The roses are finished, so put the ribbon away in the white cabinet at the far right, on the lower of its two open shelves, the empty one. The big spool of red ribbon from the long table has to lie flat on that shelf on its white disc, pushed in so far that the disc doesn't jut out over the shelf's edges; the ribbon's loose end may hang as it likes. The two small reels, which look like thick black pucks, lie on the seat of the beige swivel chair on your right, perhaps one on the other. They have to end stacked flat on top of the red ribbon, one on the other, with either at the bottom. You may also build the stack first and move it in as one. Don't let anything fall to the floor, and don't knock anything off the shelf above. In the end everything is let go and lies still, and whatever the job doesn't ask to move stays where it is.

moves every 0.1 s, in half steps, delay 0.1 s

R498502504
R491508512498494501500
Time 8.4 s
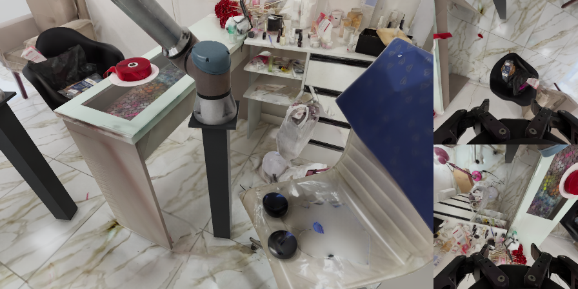C541 R524532540506588548401498517088 L258531579507587548401500513088

R478516526496486500500
R465530543491476501500
R446542562489466502500
R421556579487458501500
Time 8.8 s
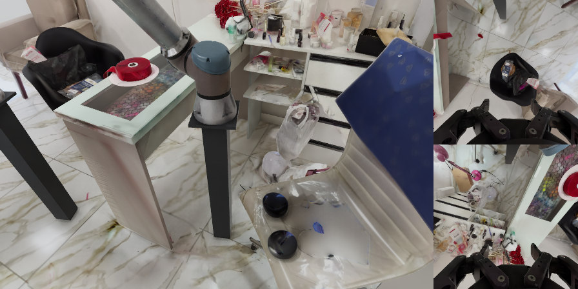C541 R521534543504588547401498512088 L258531579507587548401500513088

R397570593484448500500
R366586604480440498500
R337602609479434496500
R303616610476426495500
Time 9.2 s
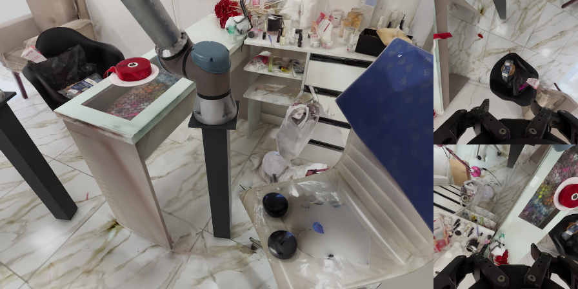C541 R510542553495591540400498492088 L258531579507587548401500513088

R339594582483442494500
R315604576482438492500
R287618564481434491500
R326596546486448492500
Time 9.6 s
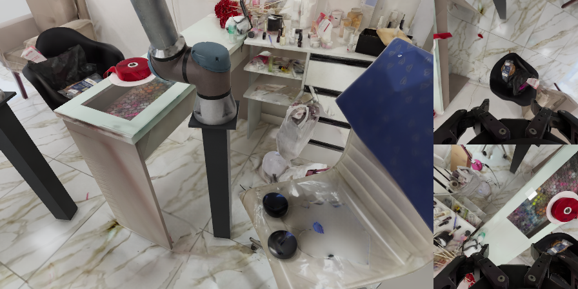C541 R489555564487595530406498466088 L258531579507587548401500513088

R291614534484440488500
R262630516483434487500
R303606508487448489500
R273624489486440487500
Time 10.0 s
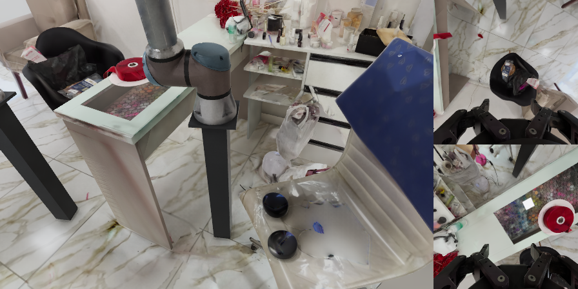C541 R464569569485597519417498444088 L258531579507587548401500513088

R253636466486436485500
R300610466490448487500
R279626443489442485500
R270634419490440483500
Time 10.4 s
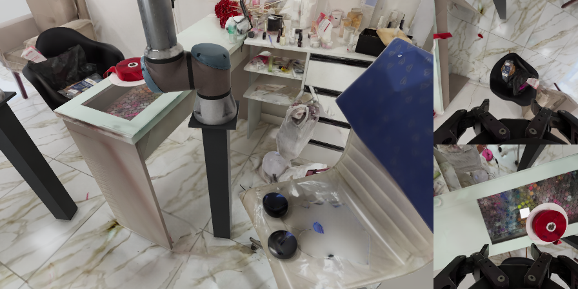C541 R437583567486599510433499425088 L258531579507587548401500513088

R318608430492452486500
R308618408494448485500
R311622390494448485500
R309628375495446484500
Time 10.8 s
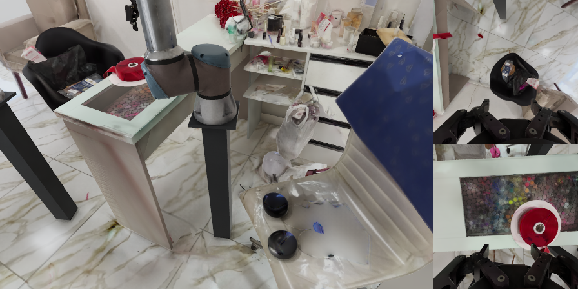C541 R413598558491600504451499413088 L258531579507587548401500513088

R352602397497458488500
R367596395497460488500
R386586400498464489500
R403576409498468489500
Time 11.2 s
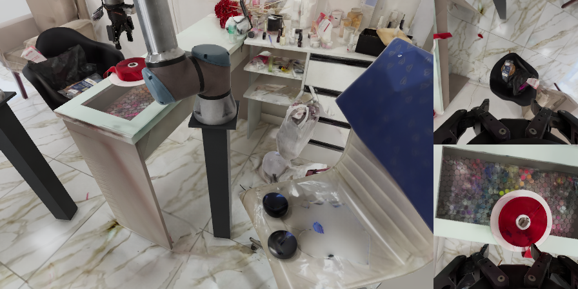C541 R394611545496600501469500405088 L258531579507587548401500513088

R424560426498474492500
R450540450499482494500
R469524471501490497500
R485512486
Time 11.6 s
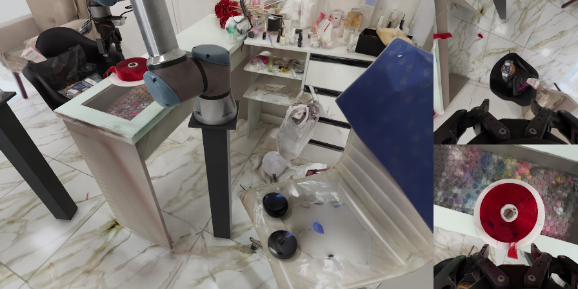C541 R384619535500600500480500402088 L258531579507587548401500513088

R492506493
R496504498
R499504498
hold
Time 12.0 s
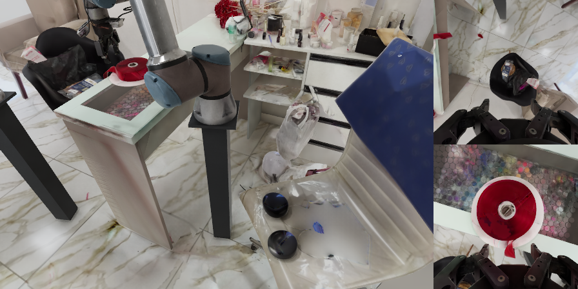C541 R383619534500600500482500402088 L258531579507587548401500513088

hold
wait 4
R501508506
R504518514497502499500
R504522514
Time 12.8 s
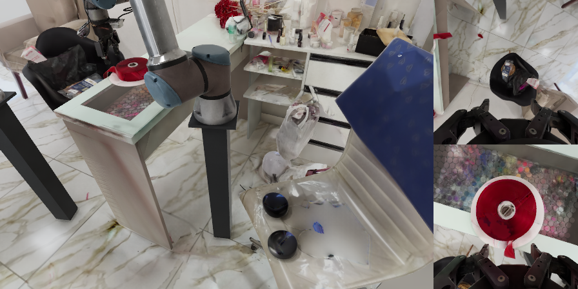C541 R383620534500600500482500402088 L258531579507587548401500513088

R504530514
R502534511
R500540507
R500544504
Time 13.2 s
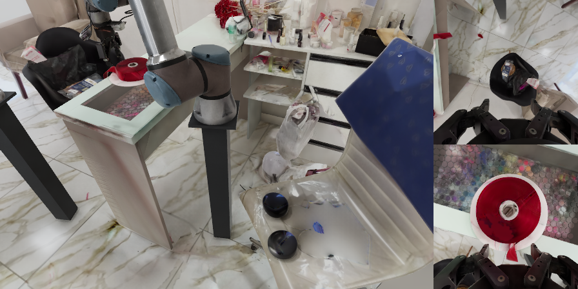C541 R383623535500600499481500402088 L258531579507587548401500513088

R501548502
R501550502
R501546502
R512536500500498500500
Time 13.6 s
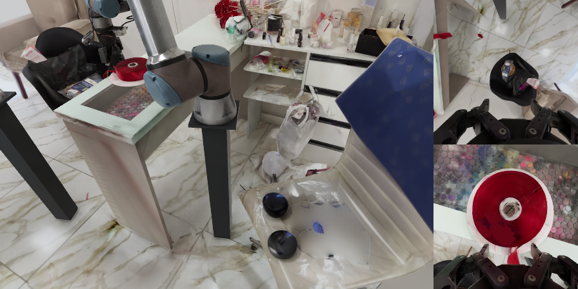C541 R383629536500600499481500402088 L258531579507587548401500513088

R523524496500494500500
R533516493500492500500
R541510490500490500500
R545506490501488502500
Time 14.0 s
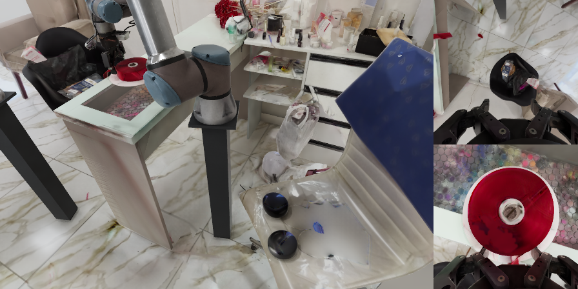C541 R385633535501600499483499402088 L258531579507587548401500513088

R548502491501488502500
R548502491501488502500
R548500491500486500500
R548500491500486500500
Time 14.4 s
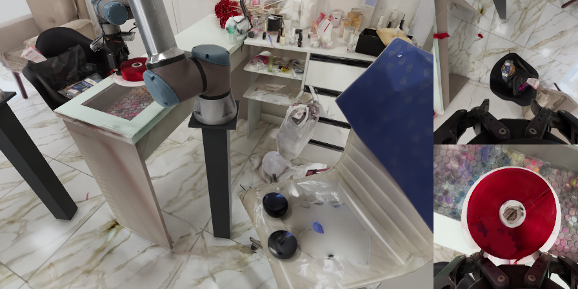C541 R391634534500600499487499401088 L258531579507587548401500513088

R548498491500484500500
R548498491500484500500
R549496492501482502500
R549496492501482502500
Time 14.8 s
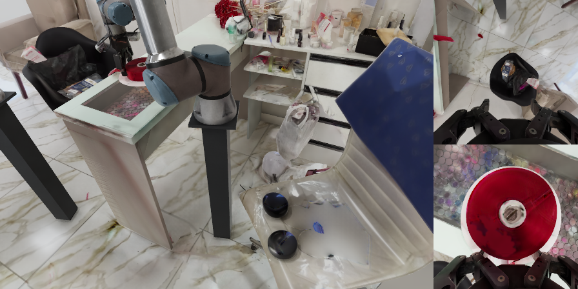C541 R397634533501600499494499400088 L258531579507587548401500513088

R549496492503482501500
R538496494503486501500
R538496494502486499500
R539496496500486500500
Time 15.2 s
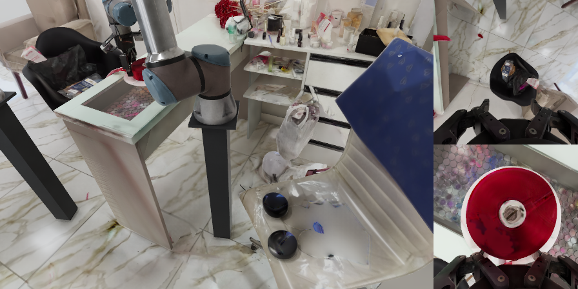C541 R402634532500600499501499400088 L258531579507587548401500513088

R542496496500484500500
R546498496500484500500
R546498496500482500500
R549498497500482500500
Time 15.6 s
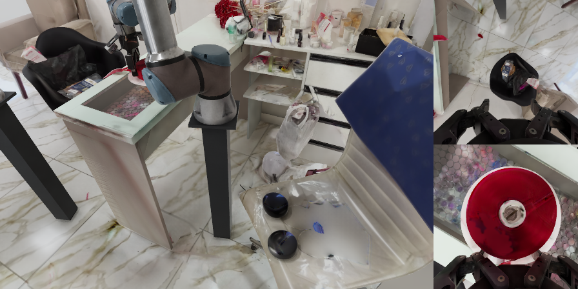C541 R407634531501600499507499400088 L258531579507587548401500513088

R549496497501482502500
R549496497501482502500
R548496500501482502500
R548496500501482502500
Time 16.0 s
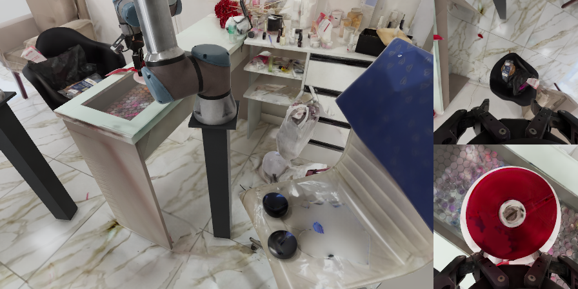C541 R413634530501600499514499401088 L258531579507587548401500513088

R548498500500482500500
R548498500500482500500
R548498500500482500500
R547498501500482500500
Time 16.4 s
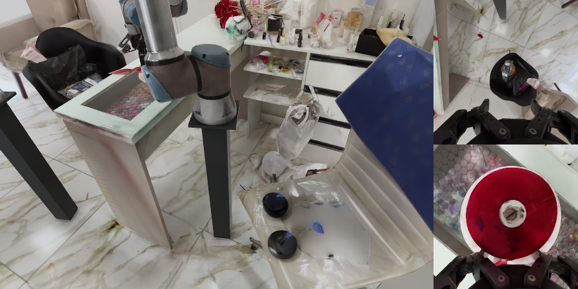C541 R419634530500600499522499402088 L258531579507587548401500513088

R548496502502482499500
R549496504503482501500
R549496504503482501500
R550496506501482502500
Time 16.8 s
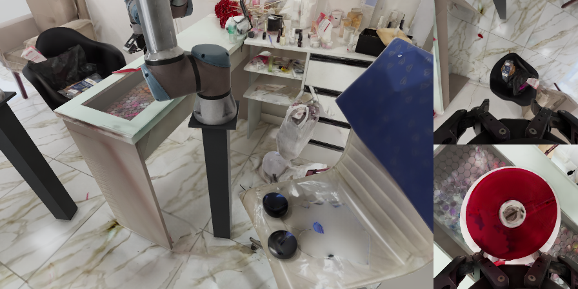C541 R425634530501600499529499404088 L258531579507587548401500513088

R550498506500482500500
R550498506500482500500
R547498505500482500500
R547498505500482500500
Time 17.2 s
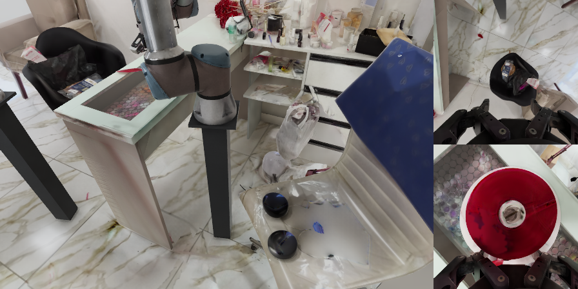C541 R431634531501600499536499407088 L258531579507587548401500513088

R546498508500482500500
R547498509500482500500
R548496511501482502500
R550496510503482501500
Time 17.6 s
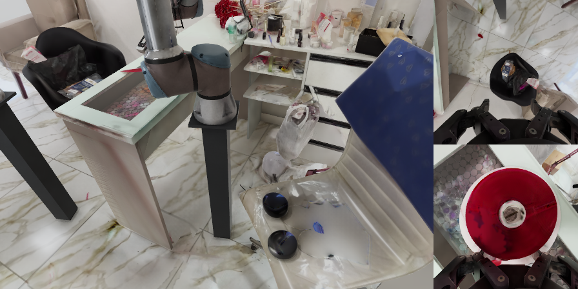C541 R436634531501600499543499410088 L258531579507587548401500513088

R550496510503482501500
R545498511503482501500
R545498511500482500500
R545498513500482500500
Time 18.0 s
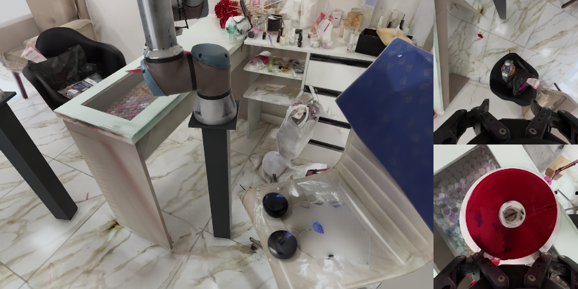C541 R442634532500600500550500413088 L258531579507587548401500513088

R548498514500482500500
R548498514500482500500
R548498514500482500500
R549498516500482500500
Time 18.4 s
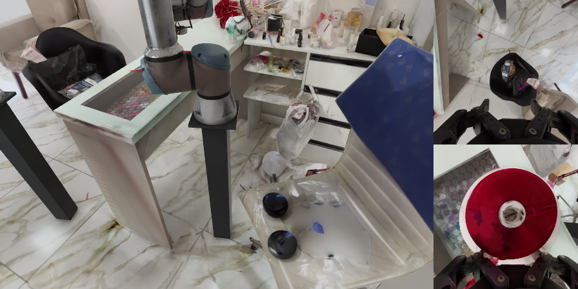C541 R448634534500600499556499417088 L258531579507587548401500513088

R546498515500482500500
R547498517500482500500
R545498518502482499500
R546496519502482499500
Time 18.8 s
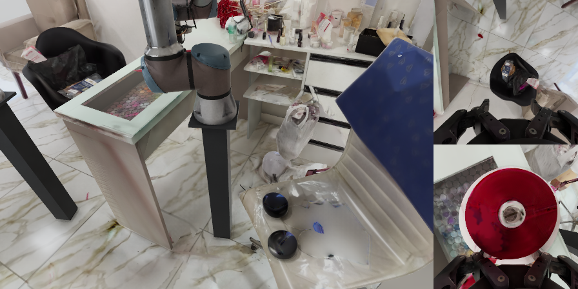C541 R453634535500600499562499422088 L258531579507587548401500513088

R546496519503482501500
R547496521501482502500
R547498521501482502500
R544498520500482500500
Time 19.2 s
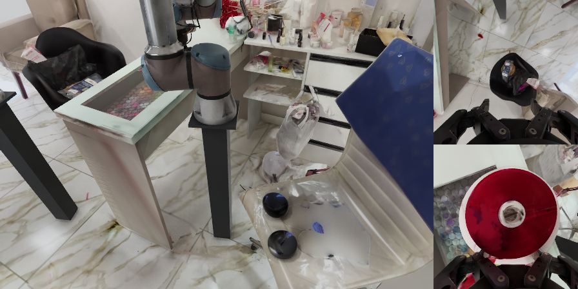C541 R459634538500600500568499426088 L258531579507587548401500513088

R544498520500482500500
R544498523500482500500
R545498525500482500500
R546498527500482500500
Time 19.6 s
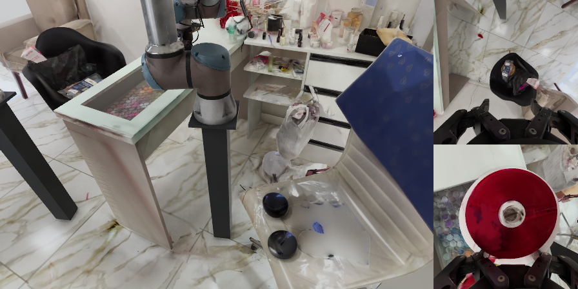C541 R464634540500600500573500432088 L258531579507587548401500513088

R546498527500482500500
R546498527500482500500
R544498528502482499500
R535498521502486499500
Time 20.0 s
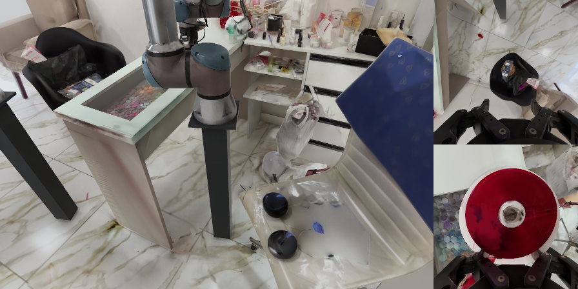C541 R469634543500600499578499437088 L258531579507587548401500513088

R534498522502486499500
R535498524500486500500
R537498527500486500500
R540498530500484500500
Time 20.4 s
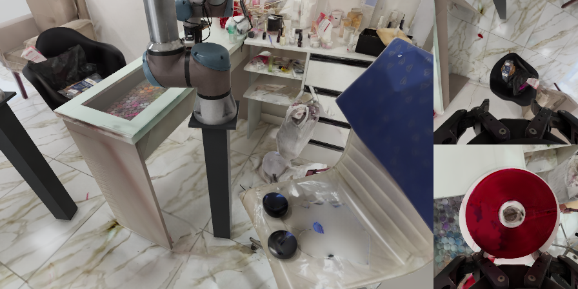C541 R473634545501600500582499442088 L258531579507587548401500513088

R540498530500484500500
R541498531501484502500
R541498531501484502500
R537498527501486502500
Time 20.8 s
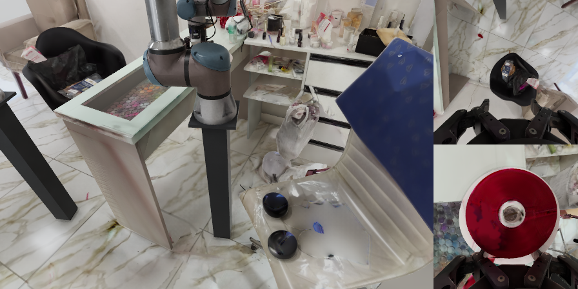C541 R478634548501600500585499448088 L258531579507587548401500513088

R535498528500486500500
R535498528500486500500
R537500532500484500500
R538500533500484500500
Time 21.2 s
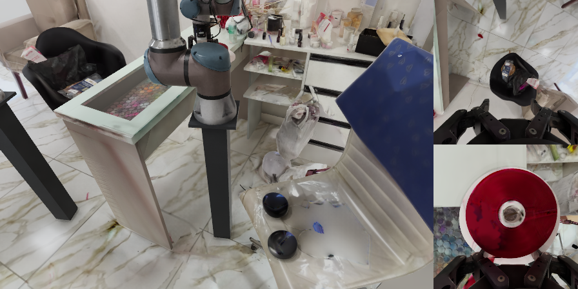C541 R482634551500600500588500453088 L258531579507587548401500513088

R538500533500484500500
R539498535502484499500
R539498535502484499500
R534498531502486499500
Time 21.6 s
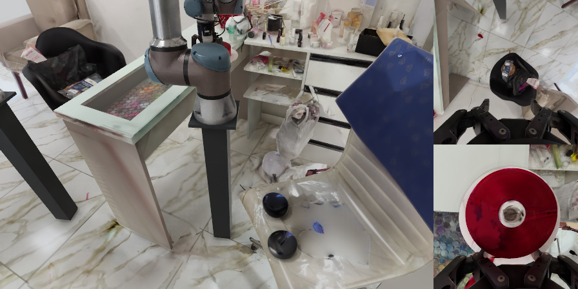C541 R487634555500600500591500459088 L258531579507587548401500513088

R527498523500490500500
R518498515500494500500
R511498510
R506498506
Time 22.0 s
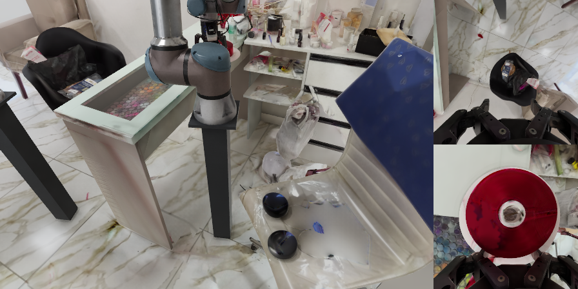C541 R490634558500600500593500463088 L258531579507587548401500513088

R501482502
R499466498
R497424495500502500500
R496386493502506499500
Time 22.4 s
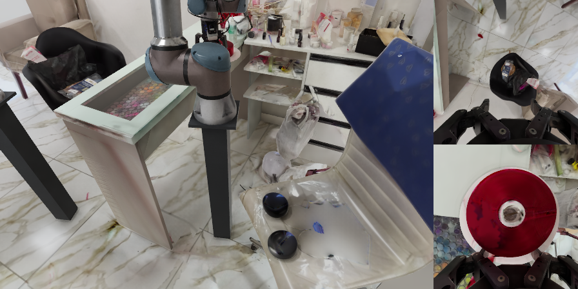C541 R490633558500600499593500464088 L258531579507587548401500513088

R497386499502522499500
R498398508502538499500
R498420517502550499500
R500436523500558500500
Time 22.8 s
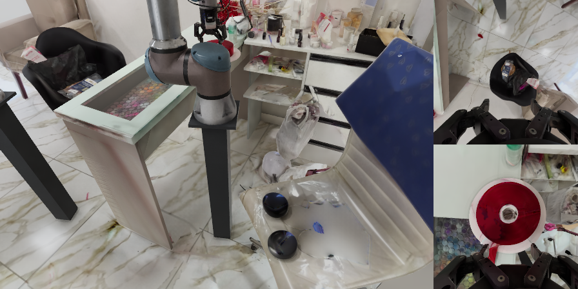C541 R490620558500600500590499457088 L258531579507587548401500513088

R502446527500562500500
R503452529500564500500
R501454530502566499500
R502456531502566499500
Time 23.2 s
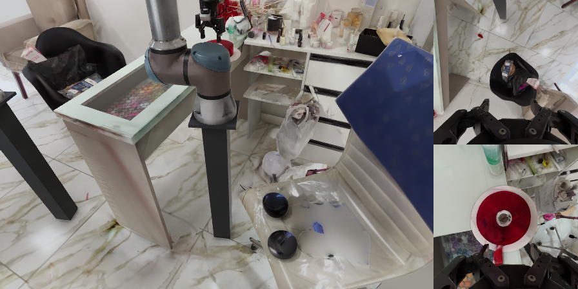C541 R490614561500600499577499436088 L258531579507587548401500513088

R502456531502566499500
R502456531502566499500
R501458530500566500500
R501458530500568500500
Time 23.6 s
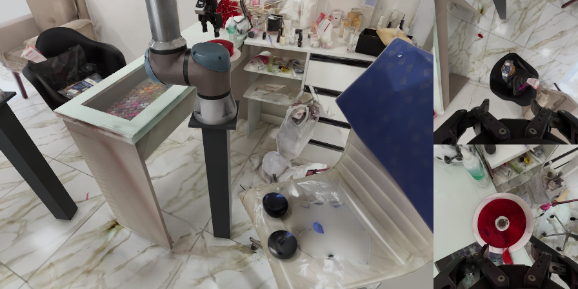C541 R491609564500600500556499417088 L258531579507587548401500513088

R501460530500568500500
R501460530500568500500
R501460530500566500500
R501460530500566500500
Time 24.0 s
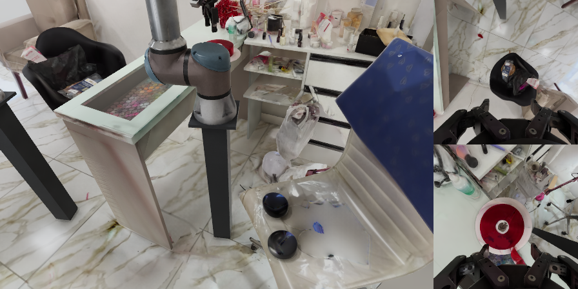C541 R491604568500600499531499405088 L258531579507587548401500513088

R502460531500566500500
R502460531502566499500
R502460531502566499500
R501460530502566499500
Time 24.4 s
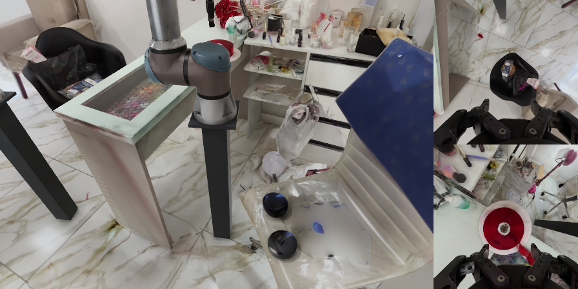C541 R491599571500600499504499400088 L258531579507587548401500513088

R501458530500566500500
R501458530500568500500
R501458530500568500500
R501460530500568500500
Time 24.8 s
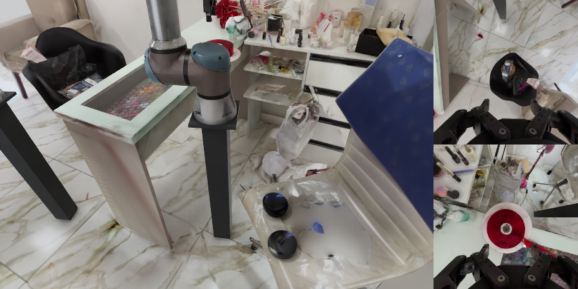C541 R492595575500600499476499403088 L258531579507587548401500513088

R500470523500550500500
R500478516500534500500
R499488510500520500500
R499492505500510500500
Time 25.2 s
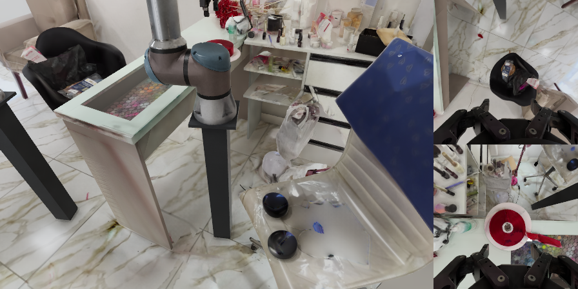C541 R492591578500600499455499411088 L258531579507587548401500513088

R499496503
hold
hold
hold
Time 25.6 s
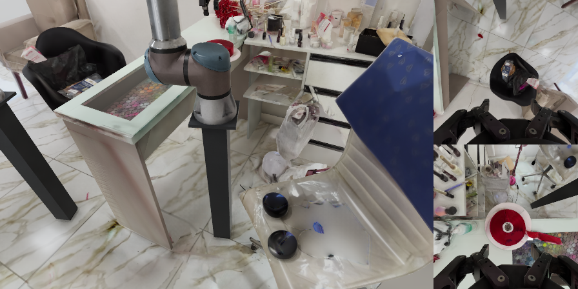C541 R492590578500600499452499412088 L258531579507587548401500513088

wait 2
R506500499
R525498492500506500500
R557496483500514500500
R596494470500524500500
R634492452500534500500
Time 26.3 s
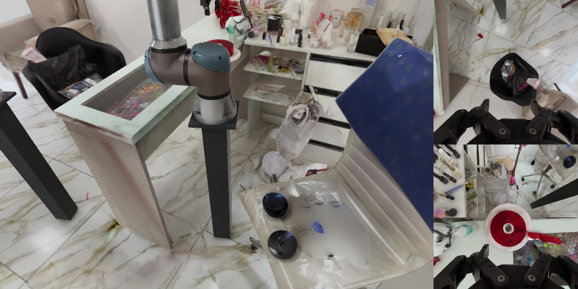C541 R495590578500600499450499413088 L258531579507587548401500513088

R669490432500546500500
R699490409502556499500
R721490383502564499500
R674492401502552499500
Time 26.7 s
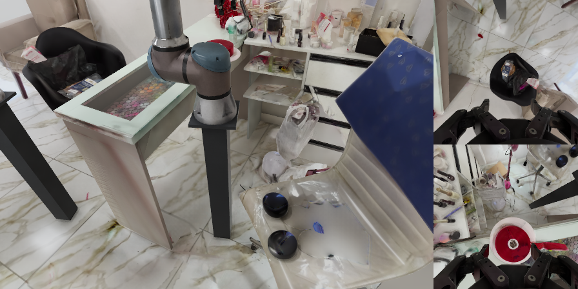C541 R514589571500600499436499423088 L258531579507587548401500513088

R681492378500558500500
R686494354500564500500
R700496319500574500500
R657496348500560500500
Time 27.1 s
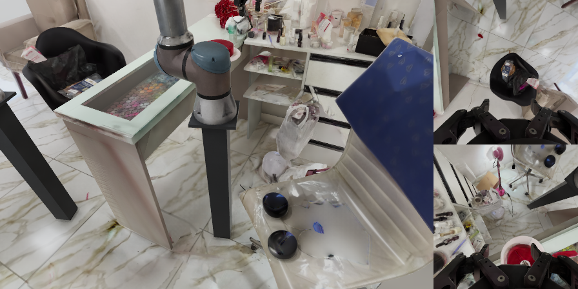C541 R537588557500600499419500441088 L258531579507587548401500513088

R654498324500568500500
R646502301500574500500
R646504269500584500500
R611504310500568500500
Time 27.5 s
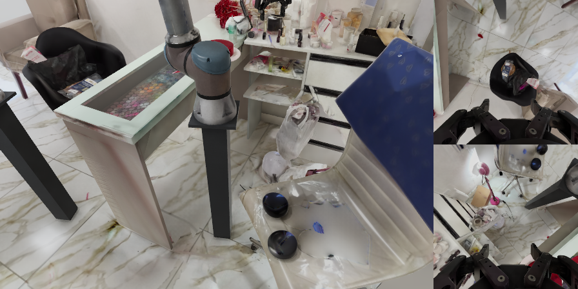C541 R557588536500600499406500467088 L258531579507587548401500513088

R597508293500572500500
R581510281500576500500
R568514259500584500500
R551518246500590500500
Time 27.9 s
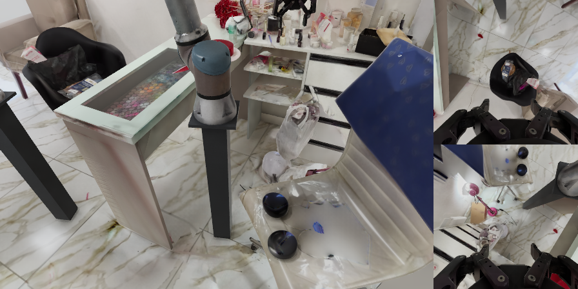C541 R570588511500600499400500497088 L258531579507587548401500513088

R532516301500570500500
R514518306500570500500
R498520314500570500500
R486522309500574500500
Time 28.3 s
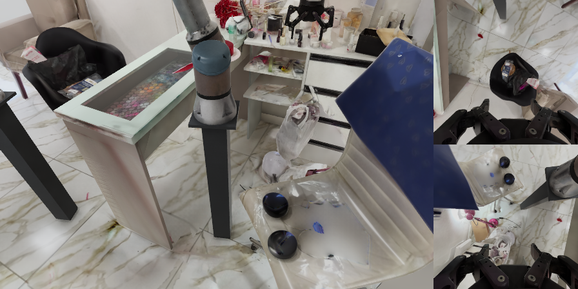C541 R576590484500600500404500530088 L258531579507587548401500513088

R473526312500576500500
R463526325500574500500
R458526344500568500500
R455526367500560500500
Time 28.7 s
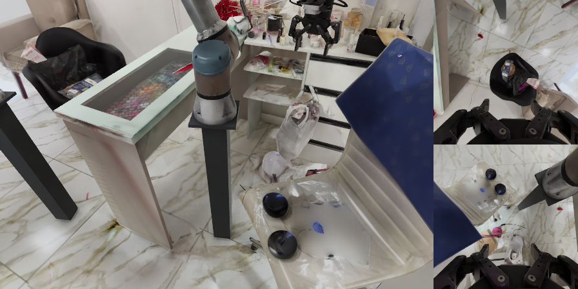C541 R574593462500600500418500557088 L258531579507587548401500513088

R457522391500552500500
R463520417500542500500
R473514442500530500500
R481510463500518500500
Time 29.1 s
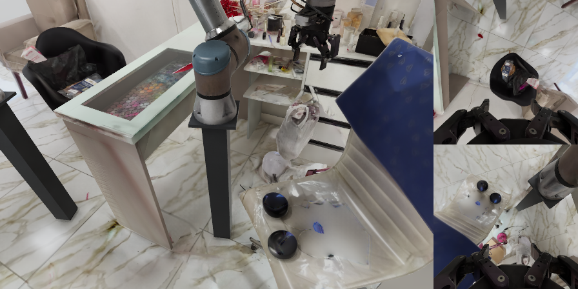C541 R569595448500600500433500574088 L258531579507587548401500513088

R488506479500510500500
R494504490
R495502496
R496502498
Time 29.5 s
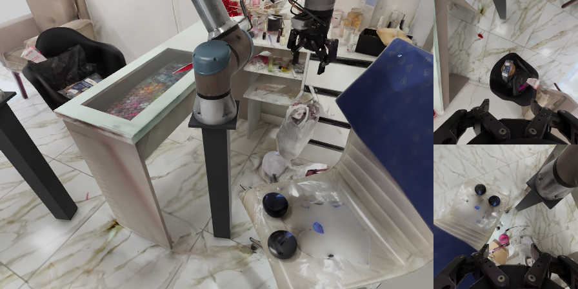C541 R568596444500600500437500578088 L258531579507587548401500513088

hold
hold
hold
hold
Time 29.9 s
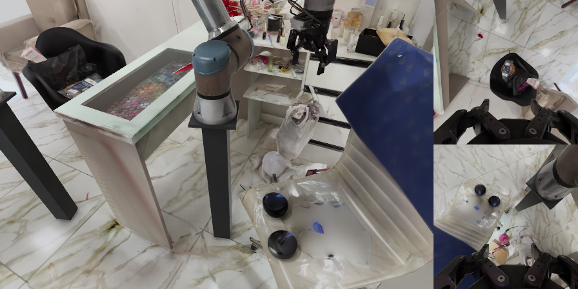C541 R567596444500600500437500578088 L258531579507587548401500513088

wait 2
R504502495500502500500
R516510479500506500500
R533520453500514500500
R551538421500522500500
R568556386500532500500
R577576351500540500500
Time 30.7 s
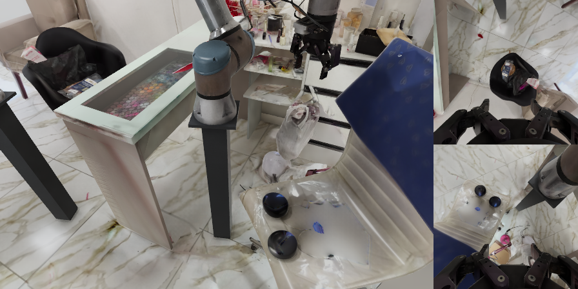C541 R570599439500600500441500581088 L258531579507587548401500513088

R579600317500548500500
R572626289499556498500
R551604329499544498500
R536624315499548498500
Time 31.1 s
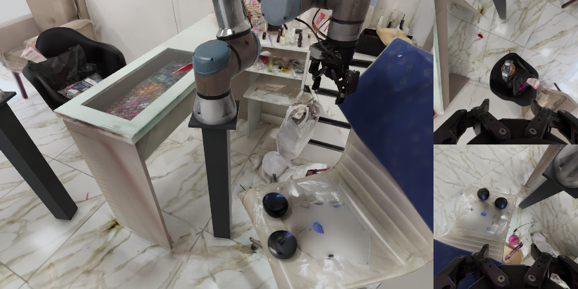C541 R579610420499600500457500590088 L258531579507587548401500513088

R517644303500552500500
R498674281500558500500
R492644324500548500500
R471664320500552500500
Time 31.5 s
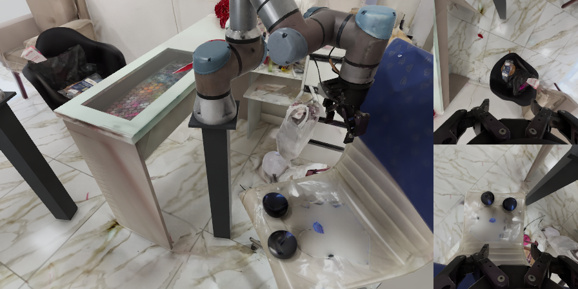C541 R582626396500600500477500597088 L258531579507587548401500513088

R448680324500554500500
R454646362500542500500
R435664362500546500500
R417676370500548500500
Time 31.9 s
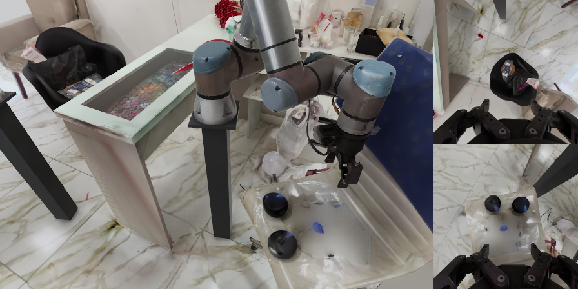C541 R578645376500600500498500600088 L258531579507587548401500513088

R401690375499552498500
R388696387499554498500
R387686409499550498500
R394666430500544500500
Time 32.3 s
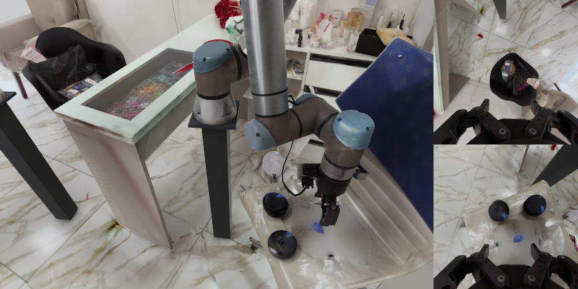C541 R567667361500600500518500598088 L258531579507587548401500513088

R411636450500536500500
R433600469500526500500
R457564481500518500500
R475538489500510500500
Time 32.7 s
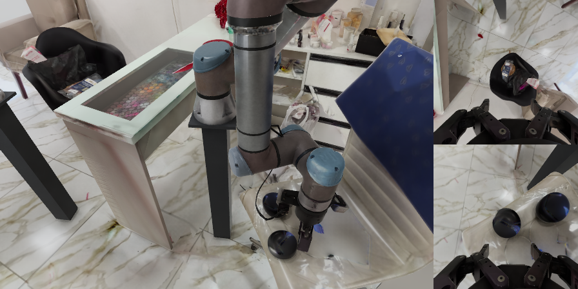C541 R556684354500600500533500594088 L258531579507587548401500513088

R487520494
R495510496
R498506497
hold
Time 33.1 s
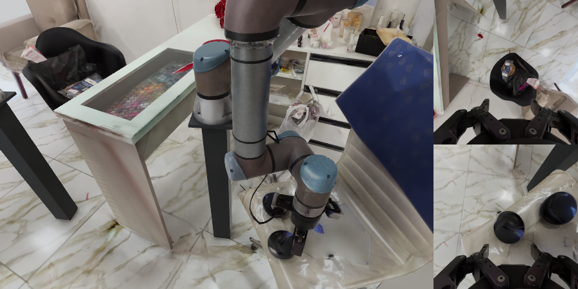C541 R554687354500600500536500593088 L258531579507587548401500513088

hold
hold
hold
hold
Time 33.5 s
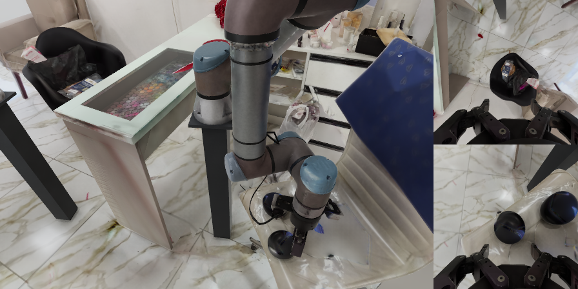C541 R554687353500600500537500593088 L258531579507587548401500513088

hold
R501500502500496500500
R500502504500492500500
R502510508500482500500
R502516511500472500500
R502522515500460500500
R504526519500452500500
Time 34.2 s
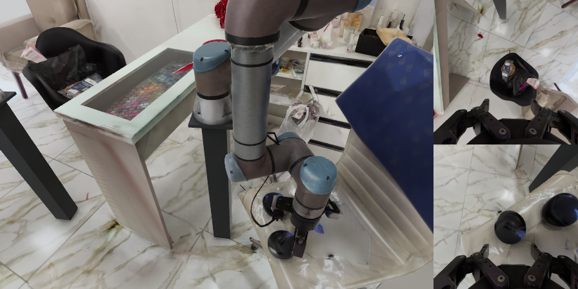C541 R554688354500600500531500595088 L258531579507587548401500513088

R503530517500456500500
R502534515500462500500
R501534513500468500500
R502534511500474500500
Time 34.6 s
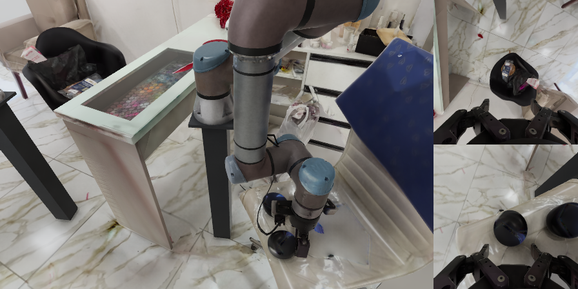C541 R554692355500600500513500599088 L258531579507587548401500513088

R502528508500480500500
R496524505500488500500
R493522504500492500500
R489518502
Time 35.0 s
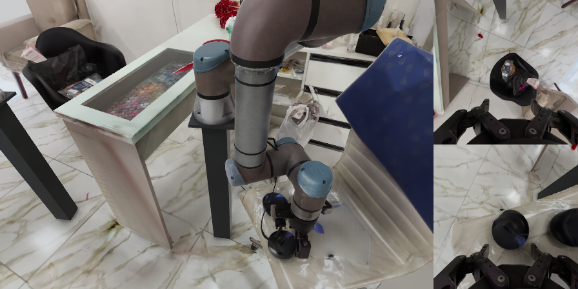C541 R554695356500600500504500600088 L258531579507587548401500513088

R487518501
R487516501
R487514501
R488512500
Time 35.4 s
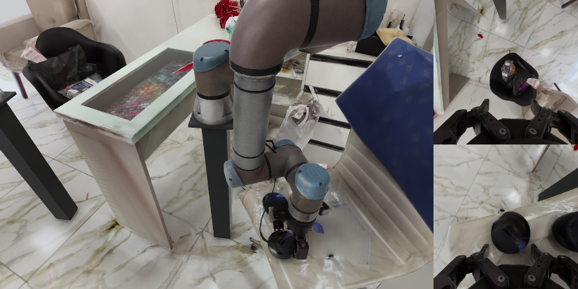C541 R553697357500600500503500600088 L258531579507587548401500513088

R488512500
R489510502
R489510502
R492508502
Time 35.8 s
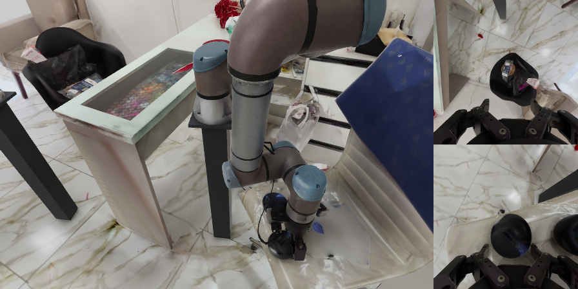C541 R552699356500600500503500600088 L258531579507587548401500513088

R492508502
R492506502
R492506502
R492506502
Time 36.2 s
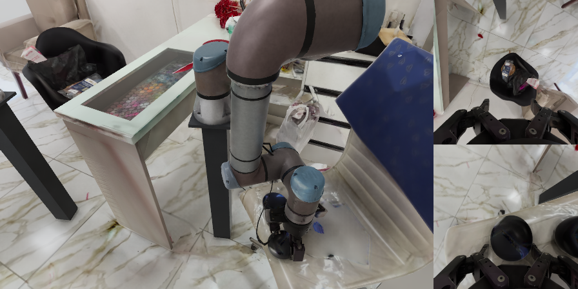C541 R551700356500600500503500600088 L258531579507587548401500513088

R492506502
R492506502
R493506504
R495508503
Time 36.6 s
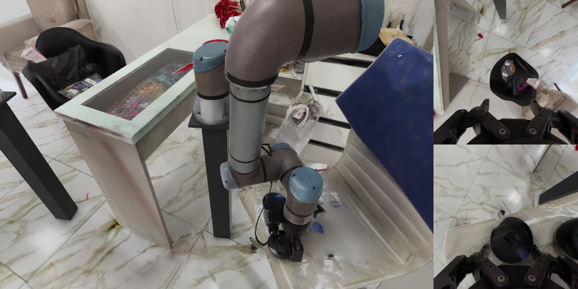C541 R550700356500600500503500600088 L258531579507587548401500513088

R495508503
R495506503
R494504501
R496502500
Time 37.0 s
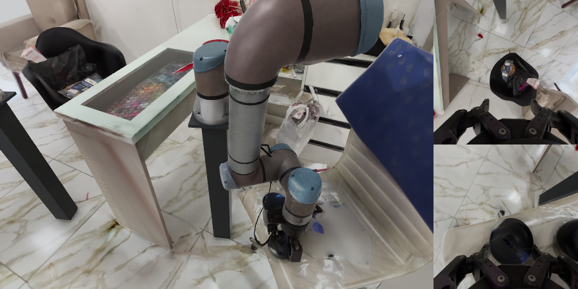C541 R550701357500600500503500600088 L258531579507587548401500513088

R497502502500500500473
R498502501500500500473
R498502501500500500473
hold
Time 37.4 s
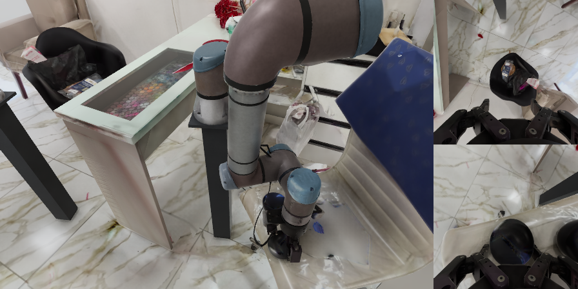C541 R549701356500600499503501600085 L258531579507587548401500513088

R499494503500500500478
R499496503500500500478
R499496503500500500478
R500496500
R500496500
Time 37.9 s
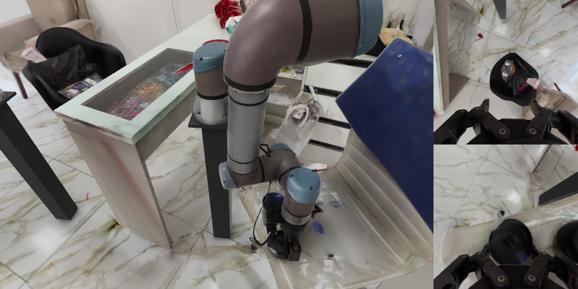C541 R549701357500600500503500600083 L258531579507587548401500513088

R501496497
R501496497
hold
hold
hold
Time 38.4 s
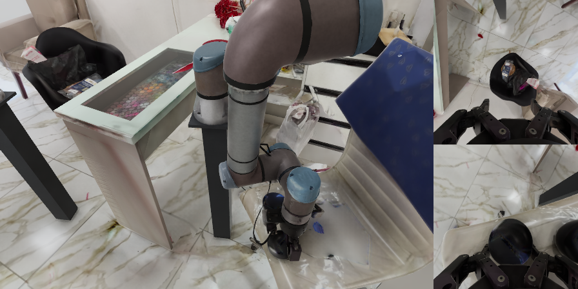C541 R549701357500600499503501600083 L258531579507587548401500513088

hold
R501486502
R501472502
R502434511
R503400521
R509374548
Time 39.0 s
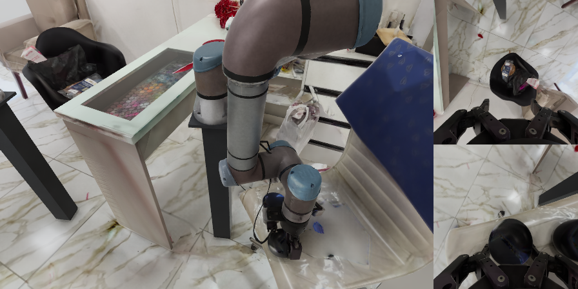C541 R549697357500600499503500600083 L258531579507587548401500513088

R515360573
R520358597
R524360613
R519396593
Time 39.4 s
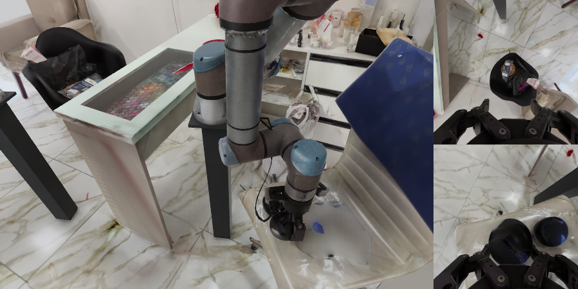C541 R551681364500600499503501600083 L258531579507587548401500513088

R520398597
R520396602
R522386612
R524376620
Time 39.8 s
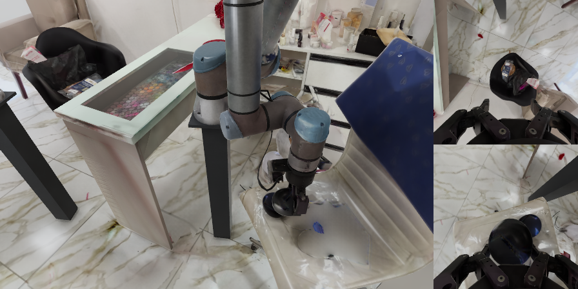C541 R553668376500600499503501600083 L258531579507587548401500513088

R525370627
R519400600
R519400600
R519398605
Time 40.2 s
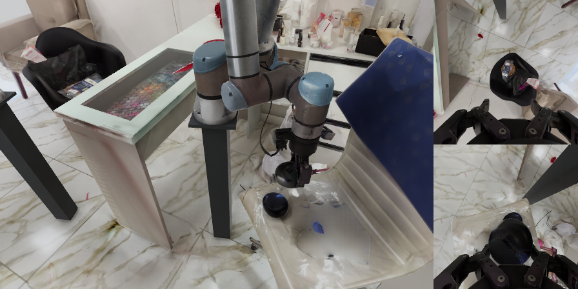C541 R556653390500600499503501600083 L258531579507587548401500513088

R522386612
R523376623
R523370628501500502490
R519400600
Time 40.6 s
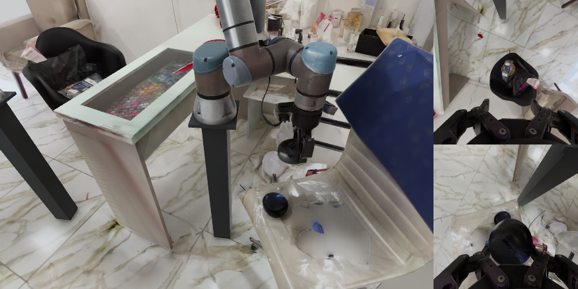C541 R559640403500600499503501600083 L258531579507587548401500513088

R519398600
R519394600
R522384610
R523374619
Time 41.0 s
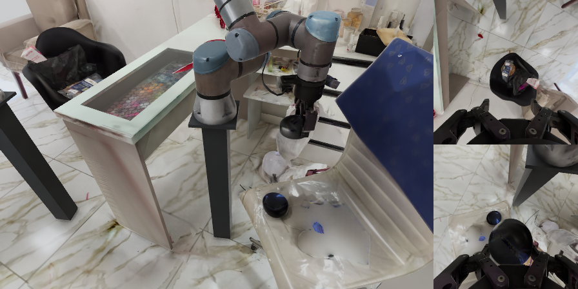C541 R561627415500600500503500600083 L258531579507587548401500513088

R524368625
R518396598
R519396600
R520392602
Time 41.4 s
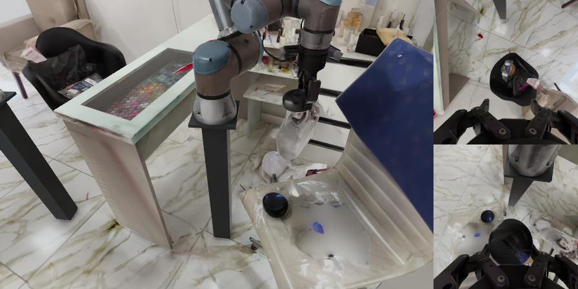C541 R564613429500600500503500600083 L258531579507587548401500513088

R523382611
R519406588
R513432562
R507460535
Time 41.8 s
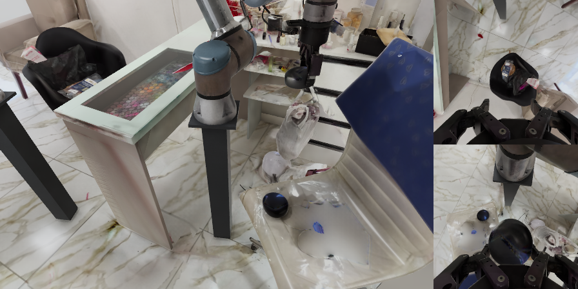C541 R567600441500600500503500600083 L258531579507587548401500513088

R504480519
R502490508
R502494503
hold
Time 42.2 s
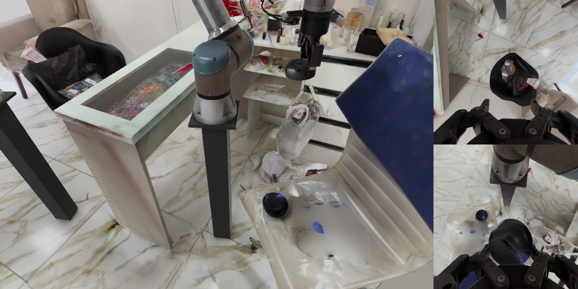C541 R567597444500600500503500600083 L258531579507587548401500513088

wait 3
R501502502
R507502512500492500490
R513502527500480500490
R523500547500468500490
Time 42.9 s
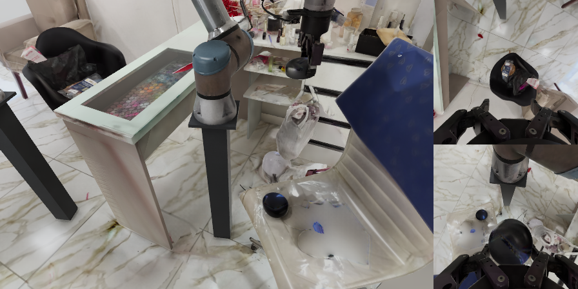C541 R567596445500600500502500600083 L258531579507587548401500513088

R531500570500452500490
R538500593500438500490
R543500618500426500490
R542502644500414500490
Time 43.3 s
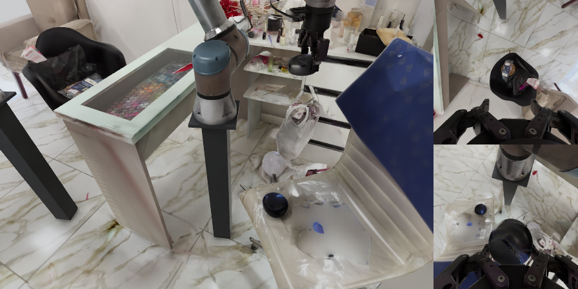C541 R571596452500600500484500599083 L258531579507587548401500513088

R539504670500402500490
R529508696500392500490
R515512720500384500490
R498516742500378500490
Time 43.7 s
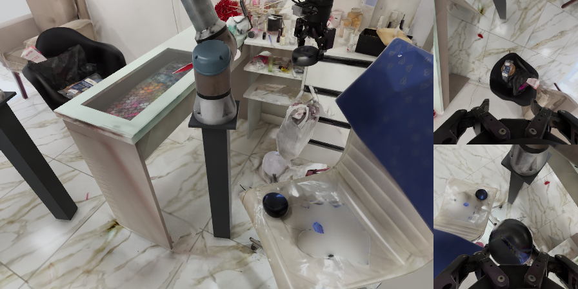C541 R576596471500600500448500585083 L258531579507587548401500513088

R474522761500372500490
R470518703500402500490
R448522713500400500490
R423526721500396500490
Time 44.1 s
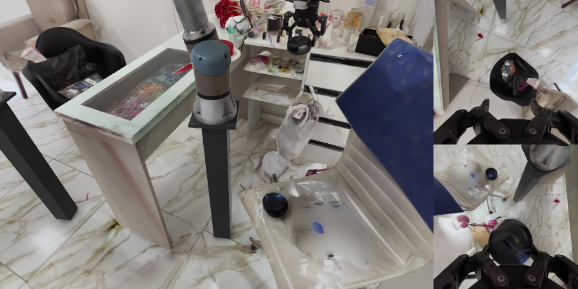C541 R575598500500600500414500550083 L258531579507587548401500513088

R392532744500384500490
R405528694500408500490
R379532701500402500490
R351536701500400500490
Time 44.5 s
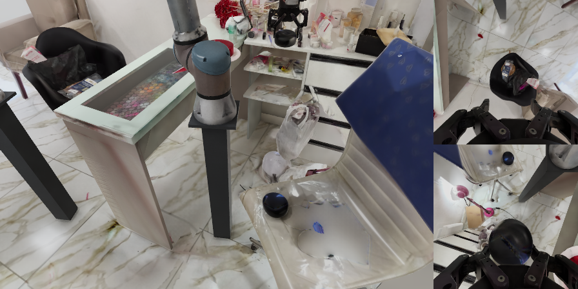C541 R565601526500600500401500510083 L258531579507587548401500513088

R377530658500420500490
R348536665500412500490
R324540663500410500490
R295546664500402500490
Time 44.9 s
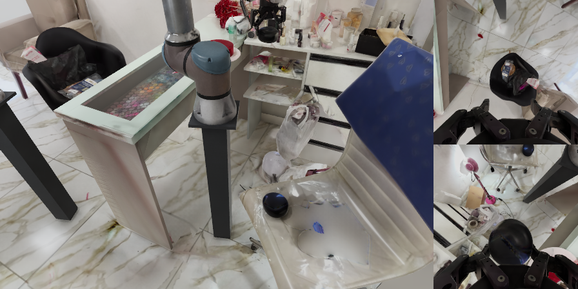C541 R549605547500600500404500473083 L258531579507587548401500513088

R331538627500422500490
R317540616500422500490
R314540602500424500490
R304542593500424500490
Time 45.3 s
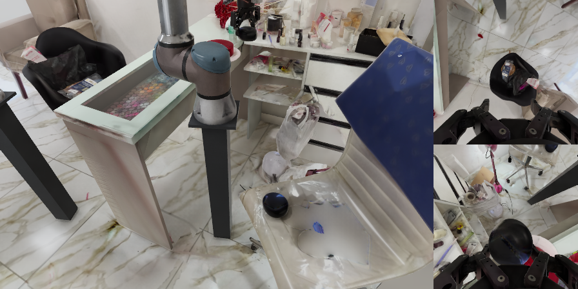C541 R527610564500600500419500441083 L258531579507587548401500513088

R305540582500426500490
R320538565499434498490
R348532549499446498490
R387524533499460498490
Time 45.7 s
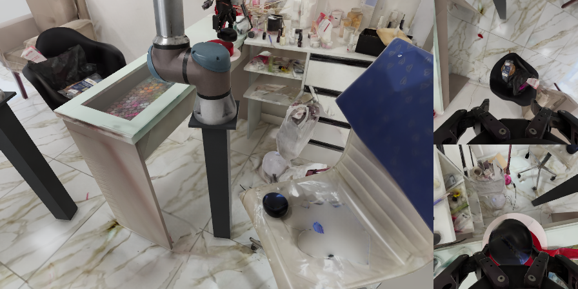C541 R504614574500600500440500420083 L258531579507587548401500513088

R428516519500476500490
R459510510500486500490
R480506505500492500490
R489504502
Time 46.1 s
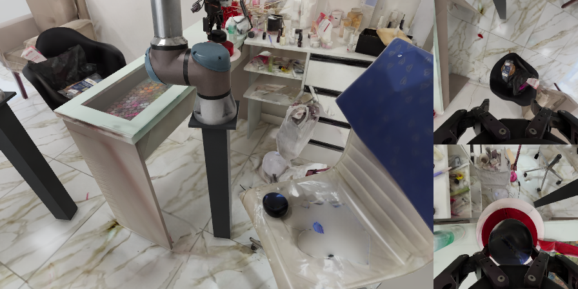C541 R494616578500600500451500413083 L258531579507587548401500513088

R496504500
hold
hold
hold
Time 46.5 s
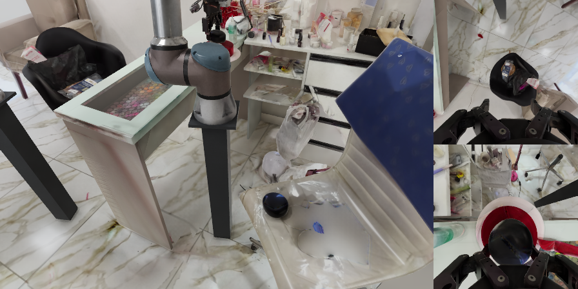C541 R493617578500600500452500412083 L258531579507587548401500513088

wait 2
R500502500
R500504500
R500506500
R500506500
R500508500
R500508500
R500508500
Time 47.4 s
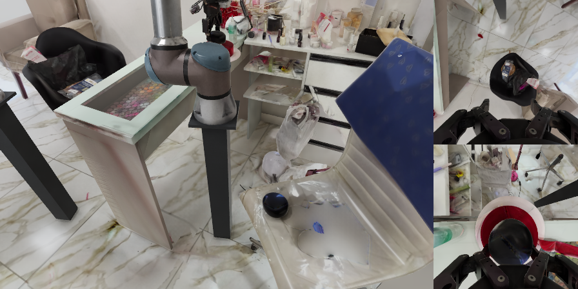C541 R493618578500600500453500412083 L258531579507587548401500513088

R500508500
R500508500
R500508500
R500508500
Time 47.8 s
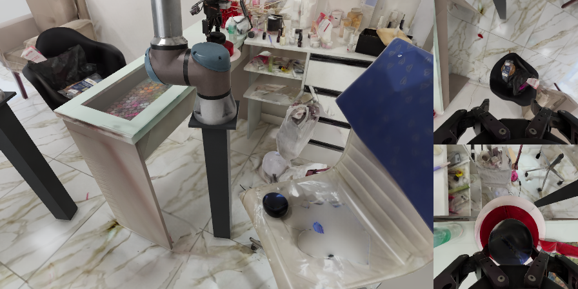C541 R493619578500600500453500412083 L258531579507587548401500513088

R500508500
R500506500
R500506500
R500506500
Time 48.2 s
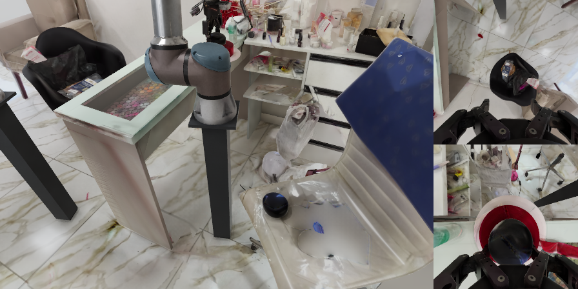C541 R493620578500600500453500412083 L258531579507587548401500513088

R500506500
R500506500
R500506500
R500508500
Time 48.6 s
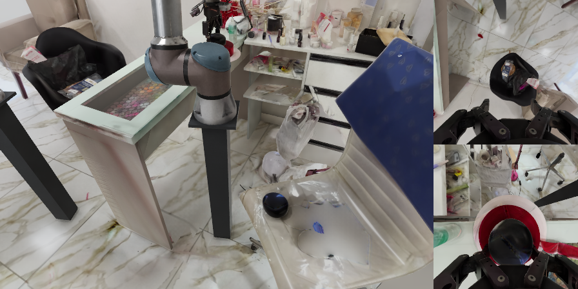C541 R493620578500600500453500412083 L258531579507587548401500513088

R500508500
R500508500
R500508500
R500508500
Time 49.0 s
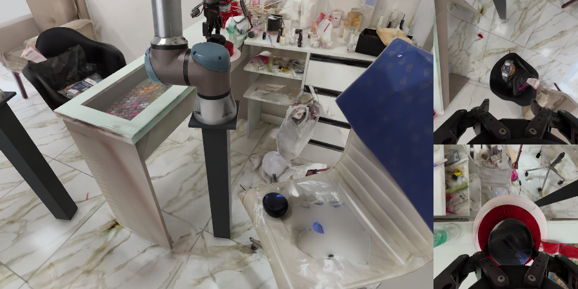C541 R493621578500600500453500412083 L258531579507587548401500513088

R500506500
R500506500
R500500500
R500500500
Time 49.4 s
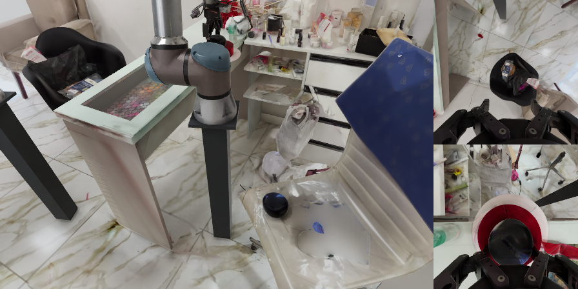C541 R493622578500600500453500412083 L258531579507587548401500513088

hold
hold
R500500500500500500514
R500500500500500500506
R500500500500500500506
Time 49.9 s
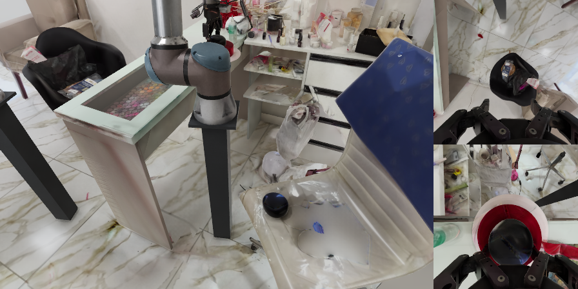C541 R493622578500600500453500412083 L258531579507587548401500513088

R500498500500500500506
hold
hold
hold
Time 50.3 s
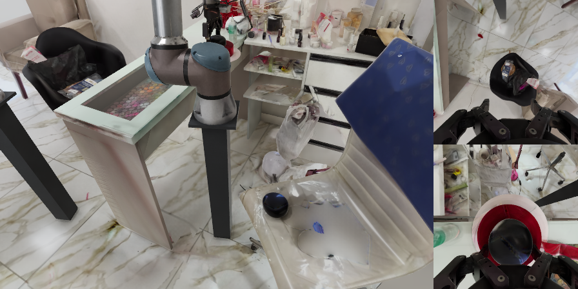C541 R493622578500600500453500412088 L258531579507587548401500513088

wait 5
R500490500
R500482500
R500456500
R500432500
R500404500
R500382500
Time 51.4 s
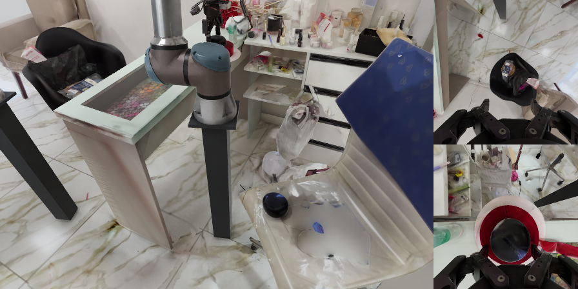C541 R493617578500600500453500412088 L258531579507587548401500513088

R500368500
R499358498
R499390498
R499424498
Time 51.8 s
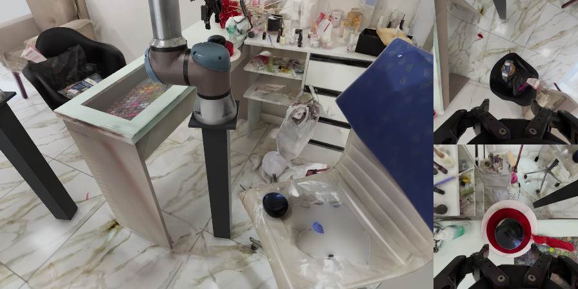C541 R493603578500600500453500412088 L258531579507587548401500513088

R499456498
R499478498
R500492500
hold
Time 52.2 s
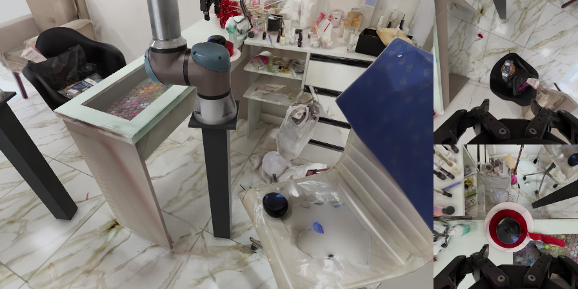C541 R493594578500600500453500412088 L258531579507587548401500513088

R500508500
R500510500
R500510500
R500510500
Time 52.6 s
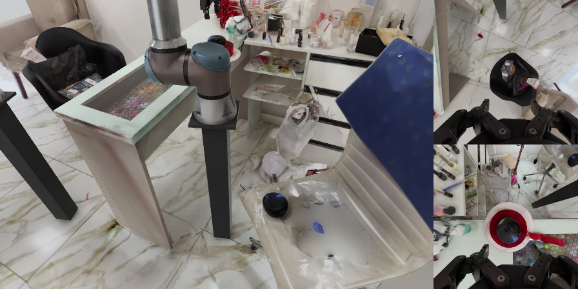C541 R493594578500600501453501412088 L258531579507587548401500513088

R499508498
R500506500
hold
hold
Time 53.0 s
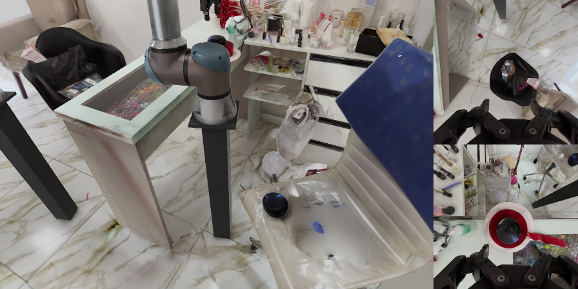C541 R493595578500600500453501412088 L258531579507587548401500513088

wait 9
R508498498500502500500
R525496492500510500500
R557494483500522500500
R595492468500536500500
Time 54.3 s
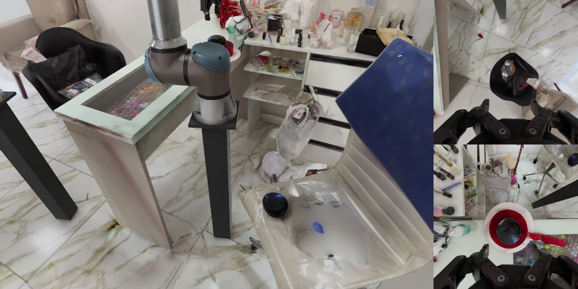C541 R494595578500600500452500413088 L258531579507587548401500513088

R631492451500552500500
R666490431500568500500
R697488408500584500500
R717486383500598500500
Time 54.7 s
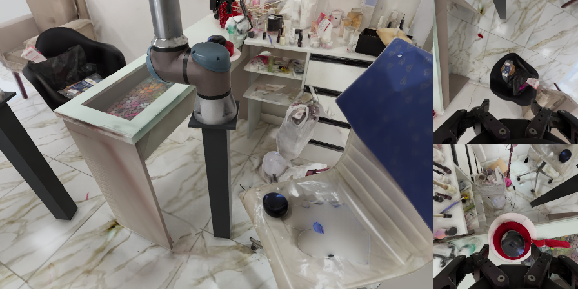C541 R508593573500600501436501424088 L258531579507587548401500513088

R731486356500610500500
R678490380500586500500
R678492357500594500500
R677494334499602503500
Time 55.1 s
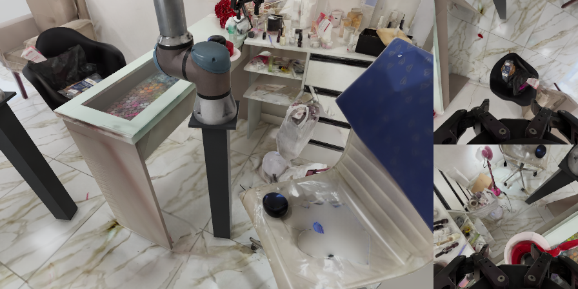C541 R534591559501600501411501455088 L258531579507587548401500513088

R686494299499618503500
R643496333499596503500
R637498311500606500500
R624500291500612500500
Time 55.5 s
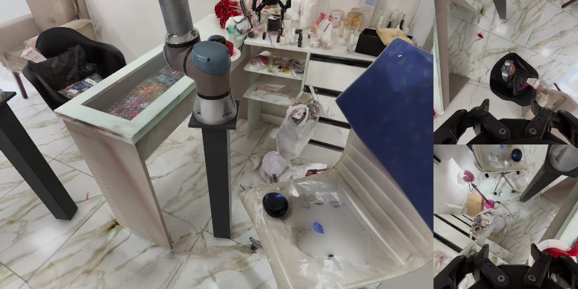C541 R555590539500600500400500497088 L258531579507587548401500513088

R618502262500628500500
R588504305500602500500
R574506293500610500500
R555510285501614502500
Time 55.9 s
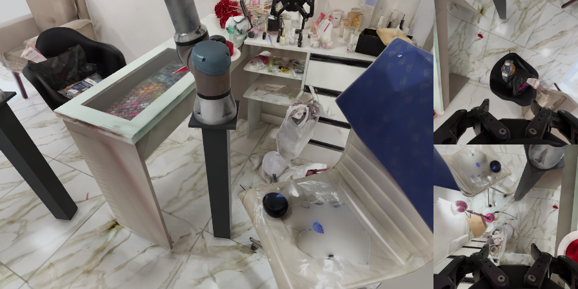C541 R569590514501600500409501542088 L258531579507587548401500513088

R541512268501624502500
R524516259501632502500
R505518263501634502500
R487522276501632502500
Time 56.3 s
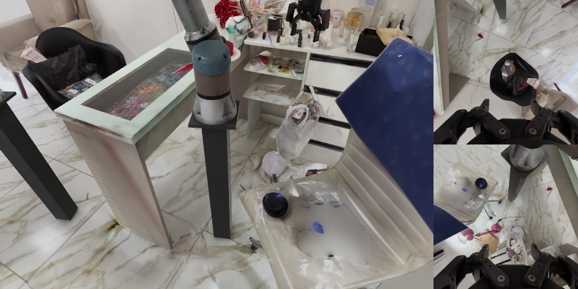C541 R576591487501600500440500580088 L258531579507587548401500513088

R473522296501624502500
R463524318500616500500
R457524342500604500500
R455522367500592500500
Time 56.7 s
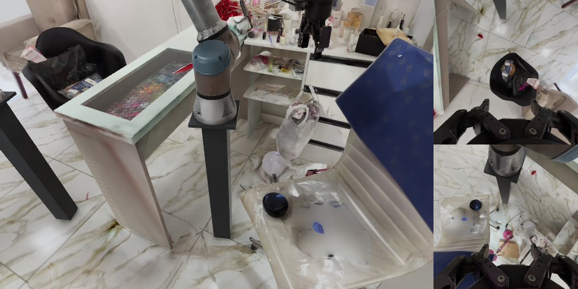C541 R574593462500600500489500599088 L258531579507587548401500513088

R458520392501578502500
R463518417501562502500
R471514443501546502500
R482510464501528502500
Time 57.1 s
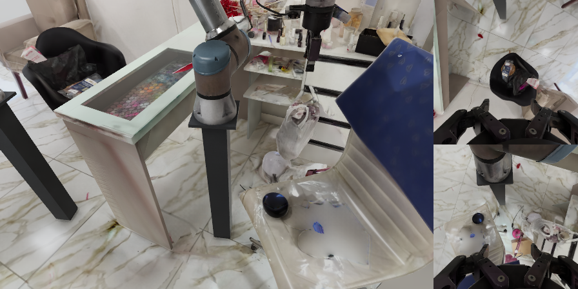C541 R569595447500600500523500597088 L258531579507587548401500513088

R488508479500516500500
R492506491500508500500
R495504496
R497504499
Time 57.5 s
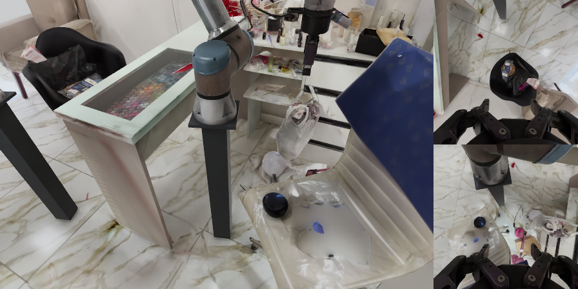C541 R567596444500600500531500595088 L258531579507587548401500513088

hold
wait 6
R502502496
R510510485500504500500
R521524469500506500500
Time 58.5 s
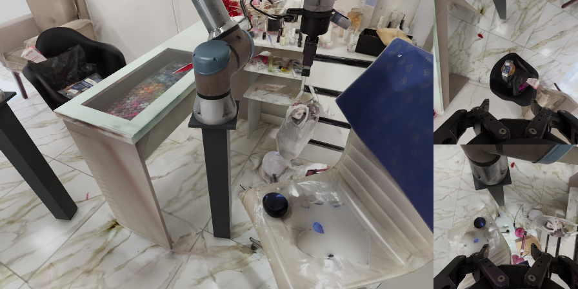C541 R567596444500600500532500595088 L258531579507587548401500513088

R534542448501512502500
R544562425501516502500
R552584403501520502500
R554604383500524500500
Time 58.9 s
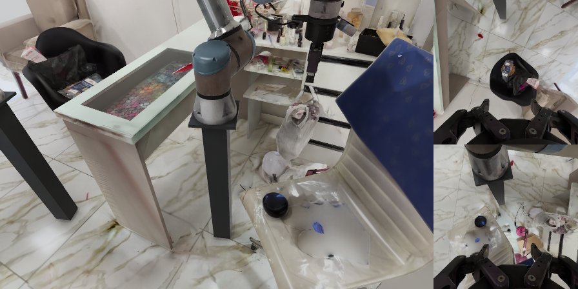C541 R571601438500600500536500593088 L258531579507587548401500513088

R551624366500528500500
R543644355500530500500
R529662347500532500500
R512676342500534500500
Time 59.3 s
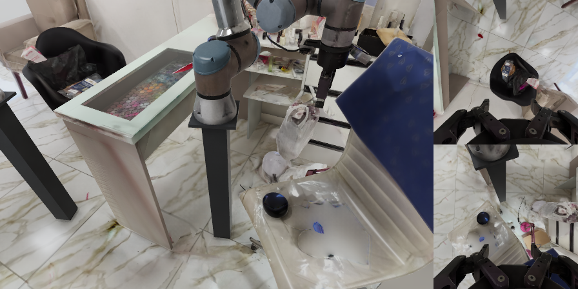C541 R577614423500600500546500589088 L258531579507587548401500513088

R493688345500536500500
R473694351500538500500
R453698363500540500500
R437696380500540500500
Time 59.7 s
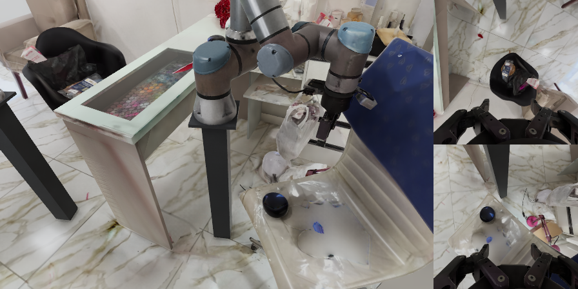C541 R578636404500600500559500581088 L258531579507587548401500513088

R422692398500540500500
R409684416500538500500
R404672435500536500500
R401658454500534500500
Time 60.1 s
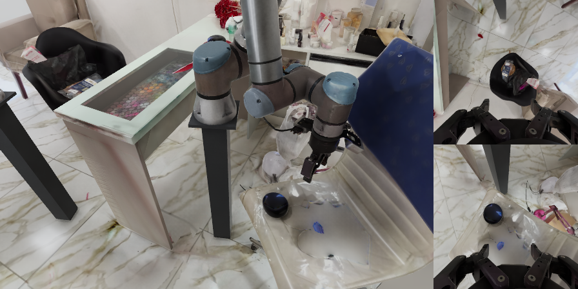C541 R570659391500600500571500570088 L258531579507587548401500513088

R404642470500532500500
R409624483500530500500
R418604495501526502500
R430586499501522502500
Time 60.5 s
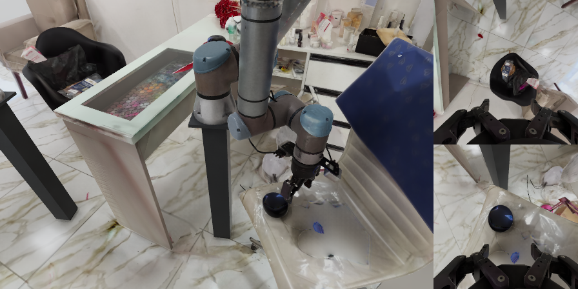C541 R558677386500600500580500560088 L258531579507587548401500513088

R444566503501518502500
R459546505500514500500
R473530504500508500500
R484518505
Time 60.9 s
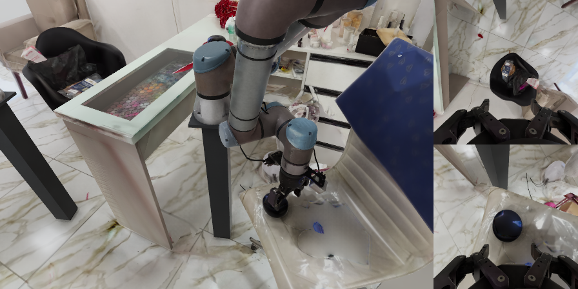C541 R551685386500600500585500553088 L258531579507587548401500513088

R492510502
R497506502
hold
hold
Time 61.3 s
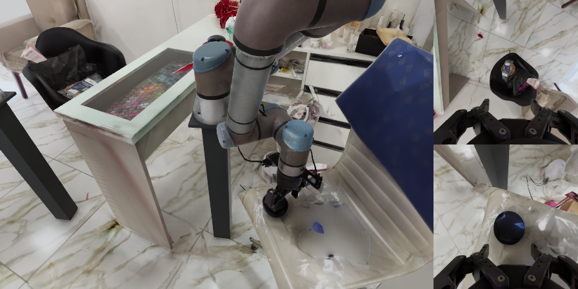C541 R550687386500600500585500552088 L258531579507587548401500513088

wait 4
R499508498
R499518498
R501528497
R501536497
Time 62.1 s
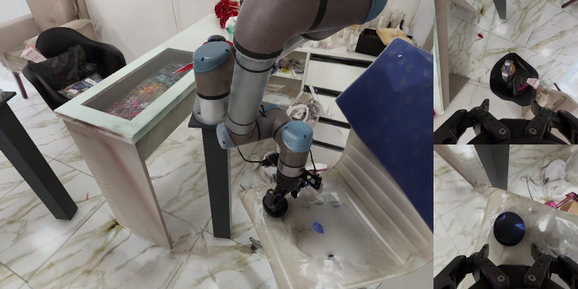C541 R550688387500600500585500552088 L258531579507587548401500513088

R501538497
R501538497
R501536497
R501534497
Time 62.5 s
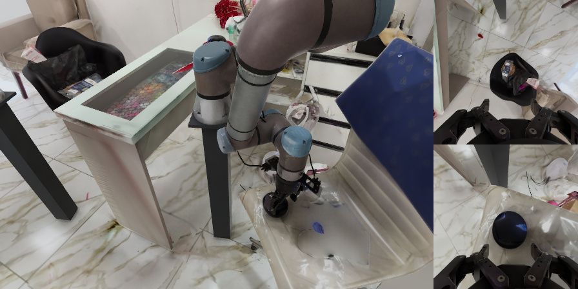C541 R550692386500600500585500552088 L258531579507587548401500513088

R501528497
R498522501
R496518505
R495516507
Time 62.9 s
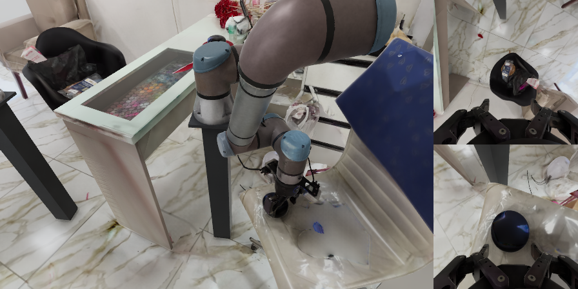C541 R549696387500600500585500552088 L258531579507587548401500513088

R493514508
R493512508
R493512508
R494510510
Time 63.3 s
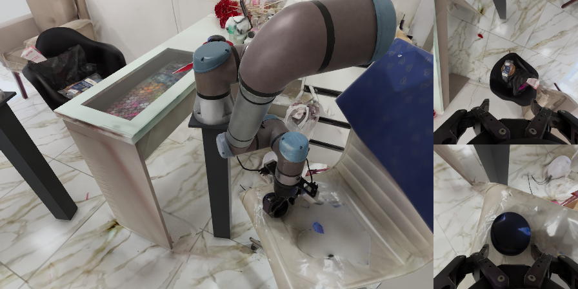C541 R549698387500600500585500552088 L258531579507587548401500513088

R494510510
R496508509
R495508507
R495506507
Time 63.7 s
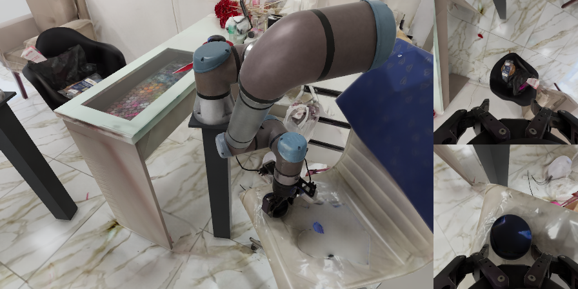C541 R548699388500600500585500552088 L258531579507587548401500513088

R497506506
R497506506
R496506505
R496506505
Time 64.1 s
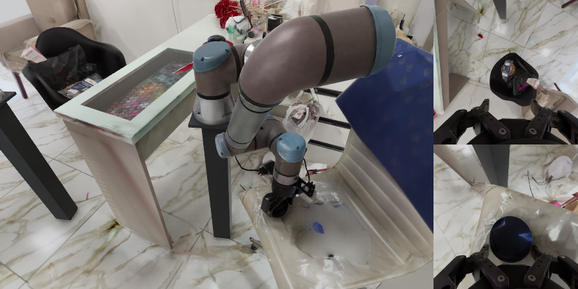C541 R548700389500600500585500552088 L258531579507587548401500513088

R496504505
R497504506
R497504506
R497506506
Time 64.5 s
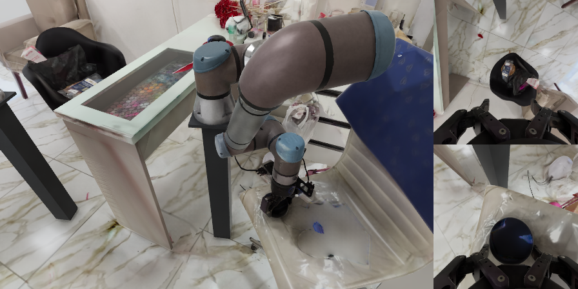C541 R547700390500600500585500552088 L258531579507587548401500513088

R497506506
R498504504
R498502504
R498500501502500499472
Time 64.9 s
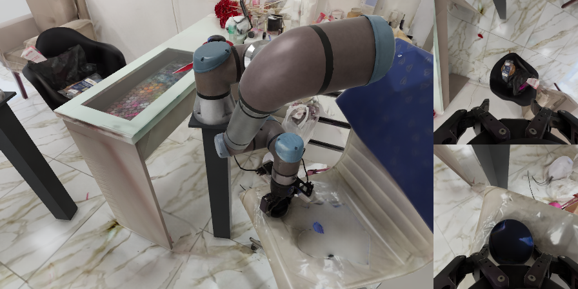C541 R547701390500600500585500552088 L258531579507587548401500513088

R498500501502500499472
R500500500502500499472
hold
R500500500500500500476
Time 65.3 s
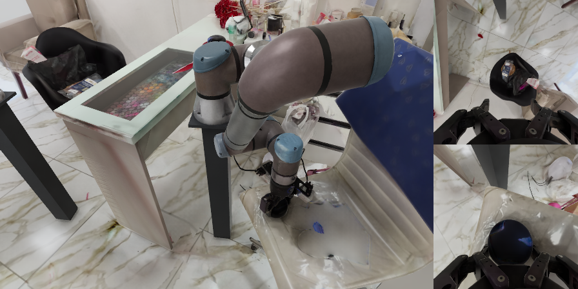C541 R547701391500600500585500552084 L258531579507587548401500513088

R500500500500500500476
R500500500500500500476
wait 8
R500484500
R500468500
R504428507500498500490
R507390512498496501490
R515360533498488501490
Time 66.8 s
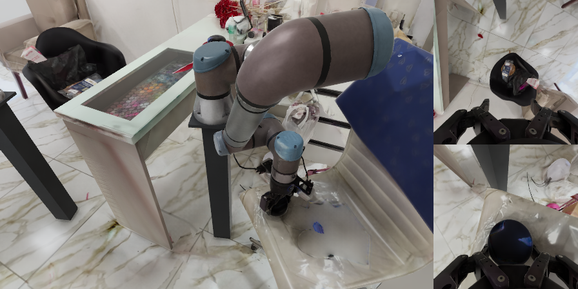C541 R547698391500600501585499552084 L258531579507587548401500513088

R521342552498480501490
R527334570498474501490
R522372561500478500490
R524372569500474500490
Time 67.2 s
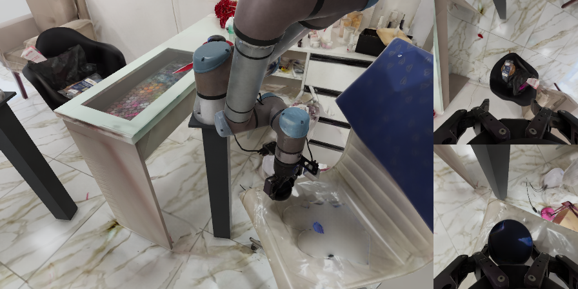C541 R549680396500600501582500558084 L258531579507587548401500513088

R526370573500472500490
R530358582500470500490
R534346589498466501490
R525380571498474501490
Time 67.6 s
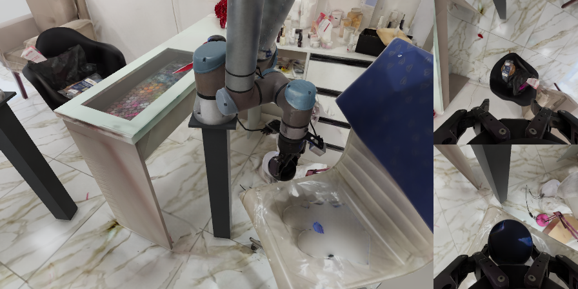C541 R552664404500600501575500567084 L258531579507587548401500513088

R525376575498472501490
R526372577498472501490
R530358582500470500490
R533344588499468498490
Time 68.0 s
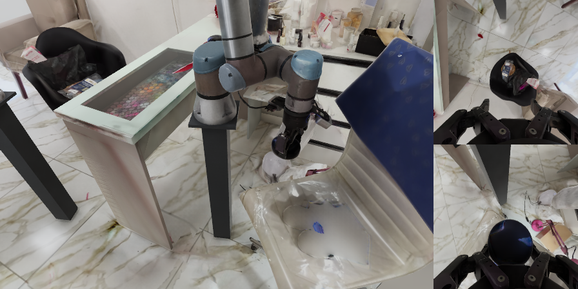C541 R556649414499600501566500575084 L258531579507587548401500513088

R526376568499474498490
R526372573499474498490
R528368576497472499490
R532354583497470499490
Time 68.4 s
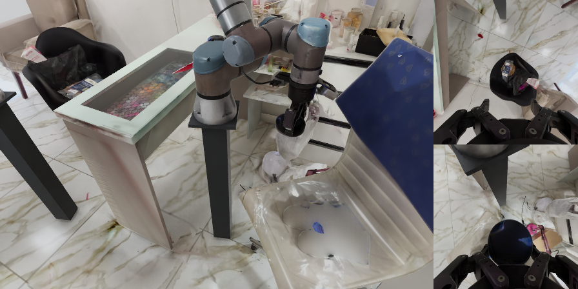C541 R559633423500600501557500582084 L258531579507587548401500513088

R534342589498466501490
R525374571498474501490
R524370574500472500490
R525366575499472498490
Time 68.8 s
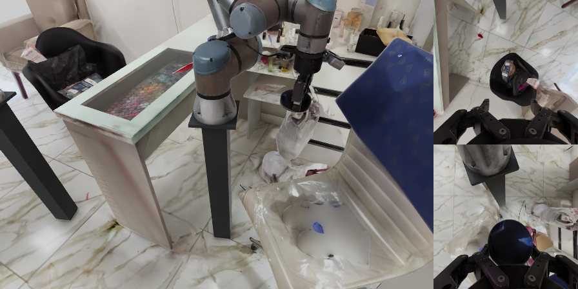C541 R563616433499600500546500589084 L258531579507587548401500513088

R530354582499470498490
R525382567499476498490
R518414547499482498490
R510448529500490500490
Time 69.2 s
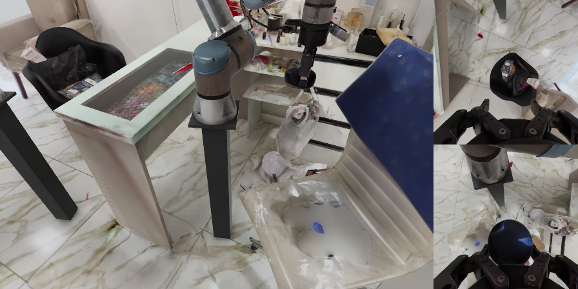C541 R566601441499600500536500593084 L258531579507587548401500513088

R505472513
R504484507
R502492503
R501496502
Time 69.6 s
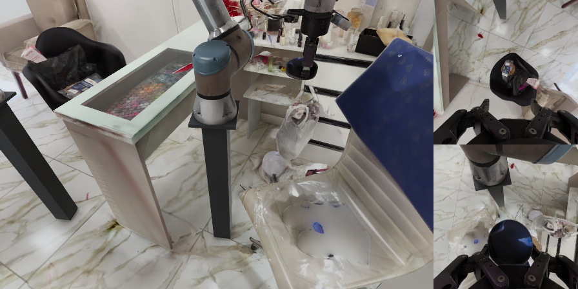C541 R567597444499600500533500595084 L258531579507587548401500513088

hold
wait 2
R501500502499498498490
R506500510499490498490
R513500527500478500490
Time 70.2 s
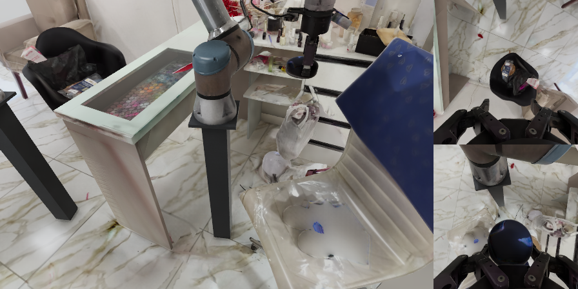C541 R567596444500600500532500595084 L258531579507587548401500513088

R523498547500464500490
R531498570500448500490
R538494593500432500490
R541494617500416500490
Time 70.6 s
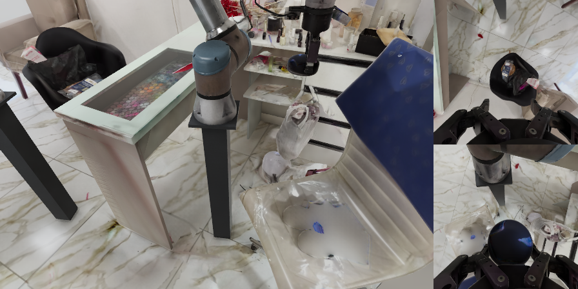C541 R570596449500600500520500598084 L258531579507587548401500513088

R540494644500402500490
R536496669500392500490
R528498694500380500490
R514502719500372500490
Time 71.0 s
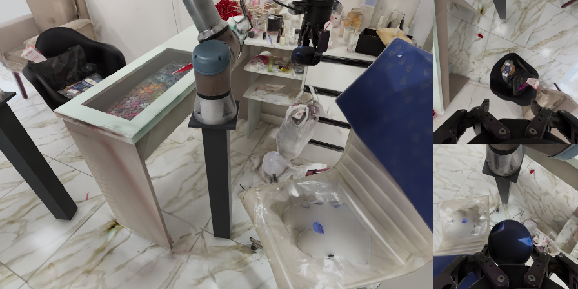C541 R575595465500600500481500598084 L258531579507587548401500513088

R495506741498364501490
R472510757498358501490
R470508703498390501490
R447512711500388500490
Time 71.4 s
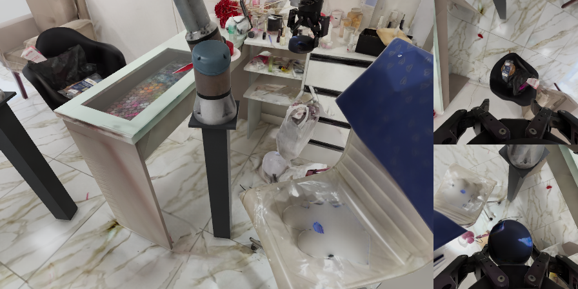C541 R575595493500600500433500574084 L258531579507587548401500513088

R425516720500384500490
R393520741500372500490
R407518693500396500490
R380520700500392500490
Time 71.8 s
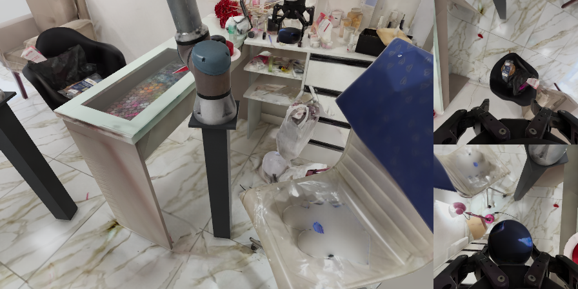C541 R568596519501600500406501534084 L258531579507587548401500513088

R355524700500388500490
R323530708500378500490
R352526663498404501490
R330528657498400501490
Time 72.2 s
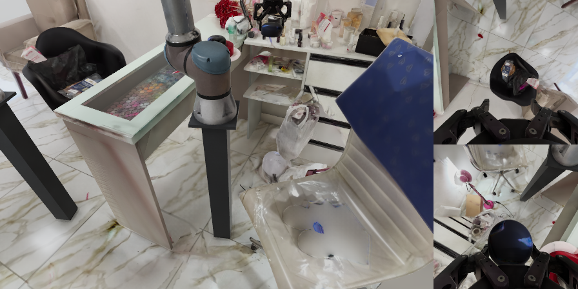C541 R552599543501600500401501489084 L258531579507587548401500513088

R315530647498402501490
R292534644500396500490
R332528609500418500490
R325530597500420500490
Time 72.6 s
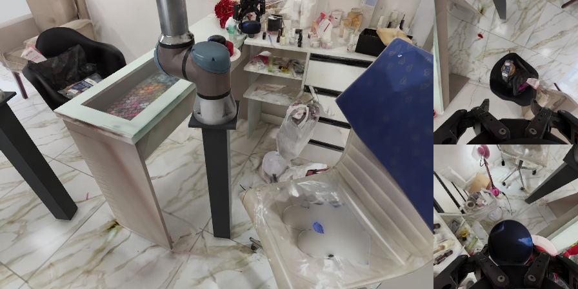C541 R530602561500600500414500450084 L258531579507587548401500513088

R326530583500424500490
R326530574500426500490
R333528563500432500490
R357524549498442501490
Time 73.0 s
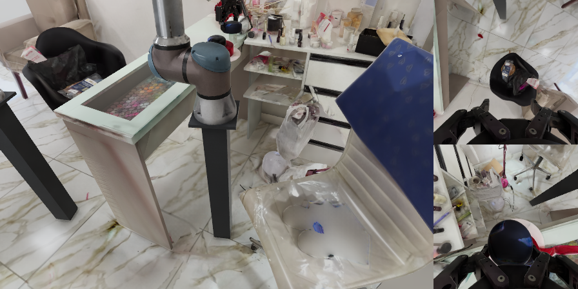C541 R510605572500600500434501425084 L258531579507587548401500513088

R392520533498458501490
R429514521498472501490
R458510511500484500490
R478506506500492500490
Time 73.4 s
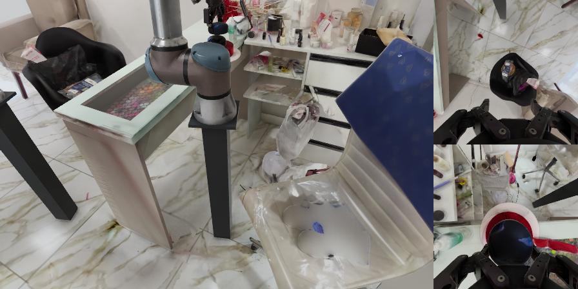C541 R495607577500600500450500413084 L258531579507587548401500513088

R490504503
R497504502
hold
hold
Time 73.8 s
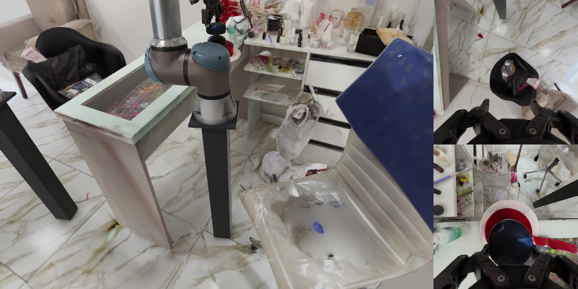C541 R493608578500600500452500412084 L258531579507587548401500513088

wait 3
R500502500
R500502500
R500504500
R501506497
R501508497
R501510497
R501510497
R499510498
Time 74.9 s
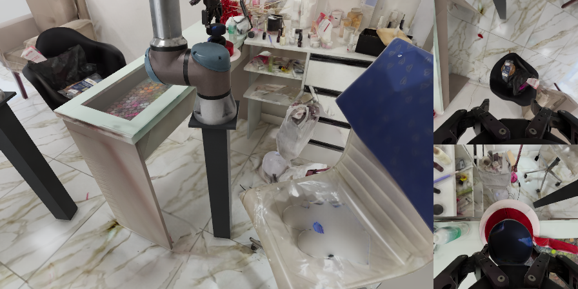C541 R493609578500600500452500412084 L258531579507587548401500513088

R499510498
R499510498
R499510498
R499510498
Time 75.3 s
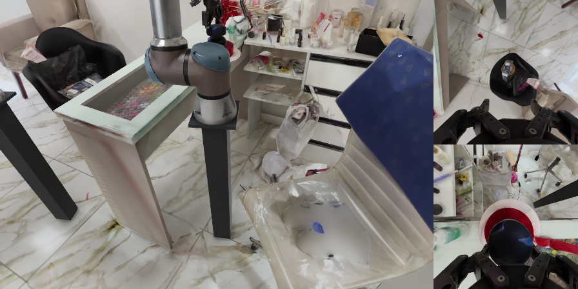C541 R493610578500600500452500412084 L258531579507587548401500513088

R499508498
R498508497
R498508497
R498510497
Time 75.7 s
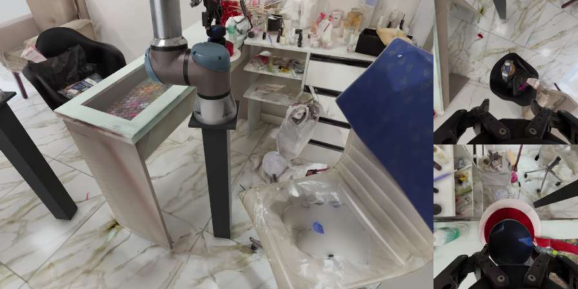C541 R493611578500600500452500412084 L258531579507587548401500513088

R499510498
R499510498
R499510498
R499510498
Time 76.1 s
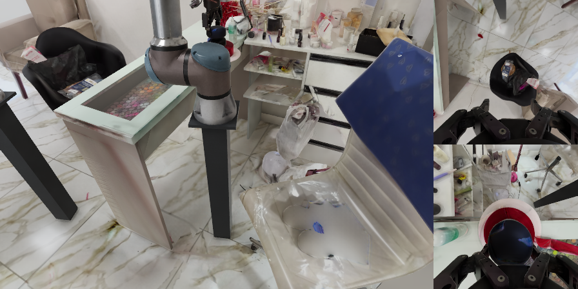C541 R493612578500600500452500412084 L258531579507587548401500513088

R501510497
R500510496
R500510496
R499510498
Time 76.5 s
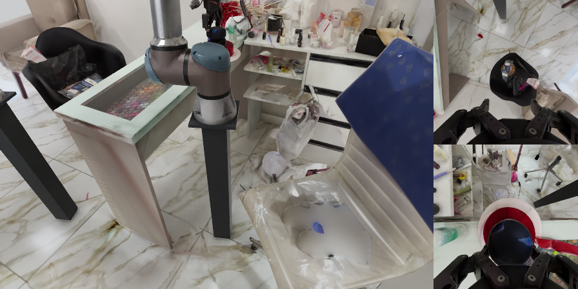C541 R493613578500600500452500412084 L258531579507587548401500513088

R499508498
R500500500
R500500500
R500498500
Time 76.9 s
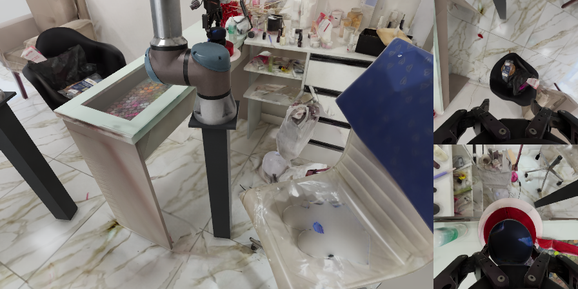C541 R493613578500600501452501412084 L258531579507587548401500513088

R500496500
R500496500
hold
R500498500502500499514
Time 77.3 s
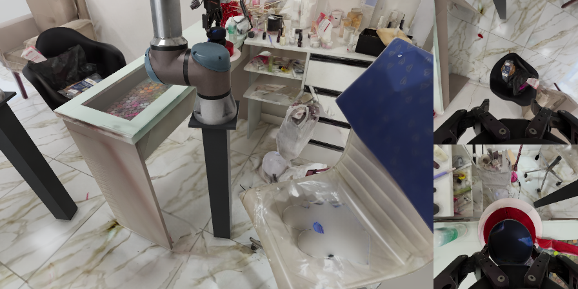C541 R493613578500600500452500412084 L258531579507587548401500513088

hold
hold
hold
hold
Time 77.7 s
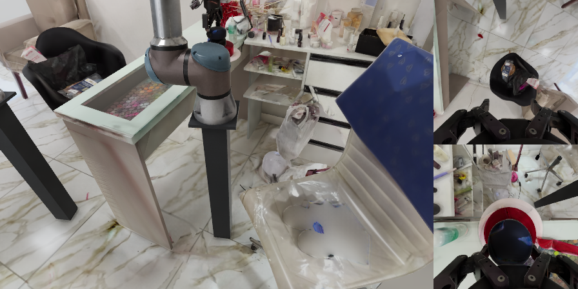C541 R494613578500600501452501412087 L258531579507587548401500513088

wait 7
R500486500
R500472500
R505432497
R509396495
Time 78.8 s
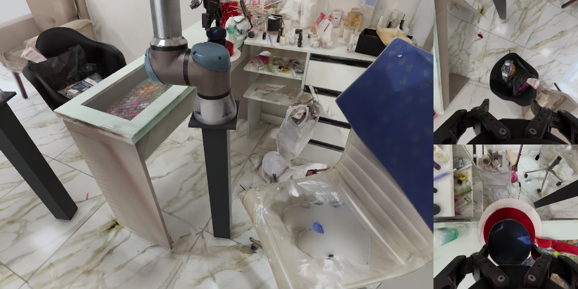C541 R493612578501600501452501412088 L258531579507587548401500513088

R532372479
R555360463
R576358448
R593360437
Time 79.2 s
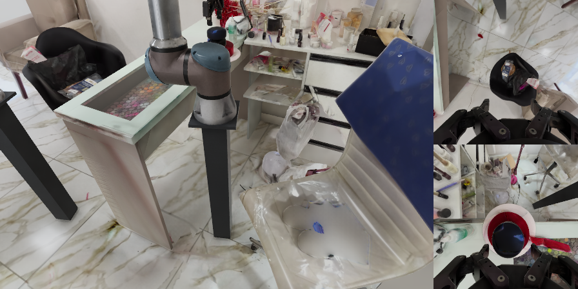C541 R496598576501600501452501412088 L258531579507587548401500513088

R601364432
R579396445
R582398443
R586396441
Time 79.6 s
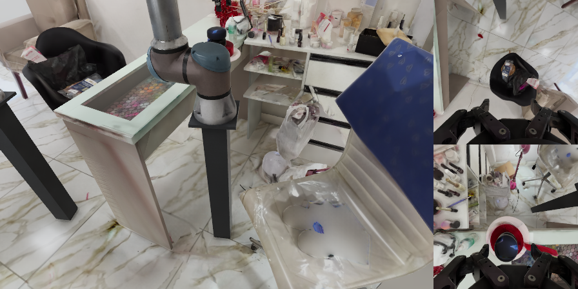C541 R507583568501600501452501412088 L258531579507587548401500513088

R594386436
R576408448
R553434464
R529462478
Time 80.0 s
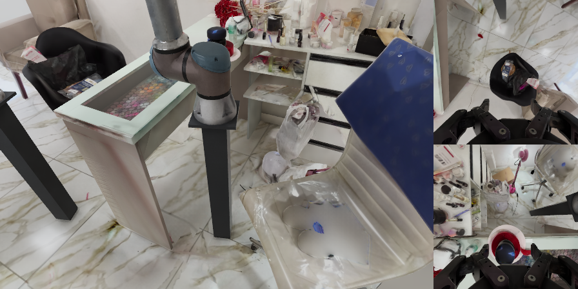C541 R517571562501600501452501412088 L258531579507587548401500513088

R515480489
R507490496
R503494498
R503496501
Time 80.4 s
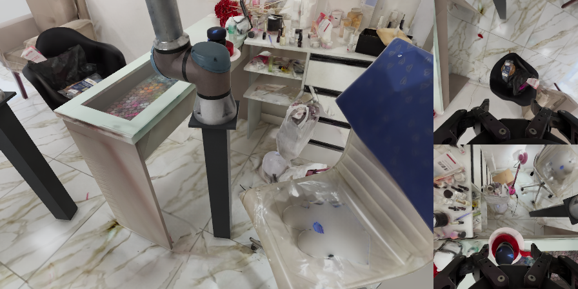C541 R520567559501600501452501412088 L258531579507587548401500513088

hold
hold
hold
hold
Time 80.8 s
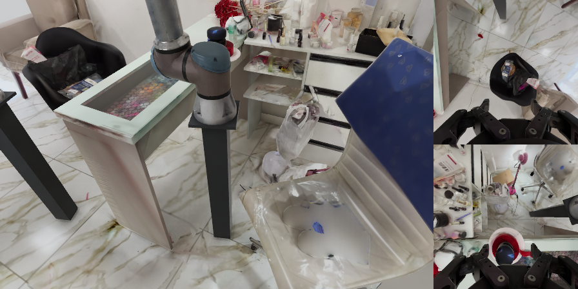C541 R520567560501600501452501412088 L258531579507587548401500513088

hold
R499516498496502505500
R500552493491508517500
R499602482482518536500
R495658468473532560500
R487704454466548585500
R476730442460566607500
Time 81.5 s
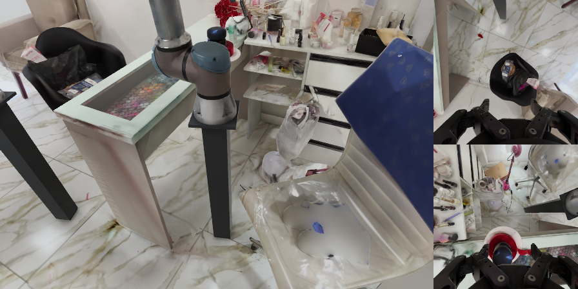C541 R520577558488599495447489416088 L258531579507587548401500513088

R464732438460584625500
R457716442461600639500
R458686455463616647500
R469650474466628647500
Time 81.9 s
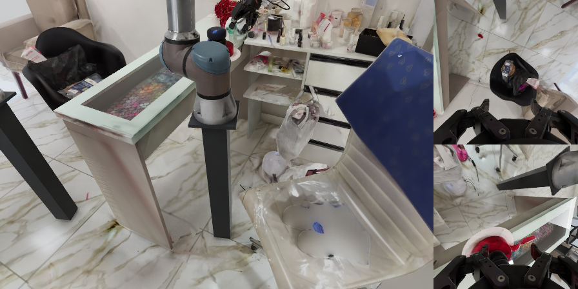C541 R517605551440580491440449439088 L258531579507587548401500513088

R487616494468636644500
R513588511469636634500
R535568521471632621500
R553554523474618606500
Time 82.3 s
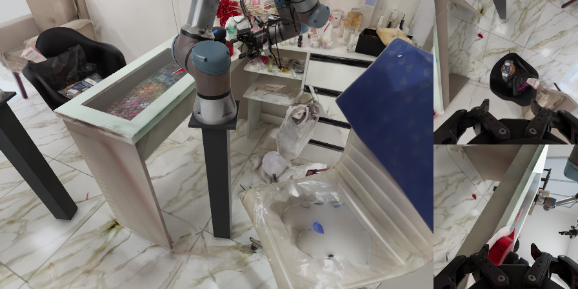C541 R514621549410534526460411478088 L258531579507587548401500513088

R558544520477600588500
R549532513484574565500
R535522508489548541500
R520512502494528525500
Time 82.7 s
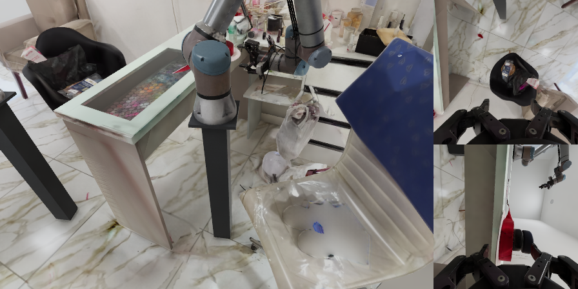C541 R520626552422505562492400498088 L258531579507587548401500513088

R510506501496514514500
R504502500498506508500
hold
hold
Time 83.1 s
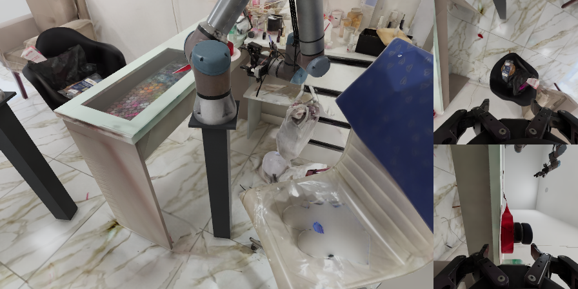C541 R522628552427500569500400500088 L258531579507587548401500513088

hold
hold
hold
hold
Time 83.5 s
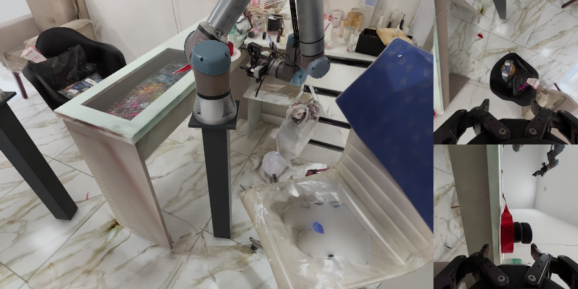C541 R522628552428500569501400500088 L258531579507587548401500513088

R491500508
R481500516
R472502523
R466500529
R463500531
R464500533
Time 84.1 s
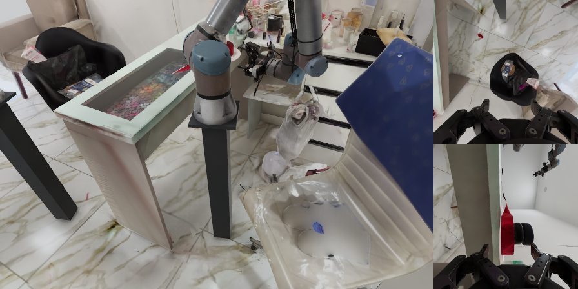C541 R520628554427500569501400500088 L258531579507587548401500513088

R464500533
R467500531
R473500525
R475500521
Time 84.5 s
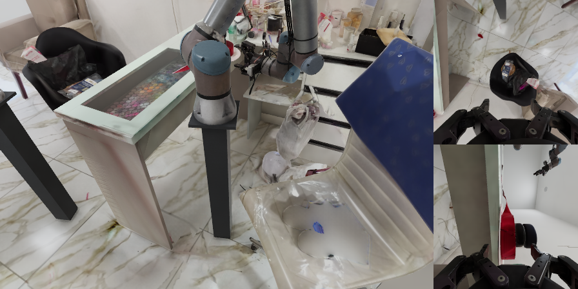C541 R515628558427500569501400500088 L258531579507587548401500513088

R477500520
R477500520
R479498519
R479498519
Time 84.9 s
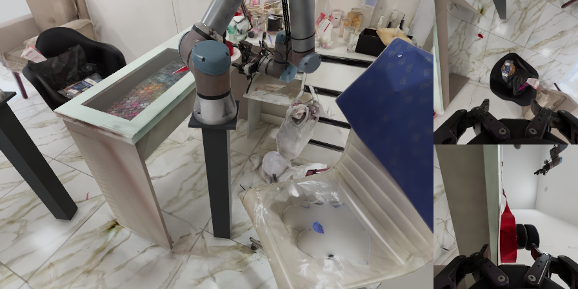C541 R513628561427500569501400500088 L258531579507587548401500513088

R481498516
R483498515
R485500514
R486500513
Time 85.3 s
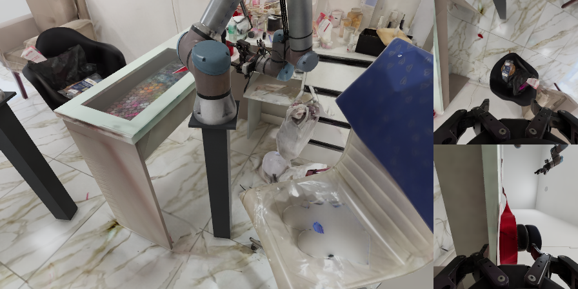C541 R510628563427500569501400500088 L258531579507587548401500513088

R486500513
R487500510
R489500509
R491500508
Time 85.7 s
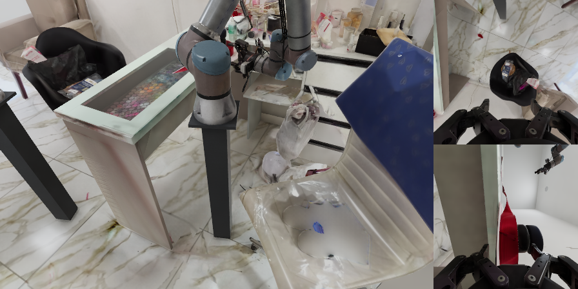C541 R509628564427500569501400500088 L258531579507587548401500513088

R491500508
R492500507
R492500507
R492500507
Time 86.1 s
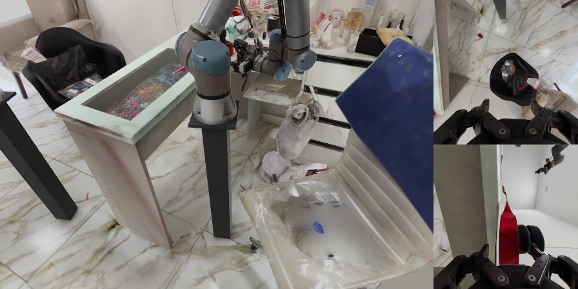C541 R508628565427500569501400500088 L258531579507587548401500513088

R492500507
R492500507
R492500507
R494500506
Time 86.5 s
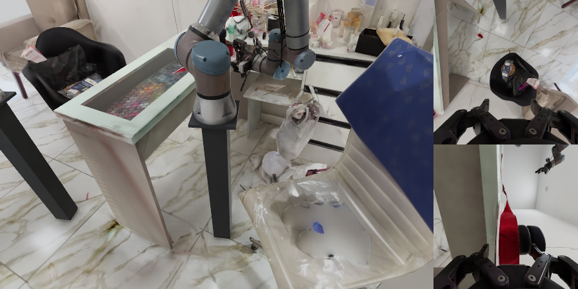C541 R507628566427500569500400500088 L258531579507587548401500513088

R494500506
R494500506
R493500504
R495500503
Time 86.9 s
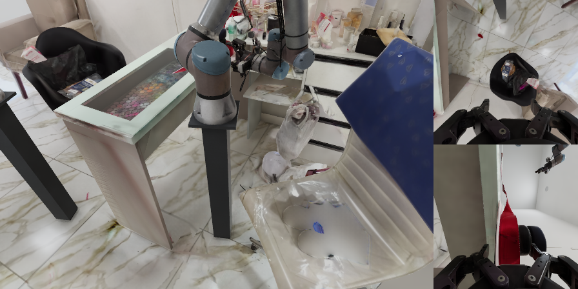C541 R506628566427500569500400500088 L258531579507587548401500513088

R497500502
R498500501500500500460
R498500501500500500460
R498500501500500500460
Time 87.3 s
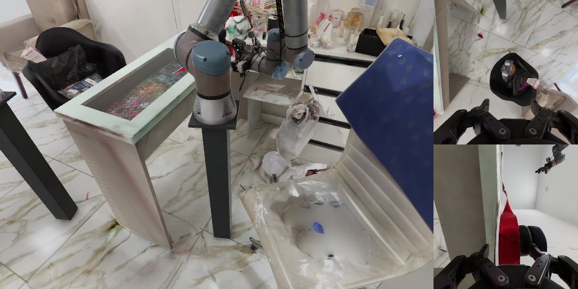C541 R506628567427500569500400500088 L258531579507587548401500513088

hold
R500500500500500500460
R500500500500500500461
R500500500500500500473
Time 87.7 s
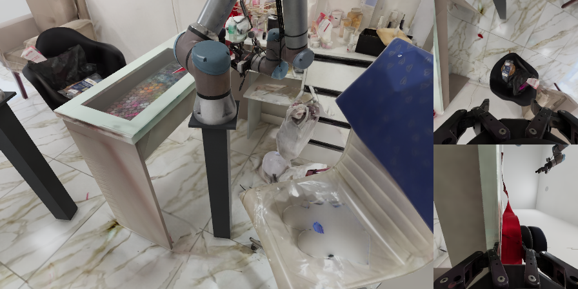C541 R506628567427500569500400500048 L258531579507587548401500513088

R500500500500500500473
R500500500500500500474
R500500500500500500474
R500500500500500500474
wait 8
R502492499
R502484499
R517466490501504497490
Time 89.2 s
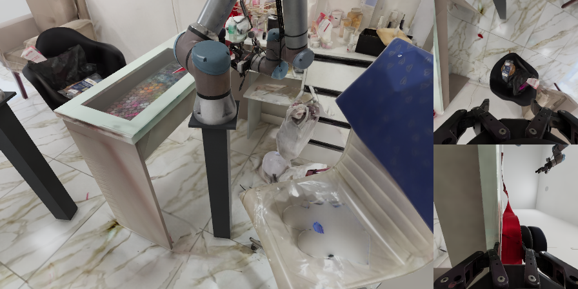C541 R506628567427500569501400500046 L258531579507587548401500513088

R532450484
R542454478501506497476
R546464476500508500476
R548478475500508500476
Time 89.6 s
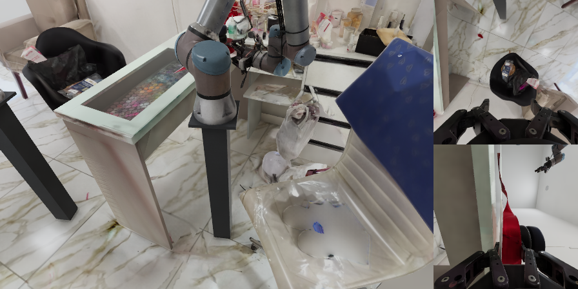C541 R509624565428500570500400500045 L258531579507587548401500513088

R546488476500508500490
R546494476500508500490
R546496476500508500490
R546496476500508500490
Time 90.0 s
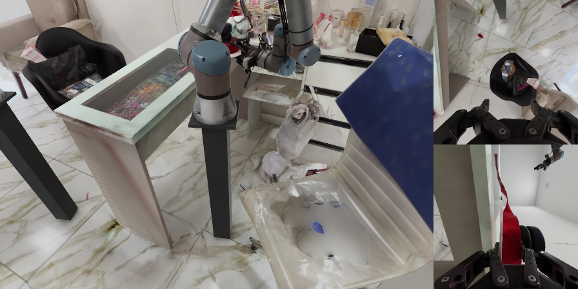C541 R514622563431500572500400500045 L258531579507587548401500513088

R542496478500506500490
R542498478500508500490
R543498479500510500490
R545498478500512500490
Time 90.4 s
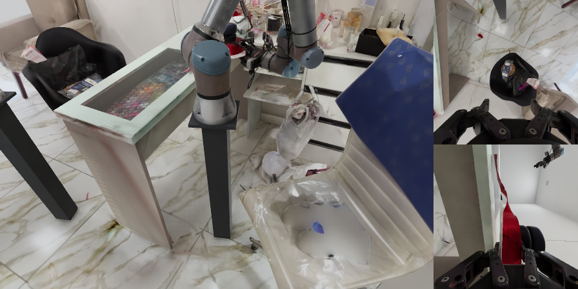C541 R519621560433500574500400500045 L258531579507587548401500513088

R545498478500512500490
R547498477500514500490
R547498477499514498490
R547498477499514498490
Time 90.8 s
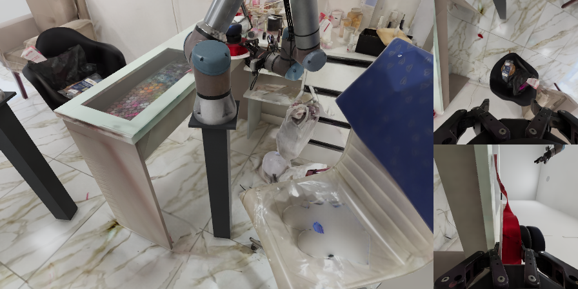C541 R524621557437500578500400500045 L258531579507587548401500513088

R538498482499512498490
R539500484500516500490
R540500486500522500490
R545502485500528500490
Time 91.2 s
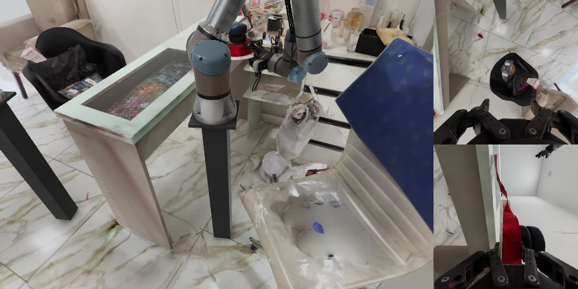C541 R529621555441501581500400501045 L258531579507587548401500513088

R543502486502528499490
R546502487502538499490
R549504488500546500490
R548504491500554500490
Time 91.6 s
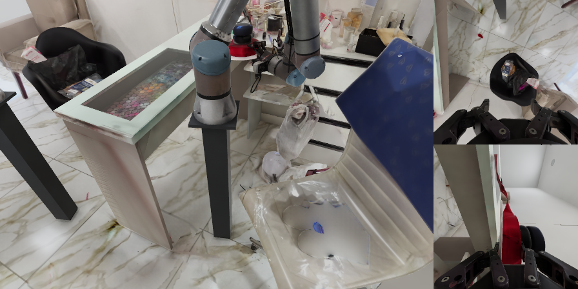C541 R534622554452500588500400500045 L258531579507587548401500513088

R549504492500558500490
R543504494500560500490
R537504497500562500490
R530506499499564498490
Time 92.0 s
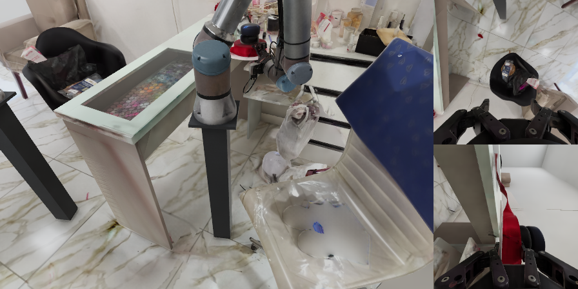C541 R540622553473500596500400500045 L258531579507587548401500513088

R522506501499564498490
R513506502499564498490
R506506503500564500490
R500506504500564500490
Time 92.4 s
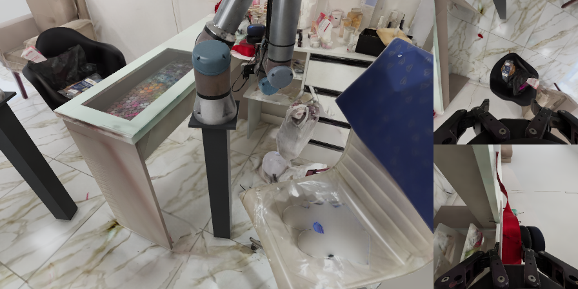C541 R543623553500501600499400501045 L258531579507587548401500513088

R494504506501564502490
R491502505500564500490
R490504506500564500490
R489504504500564500490
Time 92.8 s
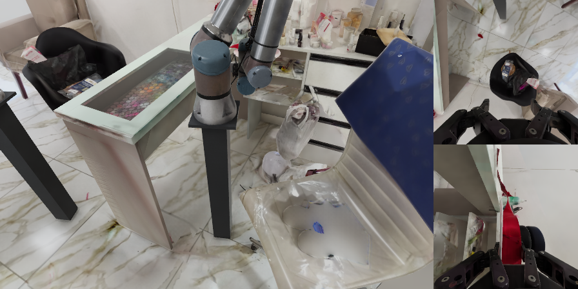C541 R542624554526501597500400501045 L258531579507587548401500513088

R488506503500564500490
R488514503500564500490
R487524501502564499490
R491534501502550499490
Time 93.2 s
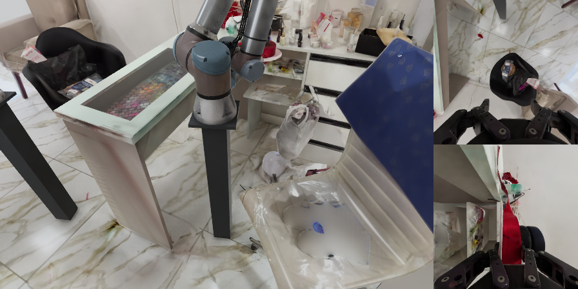C541 R541625555550501586500400501044 L258531579507587548401500513088

R493542500502536499490
R493546500502522499490
R496548500502512499490
R498548501502508499490
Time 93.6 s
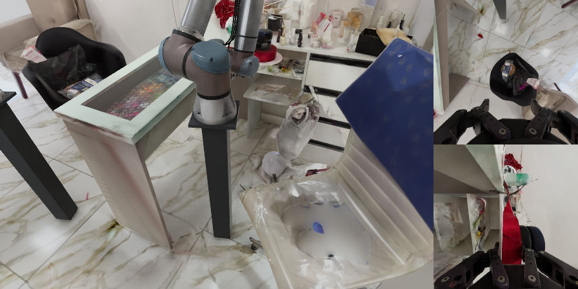C541 R540630555564500577500400501044 L258531579507587548401500513088

R501548502
R501548502
R501544502503502498490
R501544502
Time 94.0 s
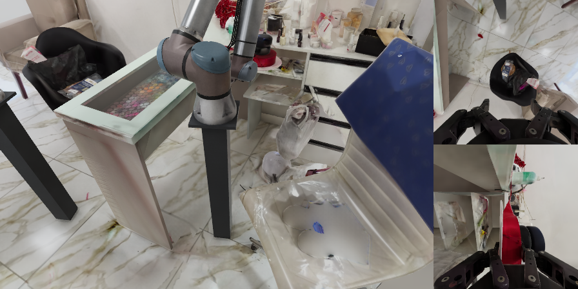C541 R540635555566500575500400500044 L258531579507587548401500513088

R503546501
R503546501
R503548501
R503548501
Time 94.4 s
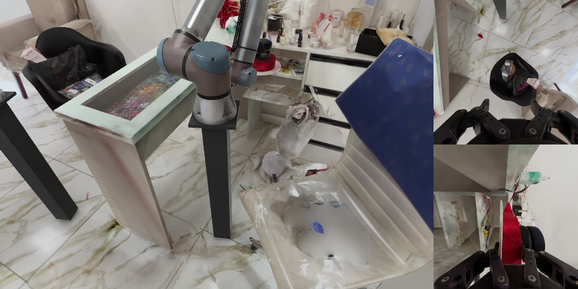C541 R540641555566499575499400499044 L258531579507587548401500513088

R504550502
R504550502503500498490
R504546502
R504544502
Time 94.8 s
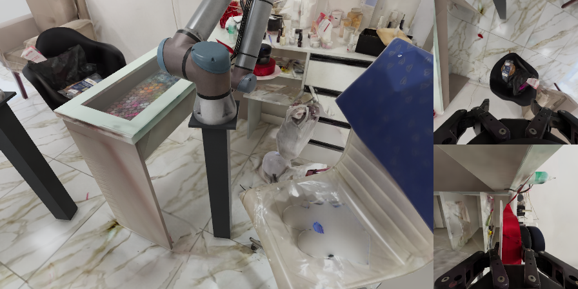C541 R540647555566498575499400499044 L258531579507587548401500513088

R502544503
R502546503
R502548503
R502548503
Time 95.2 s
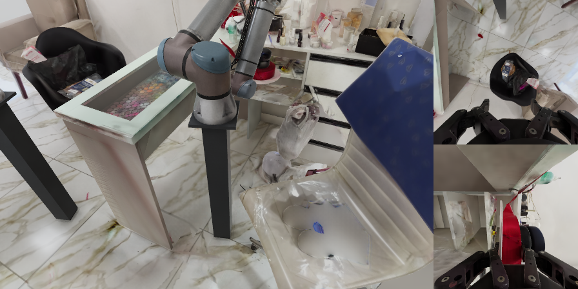C541 R541652555566497575498400498044 L258531579507587548401500513088

R502550503
R505550504
R504546502
R505546504502500499490
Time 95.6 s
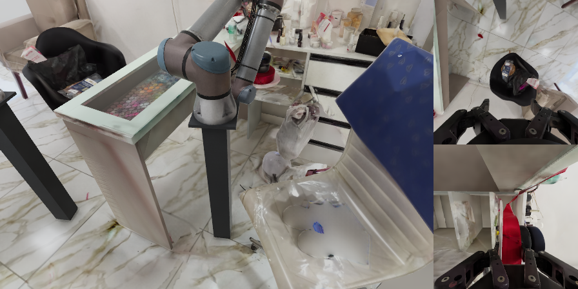C541 R541658555566497575498400498044 L258531579507587548401500513088

R505546504
R503546505
R503548505
R503548505
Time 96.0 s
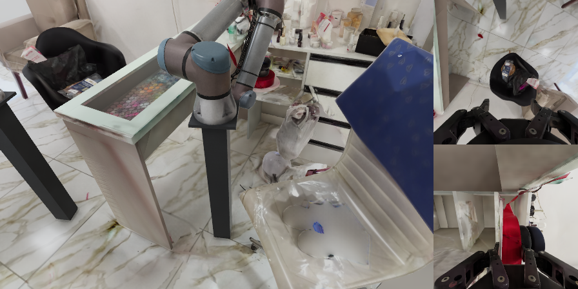C541 R541664556566497575498400498044 L258531579507587548401500513088

R503548505501498497490
R503548505
R502544503
R504546502
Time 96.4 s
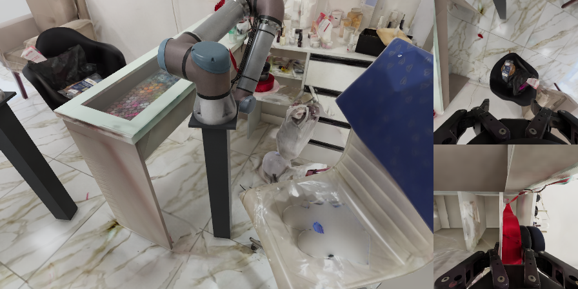C541 R541670556566496575497400498044 L258531579507587548401500513088

R504546502
R505548504
R505548504
R503548505
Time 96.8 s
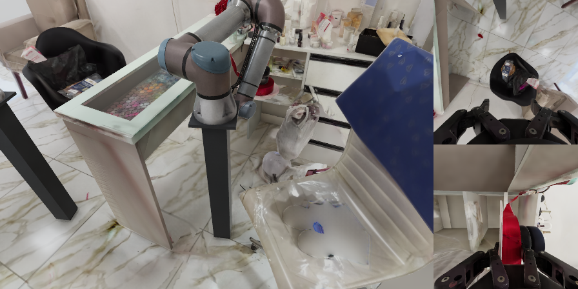C541 R541675557566496575497400498044 L258531579507587548401500513088

R503548505502500499490
R503550505
R503546505
R503546505
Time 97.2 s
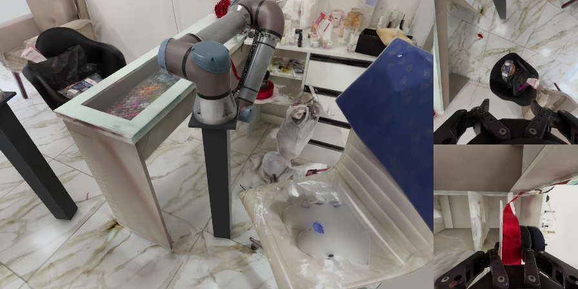C541 R542681557566496575497400497044 L258531579507587548401500513088

R505546504
R505546504
R505548504
R505548504502500499490
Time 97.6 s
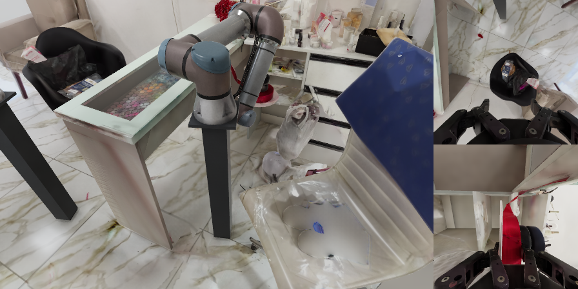C541 R542687557566496575497400497044 L258531579507587548401500513088

R502550503
R502550503
R502546503
R502542503
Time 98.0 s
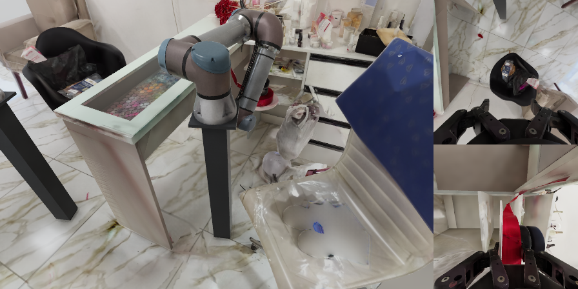C541 R542692558566495575496400497044 L258531579507587548401500513088

R502540503
R502536503502498499490
R502534503
R502530503
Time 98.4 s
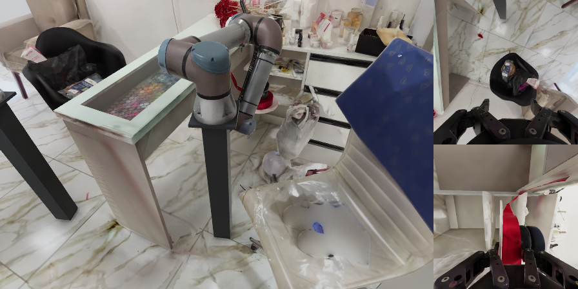C541 R542697558566495575496400497044 L258531579507587548401500513088

R504528502
R504524502
R504522502
R504520502
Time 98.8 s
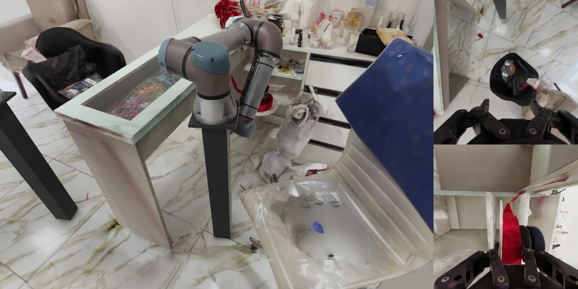C541 R543701558565494576496400496044 L258531579507587548401500513088

R502518503
R502518503
R501516502
R501514502
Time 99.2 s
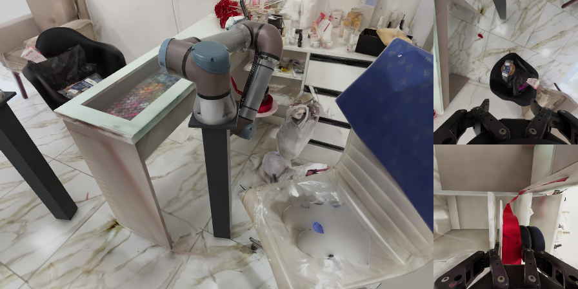C541 R543703559565494576496400496044 L258531579507587548401500513088

R501512502
R501510502
R501510502
R501510502
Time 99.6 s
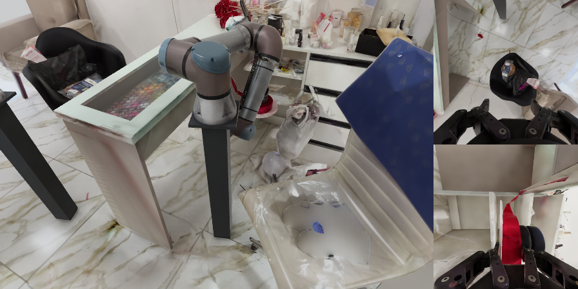C541 R543704559565494576496400496044 L258531579507587548401500513088

R501510502
R501510502
R501510502
R501508502
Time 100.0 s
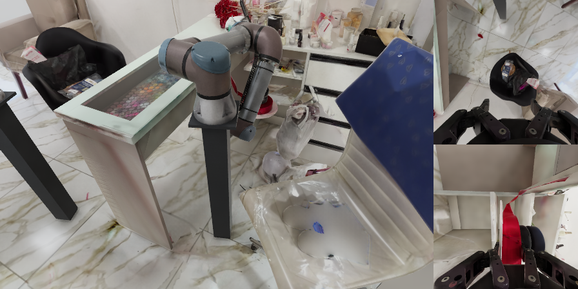C541 R543705559565494576496400496044 L258531579507587548401500513088

R503508501
R503508501
R503508501
R503508501
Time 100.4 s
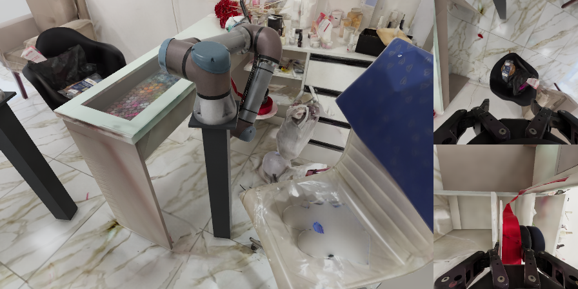C541 R543706559565494576496400496044 L258531579507587548401500513088

R501506502
R501504502
hold
hold
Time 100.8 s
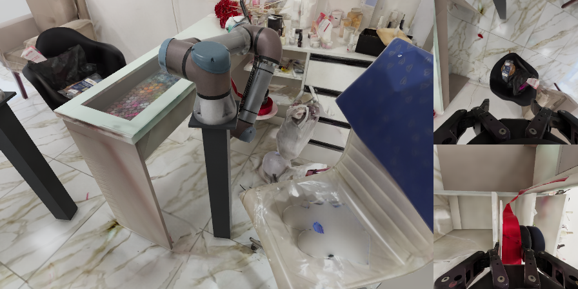C541 R543707559565494576496400496044 L258531579507587548401500513088

hold
R506502510
R512502521
R512500521
R517498529
R520496535
R523496540
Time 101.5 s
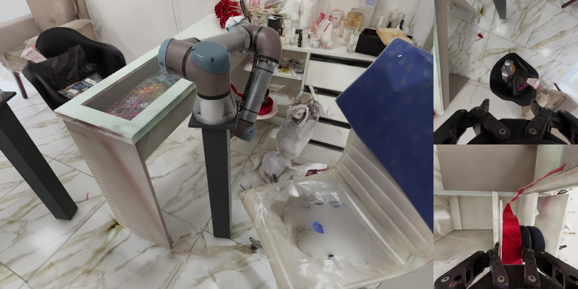C541 R544708561565495576496400496044 L258531579507587548401500513088

R525498543502500499490
R526498545
R527498547
R521496536
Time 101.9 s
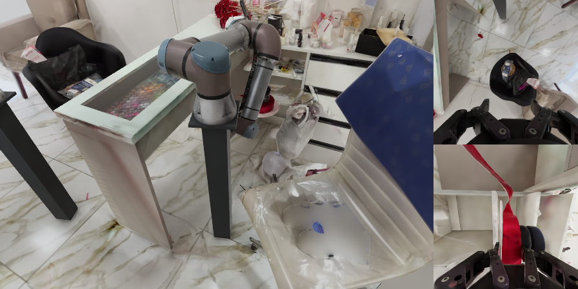C541 R547708566565494576496400496044 L258531579507587548401500513088

R521496536
R522496538
R523496540
R525496543
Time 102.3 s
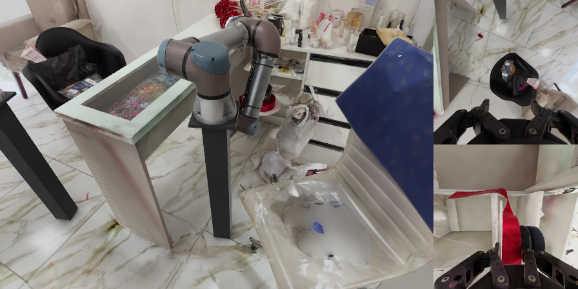C541 R549708570565494576496400496044 L258531579507587548401500513088

R526496545
R527496547
R527496547
R524496537
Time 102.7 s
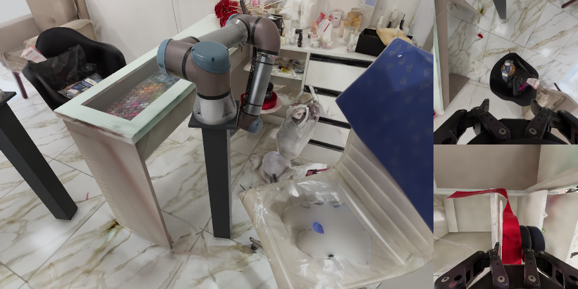C541 R552708575565494576496400496044 L258531579507587548401500513088

R523496535502500499490
R524496537
R523496540
R525496543
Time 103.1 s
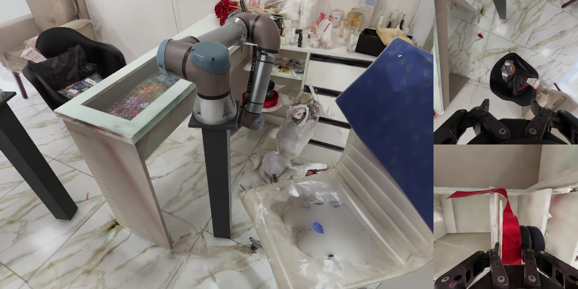C541 R555709579565494576496400496044 L258531579507587548401500513088

R526498545
R526498545
R525498543
R522496538
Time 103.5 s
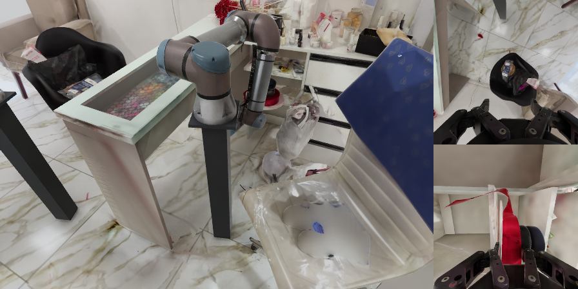C541 R557709584565494576496400495044 L258531579507587548401500513088

R522498534
R520498530
R521500527
R520500526
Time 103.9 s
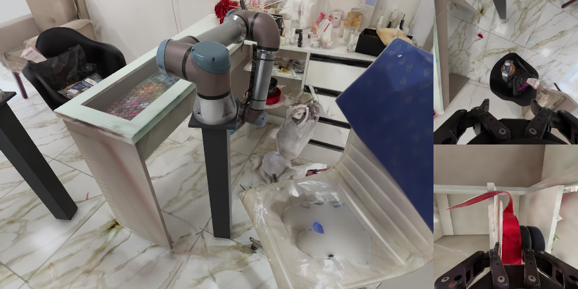C541 R560709588565494576496400495044 L258531579507587548401500513088

R520500526
R519500524
R518500522
R516498519
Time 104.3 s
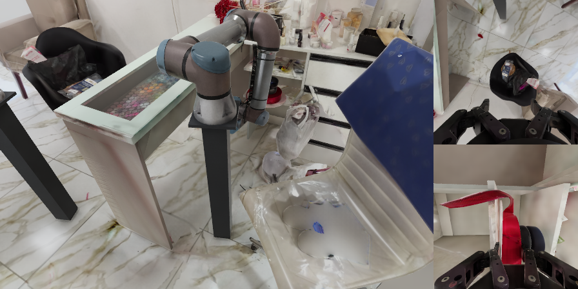C541 R562710590565494576496400495044 L258531579507587548401500513088

R515498517
R514498515
R513498514
R511498515
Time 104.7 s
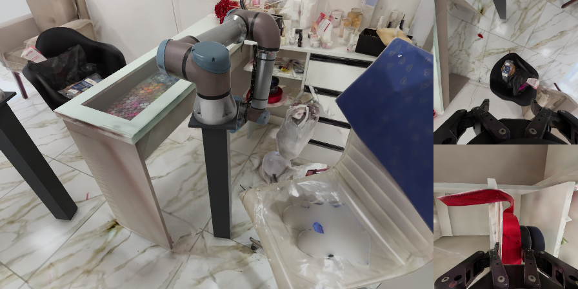C541 R563711592565494576496400495044 L258531579507587548401500513088

R510498513
R509498511
R509498511
R508498509
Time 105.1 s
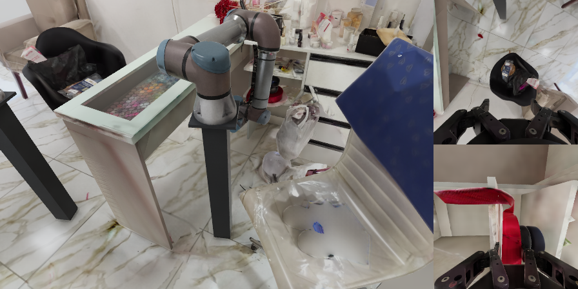C541 R564711594565494576496400495044 L258531579507587548401500513088

R508498509
R508498509
R507498508
R507498508
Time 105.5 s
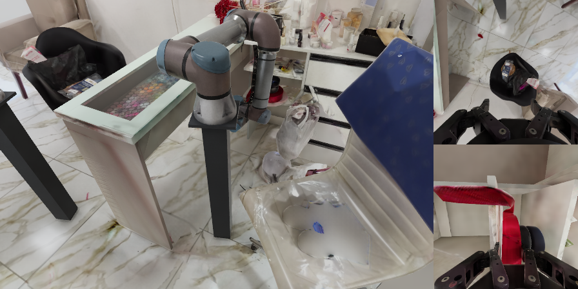C541 R565711595565494576496400495044 L258531579507587548401500513088

R507498508
R507498508
R507498508
R507498508
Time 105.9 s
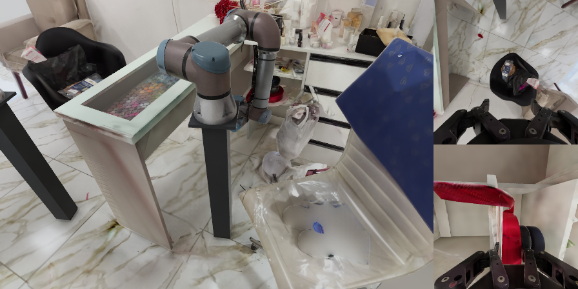C541 R565711595565494576496400495044 L258531579507587548401500513088

R506498506
R505498504
R504498502
R504498502
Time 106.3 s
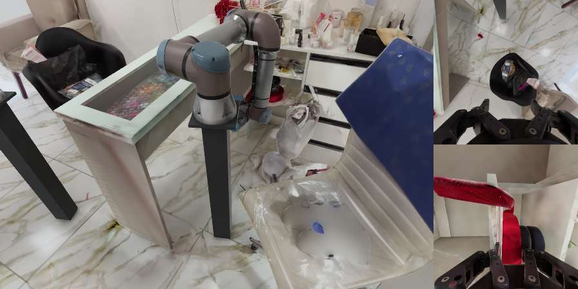C541 R566711596565493576496400495044 L258531579507587548401500513088

R503498501
hold
R501500502
R501502502
R501504502
R500504500
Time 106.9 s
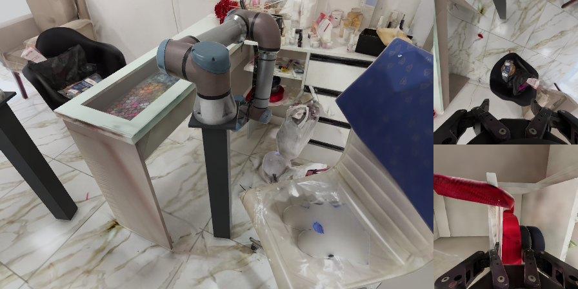C541 R566711596565493576496400495044 L258531579507587548401500513088

R499506498
R499510498503500501490
R498512497
R498512497
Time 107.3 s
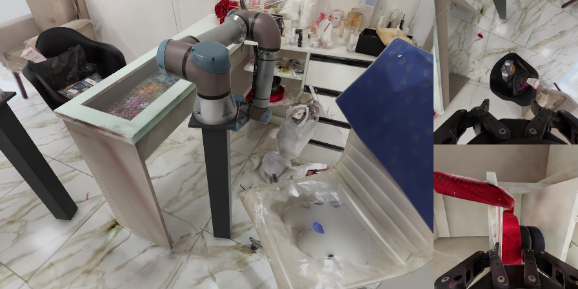C541 R566711596565493576495400495044 L258531579507587548401500513088

R498512497
R498512497
R498512497
R496512498
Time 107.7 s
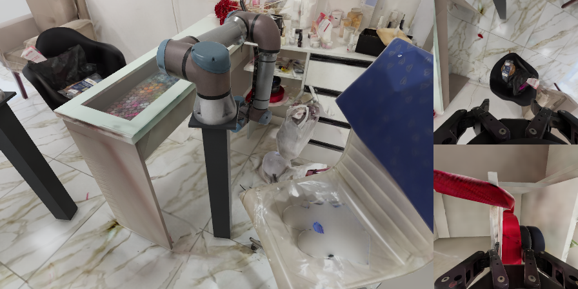C541 R566712596565492576495400493044 L258531579507587548401500513088

R496514498
R500500500
R500500500
R499498498
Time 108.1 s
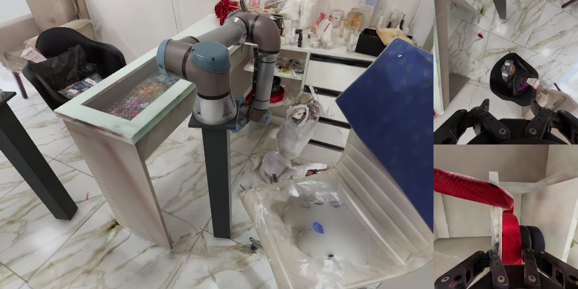C541 R567713597565492576495400493045 L258531579507587548401500513088

hold
R499498498500500500528
R499498498502500499528
R499498498502500499528
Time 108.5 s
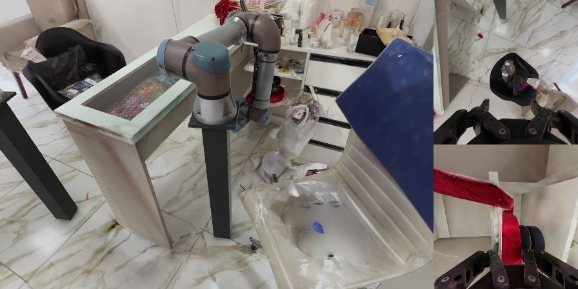C541 R567712597565492576496400493045 L258531579507587548401500513088

R499498498502500499528
R499502498500500500520
R499504498498500501506
R499506498
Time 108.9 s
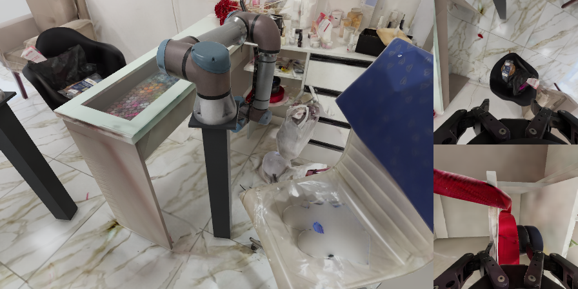C541 R567712597565491576495400492072 L258531579507587548401500513088

R497506499
R497504499
hold
hold
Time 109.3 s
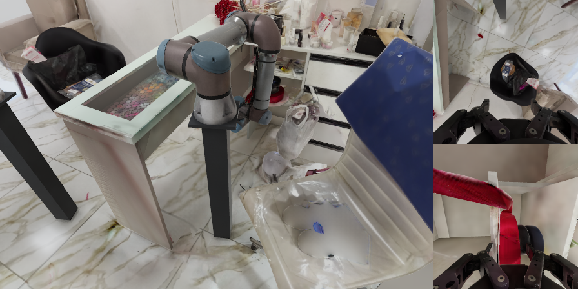C541 R567712597565492576495400493073 L258531579507587548401500513088

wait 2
R494498494
R490500487
R482500478
R477502472
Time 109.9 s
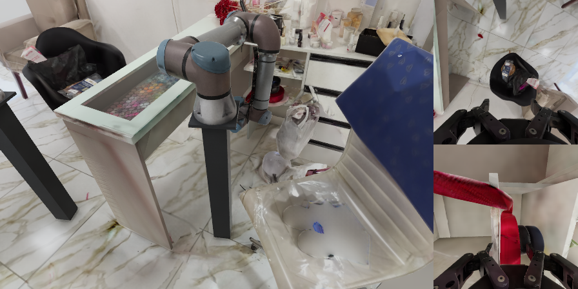C541 R566712596565492576495400494073 L258531579507587548401500513088

R473504465
R470504464
R474504467
R472504468
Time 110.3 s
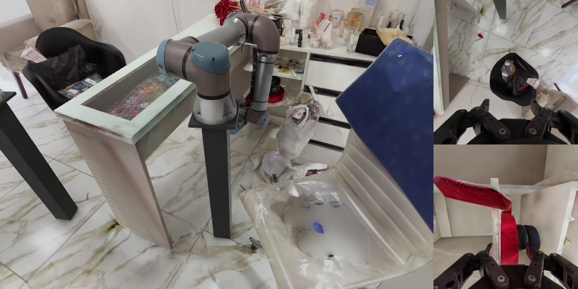C541 R563713592565492576495400493073 L258531579507587548401500513088

R472504468
R470504464
R469504463
R469504463
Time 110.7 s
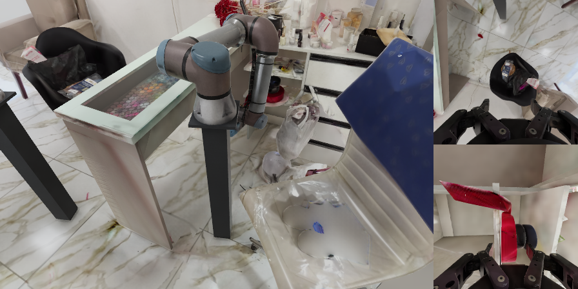C541 R559713588565492576495400493073 L258531579507587548401500513088

R469504463
R477504472498500501460
R483502480496500505460
R492498486487498510460
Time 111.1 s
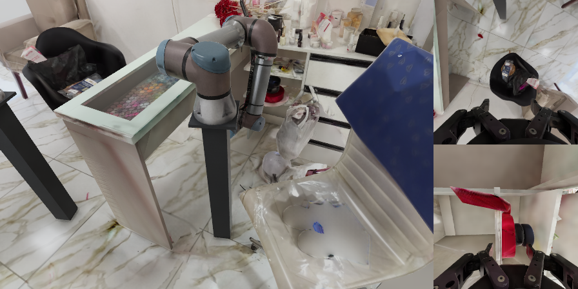C541 R556713584565492576496400494073 L258531579507587548401500513088

R496494489480498517490
R499488494472496523460
R500486493465496527460
R500484493463496531468
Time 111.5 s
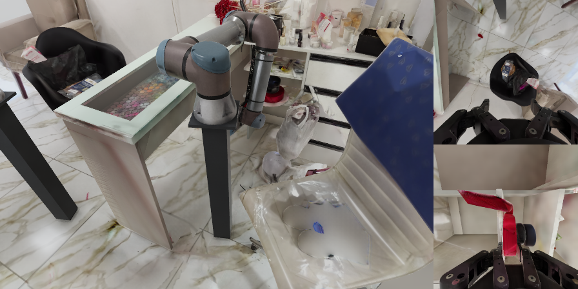C541 R555714583564502576502400502033 L258531579507587548401500513088

R499484491461496532468
R499484491459496533481
R499482491459496533495
R508486502468498525500
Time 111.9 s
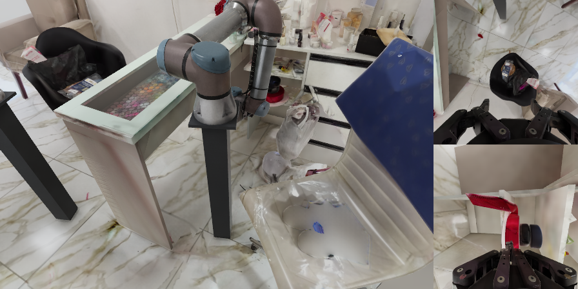C541 R555712582561523575514403518001 L258531579507587548401500513088

R515488514478498518500
R518492519488498512500
R525494527494500506500
R529494534
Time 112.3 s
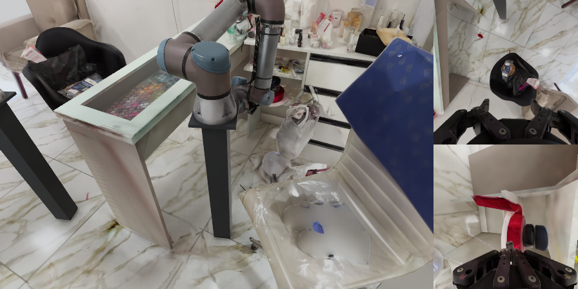C541 R555711582558537573523407529001 L258531579507587548401500513088

R531494537
R535494540
R536496542
R536496542
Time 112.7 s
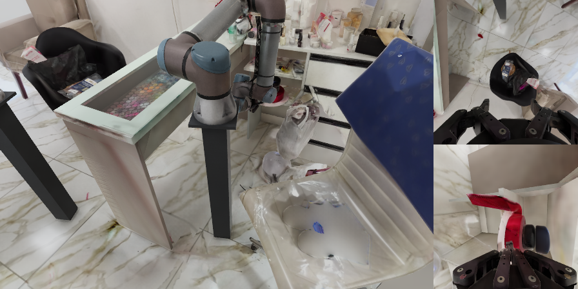C541 R558711586558538572524408530001 L258531579507587548401500513088

R535496540
R535496540
R533494541
R534494543
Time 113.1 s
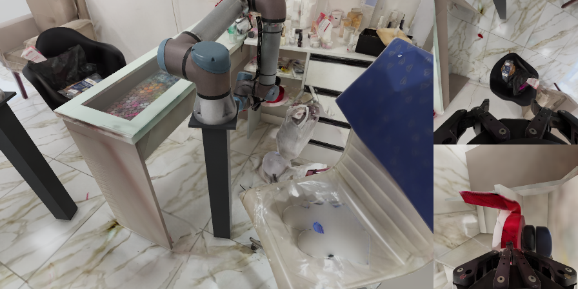C541 R562711590558538572524408530001 L258531579507587548401500513088

R535494544
R537494543
R537494543
R536494542
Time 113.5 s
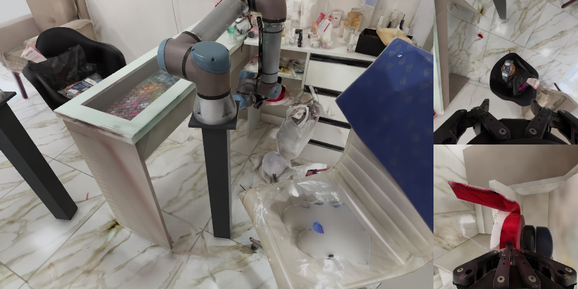C541 R566711595558538572524408530001 L258531579507587548401500513088

R532496539
R531496537
R529496534
R527498531
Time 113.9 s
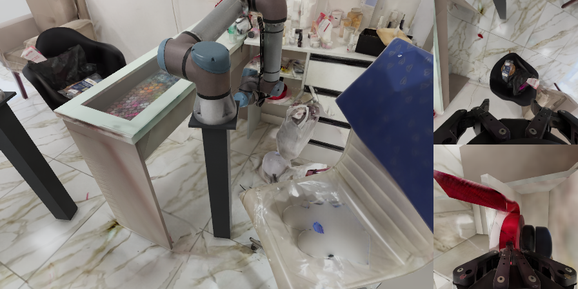C541 R569711600558538572524408530001 L258531579507587548401500513088

R525500527
R521500525
R520500523
R518500519
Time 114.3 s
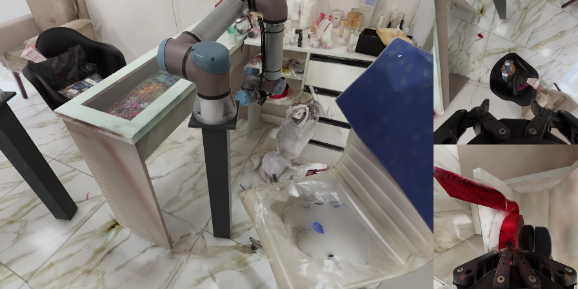C541 R572711603558538572524407530001 L258531579507587548401500513088

R516500519
R515500517
R514500515
R513500514
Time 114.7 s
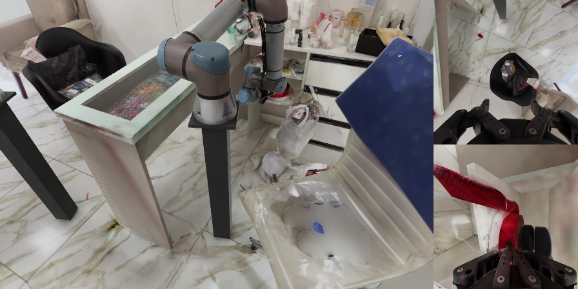C541 R574711605558538572524407530001 L258531579507587548401500513088

R512502512
R512502512
R511502510
R510500508
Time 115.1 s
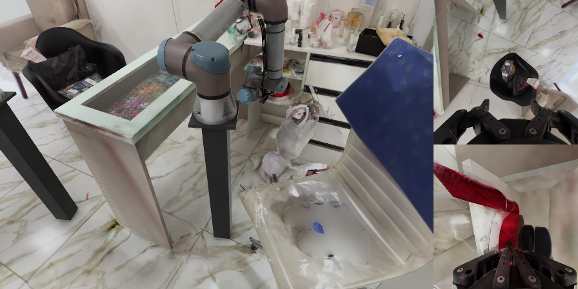C541 R575711607558538572524407530001 L258531579507587548401500513088

R510500508
R510500508
R508500507
R508500507
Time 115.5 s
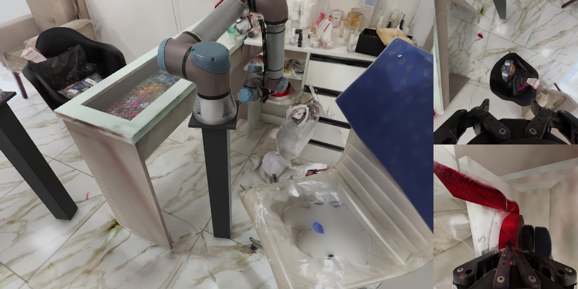C541 R576711608558538572524407530001 L258531579507587548401500513088

R508500507
R508500507
R507500508
R507500508
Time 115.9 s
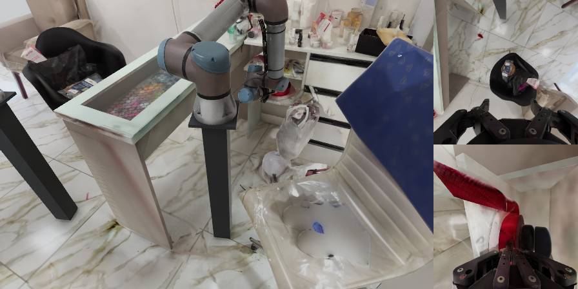C541 R576711608558538572524407530001 L258531579507587548401500513088

R507502508
R507502508
R506502506
R505500504
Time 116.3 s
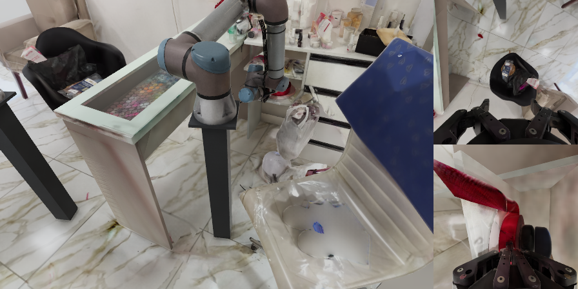C541 R577711609558538572524407530001 L258531579507587548401500513088

R504500502
hold
R495490491
R487480482
R469450458
R452418438
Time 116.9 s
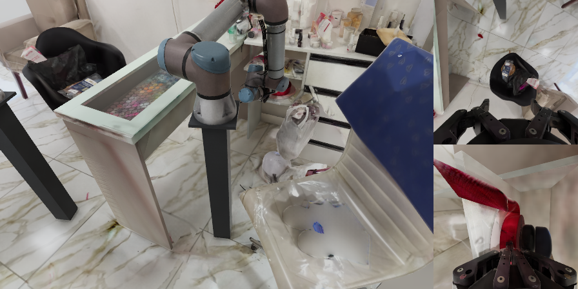C541 R576710608558538572524408530001 L258531579507587548401500513088

R437394419
R423378404
R416368396
R434396418
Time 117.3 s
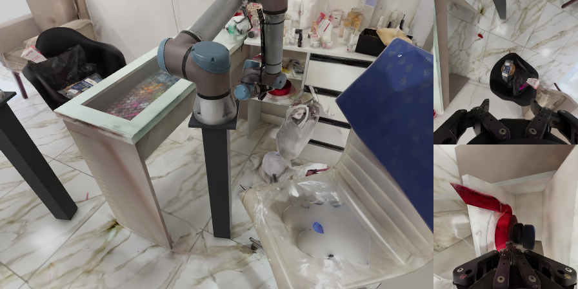C541 R570700600558538572524408530001 L258531579507587548401500513088

R433394417
R453424439502500499540
R467446459502500499540
R480466474502500499540
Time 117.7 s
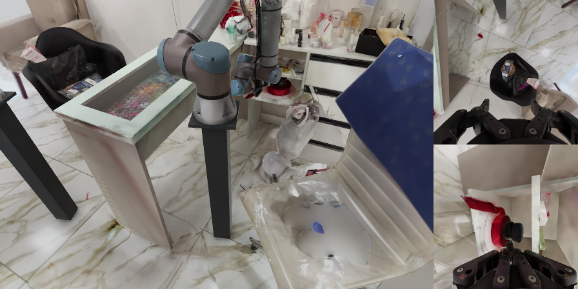C541 R562688590558538572524407530001 L258531579507587548401500513088

R490480487502500499540
R494488494500500500540
R497492499500500500540
R500494500500500500540
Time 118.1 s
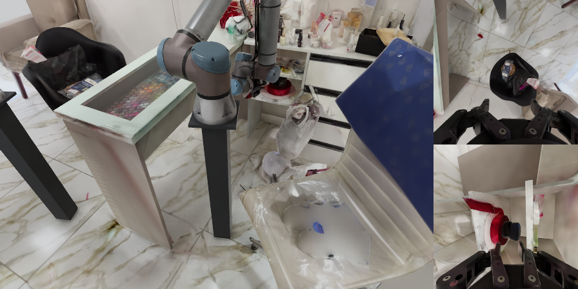C541 R560685587558538572523407529041 L258531579507587548401500513088

R500498500500500500540
R500500500500500500534
R500500500500500500520
R501502502500500500508
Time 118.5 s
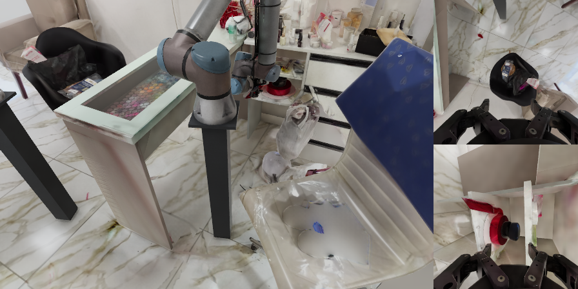C541 R560684587558538572523407529080 L258531579507587548401500513088

R501502502500500500507
hold
hold
hold
hold
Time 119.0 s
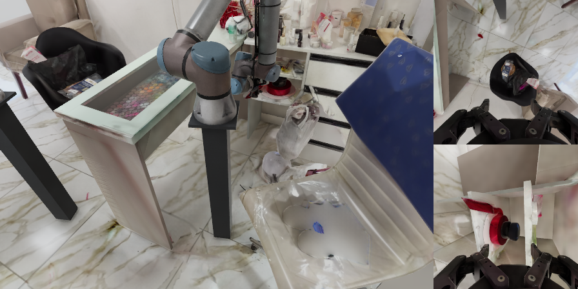C541 R560684588558537572523407529088 L258531579507587548401500513088

hold
hold
hold
hold
hold
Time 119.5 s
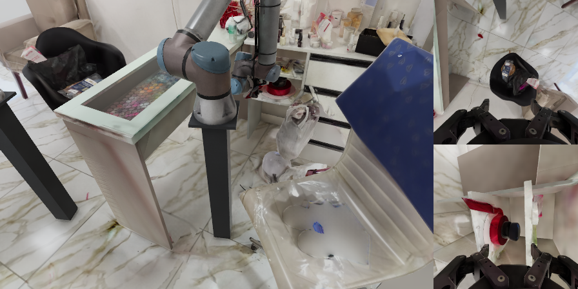C541 R560685588558537572523407529088 L258531579507587548401500513088

hold
hold
hold
hold
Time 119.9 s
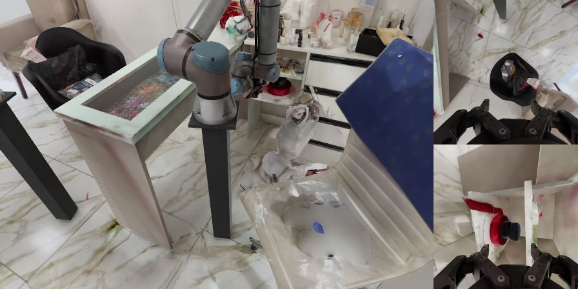C541 R560685588558538572523407529088 L258531579507587548401500513088

hold
hold
hold
hold
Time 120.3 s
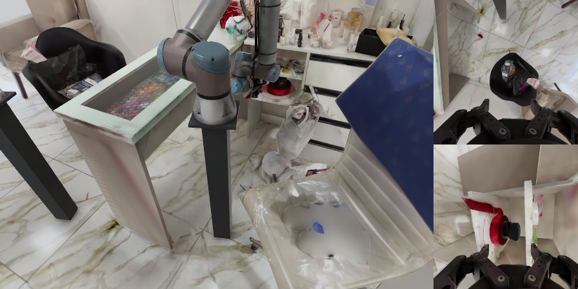C541 R560685588558538572523407529088 L258531579507587548401500513088

hold
hold
hold
hold
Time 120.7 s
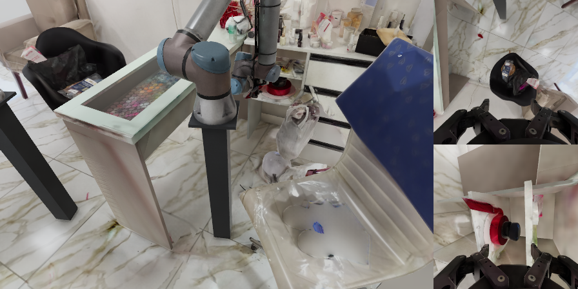C541 R560685588558538572524407529088 L258531579507587548401500513088

done
